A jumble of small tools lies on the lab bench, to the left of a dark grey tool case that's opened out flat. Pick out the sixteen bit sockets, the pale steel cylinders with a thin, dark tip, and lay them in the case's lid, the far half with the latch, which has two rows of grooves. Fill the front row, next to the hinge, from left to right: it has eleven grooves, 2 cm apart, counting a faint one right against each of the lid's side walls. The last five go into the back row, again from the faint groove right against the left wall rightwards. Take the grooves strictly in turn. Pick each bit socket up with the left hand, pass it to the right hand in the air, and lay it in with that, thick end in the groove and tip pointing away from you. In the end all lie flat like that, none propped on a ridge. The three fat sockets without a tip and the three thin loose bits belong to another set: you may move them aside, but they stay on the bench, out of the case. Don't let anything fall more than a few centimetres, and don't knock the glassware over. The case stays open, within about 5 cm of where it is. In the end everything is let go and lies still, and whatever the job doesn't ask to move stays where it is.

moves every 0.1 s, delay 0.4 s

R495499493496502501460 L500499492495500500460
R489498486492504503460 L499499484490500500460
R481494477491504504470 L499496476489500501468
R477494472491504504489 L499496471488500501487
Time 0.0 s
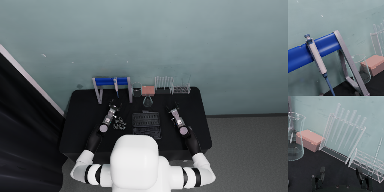C557 R555812431471509595589467531070e594785293 L442806433530506595589533470070e402782295

R483496480494502502500 L500496479493501501500
R483497481495501502500 L499497479495501501500
R480498476494503503500 L498500473493500501500
R474496472494502503500 L498499470492500501500
R473498472493501503500 L498500470492501501500
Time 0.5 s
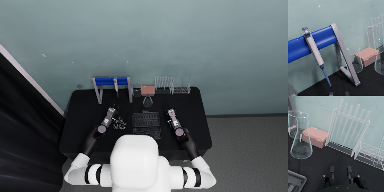C557 R548811423476521595593475528029e594786287 L442805424529523593589528465027e396778289

R473499473493502503500 L498502469492501501500
R471499472493502503500 L497503468492500502500
R480500482496500503500 L499502480495500501500
R480501483496500503500 L499502483495501501500
R477503478493502502500 L498504480493501501500
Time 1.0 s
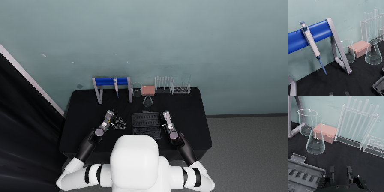C557 R538810411480531593595482526029e592788281 L441805410530535589589524461026e389772280

R470502475493502504500 L498504477492501502500
R470502476492501504500 L499505476490501502500
R470506476490501504500 L498506476489502502500
R479502485494501504500 L499503485493502502500
R481503487494501504500 L498504487493501502500
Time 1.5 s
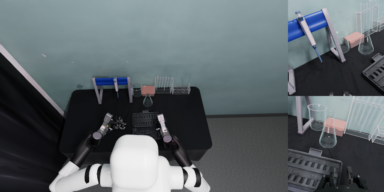C557 R527811401482539590596488525029e585791277 L439807399529546584588521458026e385766274

R481505485491502503500 L499506484490501502500
R478504485489501505500 L499506485489502503500
R480503488489501505500 L499505487489503503500
R485503491490502505500 L499503490489503503500
R486502493490501505500 L498502492489503503500
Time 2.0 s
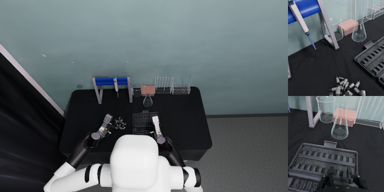C557 R516813393481550584597497523029e575794275 L438810389529560574587516453026e381760273

R490502495490501505500e483503509 L499502494489503503500
R491501497490501505500e486502512 L498503495489503504500
R494501498490500504500 L499502496490503504500
R493500499490500504500 L499501497490503504500e494489525
R494501499490500504500 L499501498489503504500e494487528
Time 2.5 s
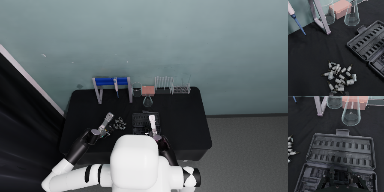C557 R507816387477564573597511521029e562797275 L438814382528577558584510446026e379756278

R494501499489500505500e491500516 L495500499490504506500
R495501499489500505500e508500524 L498500499490504505500
R499500501491499503500 L499501499490504505500
R498501501491499503500 L498501499490504505500
R497502501491499504500 L493500500491504507500
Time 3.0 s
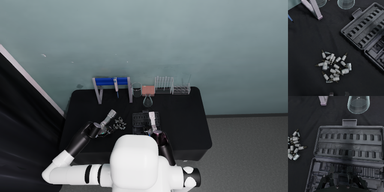C557 R503818384471575559596523518029e553798280 L437816379525589539580504440026e377753289

R499501502495499502500e508498514 L493498502496502505500
R503500503e507499507 L495496505
R502500501 L498498502
hold
hold
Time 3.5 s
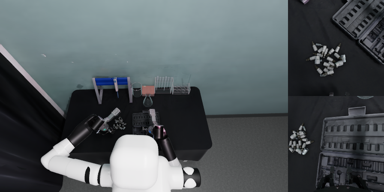C557 R500819383463581545593534515029e555797289 L438818376519596520575499434026e376743303

R492499498499500504500 L504503505498503501500
R484497496497501508500 L509505510497506502500
R476498493496501509500e508499505 L517507518498507503500
R471499492496501509500e512499507 L522508523498507503500
R474501493497500508500 L523509523498508503500
R473501493497500509500 L521508523498508503500
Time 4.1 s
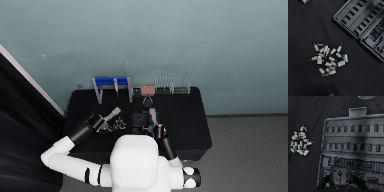C557 R499818383460581544592537515029e557797291 L438819378518597518573499432026e377741308

R477502494497501509500e511499505 L519508519498507503500
R479503493496500509500e518498507 L516507517498507503500
R487504496497499508500 L514506513498507503500e518485528
R487503497497500509500 L512505512498507503500e518481527
R490504497497501509500e511499500 L507502512498507504500
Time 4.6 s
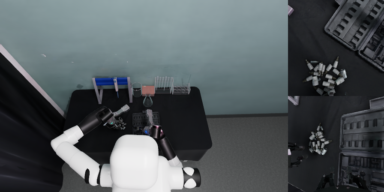C557 R485817380447575540584554510029e558797292 L448823387515598512564500423026e386739325

R492505497496501509500e513498501 L507502511498507504500
R494506497497499508500 L507502508499507503500
R494504498497499508500 L507502507499508503500
R496505499496500508500 L505502506498507504500e518481517
R496504499496500509500 L505502506498507504500e520480517
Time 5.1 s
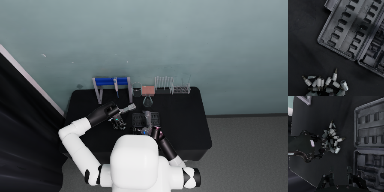C557 R477818378435566537573568507029e564796293 L454826392511599506554499416026e395734337

R496505499496500509500 L502501507499508505500
R497506498496500509500 L503501506499507504500
R497506498496500509500 L505501506499507504500
R498507498496500509500 L505501506499507504500
R499505499498500505500e506499501 L503501504500505502500e513490507
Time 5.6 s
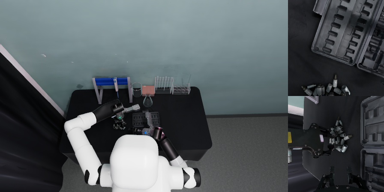C557 R473819378424556533561579504029e566796292 L457828395505600501543499410026e404728345

R501504500e505499502 L501500502e506492503
L498499501
hold
hold
hold
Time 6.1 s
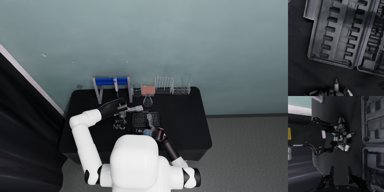C557 R472821377417547530550587500029e568796290 L458829396500600500534500406026e411724349

hold
L502503501500500500493
L503506501500500500493
L504507501500500500495
L504507501
L503505501
L502506501e507496504
L503507502500501500500e509496504
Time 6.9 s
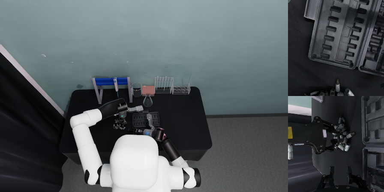C557 R472821377417547530550587501029e568796291 L459830397500600500533500406020e412724349

L500506503
L501506502
L501505500
L500506500
L500507500
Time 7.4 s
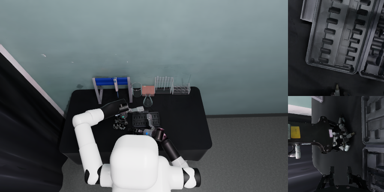C557 R472821377417547530550587501029e568796291 L460833397500600500533500406020e414724351

L500508500
L500508500e506500502
L500506500e505498502
L499504501
L500503502
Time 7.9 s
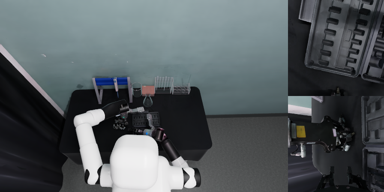C557 R472821377417547530550587501029e568796291 L461835398500600500533500405020e416726351

L499504501
L499504499
L500504499
L500504500
L500504500
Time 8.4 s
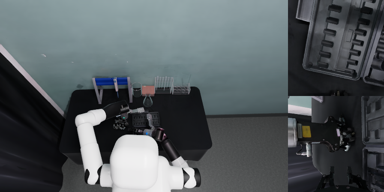C557 R472821377417547530550587501029e568796291 L461838398500600500533500405020e417726352

L500504500
L500504500
L500504500
L499504500
L499505500
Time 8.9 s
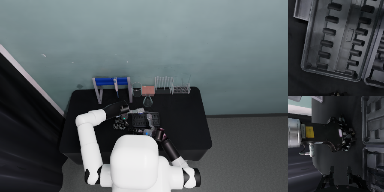C557 R472821377417547530550587501029e568796291 L461839398500600500533500405020e418727352

L500500500
L500500500
hold
hold
L499500499
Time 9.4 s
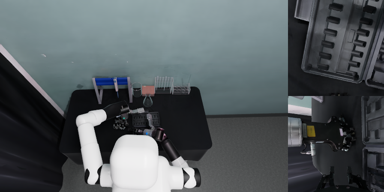C557 R472821377417547530550587501029e568796291 L461840398500600500533500406019e418727352

L498499497
L496499496
L493499497500501500500
L491500498500501500495
L492500497500500499495
L494499498
L496499500
L499499501500500500485
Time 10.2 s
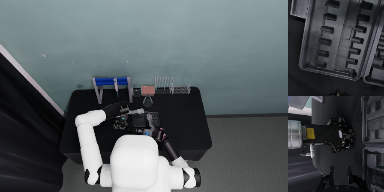C557 R472821377417547530550587501029e568796291 L459840397500600500531500405019e417727351

L499500500500500500485
L499500501500500500489
L499499501500500500490
L499499501500500500490
L500494500
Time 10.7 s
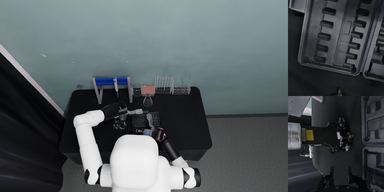C557 R472821377417547530550587501029e568796291 L458840396501600500531499405011e415726351

L500488500
L500481500
L500476501
L500484501
L500493501
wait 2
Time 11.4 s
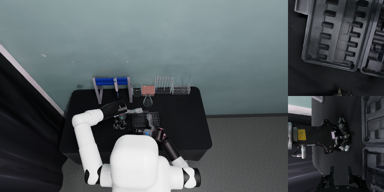C557 R472821377417547530550587501029e568796291 L457834396500600500531499405011e414723350

R501498500 L502496495500493495490
R501496500 L504492490500486490490
R501499500 L505492483499484488490
R501502500 L508493477498485488490
R501503500 L509495475497485488490
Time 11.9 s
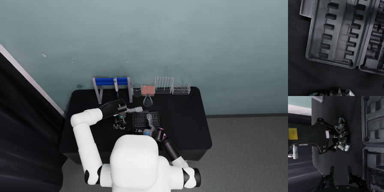C557 R472821377417547530550587500029e568796291 L458831396502600500533499405011e412721349

R501503500 L508497477497485488490
L506499480497485487490e478505479
L506499482496485487490e481503480
L503499485495485488490
L506498485494485487490
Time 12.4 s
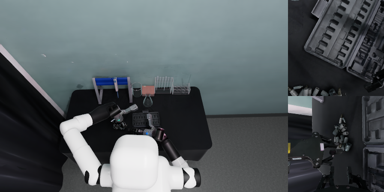C557 R472821377417547530550587501029e568796291 L461828387522598500556488418011e398725340

L505499488494486488490
L502500490493486488490
L503500492493486488490
L502500492492486488490
L502500493492487488490
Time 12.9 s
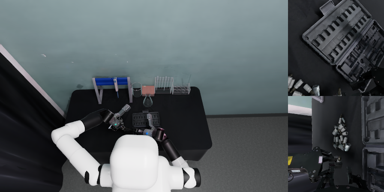C557 R472821377417547530550587501029e568796290 L464827379543590500571467438011e388728331

L500501495491488488490
L500501495490488488490
L500501496490487488490
L500501495490488488490
L500501495490489488490
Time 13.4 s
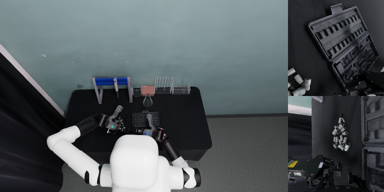C557 R472821377417547530550587501029e568796290 L466826375561579500573443462011e383732324

L500501496489490488490
L500501495488490488490
L499502497492494493490
L499503497497499499490
hold
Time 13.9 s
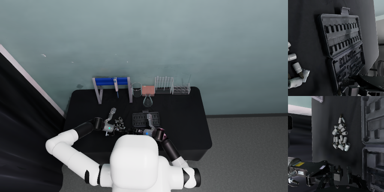C557 R472821377417547530550587501029e568796290 L467825373577563501563423489011e382735321

hold
L502499500
L502499500
hold
hold
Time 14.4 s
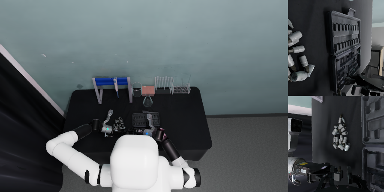C557 R472821377417547530550587501029e568796290 L466826372582558501558418501011e382737320

hold
R495502499500500500488
R492505498499500500488
R492503497499499500492
R493502500
R493502503
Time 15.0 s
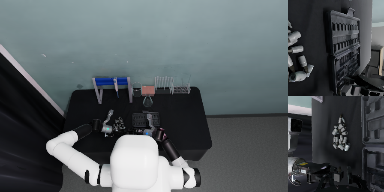C557 R472822377417547530550587501027e568796290 L467826372582558501558418501011e382737320

R492502502
R494501502
R494501502
R494501503
R495500502e503499506
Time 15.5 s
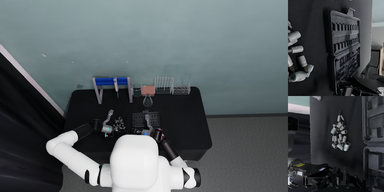C557 R469824377418548529551586500017e566796291 L467826372582558501558418501011e382737320

R497499502e505498505
R500499501501500500482
R500499501500500500483
R500499500500500500491
R500500501500500500494
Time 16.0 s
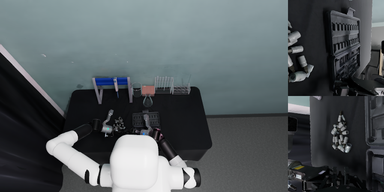C557 R466825377417548530550586500017e566796293 L467826372582558501558418501011e382737320

R500500501500500500494
R500500501500500500494
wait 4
L500501500500500500514
L500500500500500500508
L500500500500500499505
hold
hold
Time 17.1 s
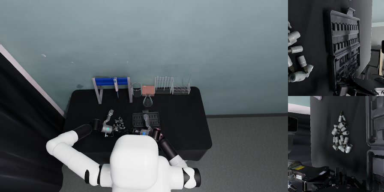C557 R466825378417548529550587500007e566796294 L467825372582558501558418501012e382737320

hold
R500499503 L496497499
R500499507 L491493499
R503498516501500495494 L481493505501500505500
R507497524502500490494 L475494511502500511500
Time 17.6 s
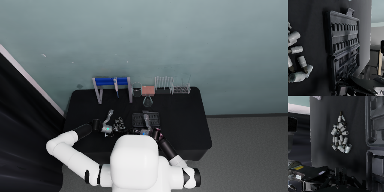C557 R466825378417548530550587500007e566796294 L467825372582557501557418501018e382736320

R508494530503500490494 L472496517502500512500
R508496530503500490494 L471498521501501511500
R506498521502500493494 L479501517501500508500
R504498518502500493494e501492521 L482502517501500509500
R506502519502500490494e501490524 L479504518500501511500
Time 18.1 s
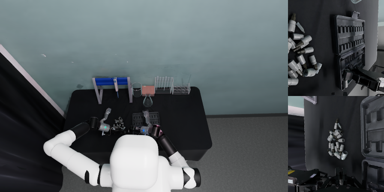C557 R469825385422555530558581501007e565795300 L459824374576565501565424499018e381734319

R507502520503500487494 L479502520501501512500
R506502518503500487494 L482503517501502513500
R502501513503499488494 L486503513501502513500
R502502511503499489494 L488502512501501513500
R501503509502499489494e496489519 L490501509500502512500
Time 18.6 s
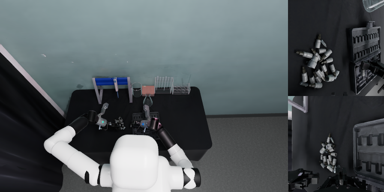C557 R473825396433567532571570503007e563791311 L448826383562578501578438498018e382731322

R501503508502499488494e496488520 L493500508500502512500
R502502508503498487494 L494501507500502513500
R501503506503498488494 L495501506500502513500
R500503504502498488494 L497500505500502512500
R500504504502499488494 L497500505501502512500
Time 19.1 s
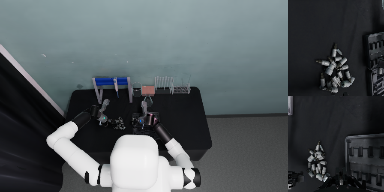C557 R476827402449579535585553505007e560787319 L440828389541591501591459495018e385728327

R499504504502499488494e493487517 L496500505500502512500
R500505503502498488494e495485518 L497500504500502512500
R502502504502498492494 L496501505500502513500
L496501504499503513500
L499500503500502507500
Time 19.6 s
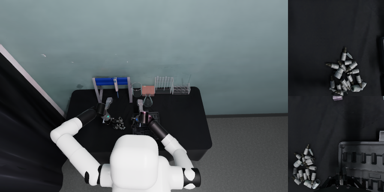C557 R477829405467587536594533508007e555783326 L436829392519598500598481492018e390725333

R499501499e503497503 L501499503
R499501499e503497503
hold
hold
hold
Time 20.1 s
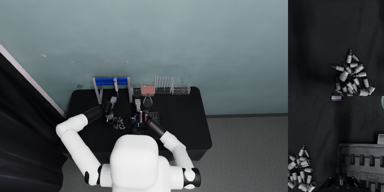C557 R477830405474589537596524510007e554779330 L435829393501600500599499489018e395724339

hold
hold
hold
hold
hold
R500501500502500500494 L499503500500495500500
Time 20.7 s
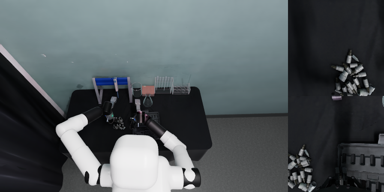C557 R477830405474589537597524510007e555778331 L435829393501600500599499489018e395725338

R500502500504500501494 L499506501499490501500
R500503499504500501494 L500508500499488500500e490575475
R501503499504500500494 L502510497499485498500e497581472
R500503499e509497503 L499512496499484497500e503565476
R500504498e508495506 L500513495498485497500e506543484
R501502501 L503512496498487498500
R500502501 L504508499499489499500
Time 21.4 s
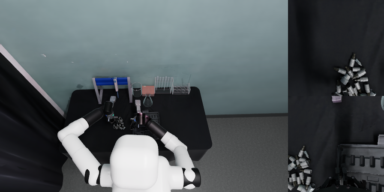C557 R478830406474587541596524511007e557779330 L435829395498600502600502499018e394738335

R500503500 L503510500500490499500
R500505499 L502513500500490499500
R500504498 L502513499500494499500e501498502
R501504498e505496503 L502512499499497500500e501496504
R501502499e506495505 L500507498499506501500
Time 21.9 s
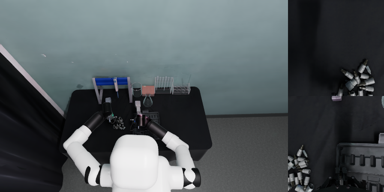C557 R477832405474587542596524511007e559778331 L434834395500600500597500523018e395755328

L502505497500514500500
L504502496500518500500
L503501495500518500500
L502500497500512500500
L501500498500506500500e497488505
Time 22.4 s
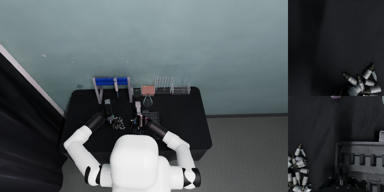C557 R478834405474587542597524511007e560777332 L434839394500600500597500524018e396755329

R499500500500500500514e503496504 L501500499500503500482e497488505
R500500500500500500506e503496504 L498499500500501501482
L500499500500500500490
L501500500500500500490
L501500500500500500490
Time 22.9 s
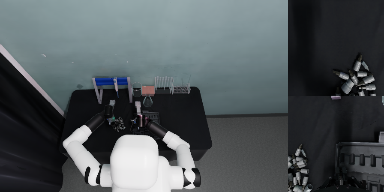C557 R477834405474587542596524511007e560777332 L435840393500600500600500503014e395753329

hold
hold
R500493501 L500494500
R500486501 L500488500
R499487502498500500516 L499486501
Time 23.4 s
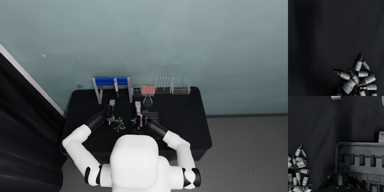C557 R478833405474587543596524511012e561776333 L435840393500600500600500503011e395752330

R499493502495500500516 L499489501
R500497503494501499511 L499491501e496485504
R500497503494501499500e496487512 L499492501e496483505
R499497503495500500500e498485513 L497491502
R501497505496500499500 L499492501
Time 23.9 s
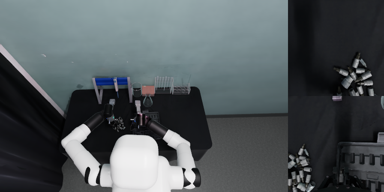C557 R478830405474588540596524511021e561775334 L435836392500600500600500503011e394750330

R502499503496500499500 L499495500
L499497500
Le499495502
Le500495502
hold
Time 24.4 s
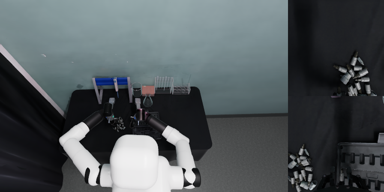C557 R478829405474591531597525508027e559770338 L435832393500600500600500503011e393745331

hold
hold
hold
R499495494500501504500 L506497497500500495490
R498489488500501509500 L512493493500500490490
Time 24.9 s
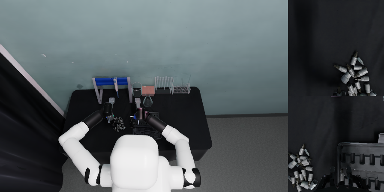C557 R477829406474592530597524508027e559770338 L435831393500600500600500503011e392744331

R499488478499501511500 L519492487500500488490
R499489471499501511500 L526494482500500487490
R498491469499500511500e529509487 L531496479500500487490
R498494470498500511500e528507486 L530497479500500488490
R500498475499501510500 L527498481500500488490
R498500475499501511500 L524499484500500488490
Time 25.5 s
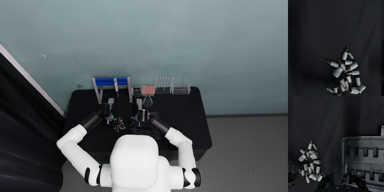C557 R476824400464588531593536507027e565773335 L441829389513599501599487502011e389747326

R499500479499501511500 L518499487500500489490
R500501482498501511500 L516499488500500489490
R501502486498501511500 L513500490500500489490
R501502488499501510500 L512501490500501488490
R501502490499501510500 L509500492501500488490
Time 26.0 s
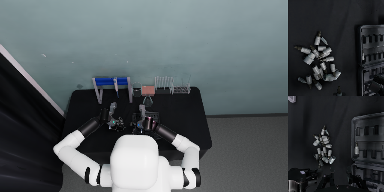C557 R474821388447579531584554505027e576778327 L455827380535594501594465502011e385749319

R500502490498500511500 L507501493500500489490
R502503491498501511500 L505501494500500489490e496498493
R502503492498501510500 L506501496500500488490e497498494
R501503492498501510500 L503502496500499489490
R501503493499501510500 L504502496500499489490
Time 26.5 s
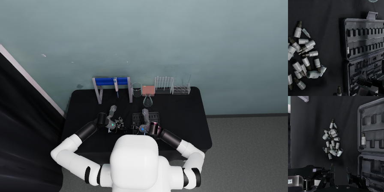C557 R472820382433567530571570504027e583781318 L462826375555584501584445501011e383751313

R502505493498501510500 L503502495500500489490
R502506493498501510500 L503501496500500489490
R502505495499501506500 L504501496500500488490
R502505497 L505501496500500488490
R501501499 L504502497499500493490e501500501
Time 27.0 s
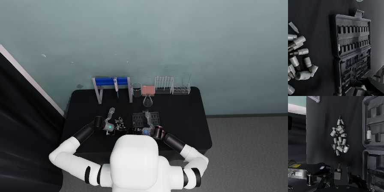C557 R472820378421553530556583502027e588783311 L465826373571570501570429501011e382752310

R501501500 L501502499e500497503
hold
hold
hold
hold
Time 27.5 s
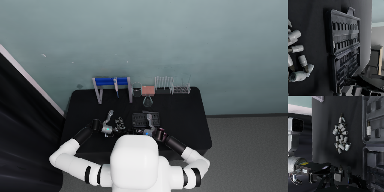C557 R472821377417547530550587501027e589783308 L467826371582557500557418501011e382754308

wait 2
R496503500499500500489
R492506500499500500489
R492505499500500500492
R492503500
R492503501
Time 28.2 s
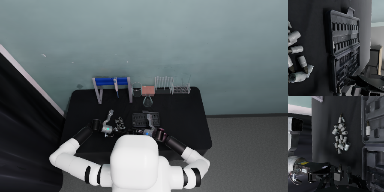C557 R472821377417547530550587500026e589784308 L467826372582557501557418501011e382753309

R492503501
R493502501
R494502501
R493502501
R495502501
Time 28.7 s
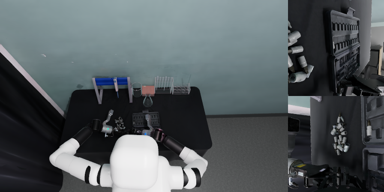C557 R469824377418548530550587500017e586785309 L467826372582557501557418501011e382753309

R496500500
R498500500500499500483
R498499500500499500483
R499500500500500500491
R500501500500500499494
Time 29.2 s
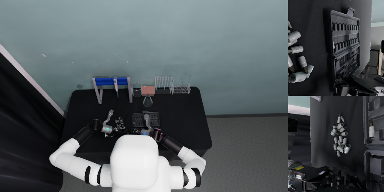C557 R467825378417548530550587500017e584785309 L467826372582557501557418501011e382753309

R500500500500500499494
R500500500500500500494
hold
hold
hold
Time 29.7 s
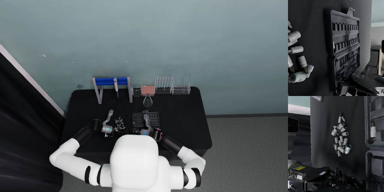C557 R466825378417548530550587500006e584785310 L467826372582557501557418501011e382753309

hold
L501500500500500500514
L501500500500500500508
L500500500500500500505
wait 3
R500500503 L496496499
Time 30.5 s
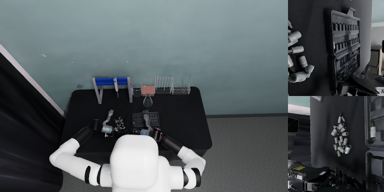C557 R466825378417548530550587500006e584785310 L467826372582557501557418501019e382753309

R499500507 L491493499
R504498515501500495494 L492495500520513502500
R509495522502500491494 L496498501538525503500
R506493517502500494494 L501497498529521501500
R507495520502500494494 L501499495532525501500
R512498525502500491494 L500500498541530502500
R514496530503500489494 L500500498544532502500
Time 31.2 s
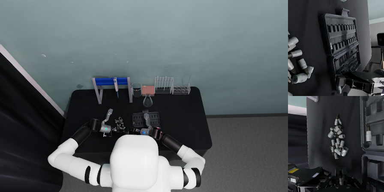C557 R468826381420552530555584500006e583785312 L464825372582558502557420482018e381752308

R511496527503500489494 L500500499544532502500
R508498522503500489494 L500500499545532502500
R507499518503500489494 L500500499545531502500
R506500514502499489494 L499501499544531502500
R505500513503499489494 L499501499544531502500
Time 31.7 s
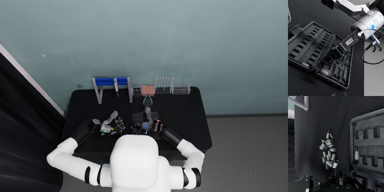C557 R475826392430564532568574502006e582781320 L465824372582557501528462412018e380750308

R503500512503499489494 L493502504527520507500
R502500509502499489494 L489502507510509512500
R501500508502499489494 L482501513506505515500
R501500507503499489494 L477502515506505515500
R501501506503499489494 L478502515505506515500
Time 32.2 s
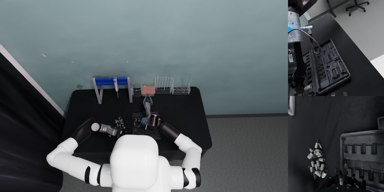C557 R480827400444576534581558504006e578777327 L464825372581559501474538411018e380749309

R501501505502499489494 L481502513505506514500
R500501505502499489494 L486501511505506514500
R500501505503498489494 L487502509504507514500
R500502504503498489494 L491501508503508514500
R500503504502499489494 L492501507503507514500
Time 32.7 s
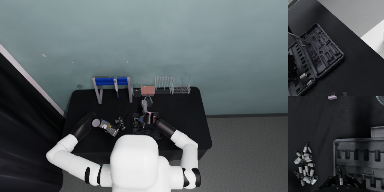C557 R482829403461585536591540506006e572774332 L454827378563578501454538420018e380746312

R498501502501499493494 L495500505503508514500
R497498501 L496500504503508514500
R500498501 L497500504502508514500
L497501504501508514500
L498500504501509514500
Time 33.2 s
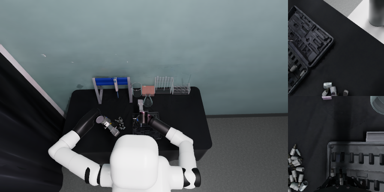C557 R483831405477590537597522509006e565771336 L447828382540591500435529429018e382745317

Re504492506 L498500503501509514500
Re504491506 L498500504501508514500e511488521
R501499502 L497501504500508514500e512485523
L497499503500506509500
L500499502500502503500
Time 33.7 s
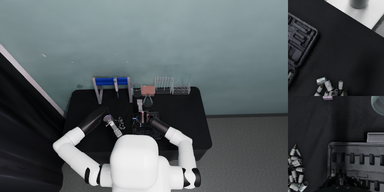C557 R483831405477590537597521509006e564771337 L443829384515599500420512441018e386745324

hold
hold
hold
hold
hold
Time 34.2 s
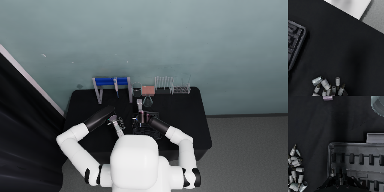C557 R483830406478590538597520510006e565769338 L442829385500600500415500448018e390741330

hold
R500501499504500501494 L504505495
R500503498507500501494 L507510490
R500508495504500500494 L509514487
R500511496 L508514489e501493504
R500510498 L505514493e502490506
R501510497 L500513498
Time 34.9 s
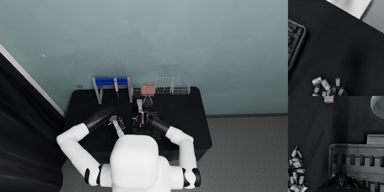C557 R483830406477588542597520510006e565769338 L443830385499600500415500447018e390741330

R500507496 L500512500
R500505497 L500512499
R500503498 L501509499e502495505
R500502499 L500506498e502492505
Re502496503
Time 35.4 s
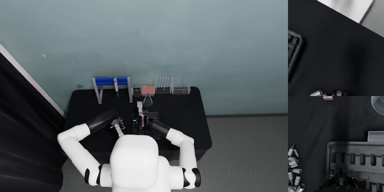C557 R483834405477587544597520511006e566771337 L445836381500600500415500448018e391740332

Re502496503
R501500501500500500514 L501500500500499499482
R501500500500500500506 L501500500500499499482
L500500501500500500490
L500500500500500500490
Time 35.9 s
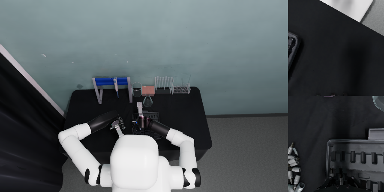C557 R482835404477587543597520511006e566771337 L445840381499600500415499448018e392739333

L500500500500500500490
hold
hold
R499493501 L500494500
R499486501 L500488500
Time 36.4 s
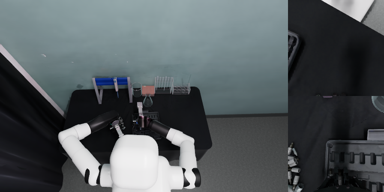C557 R483835404477587543597520511012e567770337 L445840381500600500415500448011e392739333

R499483503492500500516 L500480501
R500485504484500499516 L500476501
R500488509491501499511 L500484502e498485501
R499493507 L499494502e500489502
L497500501
hold
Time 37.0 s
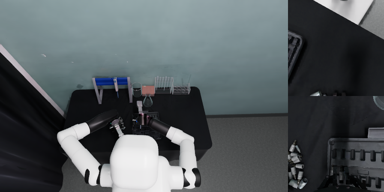C557 R483831403477591535597521509021e566769339 L445834380500600499415499448011e391737333

hold
hold
R498495494500500504500 L507495498501503494490
R495490488499501509500 L512490496501507488490
R494488478499501512500 L516490492501508486490
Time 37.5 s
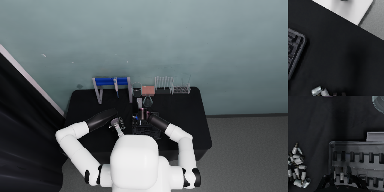C557 R483829405478592531597521508027e564766341 L445832381500600500415500448011e390734332

R493488472499501512500 L520492491502507486490
R492491469498500512500e525507488 L520495490502507485490
R492493471498500512500e524506488 L516498491503507486490
R495497475499500511500 L513499493503507486490
R495499476499500511500 L513499492503508486490
R497500481499501511500 L508500494503507486490
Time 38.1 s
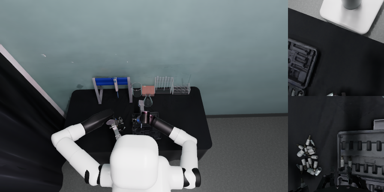C557 R479823397463588531593537506027e572770336 L454828378522598500411520459011e386733328

R497500483498501512500 L507500495503506486490
R498501486498501512500 L504501496504506487490
R499501488498501511500 L504501496505506487490
R499502490498501511500 L503501497505506486490
R499501491499501511500 L503501497505505486490
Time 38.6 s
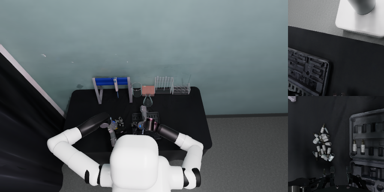C557 R475821386446578531583556505027e581774329 L462827374547588500415546474011e382735322

R500502492499501511500 L502502497505505487490
R499502492498501511500 L503502496505505487490
R500503493498501511500 L504501497506504486490
R500503493498501511500 L504501496506505486490
R502505494498501510500 L502503497503503493490
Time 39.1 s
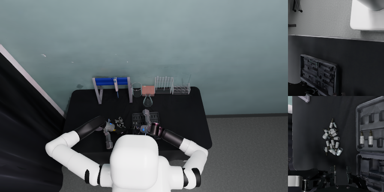C557 R473821381431565530569572503027e587777321 L465826373569573501428569489011e381738318

R501504494498501511500 L500503499
R501504496499501506500
R502504498
hold
hold
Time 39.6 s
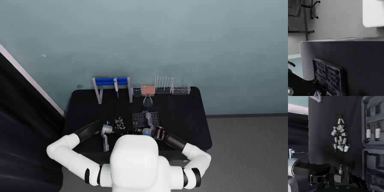C557 R472820378419550530553585501027e591779314 L467826372582558501442582500011e381742317

hold
R496503502500500500489
R492506504500500500489
R492505503500499500493
R492503502
R493503503
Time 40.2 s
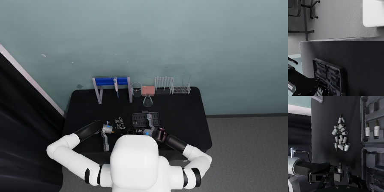C557 R472821377418548530550586501026e591780312 L467826372582558501442582500011e381742317

R493503502
R494503502
R494502502
R494502502
R495502501
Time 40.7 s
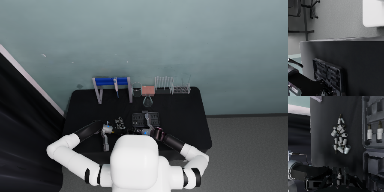C557 R469824379418548530550586501017e588781314 L467826372582558501442582500011e381742317

R497501500
R499500500500500501482
R499500500500500501482
R500501500500500500491
R500500500500500500494
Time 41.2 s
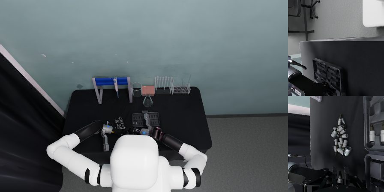C557 R467825380417548530550586501017e586782315 L467826372582558501442582500011e381742317

R500500500500500500494
R500500500500500500494
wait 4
L499500500500500500514
L500500500500500500508
L500500500500500499505
hold
hold
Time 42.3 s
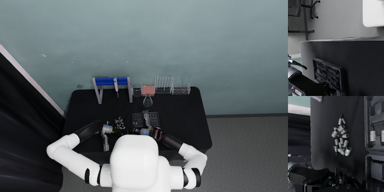C557 R466825380417547530550587501007e586782315 L467826372582558501442582500011e381742317

hold
R500500504 L495497500
R499500507 L490493500
R506498514501500495494 L482493504499499506500
R512496520502500490494 L477494508499499511500
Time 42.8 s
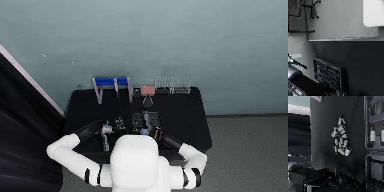C557 R466825380417547530550587501007e586781315 L467826372582557501443582500018e381742316

R518494527503501488494 L475495514499499512500
R520494530503501488494 L472499518499499512500
R519497528503500488494 L475501518500499513500
R518498527503500488494 L479502517500499513500
R514499521503500488494 L485501513499499512500
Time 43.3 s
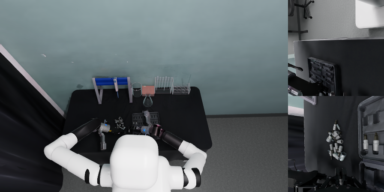C557 R470826385423556530559581501007e585779319 L460825373575566500434575498018e380739315

R511500518503500488494 L486502512499499512500
R508501514503499488494 L489501510499499512500
R508501513503499488494 L490501509499499513500
R506501510502500488494 L493501508499499513500
R505501509502500488494 L495500507499500512500
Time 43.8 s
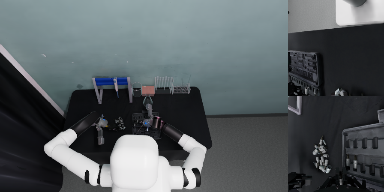C557 R480826397437570533575566503007e584774327 L448826381558582501418558495018e381735318

R503501507502499488494 L496500506499500512500
R503501506502499488494 L496500506500499512500
R502501505503499488494 L498500505500499512500
R501501505503499488494 L498500504499500512500
R501502504502499487494 L498500504499500512500
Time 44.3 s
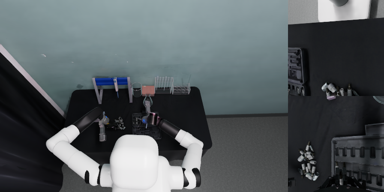C557 R485827402455582535588547505007e579770333 L442828384536593500407536492018e383733323

R501502504502498487494 L498501504500499512500
R501503504502498488494 L498501504500499513500
R502504504502499488494 L498500504499500513500
R500502502501499493494 L501500503500500507500
R498500501 L502500502
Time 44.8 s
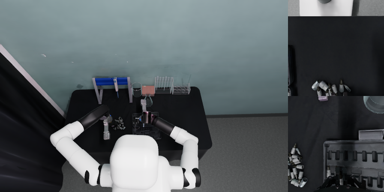C557 R487829405474589537597525507007e571768338 L439829387513599500401513490018e387732329

hold
hold
hold
hold
R500502500504500500494 L501507495
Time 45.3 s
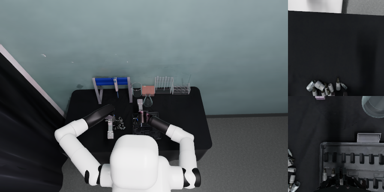C557 R487830406485591538599512509007e566766341 L438829388500600500401500489018e391731334

R500503499508500501494 L502514488500498500500
R499508496504500501494 L502519485
R500511496 L502519486499498499500
R501510498 L501518492
R500509496e501498501 L500517495
R499507496e501496502 L499511503
R501504499 L500506507500499500500
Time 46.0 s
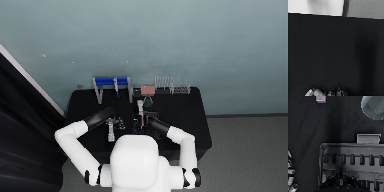C557 R487831406485588544599512510007e567767339 L439834384500600501401500487018e391733333

L499502510500498500500
L499501510500498500500
L500500510500498500500
L501500510500498500500
L501500507
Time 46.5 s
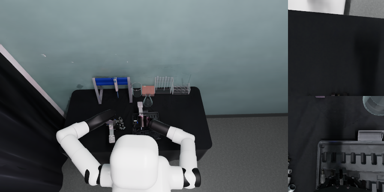C557 R487835405485589544599512510007e567767340 L438839384500600500401500485018e392735334

Re501494504 L501500504
R500500500500500500514e501494504 L501500501500500500482
R501498501501500499506 L501500501500500500482
L501500500500500500490
L502500500500500500490
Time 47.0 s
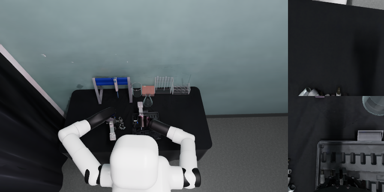C557 R487835405485589544599513510007e567767340 L438840389500600500402500481018e394736336

L501500500500500500490
hold
hold
R499493501 L500494500
R500486501 L500488500
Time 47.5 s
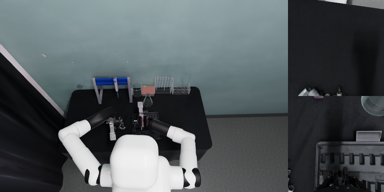C557 R488835405485588544599512509012e568766340 L438840389500600500402500481011e394736336

R500483503492500499516 L500480501
R500485504484500499516 L499475502
R499488509491501499511 L499483502
R500494507e496491506 L499493502
Re501495503
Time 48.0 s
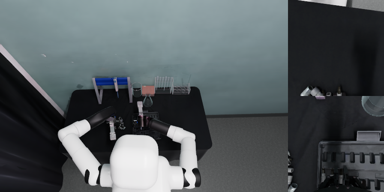C557 R487832404485590541599512510014e567764341 L438837388500600500402500481011e394735336

R501500502
R502500501
hold
hold
hold
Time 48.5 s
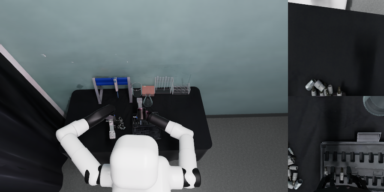C557 R487829405486594531599512508027e564760345 L439832389500600500402500481011e392733335

hold
R497495494499500506500 L505499497499494494490
R494490488499500511500 L511497494499489489490
R491488479499501513500 L514495492500486487490
R488488470499501513500 L517495490499486487490
R486490467498500513500 L514496491498487487490
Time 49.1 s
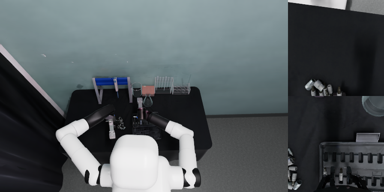C557 R487828405485594531599513508027e565760344 L439831389501600500402501480011e392732334

R487493470498500513500 L511497494498487487490
R489496474499501513500 L504499497493469492490
R491499477499501513500 L500500499487452497490
R493500480498501513500 L500500499484448499490
R495500483498501512500 L500501499484447500490
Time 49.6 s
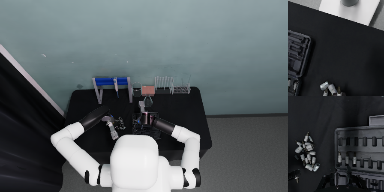C557 R481822394465588531594535507027e576764339 L446829384524597500412522458011e387733328

R496501486498501512500 L500501500484447500490
R496501488498501513500 L500501500485448499490
R497502490498501512500 L500501500485448499490
R498502492498501512500 L500501499484448499490
R498501493499501513500 L507500495488464495490
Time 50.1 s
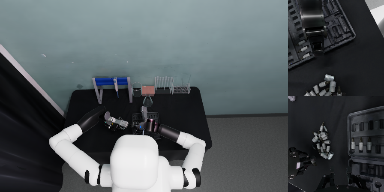C557 R476821384446578531583556505027e584770331 L447829384529596500480506402011e385736325

R499502493498501512500 L514500492493481491490
R499503492498501512500 L518500488495486490490
R499503494498501512500 L519499487495486490490
R500505494498501512500 L519500487494486490490
R499504495498501512500 L516500489493486490490
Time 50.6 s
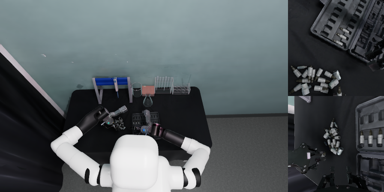C557 R474820380429564531568573503027e590773323 L449828383533594500556481419011e384742322

R501505496498500506500 L513500490492487490490
R502504499 L511501491492487490490
L509501493492487490490e496498493
L506501494492487490490e496495495
L502501496491488491490
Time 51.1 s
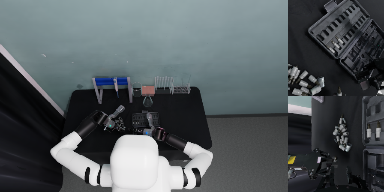C557 R472821377418548530551586501027e593776317 L459827377550587501569461439011e383748315

L503502497491488491490
L504502497490489491490
L504502497490489490490
L503502497489489490490
L504502496489490490490e499500499
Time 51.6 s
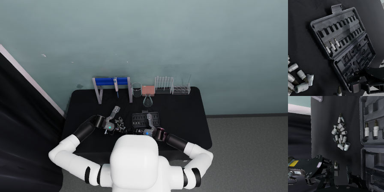C557 R472821377417548530550586501027e594776316 L464826374565576501570439463011e381749312

L504501497489490490490e500499501
L503501497488491490490
L500502498493495495490
L500504498
L501501499
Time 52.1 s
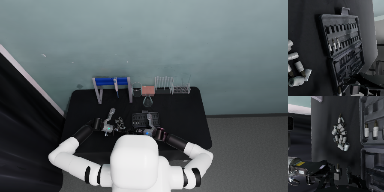C557 R472821377417548530550586500027e594776316 L467825372578562501562422490011e381751310

hold
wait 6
R494502501500500500489
R490504501500500501489
R490504500501500500493
R493505500
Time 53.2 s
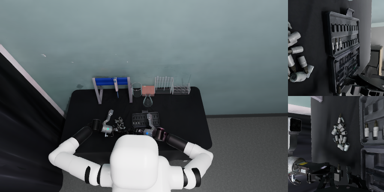C557 R472821377417548530550586500027e593776316 L467826372582557501557418501011e381751310

R493505500
R494505501
R495504501
R495504501
R494504501
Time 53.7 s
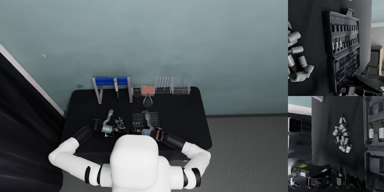C557 R469822378417547530550587501017e590777317 L467826372582557501557418501011e381751310

R496503500
R498501500
R499501500500500500482
R499501499500500500482
R500501499500500500491
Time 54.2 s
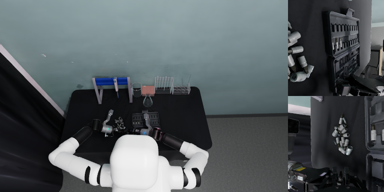C557 R466824379417548530550586501017e588778318 L467826372582557501557418501011e381751310

R499500499500500500494
R499500499500500500494
R500500499500500500494
hold
hold
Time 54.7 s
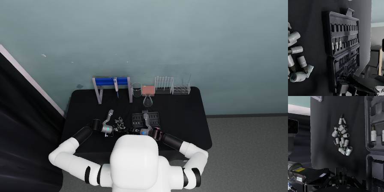C557 R466825379418548530550586501007e587778319 L467826372582557501557418501011e381751310

hold
hold
L500501500500500500514
L500501500500500500508
L500500500500500500505
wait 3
R500501504 L496496500
R500501507 L491493500
R507498515501500494494 L492494500520513501500
R515496521502500489494 L496497501539527502500
R521493528503501487494 L500497499546533502500
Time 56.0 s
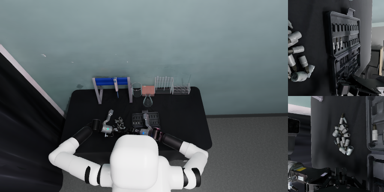C557 R466824379417548530550586501007e587778319 L467826372582557501557418501018e381751310

R524495530503501487494 L500499497547535502500
R517495523503500492494 L500499496532524501500
R517497522503500491494 L499499497529521502500
R521501523502501487494 L498500499540528503500
R519499524503501486494 L500498499545532502500
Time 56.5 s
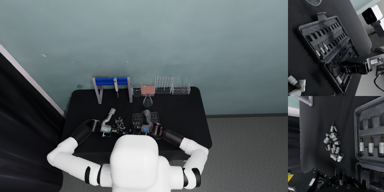C557 R472825386426560530563577501007e587775323 L465824373582557502548433444018e380749309

R515499520503500487494 L499500499544532502500
R511500516503499487494 L498500500544531502500
R511501515503500486494 L498500501545531502500
R508501512503500486494 L497501507530522506500
R506501510503499486494 L495501514515512509500
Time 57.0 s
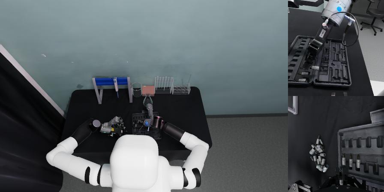C557 R483826397440573533578562503007e587769329 L465824371582557501505494400018e380748309

R505501508503499486494 L492499526512509510500
R504500508503499486494 L489500532512510511500
R503500506503499487494e482497509 L487500536510509510500
R502500505503499489494e483497508 L488499538509509509500e515508522
R500501503502500491494 L489500533508507507500e514508519
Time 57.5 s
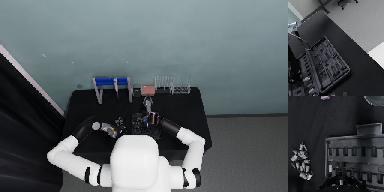C557 R489827402461585535591540505007e581766336 L463825375577564500463544418018e381748312

R502501505502500490494 L491500533508508507500
R502501505502499488494 L487502534508510510500
R501500504502499491494 L493499526506506507500
R500501504502499491494 L493499523506507507500
R504503504502499487494e481485511 L489502524507511510500
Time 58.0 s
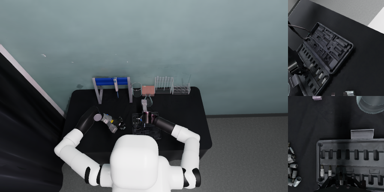C557 R491829404479590538598520507007e573763340 L457827391565576500443550435018e388751322

R501501503501499492494e487484511 L492500526508513511500
R500497504502500497494 L494500523508513511500
R502498504 L495500519507514510500
L495499516506514510500
Re501488506 L496499514506514511500
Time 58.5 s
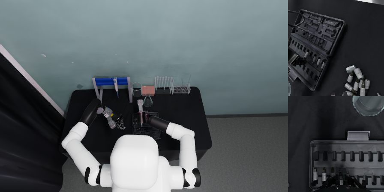C557 R492831405495592538600502509007e566760344 L452828404552585500425546453018e395750332

Re501486507 L497499512506514511500
R502497503 L499499510505514511500
L498500509504515511500
L499499508503515510500e514487514
L499499507503515510500e513485514
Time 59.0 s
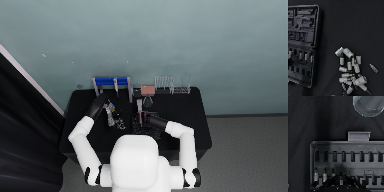C557 R492830405497592539600500508007e565757346 L449828412535594500408534480018e404748340

Re501490504 L495499507503516512500
Re500490504 L497499506501516512500
R501499502 L496499507501516512500
L493498509501516513500
L495498505500509508500
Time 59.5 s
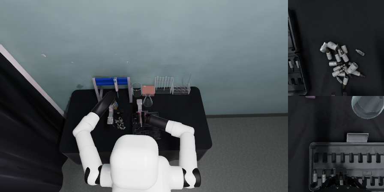C557 R492830406497592539600500508007e565755347 L448829415516599500402516508018e411743346

L497497504501503504500
L497499502
hold
hold
hold
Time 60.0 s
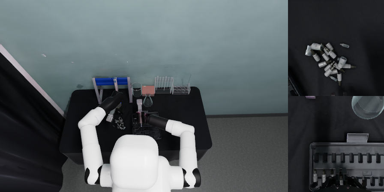C557 R492830406497592540600500508007e565753348 L447829418500600499405500531018e420734352

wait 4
R499502501503500501494 L500507500500499500500
R500504501507500501494 L500515499
R500508498504499500494 L500521497
R500511496 L501522497499499499500
R500510498 L501518498e511500504
R500510496e499497501 L501514498e510497504
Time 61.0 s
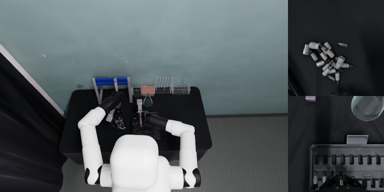C557 R492830407497590543600500508007e565753348 L446830418500600500404500530018e420734352

R500508496e499495502 L496507496
R501503499 L497504492
L497502489
L498500489
L498499490e491487498
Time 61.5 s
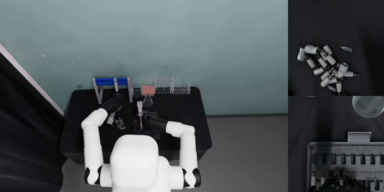C557 R492835406496589545600500508007e566754347 L446839417501600500404501529018e423736352

L498499490e493486499
L496499493
L498500496
R499500499500500500514e499495502 L500500498500500500482
R499500500500500500506e499495502 L500500499500500500482
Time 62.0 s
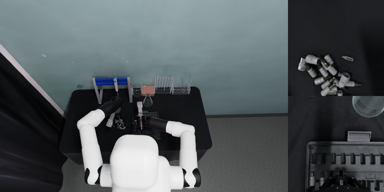C557 R492835406496589545600500509007e565753347 L445840412501600500404501528018e418734351

L500500500500500500490
L500500500500500500490
L500500500500500500490
hold
hold
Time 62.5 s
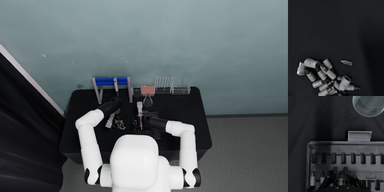C557 R492835406496589545600500509013e565752348 L444840410500600500404501529011e417732351

R500493500 L500494500
R500486501 L500488500
R500483503493500500516 L500480501e498481501
R500484504485500499516 L500476501e498477501
R500488508491501499511 L498483502
R499493506 L500494501
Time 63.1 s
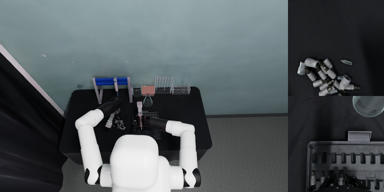C557 R492834405496589545600500509012e565752348 L444838410500600500404500529011e416731351

hold
hold
hold
hold
R496495493499500506500 L504497492500498496490
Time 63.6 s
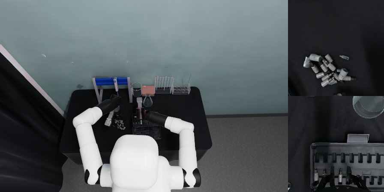C557 R492829406497594533600500508027e564748350 L444831411501600500404501529011e415724351

R492490487499501512500 L508493486500497490490
R489488479499501514500 L512491479501496488490
R486488472499501513500e524517489 L516492473501496489490
R489493479499500509500e514517490 L513495479500498493490
R490497481498500509500 L513495480500498493490
R489496480499501510500 L517495475500498491490
R489496480499501509500 L515496474500498492490
R489498480498500511500 L515497476500497491490
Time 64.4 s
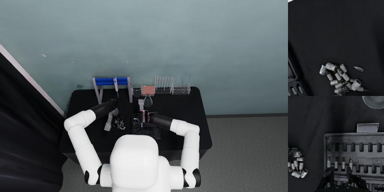C557 R487823398480592532598519507027e573751347 L449829401516599500404515523011e405722345

R489498480499501513500e516521483 L517497474500497489490
R492500481499501514500e518525479 L516497474499496487490
R490501480497501515500 L513498477499496487490
R494502486497501514500 L510499482499496488490
R495501488498501514500 L509499484499497488490
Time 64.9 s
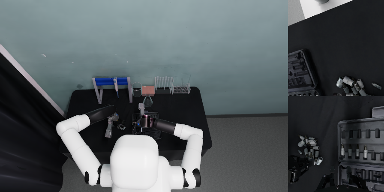C557 R480821389464588532593536506027e579757342 L457828389530595500406529519011e396721339

R497502491498502514500 L508499488499497488490
R497502491498501514500e515515479 L506500489499496488490
R499503492498501513500e513514479 L505500491498496488490
R499503492497501514500 L504500492498497488490
R499503493498501514500 L503500495498497489490
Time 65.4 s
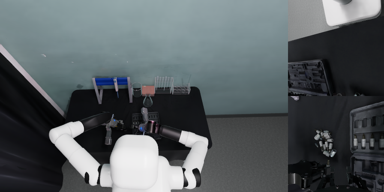C557 R475820382442576531580560504027e587765333 L463827379551586500414550513011e388724331

R499504495498501513500 L502500495498496489490
R499505494498501513500 L502500495498497488490
R500505495498501514500 L501501495498497488490
R502505497498501508500 L501501495498497489490
R503505499 L502501495498497489490
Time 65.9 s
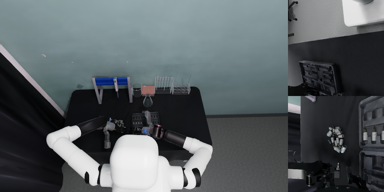C557 R473820379425558530562579503027e593770324 L466826374568573500427568506011e384728326

L501501498499498493490
L499502500
hold
hold
hold
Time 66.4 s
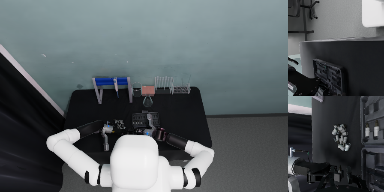C557 R472821377417547530550587501027e595772319 L467826371581558501442581500011e383732324

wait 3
R496504500500500499489
R492506499500500499489
R491505498500500500493
R493505499
R494506500
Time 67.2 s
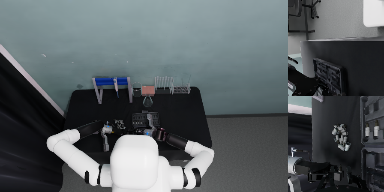C557 R472821377417547530550587501026e595773319 L467826372582557501443582499011e383733324

R493505500
R493504500
R494504501
R494504501
R496503501
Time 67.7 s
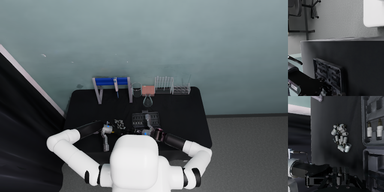C557 R469823377418548530550586501017e592774320 L467826372582557501443582499011e383733324

R497501500
R499501500500499500482
R499500500500499500482
R499500500500500500491
R499500500500500500494
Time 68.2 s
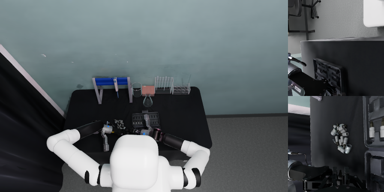C557 R467825378417548530550587500017e590775321 L467826372582557501443582499011e383733324

R499500500500500500494
R500500500500500500494
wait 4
L500500500500500500514
L500500500500500500507
L500500500500500500505
hold
hold
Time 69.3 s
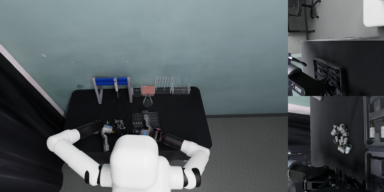C557 R466825378417548530550587500006e589775321 L467826372582557501443582499012e383733324

hold
R500500504 L495497499
R499500507 L490494499
R507499513501500495494 L485493507505504506500
R515497518502500489494 L483494514510508511500
R522495525503501488494 L485494524511509511500
R525494528503501489494 L486497530510509511500
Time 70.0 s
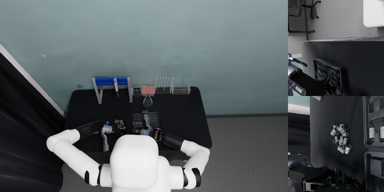C557 R467825378417548530550586500006e589775322 L466825371582557501443582500018e383732324

R519497520502500493494 L492498524507506507500
R519497522502500492494 L495498523508507507500
R523501524502501488494 L491502524509510511500
R524500527503501487494 L493500526510512512500
R521500522503500488494 L494500524509512512500
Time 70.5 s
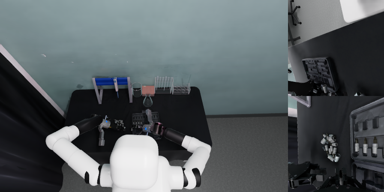C557 R475825387427561531564577502006e590770326 L459824380572570500431570520018e385728326

R517501518503500487494 L495501520508512512500
R514501515503500487494 L495501518508513512500
R510501512503499488494e489498508 L496501514508514512500
R509502511502499487494e488499508 L497500513507514512500
R507501510502500488494 L498500511506514512500
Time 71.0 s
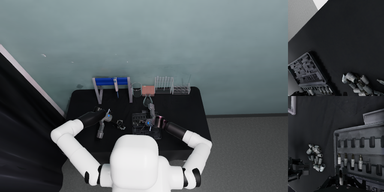C557 R487826397441574533579561503006e590765331 L455825391557582500426551543018e390726333

R505500509503500488494 L498500510506514512500e513495511
R505502507503499487494 L498500508505514512500e513495511
R504502505502499487494 L500499507504514512500
R504501505502499487494 L500499507504515512500
R503501505502499487494 L499499506503516512500
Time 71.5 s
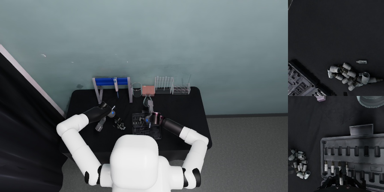C557 R493827402460584535591541505006e585762336 L453826398538593500431528567018e398722340

R502502505502499488494 L498500506502516512500
R502503504502499488494 L498500507502516512500
R503504504503499487494 L498500507501515512500
R502503504503498487494 L498499507501515512500e520500510
R501502502501499492494e487490508 L500499505501509507500e510503505
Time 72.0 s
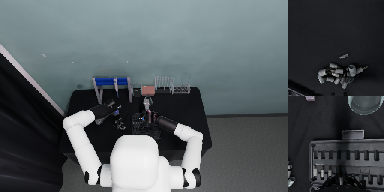C557 R496828405480591537598518507006e577760341 L452827401517599500448509585018e406719346

Re495491505 L503500501
R501499503
hold
hold
hold
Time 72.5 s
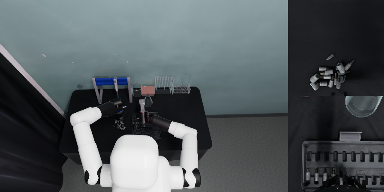C557 R497830406496592539600500509006e569757345 L451826404500600500468500595018e414717350

hold
R500502499504500501494 L502507501500502500500
R500504497507500501494 L504515502500503500500
R501510494504499500494 L505519501499503500500
R500512496 L504519500499503500500
R501510498e500495503 L502517500e501517501
R502510497e500493503 L500515500e499516500
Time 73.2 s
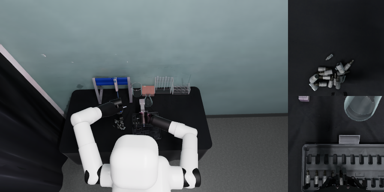C557 R497830407496590544600500508006e570757345 L452828404500600500469500595018e415718351

R501505499 L498510498500495500500
R501503499 L494505497500491500500
L495502497500494500500
L496501498
R500500500500500500514e500494503 L499500499500500500482
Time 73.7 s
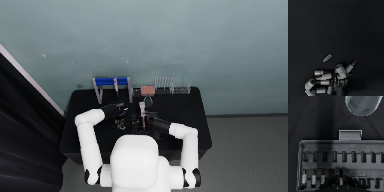C557 R497835405496589545600500509006e571757345 L453836404500600500471500596018e418725352

R500500500500500500506e500494503 L499500500500499499482
L499500500500499500489
L499500500500500500490
L500500500500500500490
hold
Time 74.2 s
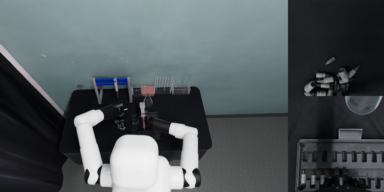C557 R497835405496589545600500509011e570756345 L452837404500600500465500594011e416726351

hold
R500493501 L500494500
R500486501 L500488500
R500483503492500499516 L499480501
R501484504484500498516 L499476501
R500487509491501499511 L499484502
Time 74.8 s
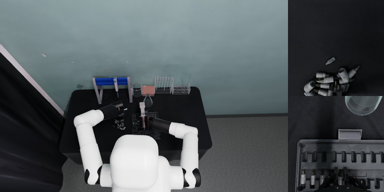C557 R497835405496589545600500509012e570755346 L452837404500600500465500594011e416725351

R500493507 L500494501
hold
hold
hold
hold
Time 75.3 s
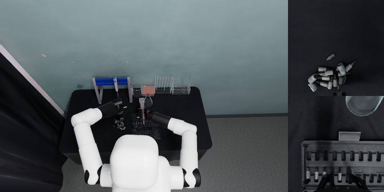C557 R497829406497595532600500509027e568751348 L452829404500600500465500594011e413721350

R496495495500501506500 L503500493500497492490
R492491490499501511500 L507499487501494484490
R487489482499501513500 L508499480500493482490
R483488476499501513500 L511499475499493481490
R478490470498500514500 L515498470499493481490
R478492470498501514500 L514498467499493482490
R481496473498501513500e513520486 L514498470498494481490
R483497476499500513500e513522484 L512498474497494481490
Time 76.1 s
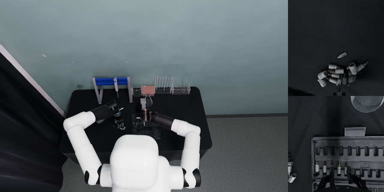C557 R493825401484593533599514507027e574752346 L455828398520598500458509591011e403723344

R486500479498501513500 L508499481497494482490
R488501481498501513500 L506500485497494481490
R491500485498501513500 L502501493484477489490
R493501486498501513500 L498503498470461496490
R494501490498501513500e514516480 L501499501466458498490
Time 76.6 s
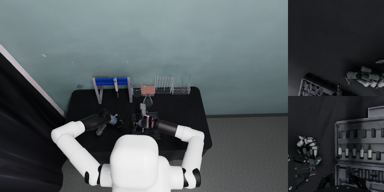C557 R482821389463587532593537506027e581759340 L462827384552586500454527585011e389727332

R495502490498501513500e513517480 L498501500469461499490
R498502494498501508500 L498501500480475500490
R499503495498501507500 L499501500481476499490
R498499498500500506500 L499501500484480499490
R500503496499501507500 L498501500482477500490
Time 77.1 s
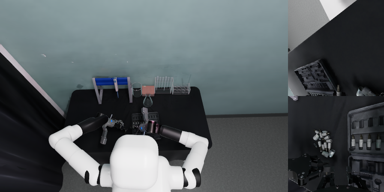C557 R476820382443576531581559505027e587765332 L463827381563578501426559531011e386732327

R498500497499500505500 L498501501485480500490
R500503496499500507500 L498501500479474500490e499503497
R497500496499501511500 L499501500469462499490e498504497
R500504495498502512500 L500501500465457498490
R498504495498501512500 L499501499466457499490
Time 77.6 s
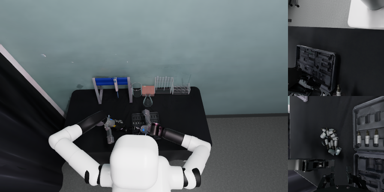C557 R475821380434569531573569503027e591769327 L463827381563578501424561477011e385732327

R499505496498501512500 L499501499466457499490
R499504495498501512500 L500500499466457499490
R501505497498501507500 L499501499466458499490
R502504499 L500500498466458498490
L499501499466457498490
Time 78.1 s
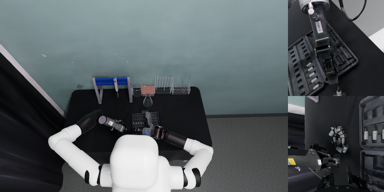C557 R472820378421554530557582502027e594771322 L463827382563578501469526408011e385733326

L499501499465457499490e499514494
L502501494475471497490e497514491
L505500490486483493490
L504501488489486493490
L504501488488487494490
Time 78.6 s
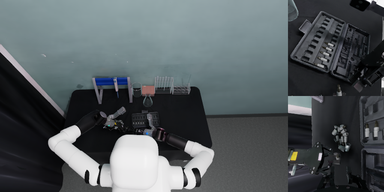C557 R472821377417547530550587501027e595773319 L463827381562578501546464419011e384735324

L504500490487488493490
L503500492488488493490
L500502494488487494490
L501501493487488494490
L501501493486489493490
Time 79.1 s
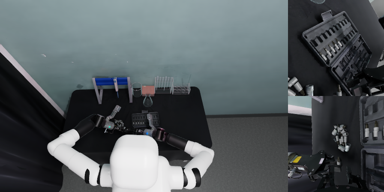C557 R472821377417547530550587500027e595773319 L465826377570571501563439451011e382740319

L501501494486489493490
L500502494486489494490
L501502493486489494490
L500502496492494496490
L499502498
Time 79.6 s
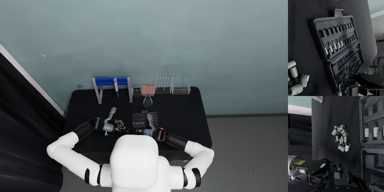C557 R472821377417547530550587500027e595773319 L467825373578562501561423482011e381742317

hold
hold
hold
R495503502500499500489
R491505503500499500489
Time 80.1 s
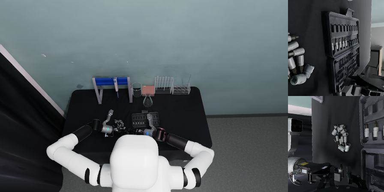C557 R472821377417547530550587500027e595773319 L467826372582557501557418501011e381743316

R491503502501499500493
R492503501
R493503502
R492503502
R493502501
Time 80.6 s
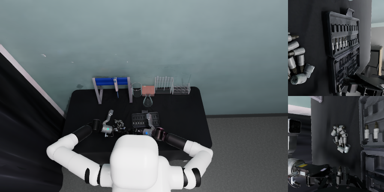C557 R471822378417547530550587500018e593774320 L467826372582557501557418501011e381743316

R494502501
R494502501
R495501501
R496500500
R498499501500500500483
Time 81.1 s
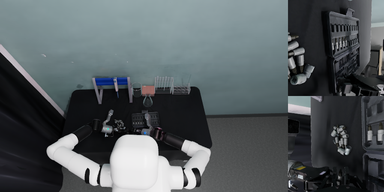C557 R468824379417547530550587501017e590775321 L467826372582557501557418501011e381743316

R498499500500500500483
R499499500501500500491
R498499500501500500494
R499499500500500500494
R499499500500499500494
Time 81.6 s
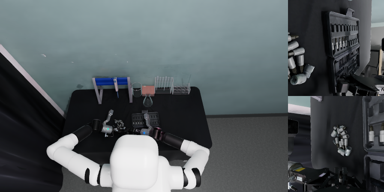C557 R467825379417547530550587501008e589775321 L467826372582557501557418501011e381743316

hold
hold
hold
hold
L500501499500500500514
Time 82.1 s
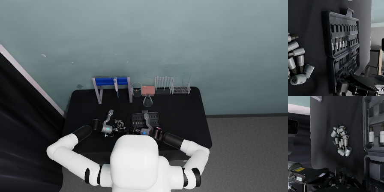C557 R467825380417548530550587501007e589775322 L467826372582557501557418501011e381743316

L500500499500500500508
L500500500500500500505
hold
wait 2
R501501503 L494497500
R500501507 L490493500
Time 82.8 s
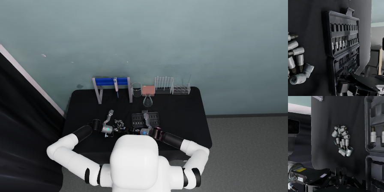C557 R466824379417547529550587502007e589775322 L467826371582557501557418501018e381743316

R509500513501501494494 L482493507505503506500
R517497517502501489494 L478494514509507511500
R524494522503501489494 L477495523510508511500
R526495524502501490494 L476498528509508510500
R522497520502501492494 L482499524507506507500
R522498520502500492494 L483500525507506507500
R525501521502500490494 L479503527507508509500
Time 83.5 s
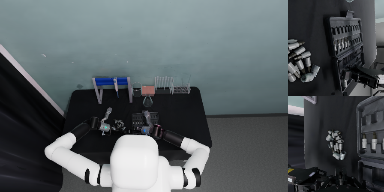C557 R471825384422555530559581502007e589772324 L460824375576565500564424490018e380740316

R522500520502501492494 L484501524506506508500
R519500517502501491494 L486501522506507508500
R522502517502501488494 L483503522507510511500
R520501518502500488494 L484502524508512512500
R517502515502500488494e494496507 L488501521508512512500
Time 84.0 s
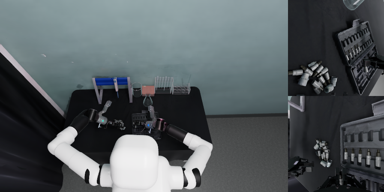C557 R483825393432567532571570504007e592767328 L449825387566576501573437472018e383739322

R514502513503500487494e492498507 L490501518507512512500
R511501511503500488494 L491501515506513512500e511487517
R508501509502500488494 L493500513506513512500e511486516
R508503507502500487494 L493500511506514512500
R505502506502499487494 L495500509505514511500
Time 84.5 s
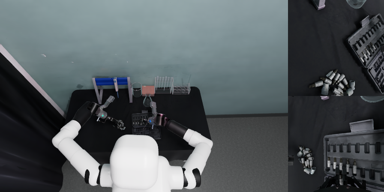C557 R493826400448579534584553505006e591763332 L441827398549587500576458450018e389736330

R505502505502499487494 L497500507504514512500
R504502505503499487494 L497499507503514512500
R504502504503499487494 L499499506502514512500
R503503504502499487494 L498500506502515512500
R503503504502499488494 L498500506502515512500
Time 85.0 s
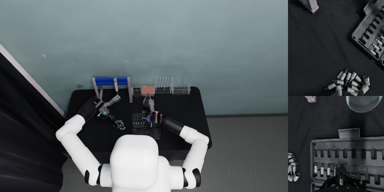C557 R498828404468588536595532506006e585761337 L437829403529596500568479429018e394731337

R503503504502499488494 L497500506501515512500
R503504503502499487494 L497500506500515511500
R501502502501499492494 L499499504501532507500
Re496488507 L500499502501550502500
Re501487507 L499499499500555501500
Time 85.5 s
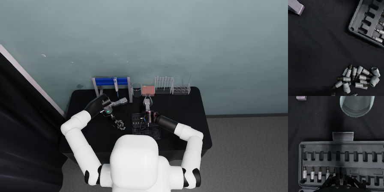C557 R501829406488592538599509508006e578759342 L435829406508600500550496413018e401726343

R503499503 L498499499500555501500
R502500502 L500499499499532500500
L500499499499508500500e499503499
Le497504499
hold
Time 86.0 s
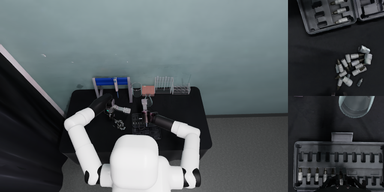C557 R501830406496592539600500510006e573755345 L434829407501600501477501403018e406721346

hold
hold
hold
hold
hold
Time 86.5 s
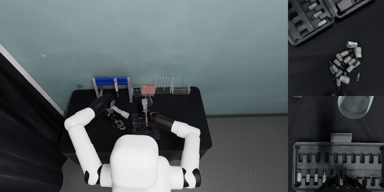C557 R502830406496592539600500509006e574755345 L435829407501600500460500408018e406721346

R500502500504500501494 L500508500
R500504499508500501494 L499516500
R500509495504500500494 L500521499
R499512495 L501521499
R499510497e498497502 L501517500
R499510496e499495503 L500514500
R499505498 L504509499
R499502499 L507506497
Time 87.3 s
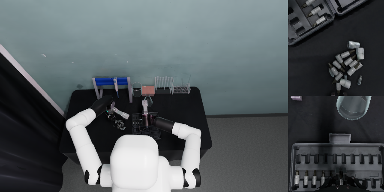C557 R502832407496589545600500509006e575756344 L434834407501600500460500408018e407724347

L510502497
L511501497
L508500498e499503499
Re499493503 L506500499e498504499
R499501499500500500514e500493503 L503500499500500500482
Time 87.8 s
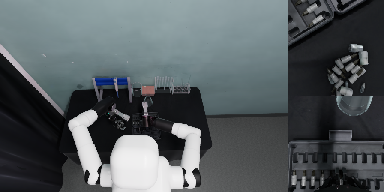C557 R502835406496589545600500508006e575755344 L435840406500600500460500408018e409728348

R500499501501499500506 L501500500500500500482
L501500500500500500490
L501500500500500500490
L500500500500500500490
hold
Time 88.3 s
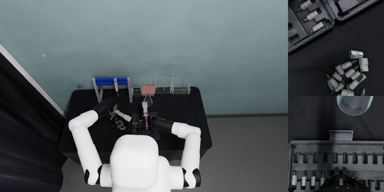C557 R502835406496589545600500509011e574754345 L438840405500600500460500408011e409728348

hold
R500493500 L500494500
R500486501 L500488500
R500483503492500499516 L500480502
R499484505484500498516 L500475502
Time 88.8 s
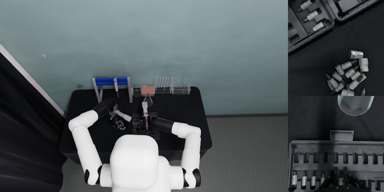C557 R502835406496589545600500509012e574754345 L438840405500600500460500408011e409728348

R499487509491501499511 L500483502
R499493507 L500493502
hold
hold
hold
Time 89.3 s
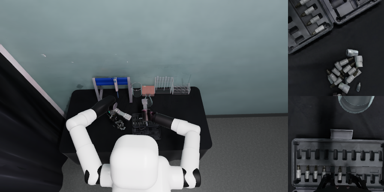C557 R502830405497594533600500509026e573750347 L438833405500600499460499408011e407724347

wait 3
R494496495500501505500 L505496495501506495490
R489491489499501511500 L510492489501512490490
R484488481499500513500 L516492481502513489490
R481488477499501512500 L522493476503513489490
R485492482499500508500 L517496482501509492490
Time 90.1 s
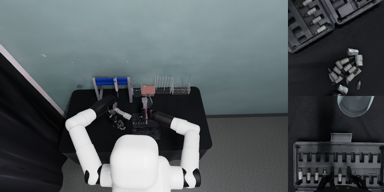C557 R501829406496595532600501509027e572750348 L439831405501600500458500409011e406723346

R485494482499500508500e507514492 L515496482501508493490
R482494479499501510500e508518489 L521496478503510491490
R482497478498500509500 L520497478502509492490
R483497479499500510500 L518498479503510492490
R482496479499501512500 L520498478505512489490
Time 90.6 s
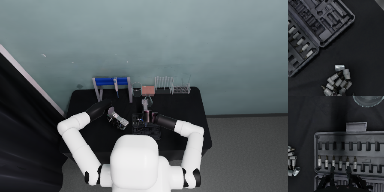C557 R493824399479592532598519507027e579752345 L446829396518598500442510419011e397721340

R483498478498500513500 L519498477505513488490
R485499482499500513500 L516499479505513489490
R489500485499501513500e512520482 L514500483505513489490
R490501485498501513500e511521480 L512501484506513488490
R491502487497501513500 L509501487507512488490e490512486
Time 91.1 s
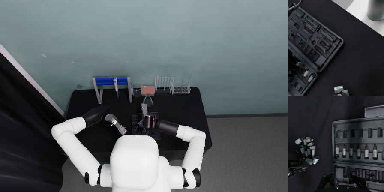C557 R484821389463587532592538506027e583759340 L456827385535594501431527433011e391721334

R493501490498501513500 L507501488507511488490e491512487
R495500492499501513500 L507500491508511488490
R497501492498501512500 L505501492508511489490
R497502493498500513500 L504500494508510489490
R497501495498500513500 L503501495509510489490
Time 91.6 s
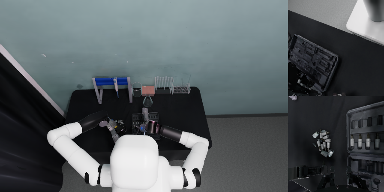C557 R477821382443576531581559504027e588766332 L463826377554584501425549455011e386725328

R499503495498501512500 L503501495510509489490
R498502495498501512500e506511483 L504501494510509489490
R498504495498501512500e504511483 L504501493510509489490
R498504495498501513500 L503501494510508489490
R500504497498501507500 L501502497506504494490
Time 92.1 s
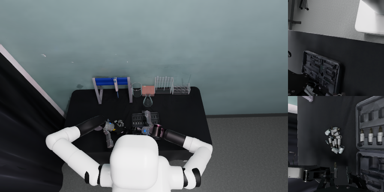C557 R474820379427561530565576503027e593769325 L466826374571570501431570480011e384729325

R502504499 L500503499
hold
hold
hold
R495503500500500500489
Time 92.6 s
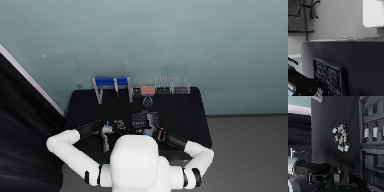C557 R472821377417548530550587500027e595773319 L467826371582558501442582499011e383733323

R491505500500500500489
R492505499500500500493
R493505499
R493505501
R492504501
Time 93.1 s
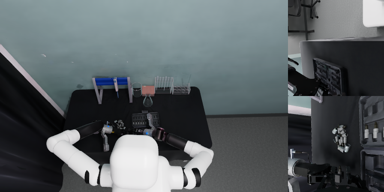C557 R471822378417548530550587500021e594774319 L467826372582558501442582499011e383734323

R494503501
R495502501
R495502501
R496502501
R497501501
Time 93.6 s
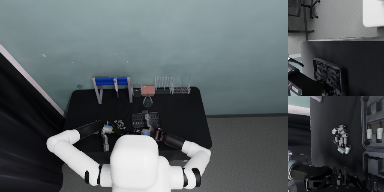C557 R468824378418548530550587500017e591775320 L467826372582558501442582499011e383734323

R498500501501499500482
R499499500501499500482
R499499500500500500491
R500500500500500500494
R500500500500500500494
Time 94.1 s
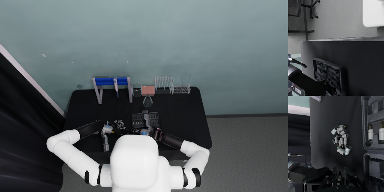C557 R467825379417548530550587500013e589776320 L467826372582558501442582499011e383734323

R500500500500500500494
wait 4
L500500500500500500514
L500500500500500500508
L500500500500500500505
hold
hold
hold
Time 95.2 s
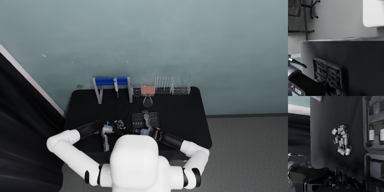C557 R466825379417548530550587500006e589776321 L467826372582558501442582500016e383734323

R500500503 L495496500
R499500507 L490493499
R509499513501500495494 L482492506497498505500
R519497517502500489494 L479494511495497510500
R527495522503501488494 L479495519496497511500
R528494524503501490494 L480498522497496510500
R525496520502500492494 L484500519498497508500
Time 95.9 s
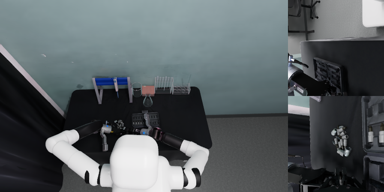C557 R467826380418549530551586500006e589775321 L464825372581559501441581498018e382732322

R525497520502500492494 L487500516497498508500
R529500522502501491494 L487502516496497510500
R526500521502501492494 L490500515498497508500
R524500520502501491494 L491501513498497509500
R526501520502500488494 L489503514496496512500
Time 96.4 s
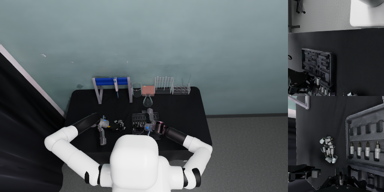C557 R479825388428562531566575502006e592769325 L455824380569572501428569489018e383728324

R525501520503500487494 L491501515496496513500
R522501518503500487494e496495507 L491500514497496513500
R517502513503500487494e493497507 L493500511497495513500
R512501512503500488494 L494501510497495513500
R510501510502500488494 L496501508498495513500
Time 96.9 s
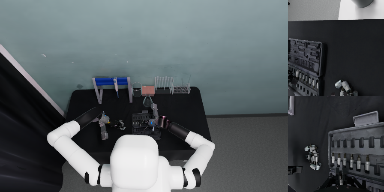C557 R493826397441574533579562503006e594764328 L449825388554584500418553480018e387725329

R509502508502500487494 L496500506498495513500e509497509
R507501506502499487494 L498500504498495512500e509497510
R505501505502499487494 L500500505498495512500
R505502506503499487494 L498500504498495513500
R504502505503499487494 L498500506499495513500
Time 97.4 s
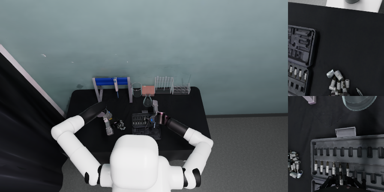C557 R502827403460584536591541504006e591762333 L445826393532595500410530469018e392721335

R504502504502499487494 L498501505499495513500
R503502504502499488494 L498501505499495513500
R503503504502499488494 L499500503499497507500
R504504503502498487494
R501502502501499492494
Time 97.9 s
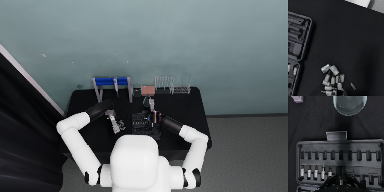C557 R505829405481591538598518506006e584760338 L443827395509600500409508459018e398719341

Re496495504
Re500495503
hold
hold
hold
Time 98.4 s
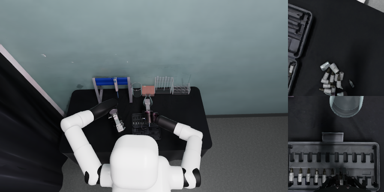C557 R507830406497592539600500508006e577759342 L443827397500600500410500456018e403719344

hold
R500502501504500500494 L499507500
R500503502508500501494 L499515500
R500508497504499501494 L500520499
R500511496 L501521499500501500500
R500510497e499496502 L500517499
R501510497e499495503 L500514498
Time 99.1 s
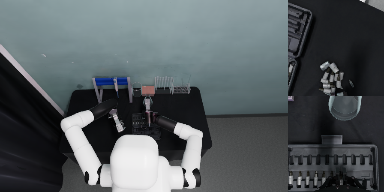C557 R507830408497590544600500507006e578758342 L443828397500600500411500455018e403719344

R501505498 L501509499
R501503499 L501506500
L501503500
hold
R500501500500500500514 L501501500500500500482
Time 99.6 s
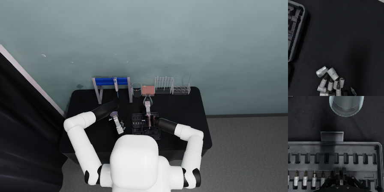C557 R507834406496589545600500508006e579758342 L442836397500600500410500456018e404723345

R500501500500500500506 L500501500500500500482
L501501500500500500490
L501501500500500500490
L500500500500500500490
hold
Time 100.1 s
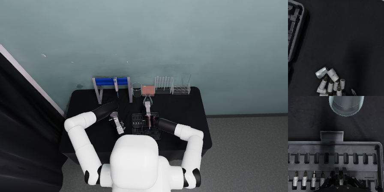C557 R507835406496589545600500508011e579758342 L442837397500600500410500456011e405724346

hold
R500493500 L500494500
R500486501 L500488500
R499482503493500499516 L500480501
R499482505485500498516e485479515 L500476501
R498485508491500499511e488483512 L500483501e493496495
R499490509 L500493501e495501497
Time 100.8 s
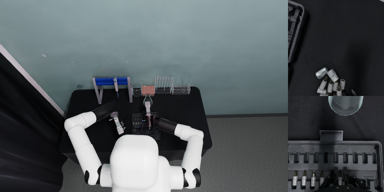C557 R507834406496589545600500508012e578757342 L443836396500600500410500456011e405723345

hold
hold
hold
hold
R494495495499501505500 L500500499500477500490
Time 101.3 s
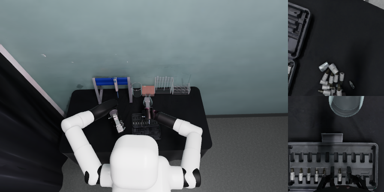C557 R507829407497595533600500508027e576752345 L443829397500600500410500456011e402721344

R488491490499501511500 L500500499500453500490
R482488483499501513500 L500501499500447500490
R478489476499501513500 L500501499500448500490
R482492482499500509500 L501500499499467500490
R483495481499500507500 L501500499500471500490
R478494478499501509500 L500500500500461500490
R477495477499500509500 L501501499500465499490
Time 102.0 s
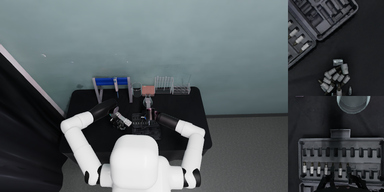C557 R501825403485593532599514507027e580753344 L442829397500600500454500411011e401723343

R479497479499500510500 L501501500500460500490
R477497478499501512500e507518487 L500500500500449500490
R479498477498501513500e508521484 L506500494499463494490
R481499478498500514500 L512501486499480488490
R486500483499501514500 L518500480499486486490
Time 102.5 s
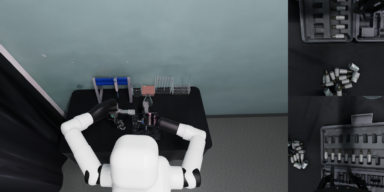C557 R490822393471590532596529506027e582757341 L442829397500600500518500402011e399728341

R488501486498501513500 L523499475498486486490
R491502488498501513500 L525499473497486486490
R492501491498501513500 L522499475497487488490
R495502491498501512500 L518500478496487488490
R495501493498501513500e510513481 L517500480496487487490
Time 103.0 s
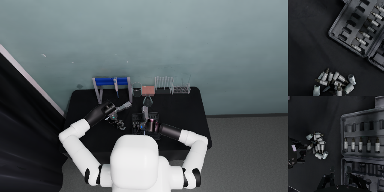C557 R480821384451581531586550505027e586764334 L448828391515599501564491424011e393740333

R496501494498501513500e509513481 L513500484495486487490e488495484
R497502494498501513500 L511500486495487487490e489489488
R497503495498501512500 L505499491495488488490
R498503495498501512500 L506499491494488487490
R497503496498501513500 L506501491492488487490
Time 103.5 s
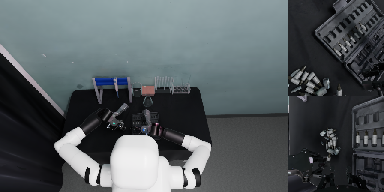C557 R475820380433568531572570503027e591769327 L459827380539592500576468443011e386746323

R498504496498501512500 L504501493492488487490
R500504497499501506500 L503501495492488487490
R502503499 L502501495491489488490
L503501495490490487490e498500496
L503501495490490487490
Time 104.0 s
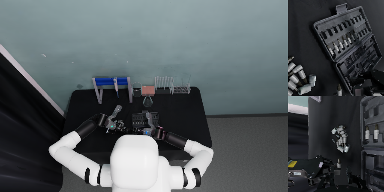C557 R472820378419550530553585502027e594773320 L464826375560580500575444465011e382745317

L501502495489490488490
L503501495489491487490
L501503496494495493490
L500503497
hold
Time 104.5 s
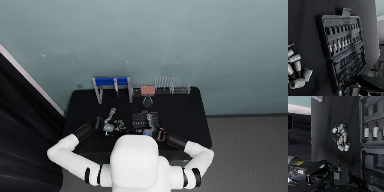C557 R472821377418548530551586501027e594774318 L467825373577564501564424491011e381746314

hold
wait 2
R495503502501498501489
R491505504502497501489
R492506505501497500493
R492504503
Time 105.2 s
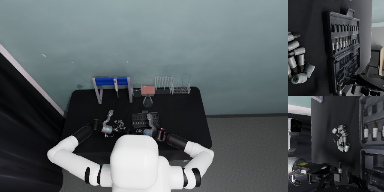C557 R472821377418548530550586501027e594774318 L467826371582557501557418501011e381747313

R493504503
R492504502
R494503502
R494503502
R494503502
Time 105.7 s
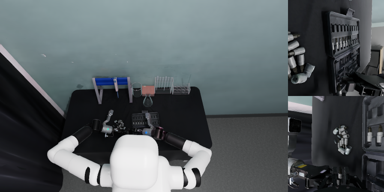C557 R469823379416547528549587504017e591775320 L467826371582557501557418501011e381747313

R495502501
R497501500
R499501500501500499482
R500501500501500499482
R499500500500499500491
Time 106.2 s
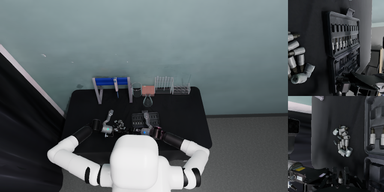C557 R467825380416547528549587504017e589776321 L467826371582557501557418501011e381747313

R499500499500499500494
R499500500500500500494
R499500500500500500494
hold
hold
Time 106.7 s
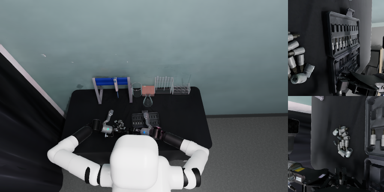C557 R466825380416547528550587505006e588776322 L467826371582557501557418501011e381747313

hold
hold
L501500500500500500514
L501500500500500500508
L501500500500500500505
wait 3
R501500504 L495497500
R501500507 L490493500
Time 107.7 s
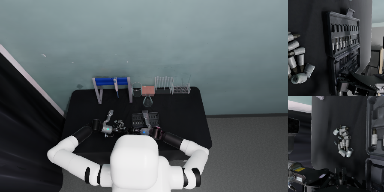C557 R466825380416547528550587505006e588775322 L467826372582558501558418501018e381747313

R510500512501501495494 L485494509504503506500
R518498514502501490494 L483496519508507513500
R527496519502501489494 L489497527509508514500
R530495521502501490494 L495500530509508512500
R524497518502501493494 L498501522506506508500
R523497517502501494494 L498501518505505508500
R528499518501501492494 L497503517505506511500e508492518
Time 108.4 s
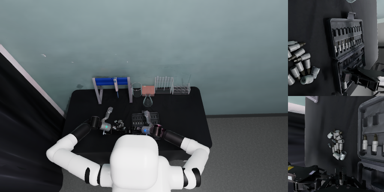C557 R471825384421554529558581505006e589773324 L462825376575566500566426491018e381745314

R529499520502501492494 L499502516505506510500e508491519
R529499521502501491494 L498502516506508511500
R532501521502501489494 L497503517506510514500
R530501521502501488494 L500502515506512515500
R526501518502501488494e500495504 L501501513506512514500
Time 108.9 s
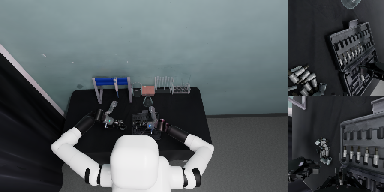C557 R485825392430565530569572506006e594767326 L460826386562579501576440475018e385744323

R521502514502501488494e498497504 L499502510505512514500e515484523
R517501512503501489494 L499502509504512515500e517480524
R513501510503500489494 L498501510504513516500
R512502509502500489494 L499500509503513515500
R509502507502500488494 L499501507502513515500
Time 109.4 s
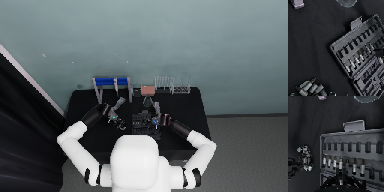C557 R499826400445577532582556506006e596763328 L460828393541591500581463454018e392741332

R509502506502500488494 L499501507501513515500e525480523
R505501505502500489494 L500501506501513514500e529476524
R506502505502500488494 L497500509501513515500
R504502504502500488494 L498500506501532509500
R504502504502500489494 L500500502501550503500
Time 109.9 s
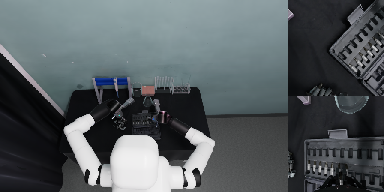C557 R507827404462586535592538507006e593761332 L459829397516599500575488435018e402734342

R504502504502499489494 L495498499500561502500e520462508
R505502504503499488494 L492498497500562504500e514473505
R504502504503500488494 L493498499500557503500
R503504503502500488494 L497500498499555501500
R501502502501500493494 L497499500500555501500e497502499
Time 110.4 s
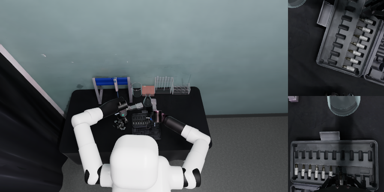C557 R510829406481591537598517508006e587759337 L461829400503600501530500405018e414722350

L497499501500555501500e492508498
Re501489505 L500501499499553499500
Re502487506 L499501499500554500500
R503499503 L498500500500554500500e496507499
L499500500500554500500e493512498
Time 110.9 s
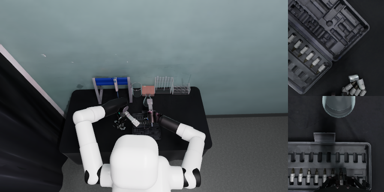C557 R512830407496592540600500508006e581758340 L459828399499600500429500430018e418715351

L500501500499553499500
L500501498499554500500
Re501488505 L499500499499556500500
Re501487506 L499501497499561500500
R501498502 L496501495498570502500e512483503
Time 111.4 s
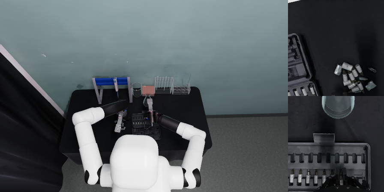C557 R512830407497592540600500508006e581756342 L459829399500600501403500524018e417718351

L495500493498578503500e515480504
L492499490497559505500e512484503
L489499488496537506500e507490501
L493500494498511503500
hold
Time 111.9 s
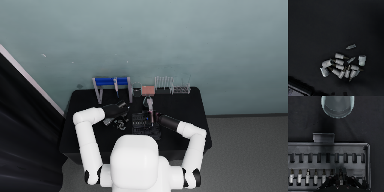C557 R512830407497592540600500508006e582753343 L461829402504600504448499586018e418717351

hold
hold
hold
R500502500503500501494 L499508501
R499504501507500501494 L498516501
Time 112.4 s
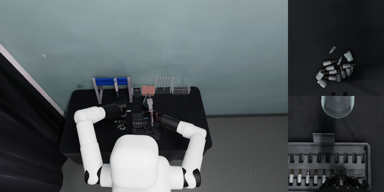C557 R512830407497592540600500508006e582753343 L459829399500600500488500599018e420714352

R501509498504500500494 L497521500
R500512496 L498521500e494525500
R501510498 L499517500e493525499
R501510497 L501515498
R500508496e500497502 L497509498
R500506497e500495502 L494505499
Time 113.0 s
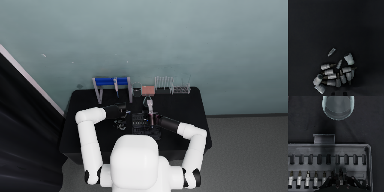C557 R512831408496589545600500508006e582754342 L458834400499600501488499599018e421718353

L492502499
L491501498e489505495
L493500498e490506496
L497501498
R500500500500500500514 L499501499499499500482
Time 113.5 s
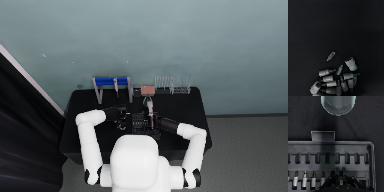C557 R512835406496589545600500508006e582754342 L457839399500600500488500599018e418724352

R500500500500500500506 L499500500500500500482
L500500500500500500490
L500500500500500500490
L500500500500500500490
hold
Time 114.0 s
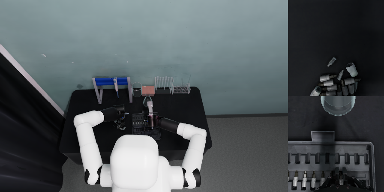C557 R512835407497589545600500508011e582754342 L454840399500600500488500599011e416725351

hold
R500493501 L500494500
R500486501 L500488500
R500482503493500499516 L500480501
R500483504485500498516e487482512 L500476501
R500487508491500499511e489487509 L500484502
R500492508 L500494501
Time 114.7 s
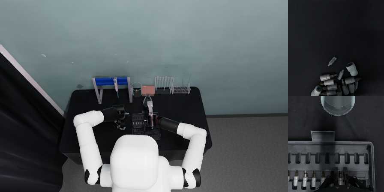C557 R512834406497589545600500508012e582753343 L454839398500600500488500599011e416724351

L499499499
hold
hold
hold
hold
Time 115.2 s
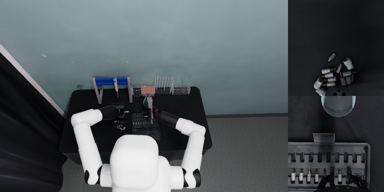C557 R512829407497595532600500508027e580748346 L455832399500600500488500599011e413720350

R494496495500501505500 L502498495500495494490
R488493491499501510500 L505496490500491489490
R481490483499501512500 L506495486500490487490
R477489479499501512500 L508495483499490486490
R472491474499500512500 L507496486499491487490
R473493474499500510500e504517491 L504498490499492489490
R477495477499500508500e501518491 L503498493499494491490
R475497477498500509500 L501499496493475495490
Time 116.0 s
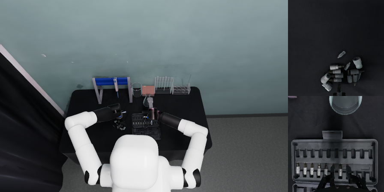C557 R506825404486594532599513507027e583750344 L457830394514599500477503597011e405721346

R473497476499500511500 L501500500487455499490
R482498483499500507500 L501501500491470500490
R486500484499500507500 L501501499491469499490
R482498484499501511500e504518488 L499501500486453499490
R481500481498500512500e506521484 L499501499483444499490
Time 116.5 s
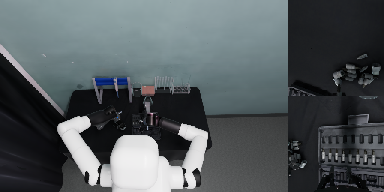C557 R492822393470590532595530506027e585756340 L458828391528596501447515583011e396725339

R483501483498501512500 L497502498480438499490
R487501486498501512500 L496502497478432500490
R489501487498500512500 L494502494475428500490
R492502490498501512500 L493503491474426500490
R493502491498501512500 L495502490474429500490
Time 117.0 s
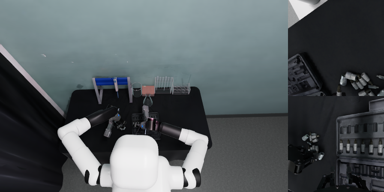C557 R483821385454583532588546505027e587762335 L460828392530595502409528531011e394732337

R495502493498501511500 L498502492478437499490
R496501494498501511500e508512484 L499501498483446499490
R496501495499501512500e507512483 L499501498484448499490
R496503494498501512500 L500501499484447499490e499519494
R497504494498501511500 L501501499484447499490e500524493
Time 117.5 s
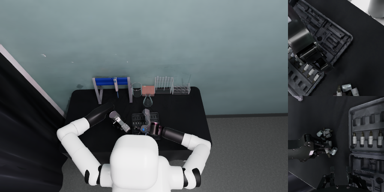C557 R477821381437572531576565504027e591767329 L459829391529596501439519423011e393733336

R498503496498501511500 L502501498484447499490
R498503496498501511500 L501501498484447499490
R498504496498501511500 L502502497484448498490
R499504497499500506500 L507503489488466493490
R501504499 L504500484490475491490e487488491
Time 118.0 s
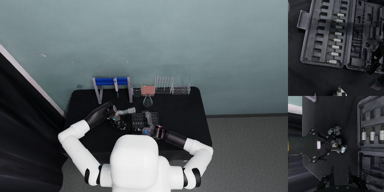C557 R473820378423556530560580502027e594771322 L458828391528596501534491406011e392740333

L503499477492480489490e482488484
L504499475494485489490
L504499478495490489490
L506500481495491489490
L505500486494490489490
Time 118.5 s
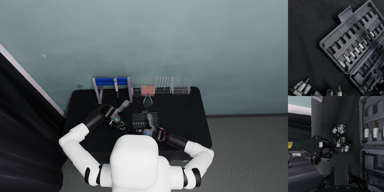C557 R472821377417548530550586501027e595773319 L462828387538593501578469446011e391747328

L505500487494491489490e492494489
L503500489494491488490e493493491
L501500491494492489490
L501501493493492489490
L501502492493491489490
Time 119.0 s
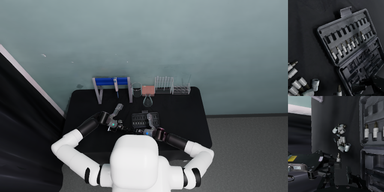C557 R472821377417548530550586501027e595773319 L465827378556583501578448466011e384745320

L500502493492491489490
L500501493492493489490
L501501494492493489490
L501501493491493489490
L500502495495496494490
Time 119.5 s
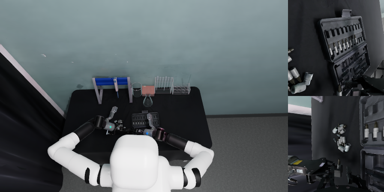C557 R472821377417548530550587501027e595773319 L467826374572569501569429485011e381744316

L499503498
hold
hold
R496503502500500500489
R492505503500501500489
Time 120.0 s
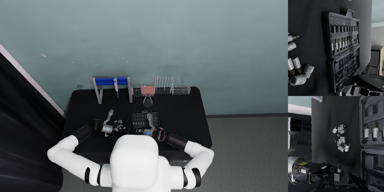C557 R472821377417548530550587501027e594773319 L467826372582558501558418500011e381746313

R491504502499500500493
R492504501
R494504502
R493504501
R494504501
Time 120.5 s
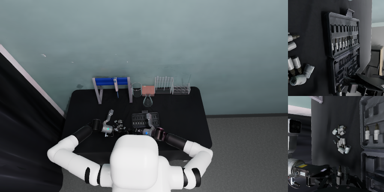C557 R471822378417547530550587501018e593774319 L467826372582558501558418500011e381746313

R494504501
R494503501
R495502500
R497501500
R499501500500501500482
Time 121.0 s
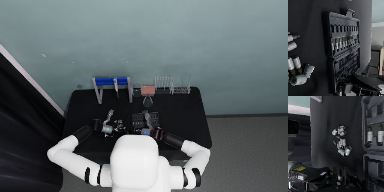C557 R468824379417548530550586500017e590775321 L467826372582558501558418500011e381746313

R499500500500501500482
R499501499500500500491
R499500498500500500494
R499500498500500500494
R499500498500500500494
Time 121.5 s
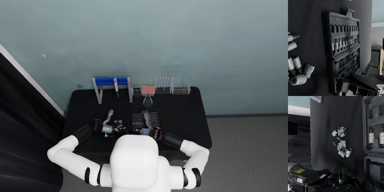C557 R467824380418548531550586500008e589776321 L467826372582558501558418500011e381746313

hold
hold
hold
hold
L500500500500500500514
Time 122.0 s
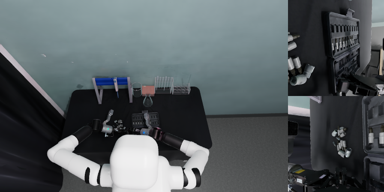C557 R467825380418548531550586500006e589776321 L467826372582558501558418500011e381746313

L500500500500500500508
L500500500500500500505
R502501502
R502501503
R501501502
R501501505 L495497500
R500500508 L490493499
R510498513501500496494 L483493505505504505500
R520496516502500491494 L481494512510508510500
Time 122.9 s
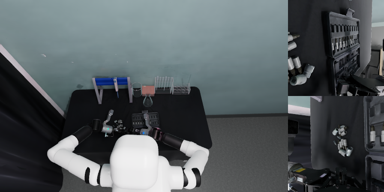C557 R466824379418548530550586500006e589776321 L467826372582558501558418500018e381746313

R529496520503501489494 L483495520511508511500
R531495521503500490494 L484498523510508510500
R525496517502500493494 L489500519507506507500
R525496518502501494494 L492500516506506506500
R529498518501501493494 L491501514506507508500
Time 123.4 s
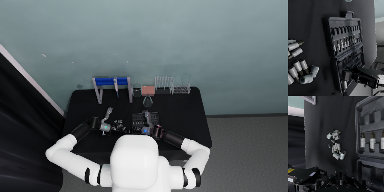C557 R472825383422555531558582501006e590773323 L461825374576565500564424489018e380744313

R534498522502501492494 L492501516506508508500
R534498523502501491494 L493501516507509509500e506491516
R534500522502501489494 L492502516508510510500e507489517
R524499517502500492494e504495501 L494500512506508507500
R521499515502500492494e502497501 L495500511505508508500
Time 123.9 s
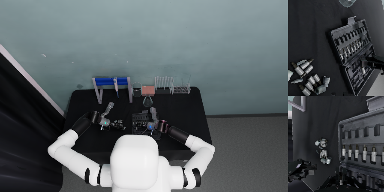C557 R486825391430564532568573502006e595767324 L455825383566575501572437471018e382743318

R524502515502501490494 L494503511507511511500
R524501516503501489494 L496501512507514512500
R522501515503500488494 L496501510507514512500
R517502511502500488494 L497500509506514511500
R514501510502500488494 L497500507505514511500e510485517
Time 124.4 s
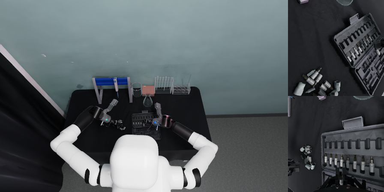C557 R500826398442575533580560503006e598763326 L451827390553585501574454452018e386739325

R510501508502499488494 L498500507505515512500e512483518
R510501508503499488494 L496500507505515513500
R507501506503499489494 L499500506504515512500
R506501505502499489494 L499500505503516512500
R505501505502499488494 L498500505502516512500
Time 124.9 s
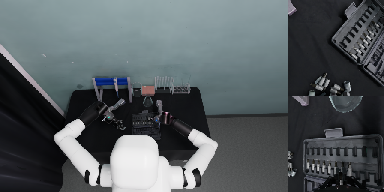C557 R510827403460584535591542504006e597760329 L449828394534594500567476429018e391735332

R505501505502500488494 L498500505502515512500
R504501504502499488494 L497500505501515512500
R504501504502499488494 L498500505500516512500
R504502505502499488494 L499499505500509507500
R503503504502499489494 L500499502500503502500
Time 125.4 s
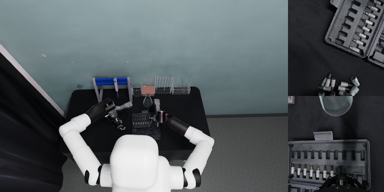C557 R514829405478590537598521506006e592759334 L447829397513599500547494412018e398729340

R501501503501499494494 L498500500e502494502
Le502495501
R501499502 L498499501
hold
hold
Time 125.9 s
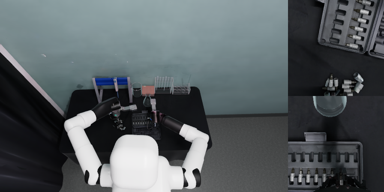C557 R517830407496592539600502508006e586758338 L447829398501600500533499405018e404725345

hold
hold
hold
hold
hold
R500502501504500500494 L510505504
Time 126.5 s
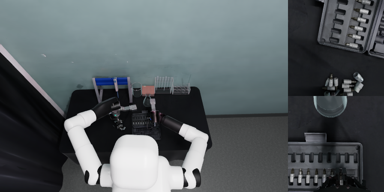C557 R517830407496592539600501508006e585758339 L447829399500600500532500405018e405724346

R500503501508500500494 L519509508
R500508497504500501494 L525512508
R500512496 L524513507
R501511498 L518513505
R501510497e500497502 L514513503
R500507497e500495503 L508514502
R501503499 L505516500
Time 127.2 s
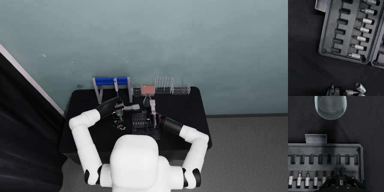C557 R517831408496589545600500508006e586759338 L453832401500600500533500405018e410727348

L498512499
L494507499
L491503499
L489502498
L490501497
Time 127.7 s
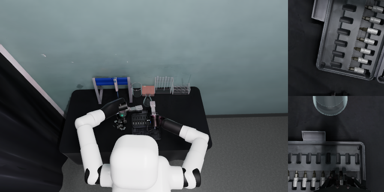C557 R517835407496589545600500508006e586759338 L457838403500600500533500405018e415731351

L491500497
Re500493504 L491500497
Re500493504 L491500497
L494500497
L496500499
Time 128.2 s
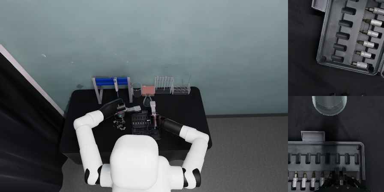C557 R517835407496589545600500508006e586759338 L453840402500600500533500405018e414732350

R500500500500500500514 L499500500500500500482e501495501
R500500500500500500506 L499500500500500500482e502495501
L499499500500500501490
L501500500500500500490
L502500500500500500490
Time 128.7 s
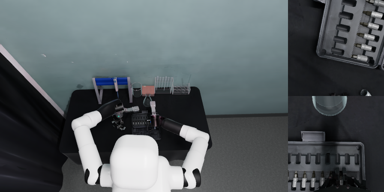C557 R517835407496589545600500508007e586757339 L450840401501600500533499406015e411731349

hold
hold
R500493500 L499494500
R500486501 L499488500
R499483503493500499516 L499480500
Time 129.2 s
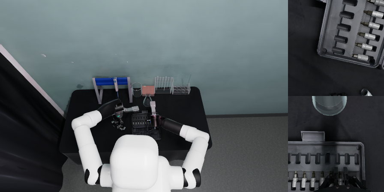C557 R517835407496589545600500508012e586757339 L450840402500600500533500406011e412730349

R499484504485500498516 L499476500
R499487508491500499511e487486512 L499484501
R499493508e495491506 L499494501
R501500502
hold
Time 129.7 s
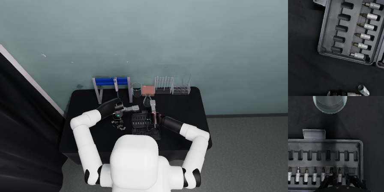C557 R517831405497593537600500508021e586755340 L450834401500600500533500405011e411727349

hold
hold
hold
hold
hold
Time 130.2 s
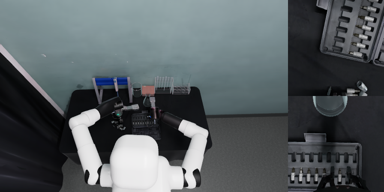C557 R517829408497594533600500508027e584751343 L450832401500600500533500406011e410725349

R493496495499501505500 L500500500500524500490
R487492491499501510500 L500500500500548500490
R480490485499501511500 L500499500500555501490
R476491479499501511500 L499499500500554501490
R482494484499500507500 L499500500500532500490e498502499
R483496484499500506500 L502499496501513496490e487506493
R477495482500501508500 L507499491501509491490
R472495477499500508500 L507499488500510491490
R472496476499500509500 L511497483501510491490
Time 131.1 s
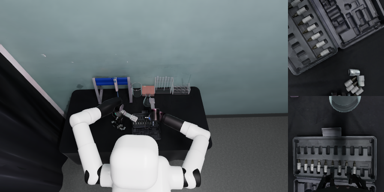C557 R508825402483593532599516507027e587753341 L450832401500600500456500410011e412719349

R470496476499500510500e498517491 L514495478503511490490
R478498481499499507500e498516492 L511496480502509491490e480503485
R479499482499500509500 L511496479502510491490e479505484
R477498482499501511500 L516496475503512488490
R479500481498500512500 L516496473504514486490
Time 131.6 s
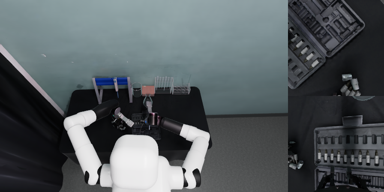C557 R495822393470590532595530505027e587756339 L454831395514599500440509420011e404720345

R482501484498500512500 L512497477505514487490
R487502487499501511500 L509498481505513487490
R488501488499501511500e506517483 L508498483505513487490
R490501489498501512500e507516482 L506499486506512488490
R491502490497501512500 L506499487507512488490
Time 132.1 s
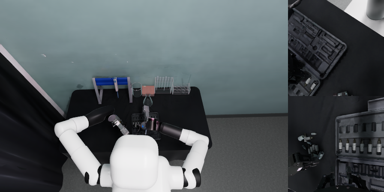C557 R483821385454583531588547505027e587763334 L460828384534594501427527437011e394721337

R494503493498501511500 L505500489508512487490
R495502495499501512500 L503500490508511487490
R497502495499501512500 L502500492508510488490
R499504496498501511500 L502500494509510488490
R498503496498501511500 L503500494510510487490
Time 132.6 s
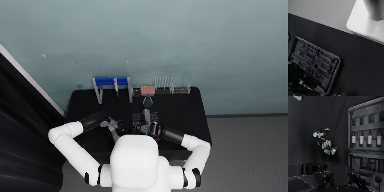C557 R477821380437572530576565503027e590769327 L465827377555584501424551460011e387724330

R498504496498501510500 L502501494510509488490
R497504496498501511500 L502501493510509488490
R497504496498501511500 L502500493510509488490e498517493
R500505497499501506500 L500501496506504493490e498512495
R502504499 L499502499
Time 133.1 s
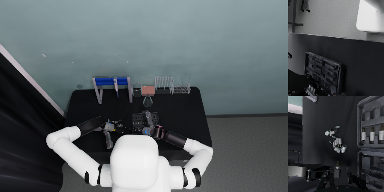C557 R473820378423557530560580502027e594772321 L467826374573568501433573485011e384729326

R502501501
R502501501
R502501501
hold
hold
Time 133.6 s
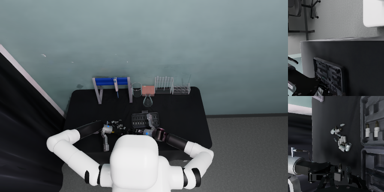C557 R472821377417547530550587501027e594774318 L467826372582557501443582500011e383733324

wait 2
R495503501500499500489
R491505502500499500490
R490503501500499500493
R491502501
R492502501
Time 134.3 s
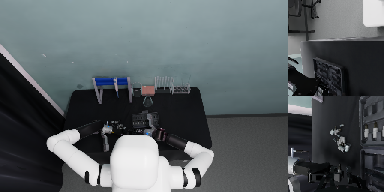C557 R472822377417547530550587501026e594774318 L467826371582557501443582500011e383733324

R492503501
R493502501
R494502501
R493502501
R495501500
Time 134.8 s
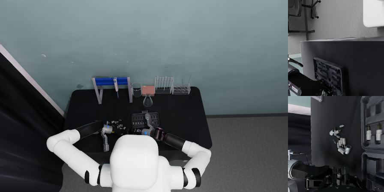C557 R469824378417548530550587501018e591775319 L467826372582557501443582500011e383733324

R496500500
R498500500500500500482
R498499500500500500482
R499499500501500500491
R499500500501500500494
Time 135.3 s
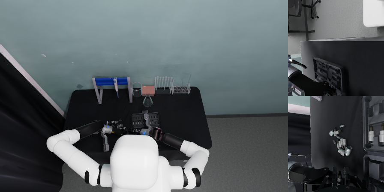C557 R467825379417548530550587501018e589776320 L467826372582557501443582500011e383733324

R499500499500500500494
R500500499500500500494
hold
hold
hold
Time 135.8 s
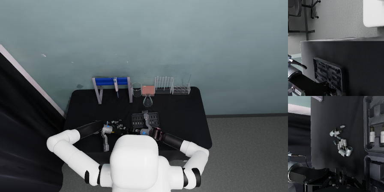C557 R466825379417547530550587501006e588776320 L467826372582557501443582500011e383733324

hold
L500500500500500500514
L500500500500500500508
L500500500500500500505
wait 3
R500500504 L495496500
R500500508 L491493500
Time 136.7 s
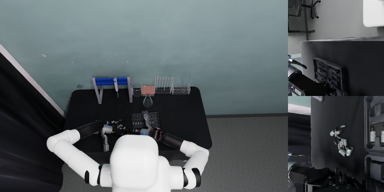C557 R466825379417547530550587501006e588776321 L467826372582557501443582500018e383733323

R510499513501500495494 L485493508498499506500
R520497515501501490494 L482495515496498511500
R528494519502501490494 L485496524498498511500
R531494520502500491494 L487500527498498510500
R528496518502501492494 L492501522498499508500
R527496518502501494494 L494501518499499507500
R529497517502500494494 L494502516499498508500
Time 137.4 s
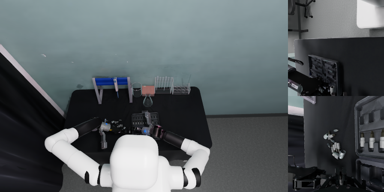C557 R472826383422555530558582501006e590774322 L461824375576565500435576495018e383730323

R535498522502501492494 L494502516498498508500
R524498516501501495494 L497501511499499505500
R523498516501501495494 L497502511499499506500
R528500517501500492494 L496503512498498509500
R529500519502501492494e505494500 L497501513498499509500
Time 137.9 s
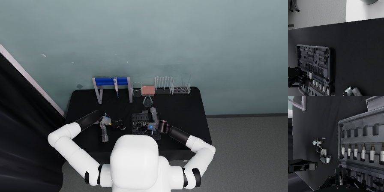C557 R487825390430565531569573503006e596768323 L456825385565576501424565490018e387728329

R527499518503501491494e504495500 L497501513498498510500
R529502517502501490494 L496502513498497512500
R528501517502501489494 L498501513498497513500
R525501516502501488494 L498501511498497513500
R518501512502500488494 L498501509499497513500e512497511
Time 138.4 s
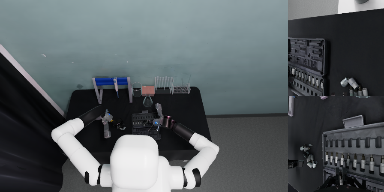C557 R500825397439572533577563504006e599763324 L454827391553585500416553486018e391726334

R515501511503500488494 L498501508499497513500e512498511
R511501509503499489494 L501500507498497512500
R509501507502499489494 L501501507498497512500
R508501506502500488494 L499501508499496513500
R506500505502500488494 L499501506499496513500
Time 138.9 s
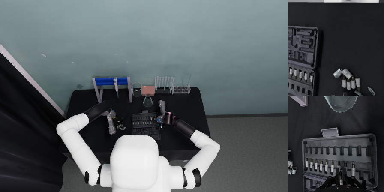C557 R513827403456583535589545504006e600760327 L452828397532595500407531478018e398723340

R504501505502499489494 L499500506499497513500
R504501505502499489494 L499501507500497513500
R504501504502499488494 L500500505500498508500
R503501504502499489494 L502500501
R503502504502499489494
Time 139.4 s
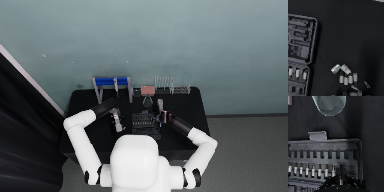C557 R519829405475589537597525505006e596759331 L451829400509600499405509471018e406721346

R504503504502499488494
R500501502501499493494
R498499501
hold
hold
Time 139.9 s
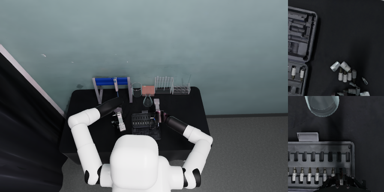C557 R522830407494592539600504507006e590758335 L451829401500600500405500468018e411720349

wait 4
R500502501504500501494 L500505501500493500500
R500504501507500501494 L499511502500486500500
R500509497504500501494 L499514501500485500500
R500511496 L500514501500486500500
R500511497 L501514501500489499500
R501510497 L501514500500492499500
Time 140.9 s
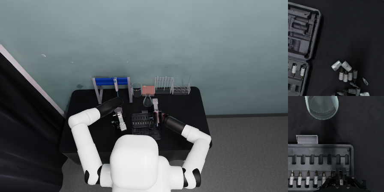C557 R522830408497590544600500507006e589758336 L451830402500600500408500462018e411721349

R501508497e500497502 L501514499500495500500
R500505497e500495503 L501513499
L501509496499508500500
L500506492499516500500
L501503490500516500500
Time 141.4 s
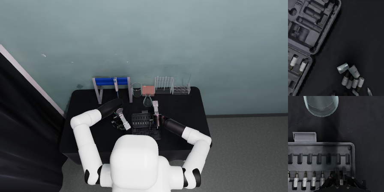C557 R522834407496589545600500507006e589760335 L450836402500600500417500444018e412726349

L501501490500514499500
L500499491500511499500
L500499491500508500500
L501500491499506500500
L502500491499504500500e493503496
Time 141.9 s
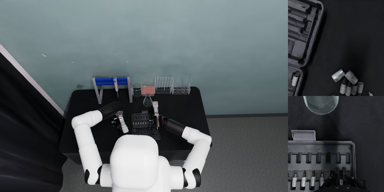C557 R522835407497589545600500507006e590759336 L451840400500600500408500460018e413727350

Re500494504 L501500494e493504496
Re500493504 L502501495
R501499501500500499514 L500501498500500499482
R500500500500500500506 L499501499500500500482
L500501499500500500490
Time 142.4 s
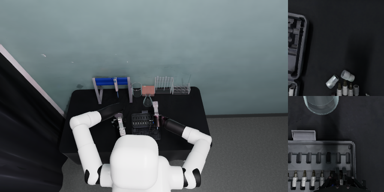C557 R522835407496589545600500507006e590759336 L451839396499600500404499471018e411726349

L500500499500500500490
L500500499500500500490
hold
hold
R500493501 L500494500
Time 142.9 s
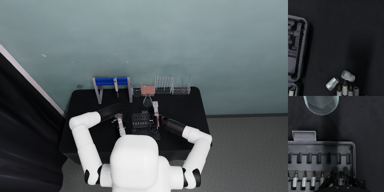C557 R522835407496589545600500507012e590757336 L451839396500600500404500471011e410726348

R500486501 L500488500
R500483503492500499516 L501480501
R500484504484500498516 L500475502
R499486510491500499511 L501483502
R499492508 L501493502
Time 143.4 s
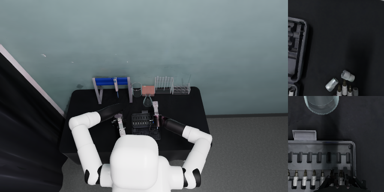C557 R522834406496589545600500507012e590756337 L451838395499600499404499471011e409726348

hold
hold
hold
R494497496500501504500 L500500500500476500490
R487494492500501509500 L500500500500452500490
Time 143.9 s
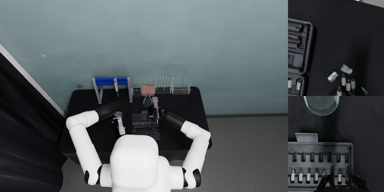C557 R522829407497595532600500508027e587753340 L451832395500600500404500471011e407722347

R479492486499501511500 L500500499500445499490
R476491482499501511500 L500501499500445499490
R471491479499500510500 L500501499500452500490
R470493478499500509500 L501501499500458500490
R472495480499500507500 L502501499500464500490
R471496479499500508500 L501501499500464500490
R470496478499500508500 L501501500500460499490
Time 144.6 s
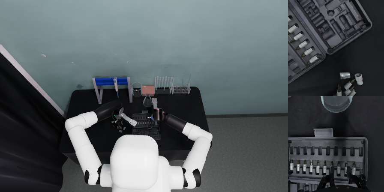C557 R513825402483593532599516506027e589754338 L451831396500600500459500409011e405725345

R473497480499500507500 L500501500500465499490
R472497480499500509500 L500501499500459499490
R470498480499500511500 L501501499500448499490
R473499480499500511500 L501500493498459495490
R476500482499500511500e499518488 L501498486497467492490e487489492
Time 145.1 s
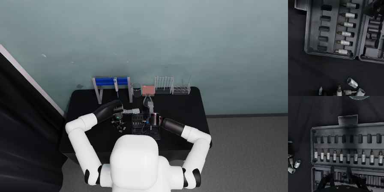C557 R498822393471590532596529505027e589758337 L451831395500600500529500404011e403732344

R480500485499500511500e501518486 L506495477496474488490e479488485
R483502485498501511500 L510494473497480486490e476490480
R486501488498501511500 L510495475498486487490
R489502490498500511500 L511496478498490488490
R492501493499501511500 L511497481498490487490
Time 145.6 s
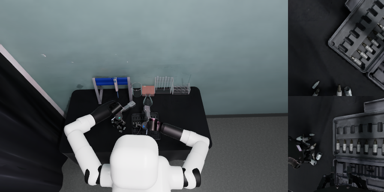C557 R485821385454583532588547505027e588764333 L455831393510599500573493432011e400734341

R494502494499501510500 L509497483497490487490
R494502494498501510500 L507498486496490487490e487498484
R495502495498501511500 L507498488496490487490e489498485
R497503496498501511500 L504499490496490488490
R498504497498501510500 L504499491496491487490
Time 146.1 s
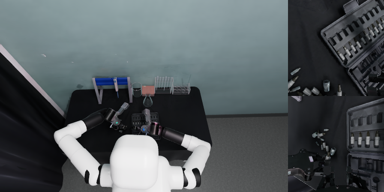C557 R478821381438572531577564504027e590769327 L461829382534594500583470453011e389733331

R497503497499501510500 L503500492495491487490
R497503497499501510500 L502500494494491487490
R497504497498501510500 L501500495494491487490
R497504497498501510500 L501500496494491488490
R500504498499500505500 L501501495493492488490
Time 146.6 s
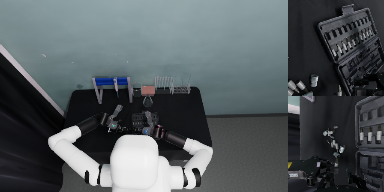C557 R474820378425559530562578502027e593772322 L465827376555583500579447470011e384733324

R502504499 L502501495492492487490
Re499504496 L501501495492492487490
Re499504496 L501501495492493487490
L499503497495496493490
L498504499
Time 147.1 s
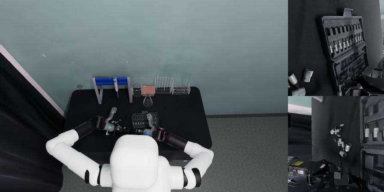C557 R472821377417548530550587501027e594774318 L467826373574568500567427489011e382736320

hold
hold
hold
R495503502500500500489
R491506503500500500489
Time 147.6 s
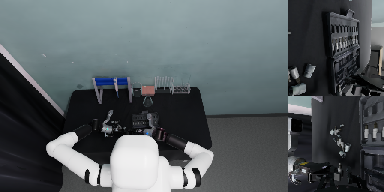C557 R472821377417548530550586501027e594775317 L467826372582557501557418501011e381739319

R491505502500500500493
R493504501
R493503502
R493503503
R494502502
R495502502
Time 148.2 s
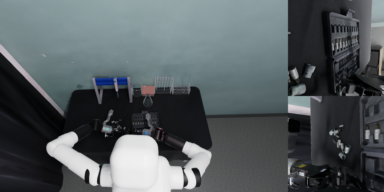C557 R470823378418548530550586500017e591776318 L467826372582557501557418501011e382739319

R494502502
R496501502
R498500501
R499499501500500501483
R499499500500500501483
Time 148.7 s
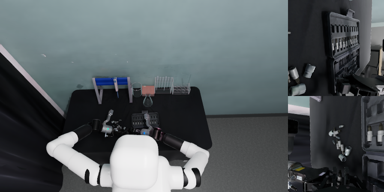C557 R467825379418548530551586500017e589777319 L467826372582557501557418501011e382739319

R500500500500500500491
R500500500500499500494
R499500500500500500494
R500500500500500500494
hold
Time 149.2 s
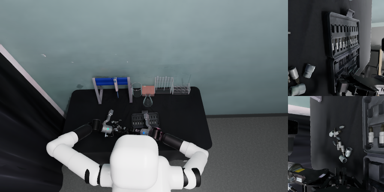C557 R466825380417548530550587500007e588778319 L467826372582557501557418501011e382739319

hold
hold
hold
L500500500500500500514
L500500500500500500508
L500500500500500500505
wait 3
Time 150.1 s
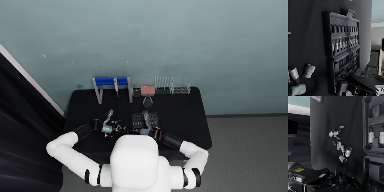C557 R466825380417548530550586501007e588778320 L467826372582557501557418501015e382739319

R499499504 L495496500
R499499507 L491493499
R510499511501500495494 L482493507505503506508
R520498514501501489494 L477495514509507512508
R529496518502501488494 L477495525510508513505
R531494518503500489494 L477498530509507511500
R526497515502501491494 L483499525507505508500
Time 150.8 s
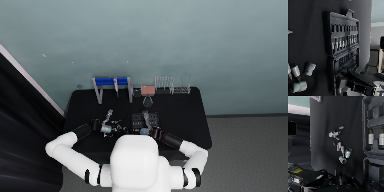C557 R467825381418549529551586500007e588777320 L465825371581558500558419500019e381738319

R525497515502501493494 L487500519505505507500
R529498515502500492494 L488502518505506508500
R535499520502501491494 L487502520506507509500
R520497513501501495494 L493500512504504505500
R521499513501501495494 L494500510503504505500
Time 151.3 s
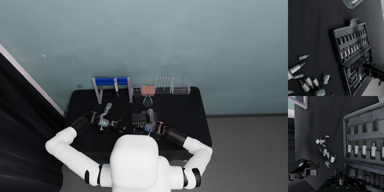C557 R480825387429563531566575501007e593771323 L454825382569572500571432480025e382735322

R528501514501500492494 L491502511504506508500
R534501519502501491494 L492501515505507509500
R533499520502501490494e505493501 L492501514506509510500
R535501519502501488494e504494502 L491502513506510512500
R522499514502501492494 L495500509503507508500
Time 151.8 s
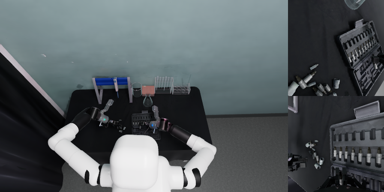C557 R493825392437571532575566502007e597767324 L449826389559581500576444468025e385733326

R520500512502501491494 L496500509503508508500
R523502513502500489494 L493502509505510511500
R523502513502500487494 L495501509505512513500
R521502512502500486494 L495500507504513513500e514484517
R514501509503500487494 L498500507503514513500e516483518
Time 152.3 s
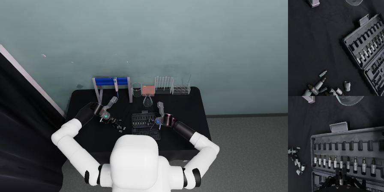C557 R508826399450580534585552502007e599763325 L446827395545589500578461452025e389731332

R513501509503500487494 L496499508503514514500
R510502506502500487494 L497500507502513513500
R509501506502500487494 L496500506502513513500
R507502505502499487494 L496500506501514513500
R506502505502499487494 L496500506500514513500
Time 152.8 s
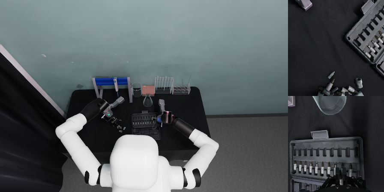C557 R519827404470588536595531503007e598760328 L443828399523597500572483432025e396726338

R505501504502499487494 L497500504500508508500
R504501504502499487494 L499499502500502503500e508491505
R504501504502499487494 L498499501e504492502
R504502504502499487494 L499499502
R504502504502499486494e483487516
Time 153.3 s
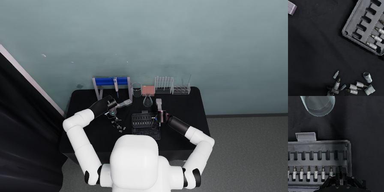C557 R524829406491592538600508504007e592759334 L441828401502600500556499417025e404722345

R504503503502499486494e482484517
R503499505502499491494
R501499503
R501499502
hold
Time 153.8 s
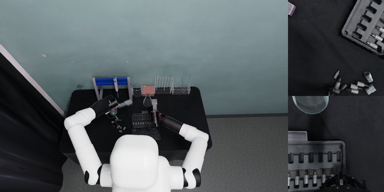C557 R527830407513591540599484505007e585757339 L441828402500600500555500417025e406720346

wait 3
R500501500504500501494 L503506503501498500500
R501502500508501501494 L506512505501496500500
R501506497504500501494 L508517502499496500500
R500509496e500491504 L507518502499496500500
R500507498e499488506 L504518501
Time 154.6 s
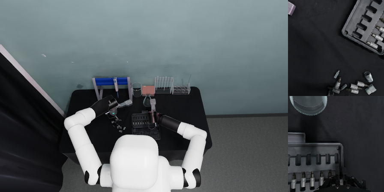C557 R527830408517589542598479505007e583755342 L441829402500600500556500417025e407720346

R503504501 L502518499e508507504
R501503500 L499513497499507500500e506500503
R500502498 L495507496500515501500
R500502499e498490505 L494502497500517500495
R500502499e498487506 L494500496499517500495
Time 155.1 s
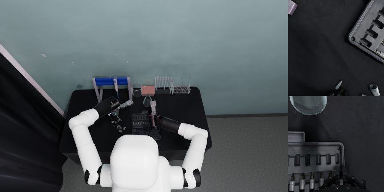C557 R527832407516587546598480504007e584753342 L443836404500600500561500421025e410725348

R500498502 L493500496500516500493
L495500496500516500500e492501495
L496500496499511500500e491505495
Re497487506 L499501497499504499500
R500501499500500500514e497487506 L500501498500501500482
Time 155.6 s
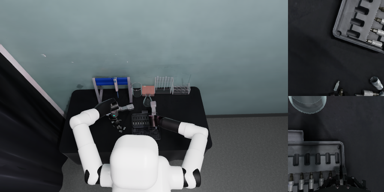C557 R527833407516587546598480504007e584750343 L441839403500600500538500408020e411724349

R501497502501500499506 L500500498500500500483
L500500498500500500489
L500500499500500500489
L500500499500500500490
hold
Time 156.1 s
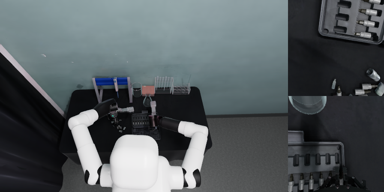C557 R527833407517587546598479503011e583748344 L440839402500600500526500403011e410724348

hold
R500493501 L499494500
R500486501 L499488500
R501488503497500499516 L500486501
R501494503495500499516 L500489501e494499496
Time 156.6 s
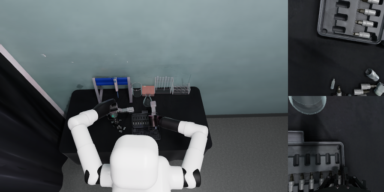C557 R527833407517587546598479503012e583747345 L440839401500600500526500403011e409724348

R501496504495501499511e494489506 L500492500e494501496
R501497503495501500500e494488506 L501493499
R502496505495500499500 L501493499
R502497504495500499500 L500492501
R501498503497500499500 L500494501
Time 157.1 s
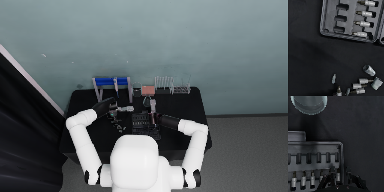C557 R527830407517590541598479505026e582745346 L440834402500600500525500403011e407722347

R501498503 L500497500
R501499502
hold
hold
hold
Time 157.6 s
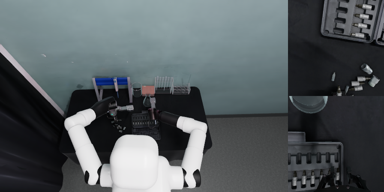C557 R527829408517592534598479507027e580741347 L440831402500600500526500403011e406721346

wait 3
R493497496499501506500 L504496496500494495490
R486494491499501511500 L509493492500487491490
R479491486499501513500 L514493485499485489490
R473491481499500514500 L520495478498485489490
R469493479499500512500 L520497477498487490490
R470495479499500510500 L519498478498490491490
R471496479499500509500e501516495 L518499480498491492490
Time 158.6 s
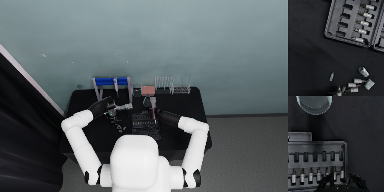C557 R523827406509594534599489505027e582741347 L442829399508600500537497407011e402721343

R470496479499500509500e500518494 L516499482498491492490
R469499478498500510500 L514499484498490492490
R469498478499500509500 L513500485497490493490
R468498478499500510500 L513500484496490492490
R467499477499499512500 L514500484496488490490
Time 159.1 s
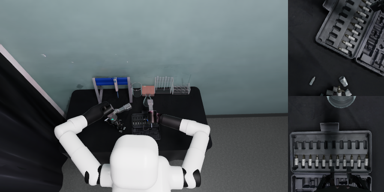C557 R508823398491594534600508505027e585745345 L451827389524597500554487417011e393725336

R479501485499499508500e500518493 L508501490497491493490
R483501486498500508500e502520490 L507501491496492493490
R478501484498501512500 L511499491495489490490
R478502483498500514500 L509501489494486489490
R482502485498500513500 L508501490493486489490
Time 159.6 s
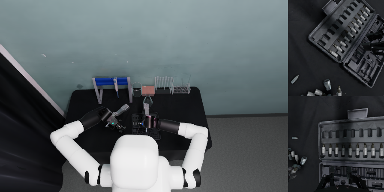C557 R493821389475591533597525505027e584750343 L458827381538593500566473430011e387730329

R486502489498501513500 L506501492493487489490
R487502489499501513500e510521481 L505501494493488489490
R491503491499501513500e511522479 L504501494492488489490
R491504489497500514500 L503501495491488489490
R494503493498500513500 L503502496490488489490
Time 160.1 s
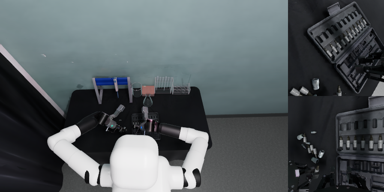C557 R482821383456584532589545504027e587758338 L463826377554584500573454449011e383733324

R496503494498501512500 L503502497490488489490
R497503495498501512500 L503502496490489489490
R497503495498500513500 L502501496490489489490
R497504496498500513500e507513482 L502502496489490489490
R498505496498501512500e505514482 L502502496488491489490
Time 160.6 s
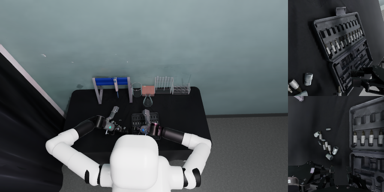C557 R476820380437571531575566503027e591765330 L466826374569572500570433474011e382735320

R497505495498501513500 L501503497493495494490
R497505495498501512500 L500504498
R500505497498501506500
R501504498
hold
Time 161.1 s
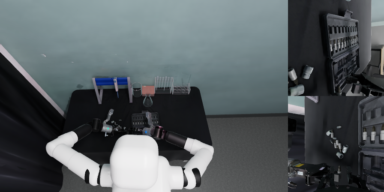C557 R473820378421554530557582502027e594770323 L467825372582558501558418499011e381738319

hold
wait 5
R497504500496505500489
R493508500493510500489
R491505496495507501492
R491502496498503501500
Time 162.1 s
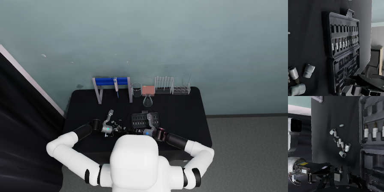C557 R472821377418548530550586500027e595772320 L467826372582557501557418500011e382739319

R493502500
R492503501499501500500
R494504501
R494503501
R494503501
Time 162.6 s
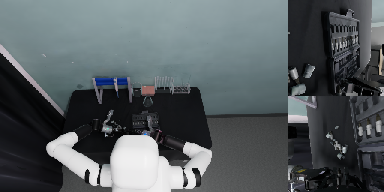C557 R470824378421550536549586489017e592775319 L467826372582557501557418500011e382739319

R496502500e495506497
R497501499e496505496
R498501499499500500483
R499500499499500500483
R500500500500500500492
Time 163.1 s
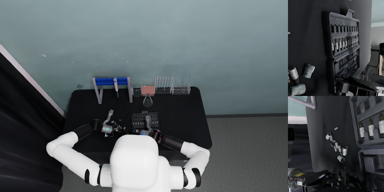C557 R468825379421550536549586488017e590776319 L467826372582557501557418500011e382739319

R500500500500500500494
R500500500500500500494
R500500500500500500494
hold
hold
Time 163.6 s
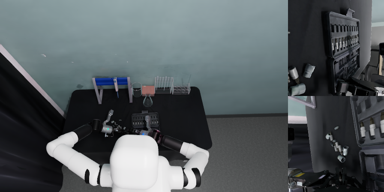C557 R467826378421550536549586488007e589777319 L467826371582557501557418500011e382739319

hold
hold
L500499500500500500514
L500500500500500500508
L500500500500500500505
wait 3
R499500503 L496496500
R499500507 L491493500
R501498517501500496494 L492494500517512501500
R501496514501500496494 L497498500519513501500
R501493518503499495494 L502497500527519500500
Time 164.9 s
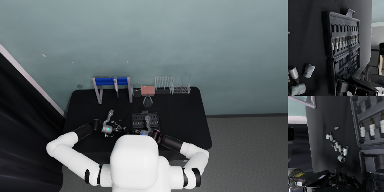C557 R467826379421550536549586488007e589777319 L467826372582557501557418500018e381739319

R503497526503498492494 L500500499538527502500
R504496537503499491494 L501499498541529501500
R502495528502500494494e488496511 L500499498526519501500
R502495527503499494494e487497510 L500500498527520501500
R503499530502498492494 L500500500540528502500e499505495
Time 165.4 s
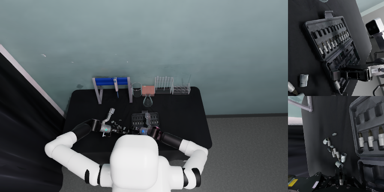C557 R469826385425556535556582489007e586776323 L465824372582558501552427457018e380738317

R504499534503499491494 L500500499544531502500e499506495
R503497531504499491494 L500500499544531501500
R502499523503498490494 L494502504528521506500
R501500520503498490494 L489502510513511510500
R500500518503498490494 L483501520510508512500
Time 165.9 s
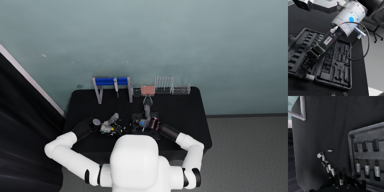C557 R472826400433565536568573493007e580772330 L465824372582558501517478404018e380738317

R501500515503498490494 L479502524510509512500
R500500512503498491494 L475502528509508511500
R500500510502498491494 L476502529508508511500
R500500506502498493494 L483501521505506508500
R499499507502498493494 L486500519506507508500
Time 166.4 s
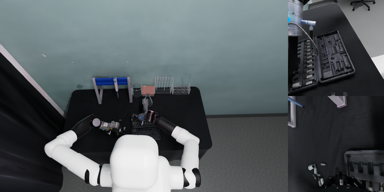C557 R474827410445575537580560498007e573767338 L459825377573568500484517403018e381737318

R500501507502498491494 L482503520507509511500
R499500507502498490494 L482502521507510512500
R499500506502497490494 L485502518507511512500
R500501506502497490494 L488501515506512512500
R500501507502497490494 L490501512505512512500
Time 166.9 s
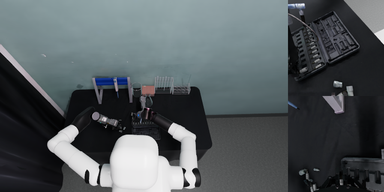C557 R475828414455581537588548502007e567763342 L449827388560580500467525409018e384735324

R500502506502497490494 L492500511505512512500e507499509
R500502506503498490494 L493501509505512512500e507500509
R499501504502499494494 L496500508504512511500
R498499501 L496500506503513511500
L497500506503513511500
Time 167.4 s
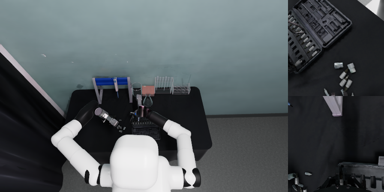C557 R475830417469588537595531507007e559760345 L441828396541591500444525421018e388733330

L496501505503513512500
L497501504502513512500
L498500504501514512500
L497500505500514512500
L496500505500513512500
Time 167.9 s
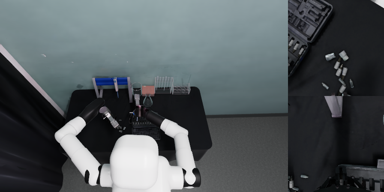C557 R475830418474589538597524508007e555758346 L437828400521598500424517438018e392732335

L498500503500508507500
L501500501500503502500
hold
hold
hold
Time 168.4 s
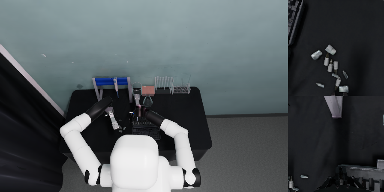C557 R475830418475589538597524508007e555758346 L435829402501600500410501457018e398731340

R500501500503499500494 L502506497500502500500
R500502500507499501494 L503512493500504500500
R500506498505500501494 L504516490500505500500
R501510497 L504517490500504500500
R500508497 L502515494
R501507497 L500514496
R500506497 L500512498
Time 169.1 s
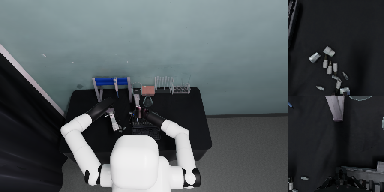C557 R475830418474586543597524510007e557759346 L436831401500600500408500462018e399731341

R500504498 L501511499
R500502499 L501508499499506500500
L501506497499511500500
L500503497500512500500
L500501497500512500500
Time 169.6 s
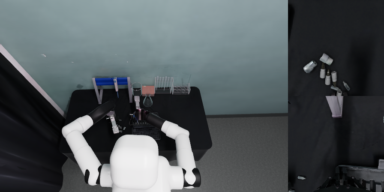C557 R475833417474586544597524511007e557760345 L437838399500600500407500464018e399734341

L501500497500510500500
L500500498500507500500
R500501500500500500514 L500500498500503500482
R500501500500500500506 L499500499500500500482
L499500500500500500490
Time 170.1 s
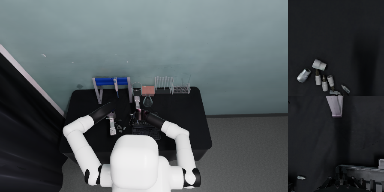C557 R475833417474586544597524511007e557760345 L437840398500600500402500482018e400734341

L499500500500500500490
L499500500500500500490
hold
hold
R500493500 L500494500
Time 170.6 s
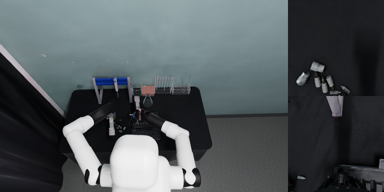C557 R475833417474586544597524511013e557760345 L437840398500600500401500487011e400734341

R500486501 L500488500
R499486502497499500515 L501487500
R500491503494500500515 L501489500
R500495504494501499511 L501491500
R499495504495500499500 L501492501
R498495503495500500500 L501492501
R500495504495500500500 L501492500
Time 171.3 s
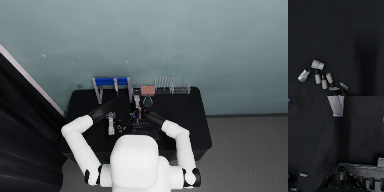C557 R475831417474588540597524510020e557759346 L437836398500600500401500486011e399732341

R500496503496500500500 L501494500
R499496503 L501497500
R499497501
R499498500
R499498500
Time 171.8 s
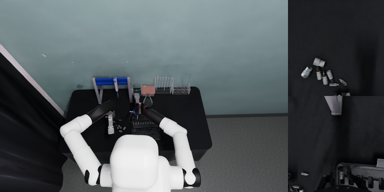C557 R476830417475592531597524508027e553756347 L437832398500600500401500486011e398730340

R499498500
R499498501
hold
hold
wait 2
R500495492500501504500 L506496496500500495490
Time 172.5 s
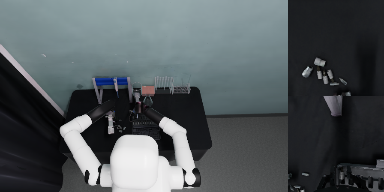C557 R475829418475592530597524507027e553756347 L437832398500600500401500487011e397730340

R499491485500501508500 L511492491500501490490
R501491474499500510500 L518491485501502488490
R502491467499500510500 L523493480501502489490
R501495477499500506500 L516497486500501493490
R501497476499500505500 L515499486500500493490
R500494469499501507500 L522498482501500491490
R501497472499500506500e519518484 L518499483500501493490
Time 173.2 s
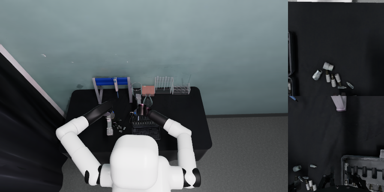C557 R474825411465588531593535507027e561759345 L443829393513599500402513489011e393730336

R501500474499500507500e518519482 L516499484500502492490
R500499470498501509500 L519499484501501489490
R501501470498501510500 L518500482501501488490
R501501475499501510500 L515500484501501489490
R502502479499501510500 L513500487501501489490
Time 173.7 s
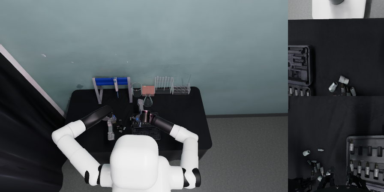C557 R474821399455584531589545506027e573765339 L452827385527596500404527490011e388730331

R501502481499500510500 L511501489501501488490
R502502485498500509500 L509501490500501488490
R502503487498501509500 L507502491500501489490
R501502489499501510500 L505502494501501489490
R502503489499501509500 L504502494501501488490
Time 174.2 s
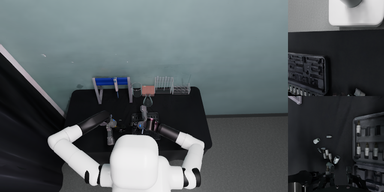C557 R473821387441575531579561504027e582771330 L460826378547588501412547493011e384732325

R502503491498501509500 L503502495501501489490
R501503492498501510500 L503502495501501489490
R502503492498501510500 L504501495501500489490
R503504492498501509500 L503502495501500489490
R503505493499501509500 L503502496501501488490
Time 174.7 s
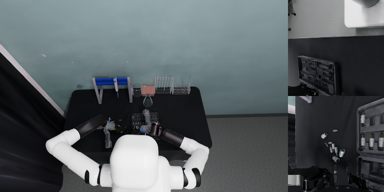C557 R472820381429563530567574503027e589774323 L465826374565576501424565497011e382735321

R502505494499501509500 L503503496501500489490
R503505496499501505500 L502503497500500494490e501510497
R503504498 L501503498
R501502500
L501502499
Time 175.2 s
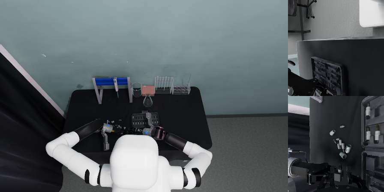C557 R472820378418549530552585502027e593776317 L467825372580560501440580499011e381738318

hold
hold
hold
hold
hold
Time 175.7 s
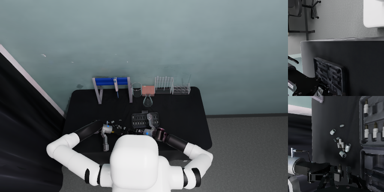C557 R472821377417547531550587501027e593777315 L467826372582557501443582499011e381741318

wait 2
R495503501499500500489
R491505502499500500489
R492503501499500500493
R493503501
R494503502
R493503502
R494502502
R494502502
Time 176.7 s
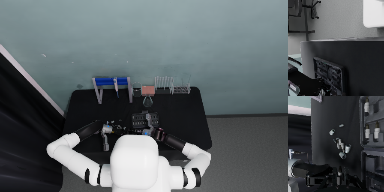C557 R470823378417547530550587499017e591778316 L467826372582557501443582499011e381741318

R494502502
R496501501
R497500500
R499500500501499500483
R499499500500499500483
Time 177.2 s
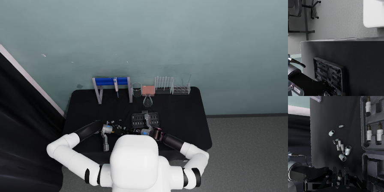C557 R467825379418548530550587499017e588779317 L467826372582557501443582499011e381741318

R499499500500500499491
R499499500500500500494
R500499500500500500494
R500499500500500500494
hold
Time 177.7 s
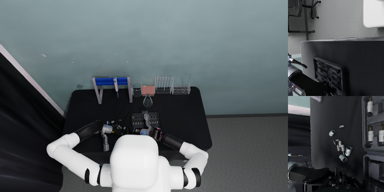C557 R466825379417548530550587500007e587779318 L467826372582557501443582499011e381741318

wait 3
L500500500500500500514
L500500500500500500508
L500500500500500500505
hold
hold
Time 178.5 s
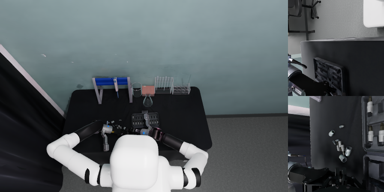C557 R466825379418548530550586500006e587779318 L467826372582557501443582499012e381741318

hold
R500501504 L495496500
R500501507 L490493500
R503499516501500496494 L482493507499499506500
R506498523502500491494 L478494514498498511500
R509495533503500490494 L478495525498497511500
R509495536503500491494 L478499530498497511500
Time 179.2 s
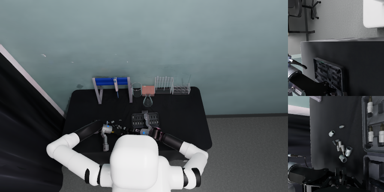C557 R466825380418548530550586500006e587779319 L466825371582557500443582499018e381740318

R507497528502501494494 L486500523499498508500
R507498527502501493494 L489500521498498508500
R510501531501500490494 L485503523497498511500
R509500533502500489494 L485503526498497513500
R508500530503500490494 L488502523498497513500
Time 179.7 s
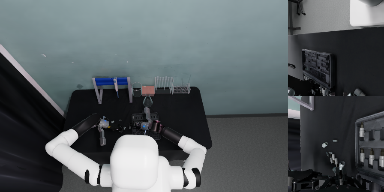C557 R471824392425559531562578502006e584775326 L456824381570571501429570493018e382737320

R506502523503500490494 L491502518498497513500
R506503521502500489494 L492501517498497513500
R504502516502499489494 L493501514498497512500
R503501515503500489494 L494501513498497512500
R503502512502500489494e484496508 L495501510498497513500
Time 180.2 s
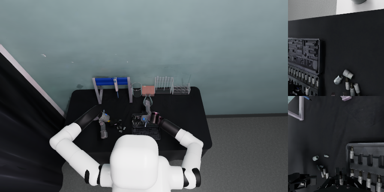C557 R476825406436570533575567503006e579770334 L449827391554584500416553486018e386735327

R502503510502499489494 L497500509499496513500
R501502509502499490494 L498500507499496513500
R501502508502499490494 L499500505498497513500
R501502506502499489494 L499500506499497512500
R501502505502499489494 L499500507499497512500
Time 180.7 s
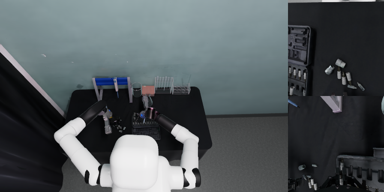C557 R479827413452580535586550505006e571766339 L445828397532595500407532479018e392732334

R500503505502499489494 L497501506499497513500
R501504506502499489494 L498500507500497513500
R501504505502499489494 L500500504500498507500
R501504504502499489494 L502500502
R500502502502499494494
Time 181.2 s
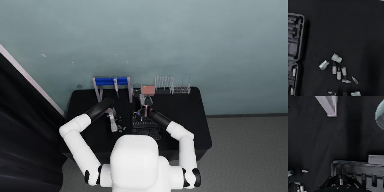C557 R480828416467587536594533507006e564763343 L443828400509600500404509472018e398730340

Le502495502
Le502495502
hold
hold
hold
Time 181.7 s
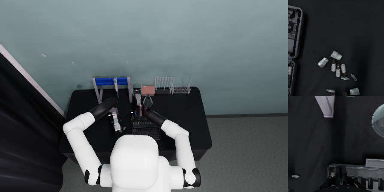C557 R481830418480590538598518509006e556760345 L443829401501600500405501470018e402729343

hold
R500503499503500500494 L501508499
R500504499507500500494 L502515499500501500500
R500509497504500500494 L501521498
R500511497 L501522497499502500500
R501510498 L501518497
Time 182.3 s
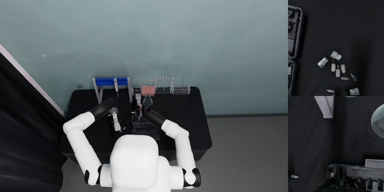C557 R481830419480590540598517509006e557760345 L443829401501600500405501470018e402729344

R500509496 L500514498
R499507496 L501509496
R499505497 L502506492
R499502499 L503503490
L502501490
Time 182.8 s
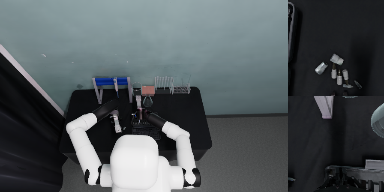C557 R481833418480588544598517510006e558762344 L443837401501600500404501472018e404732345

L501500490
L501500490
L501500491
L502500491
L501500493
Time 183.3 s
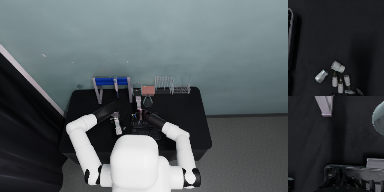C557 R481835418480588544598517510006e558763343 L445839398501600500404501472018e404733344

L499500496
R500501500500500500514 L498500499500500501482
R500500500500500500506 L498500500500500501482
L499500499500500500490
R502501500 L500500499500500500490
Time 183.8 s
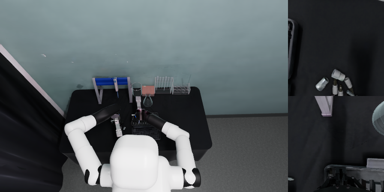C557 R481835417481588544598517510006e558763343 L446839394501600500404501472018e402733343

R502501500 L500500500500500500490
R502501500
R502494500 L500494500
R501487501 L500488500
R498483503492500500516e493484509 L500480500
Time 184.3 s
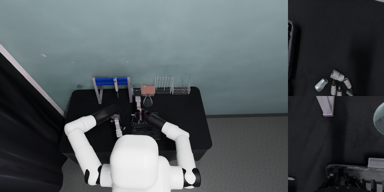C557 R481834417480588544598517510012e557762344 L446839394500600500404500472011e402732343

R497482505485500499516e478476513 L500476501
R499485510492500499511 L501484502
R498491507 L501494501
R498497501
R498498501
R499498501
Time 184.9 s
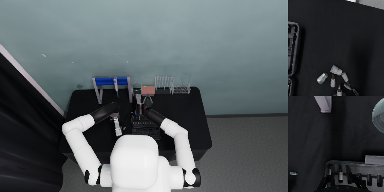C557 R481830417481593531598517508026e555758346 L445832394500600500404500472011e400729342

R499498501
R498498501
R498498500
hold
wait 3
R499496493499501504500 L504498496500494494490
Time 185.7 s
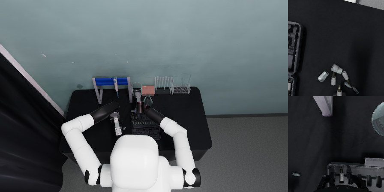C557 R481829418481593531598517508027e554757347 L446831394500600500404500472011e399729341

R498491486499501509500 L509497492500488489490
R498490475499501511500 L510496489500486488490
R497491467499501511500 L512496487499487487490
R497495475499500507500 L507497491499492492490
R498498475499500506500 L503498494498492493490
R497496469499501508500 L507498494498490490490
R497498471498500506500 L503499496499491492490
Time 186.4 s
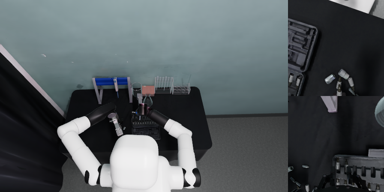C557 R479824412471590532595529506027e562760345 L450830390515599500411513457011e394729337

R498500473498500507500 L500500497493473497490
R496498471499501510500 L501500500486454499490
R498501470499501511500 L500501499484448499490
R497501473498500511500 L500501499484447499490
R499502478498500510500 L500501499484447500490
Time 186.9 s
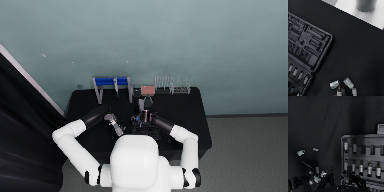C557 R477822399460586531591541506027e573765339 L452829387528596500425522438011e389730332

R499502482498501510500 L500501500485448500490
R499503485498501510500 L501501500485449499490e499525492
R500503486499501511500 L500501499484448499490e501533489
R501503488499501511500 L506501493488464494490
R501504489498501510500 L512501487493481490490
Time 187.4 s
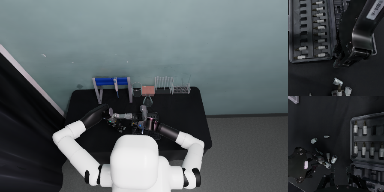C557 R474820387444577531582558504027e582771331 L452828387529596500510497401011e388734330

R500503491498501510500 L515500482495485489490
R500503492498500510500 L515500481494486489490
R501504492498500510500 L514500482493487488490e492501485
R502505493498501510500e507509482 L511501486493487489490e491495488
R502506493498501510500e506509482 L506501489493487490490
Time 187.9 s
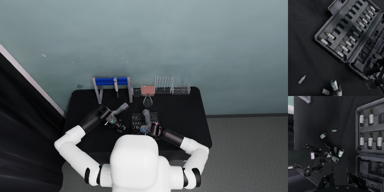C557 R473820381430564531568573503027e589774323 L456828385537593501567474431011e387745324

R501506492497501510500 L507500490493487489490
R502505495498501506500 L505501491492488489490
R503505498 L504501492491488489490
R502503500 L503502494490488489490
R501502501 L502502495490489489490e497497496
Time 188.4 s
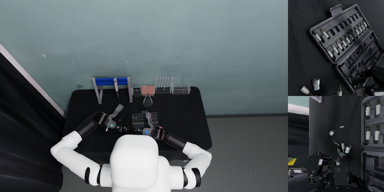C557 R472820378419550530553585502027e592777316 L463826377556583501573451453011e383748317

R501502500 L503502496490489489490e498497498
L501502496489490490490
L502501495489490489490
L503503494488490489490
L501504495493495494490
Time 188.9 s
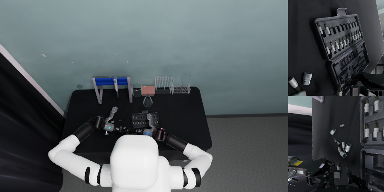C557 R472821377417547530550587501027e593778314 L466826374573569500567429479011e381748312

L499504497
hold
hold
hold
hold
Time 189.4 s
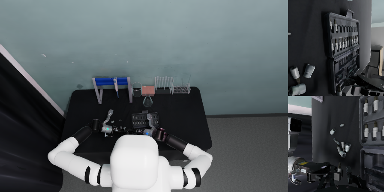C557 R472821377417547530550587500027e593778314 L467826372582557501557418500011e381749311

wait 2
R495502502500500500489
R490504504501500500489
R490502503501500500493
R491502502
R492502502
R492502501
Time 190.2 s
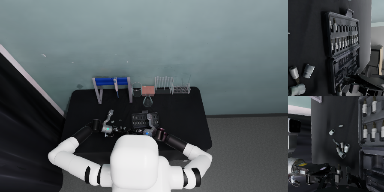C557 R472822378417548531550587500021e592778314 L467826372582557501557418500011e381750311

R493502501
R493502502
R493502502
R495500501
R497500500
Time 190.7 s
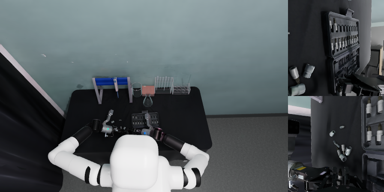C557 R468824379418547531550587501017e588780316 L467826372582557501557418500011e381750311

R498499500500499500483
R498499500500499500483
R498498500500500500491
R499499500500500500494
R499499500500500500494
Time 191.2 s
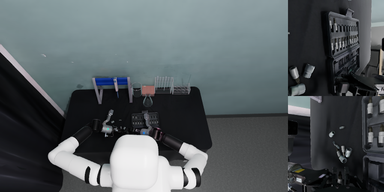C557 R466825380418548531550587501013e587780316 L467826372582557501557418500011e381750311

R499499500500500500494
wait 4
L500500501500500500514
L500500501500500500508
L500500500500500500505
hold
hold
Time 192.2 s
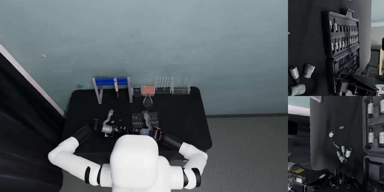C557 R466825380418548531550586501006e586780317 L467826372582557501557418500011e381750311

hold
R500500503 L495496500
R500500506 L490493500
R505500516501500495494 L492494501519513501500
R510499524502500490494 L497497501539527502500
R514496532502501490494 L501497500545532501500
R515496535502501490494 L500498497544532501500
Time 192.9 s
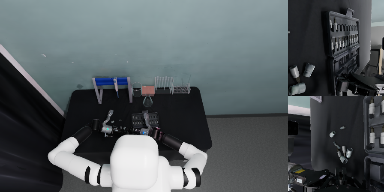C557 R466825380418548531550586501006e586780317 L466825371582557500557418500018e381749311

R512498529502501492494 L500499497530523501500
R511497528502500493494 L500499499529521501500
R514501531502500491494 L500499500539526502500
R512500526502501493494 L500499499526518501500
R509500521502500492494 L500499498527520501500
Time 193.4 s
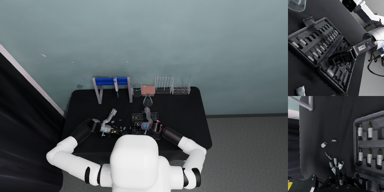C557 R472824392426559532563578502006e584776324 L465824372582557501542440432018e380747310

R511503522501500489494 L500500500540528502500
R511502525502500488494 L494501504528521507500
R510502522503500489494 L487502508512510512500
R508503518503500489494e486494510 L481501515508507514500
R507503515502500488494 L476502517508508514500
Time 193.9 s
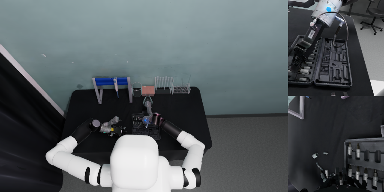C557 R478825404435569533574567503006e581772331 L465824372582558501505494400018e380746310

R504502512502500488494 L477502517508508515500
R504502512502500488494 L481502515507508515500
R504503509502500488494 L486501512506509514500
R504503508502500488494 L488501511506510514500
R503503506502499488494 L490500509505510514500
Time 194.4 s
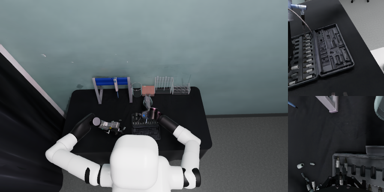C557 R483827413451580535586551505006e574767337 L456826377567574500482517403018e380744313

R503503506502499488494 L492499507505510514500
R503503506502499488494 L494499506505510514500
R502503506502499488494 L496500505504511514500
R502504506502499488494 L497500505503511514500
R502504505502499488494 L497500504502511514500
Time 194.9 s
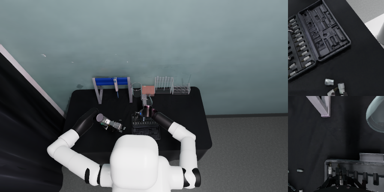C557 R485828416469588537595531506006e566764342 L447828383545589500461520410018e382742318

R502503503501500493494 L497499504502512514500
L497499504501512514500
R503501501 L498500504501511514500
R502501501 L497500505500511514500
L499500502500507508500e509488515
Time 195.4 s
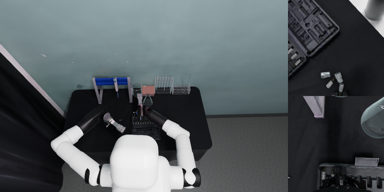C557 R486830418486591539599512508006e558761345 L443829385520598500440512421018e386740324

L502499502500503502500e503489507
L498499501
hold
hold
hold
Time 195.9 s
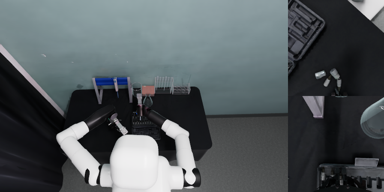C557 R486830419487591539599510508006e557760345 L442829387500600500427500432018e391738332

R500501501504500501494 L503506498
R500503502507500501494 L505513495500501500500
R500509498504500500494 L505517493
R500511496 L504517493500501500500e504497505
R500510496 L503515496e504494506
R500510496 L499511499
R500508497 L499509500
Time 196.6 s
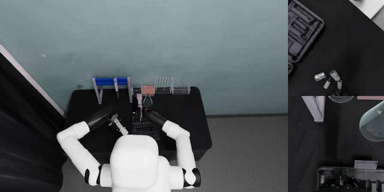C557 R487831420487589544599510508006e558761344 L443832386500600500426500433018e392738333

R500505497 L500509500
R500503498 L501507498
R500502498 L502505497e503494505
L502503497e502491505
hold
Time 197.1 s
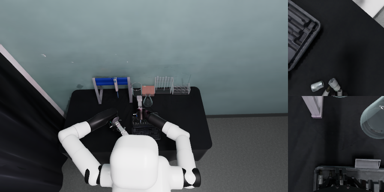C557 R487834419488589545599510508006e558763343 L444838385500600500426500433018e393738334

R500501499500500501514 L500500499500500500482
R500501500500500501506e502496502 L501500499500500500482
Re501496502 L501500500500500500490
R502501500 L500500500500500500490
R502501500 L500500500500500500490
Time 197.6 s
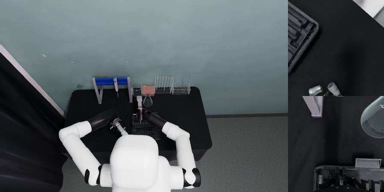C557 R487835419487589545599510508007e558763343 L444840384500600500426500433014e394736336

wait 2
R501494501 L500494500
R501487501 L500488500
R498482503492499499516 L500480501
R495482504484499499516 L499476501
R496485508491501500511 L500484502e498486500
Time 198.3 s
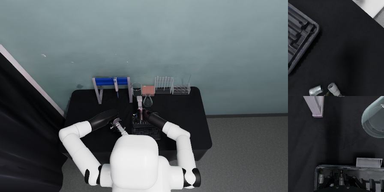C557 R487835418487589545599510508011e558762344 L444839384500600500426500433011e394736336

R496491506 L499494502e500490502
R498497501 L498499501
R497498500
R497498500
R497498500
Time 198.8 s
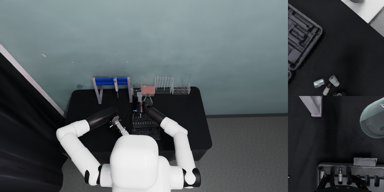C557 R487829419488594531599510507027e554757347 L444832384500600500426500433011e392732335

R498498500
R498498500
R498498500
hold
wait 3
R498496493500500505500 L506495497500505494490
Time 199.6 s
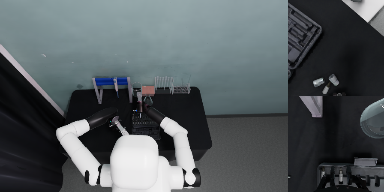C557 R487829419488594532599511507027e554757347 L444832384500600500426500433011e392731335

R496491485499500510500 L512490494501509488490
R496492475499501511500 L515490491502510486490
R494492469499501510500 L519493489502509486490
R495496475499500507500 L513496492501506491490
R496497475499500506500 L509498493501505493490
R494496469499500508500 L512498493503507490490
R493497469499500508500 L510499493502506491490
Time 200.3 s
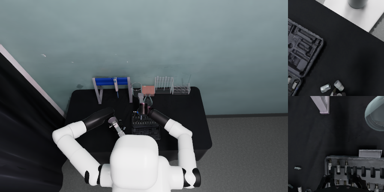C557 R484825413476592532597523506027e562760345 L451828381516599500419514443011e389730331

R494500471498500509500e520508489 L508500493502507490490
R493500469498500510500e522509487 L511499494504509487490
R495501470499500510500 L508500493505509487490
R495502472499500511500 L507500494505509487490
R497503477498501512500 L505500495505508486490
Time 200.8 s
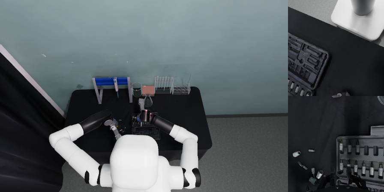C557 R479821399464588532593537505027e572766339 L458827377533594500416530454011e385731327

R498503480498501512500 L503501496506508486490
R499503484498501511500 L502502496506508487490
R499503486498501511500 L502502496506507487490
R499504489498501511500 L502501496507507487490
R500505490498500511500 L502502496507507487490
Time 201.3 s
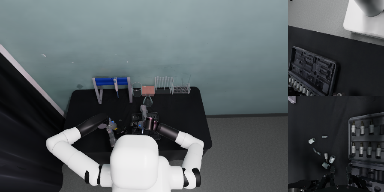C557 R475820387446578531583555504027e582771331 L464826374557582501421555473011e382733322

R501504491499500511500 L502502496508506486490
R502504492499501511500 L502502496508506486490
R501504492498501511500 L501503497504503493490
R501505492498501510500 L499503500
R501506493498501510500
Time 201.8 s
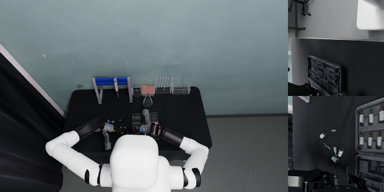C557 R473820381431566530570572503027e588774323 L467825372576565501436576493011e381737319

R501506493498501511500
R502506496498500506500
R503506498
R502502500
R501502500
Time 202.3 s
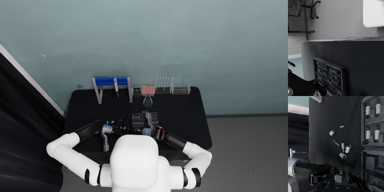C557 R472820378419550530553585502027e592776317 L467826372582557501443582499011e381740318

R501502500
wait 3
R496503499500501500490
R492506499500501500490
R491505498500500500493
R492504499
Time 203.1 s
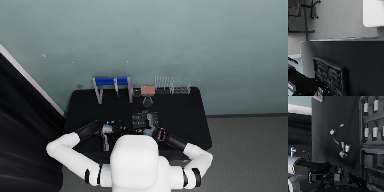C557 R472821377417548530550587501027e593777315 L467826372582557501443582500011e381740318

R493503501
R492503501
R494502501
R494502501
R494502502
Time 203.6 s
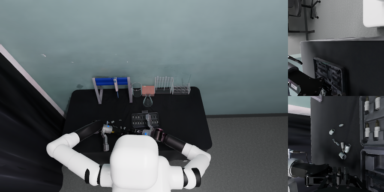C557 R469823377418548531550586500018e591779315 L467826372582557501443582500011e381740318

R495501501
R497500501
R498500501500500500482
R498499501500500500482
R499499500500500500491
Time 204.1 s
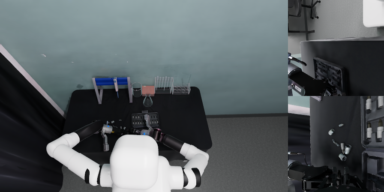C557 R467825378418548530550586500018e588780316 L467826372582557501443582500011e381740318

R500500500500500500494
R500500500500500500494
R500500500500500500494
hold
hold
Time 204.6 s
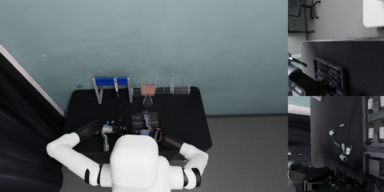C557 R466825378417547530550587500007e588780316 L467826372582557501443582500011e381740318

hold
hold
L500500500500500500514
L500500500500500500507
L500500500500500500505
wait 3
R500500504 L495497500
R500500507 L490494500
R505498516501500495494 L483491500
R510496523502500489494 L479490500
R514494531503501489494 L480491500
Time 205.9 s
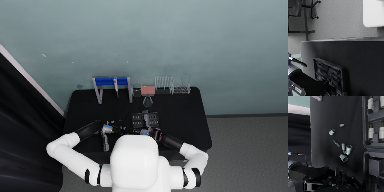C557 R466825378417548530550587500007e587779317 L467825371582557501443582499018e381739318

R515493533502500491494 L483493501
R514496528502500492494 L488495500
R513496530502501492494 L489496500
R514499530502500491494 L489495500
R513498527502500492494 L490496501
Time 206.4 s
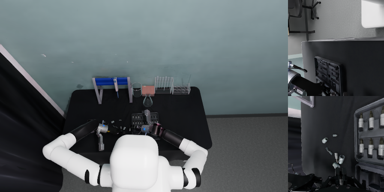C557 R472825387425558531562579501007e586776322 L459822371582557500443582499018e379737315

R513498526502501491494 L491496501
R513500527502500489494 L491496500
R512500526503500488494 L491496500
R510500523503500487494 L492497500
R507501517502499487494 L493497500
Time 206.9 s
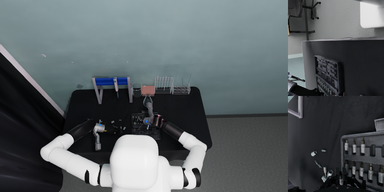C557 R480826401436569533573568502007e584771330 L454819371582557501443582499018e378735313

R506500515502499488494 L493497500
R505501513502500488494e482496509 L493497500
R504501511502500487494e481496508 L493497500
R501501508502499488494 L493497501
R501500508503499488494 L494497501
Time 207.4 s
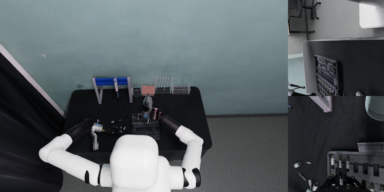C557 R487827412453581535587549503007e578766337 L450818371582557501443582499018e377734311

R502502506502499487494 L496498500
R501501505502499487494 L498499500
R500501506502499487494
R500502505502498487494
R500503504502498488494
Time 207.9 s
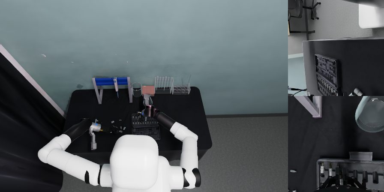C557 R491828416473589537596528504007e569763342 L448817371582557501443582499018e376733310

R501503504502499488494
R500502503501499492494
R497500501
hold
hold
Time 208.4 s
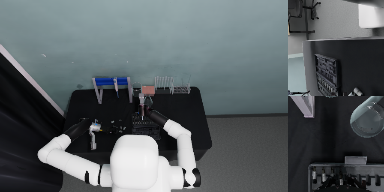C557 R492830419493592539600505506006e560760345 L447817371582557501443582499018e376733310

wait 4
R500501500504500501494
R500503500508500501494
R501509497504500501494
R501513496
R501511497
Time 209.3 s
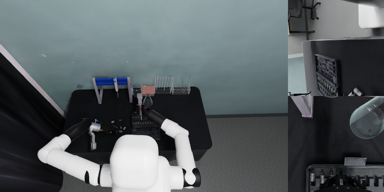C557 R492830420497591541600500507006e556759346 L447817371582557501443582500018e376733310

R502511496
R500508496e500497501
R500505497e500496502
hold
hold
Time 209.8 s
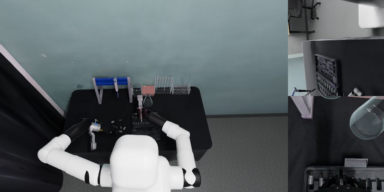C557 R492833419496589545600500507006e558761344 L447817371582557501443582500018e376733310

R501501501500500500514
R501501501500500500506
hold
hold
hold
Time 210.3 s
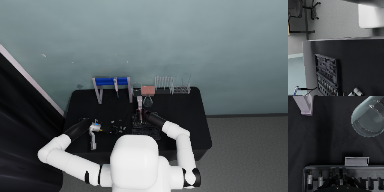C557 R492835418496589545600500507007e558761345 L447817371582557501443582500018e376733310

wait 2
R501499500
R501497500
R501492500
R499487501
R497483503493500499516
R498483504485500498516
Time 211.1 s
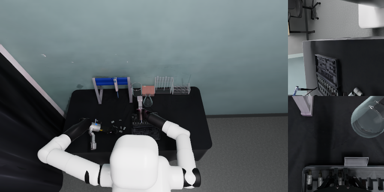C557 R492835419496589545600500507012e558760345 L447817371582557501443582500018e376733310

R497485507491501500511
R498491506e494489505
R499498500e499494503
R501498502
R499498501
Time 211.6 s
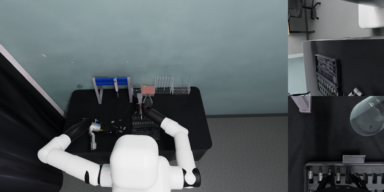C557 R493830419498594533600500508026e555756347 L447817371582557501443582500018e376733310

R498498501
R498499500
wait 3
R497496493499500505500 L501504506498499506500
R494492487499500510500 L502508512497498512500
R493491478499501512500 L507508517497499513500
R491491471499501512500 L508509520497499513500
R488492466499500511500 L507509518498499513500
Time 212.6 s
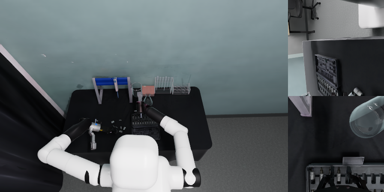C557 R492829419496594533600501507027e555754348 L447817372581559501441581498018e377733311

R489494465499500510500 L506508515498499512500
R491497470499500507500 L506505510498499508500
R491498470498500508500 L505505510498499510500
R489497468498501511500 L502507511498497513500
R490499469498501512500 L505505510498498514500
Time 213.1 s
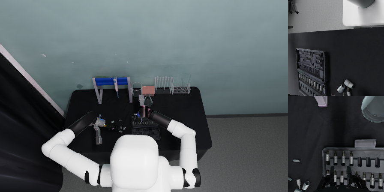C557 R486823407478592533598521506027e568759344 L448822380564577501423564492018e380733318

R491501472499500512500 L505505507498498514500
R493502476499500512500 L506504507498498514500
R495502478498500511500 L505503506498498514500
R496502483498501511500 L505503505498498514500
R496502486498501512500 L504503504498498514500
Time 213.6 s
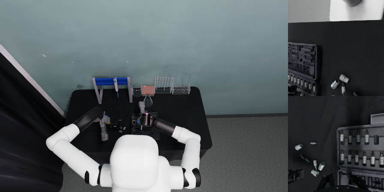C557 R479821393462587532592539505027e576765338 L448826386545589501412545486018e384731325

R498503487498501512500 L504503504499497514500
R499503489498501511500 L504503505499497514500
R499503490499501511500 L504503504499498514500
R500503492499501511500 L504503505499498514500
R501504492498501511500 L504502502499499508500
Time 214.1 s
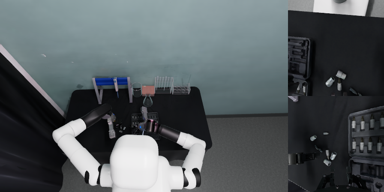C557 R475821384444577531581558504027e584770330 L449827389520598500404520479018e391729334

R500503493498501511500 L504501500
R500503493498500511500
R500504493498500511500 Le504492503
R502505495498501511500 Le504491504
R501506494498501511500
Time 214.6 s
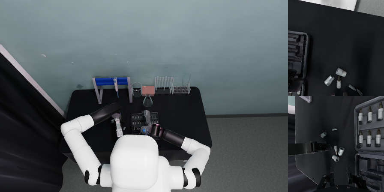C557 R473820380429563531567574503027e590773323 L450828391501600500403501475018e399728341

R502506496498501506500
R503505498
R502502500
R502502500
R501502500
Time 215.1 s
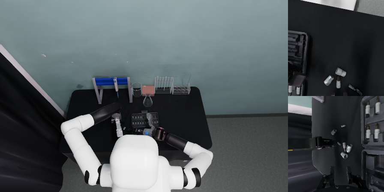C557 R472820377417548530550586501027e593775317 L450828391500600500403500475018e400726342

R501502500
hold
hold
hold
L500508500
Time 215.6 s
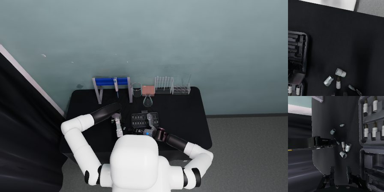C557 R472821377417547530550587500027e594776316 L450829390500600500403500475018e400726342

L499516501
L498521499
L499522498
L499518498
L499514499
L499509500
L499506499
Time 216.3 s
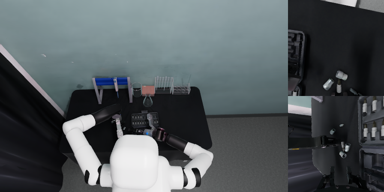C557 R472821377417547530550587500027e594776316 L450834391501600500403501475018e401728343

L499503499
hold
L500501500500500501482
L499501500500500501482
L500501500500500500490
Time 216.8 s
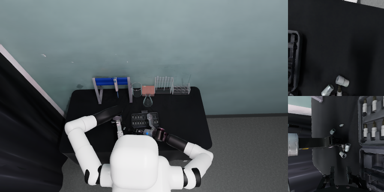C557 R472821377417547530550587500027e594776316 L450839391501600500403501475018e403731344

L499501500500500500490
L499500500500500500490
L499494499
L499488499
L500480501
L501475502
L502483502
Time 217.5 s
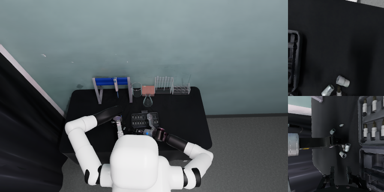C557 R472821377417547530550587500027e594776316 L450839391500600500403500475011e403731344

L502493502
L501498500
hold
hold
hold
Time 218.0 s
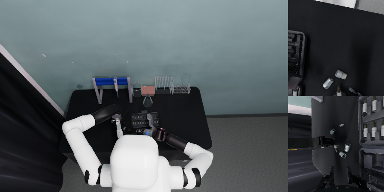C557 R472821377417547530550587500027e594776316 L450832391500600500403500475011e400728342

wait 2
R500498500 L506496494500500492490
R500495500 L512493488501500484490
R500497500 L511493486501500481490
R500501500 L510495486500500480490
L504498492494476488490
L498500497487453497490
L500500499485448500490
L500501498484448499490
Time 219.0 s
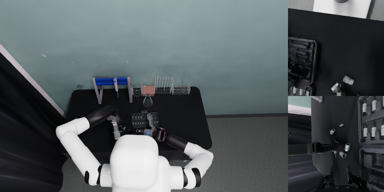C557 R472821377417548530550587500027e594776316 L455829386523597500405522476011e393728336

L500501498484448499490e497515494
L500501499484448500490e497517494
L502501498484447499490
L501502499485447499490
L500502499485448499490
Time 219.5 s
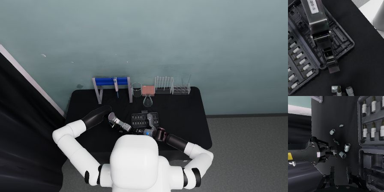C557 R473821377417547530550587500027e594776316 L455828385528596501458513410011e389731332

L500502498484448499490
L505501493488465494490
L512501487493482489490
L511501485495486488490
L511500484495487489490e490499485
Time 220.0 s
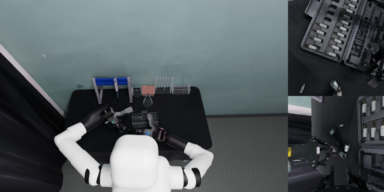C557 R472821377417547530550587500027e594776316 L455828386528596501553486416011e388740328

L510500486494488489490e490492489
L506500489494488490490
L505500492494488489490
L505501490492488489490
L504501492492488489490
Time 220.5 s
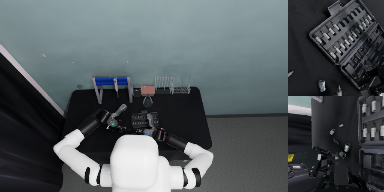C557 R472821377417547530550587500027e594776316 L461827379546589500573463443011e385749320

L502502495492488489490e495496493
L502502495491489489490e496495495
L501502495491490490490
L502501496491490489490
L502503494490490489490
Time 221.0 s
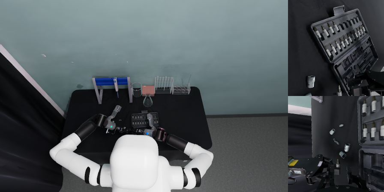C557 R472821377417547530550587500027e594776316 L465826375563578501573441466011e382748314

L501503495489490489490
L502502494489491489490
L500502496493495494490
L500503498
hold
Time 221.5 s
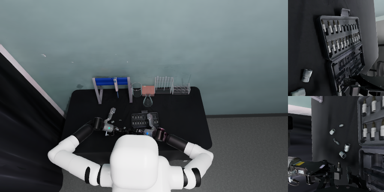C557 R472821377417547530550587500027e594776316 L467825373578563501563423491011e381748312

hold
hold
hold
R495503501500500500489
R491505502500499500489
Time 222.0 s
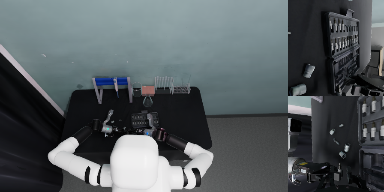C557 R472821377417547530550587500027e594776316 L467826372582558501558418501011e381749311

R491504502500499500493
R493502503
R493502503
R493502503
R494501503
R495501503
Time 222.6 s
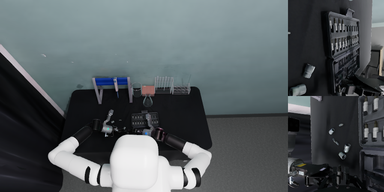C557 R470823377417548529550587500017e591777317 L467826372582558501558418501011e381750311

R494502503
R496501503
R497499502
R499499502501500500482
R499499502501500500482
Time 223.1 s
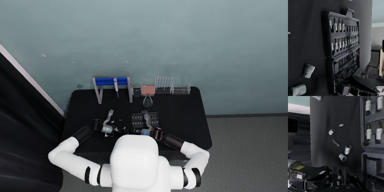C557 R467825378417548529550587500017e589778318 L467826372582558501558418501011e381750311

R500499502500501500491
R500499502500501500494
R500499501500500500494
R500499501500500500494
hold
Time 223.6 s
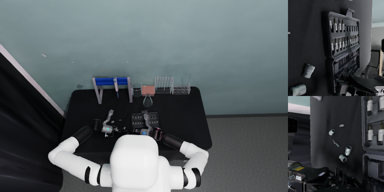C557 R466825379417548529550587501007e588778319 L467826372582558501558418501011e381750311

hold
hold
hold
L500500499500500500514
L500500499500500500508
L500500499500500500505
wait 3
R500501503 L494497500
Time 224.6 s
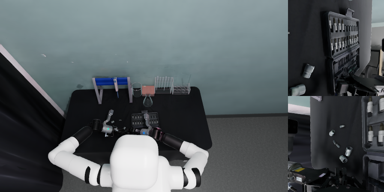C557 R466825379417548530550587501007e588778319 L467826372582557501557418501019e381749311

R500500506 L490494500
R506498514501500495494 L483491500
R512497520502500490494 L479489501
R517495528503501489494 L479490502
R519495532503501490494 L481492502
R514497524502500493494 L488494501
R515498524502500494494 L490495502501500500540
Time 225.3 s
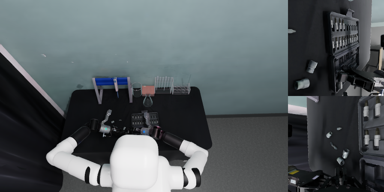C557 R468826382420552529555584500007e587777321 L463824371582557500557418501018e380748309

R518500527502500492494 L491495501501500500540e498491501
R518499527502501492494 L491496502500500500539e498490502
R516498527502501492494 L490496501500500500521
R517500527502500490494 L490495501500500500509
R517501527502500488494 L490496501
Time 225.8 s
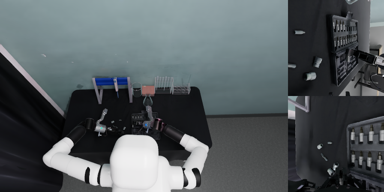C557 R477825394429563531567574502007e587772327 L456820371582557501557418501039e378744307

R515501524502500488494 L491497502
R511501519502500488494 L493497501
R511501517503500488494 L493496501
R508501513503499489494e487496508 L493496501
R508502512502499488494e486497508 L493496502
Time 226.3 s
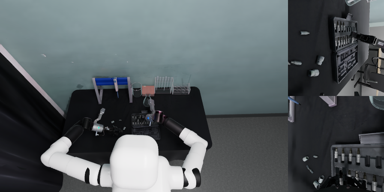C557 R487826407442575533580560503007e584766333 L452819371582557500557418501068e377741307

R505502510502500489494 L493496502e498491501
R504501510503500489494 L493496502e498490502
R504502507502499488494 L495498502
R503502506502499488494 L498499502
R502501506502499488494
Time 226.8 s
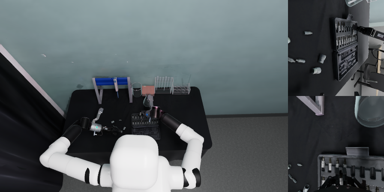C557 R493827414459584535591542505007e578763339 L449817371582557500557418501068e376740306

R503502505502499488494
R502502505502499488494
R502503504502499488494
R502503504502499488494
R502503504502499488494
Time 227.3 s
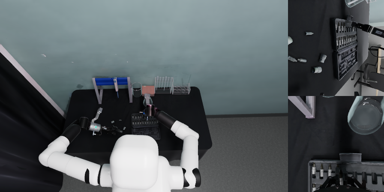C557 R495828418478590537598521506007e571760343 L447817371582557500557418501068e376738307

R501502503501499493494 Le500494502
Le500494502
hold
hold
hold
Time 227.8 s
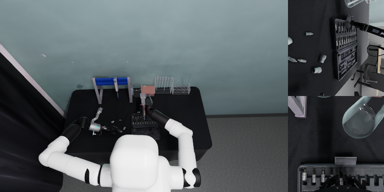C557 R497830419496592539600501507007e562758346 L447817371582557500557418501068e376738307

hold
hold
R500502499504500500494
R501504497508500501494
R500509494504499501494
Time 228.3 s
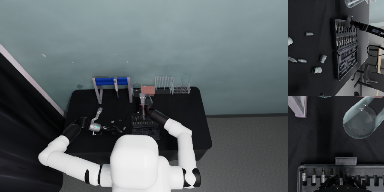C557 R497830420497592539600500508007e561758346 L447817371582557500557418501068e376737308

R500512495
R500510497
R500510496
R499508496
R499506497
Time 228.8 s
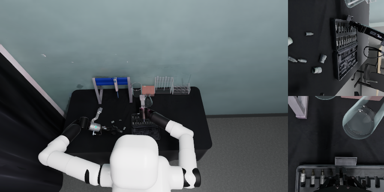C557 R497832420496589546600500508007e564760345 L447817371582557500557418501068e376737308

R499503498
R499502498e500496502
R499501499500500500514e500496502
R500499500500500500506
hold
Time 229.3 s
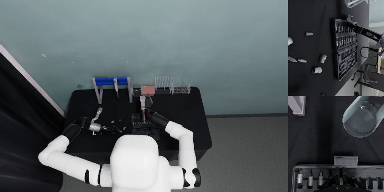C557 R497835419496589545600500508007e563761344 L447817371582557500557418501068e376737308

hold
hold
hold
hold
R500499501
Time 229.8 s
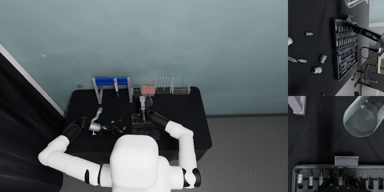C557 R497835419496589545600500508012e563760345 L447817371582557500557418501068e376737308

R500497501
R500492501
R500487501
R500480498500500500516
R501477494499500500516
R503477483499500500511
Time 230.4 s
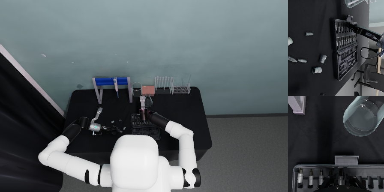C557 R497835418496589545600500508012e564760345 L447817371582557500557418501068e376737308

R507480474e523491501
R504488480e518488502
R506492482499499500540
R507492476499499500540
R507493474499499500530
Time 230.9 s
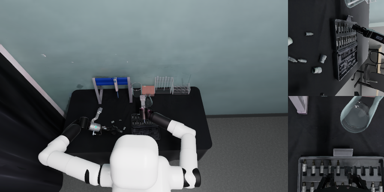C557 R498826413497590543600500507027e568758345 L447817371582557500557418501068e376737308

R505496476498500500511e513490501
R504497481e509486503
R505496486499499499500
R504498488
R503498490499500500500
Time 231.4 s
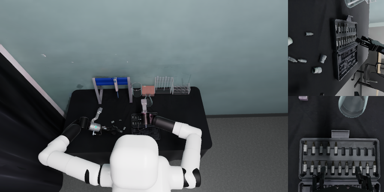C557 R501822401497591541600500508067e576755344 L447817371582557500557418501068e376737308

R502499491498500500500e504489503
R502500491e503486504
R503497495499499499500
R502498495
R501499495499500500500
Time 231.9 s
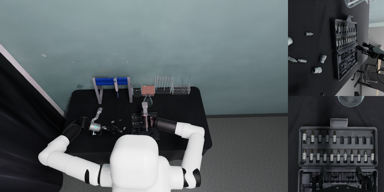C557 R503821393497592538600500508068e580751344 L447817371582557500557418501068e376737308

R501499494
R502499494498500500500e502489503
R502500493e501488504
R502498499
hold
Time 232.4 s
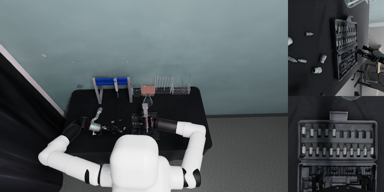C557 R503821390497593536600500508068e581748345 L447817371582557500557418501068e376737308

hold
hold
hold
hold
hold
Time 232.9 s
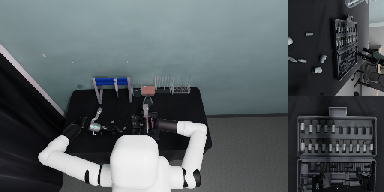C557 R504821388497594535600500508068e582745346 L447817371582557500557418501068e376737308

hold
hold
hold
hold
hold
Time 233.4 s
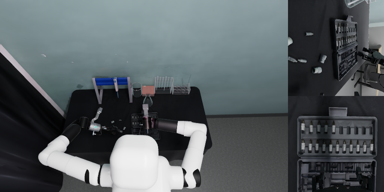C557 R504821388497594535600500508068e582745346 L447817371582557500557418501068e376737308

hold
hold
hold
hold
hold
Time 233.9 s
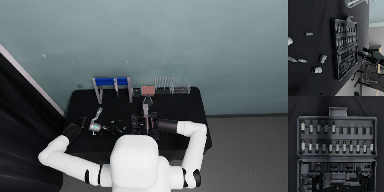C557 R504821388497594535600500508068e582745346 L447817371582557500557418501068e376737308

done
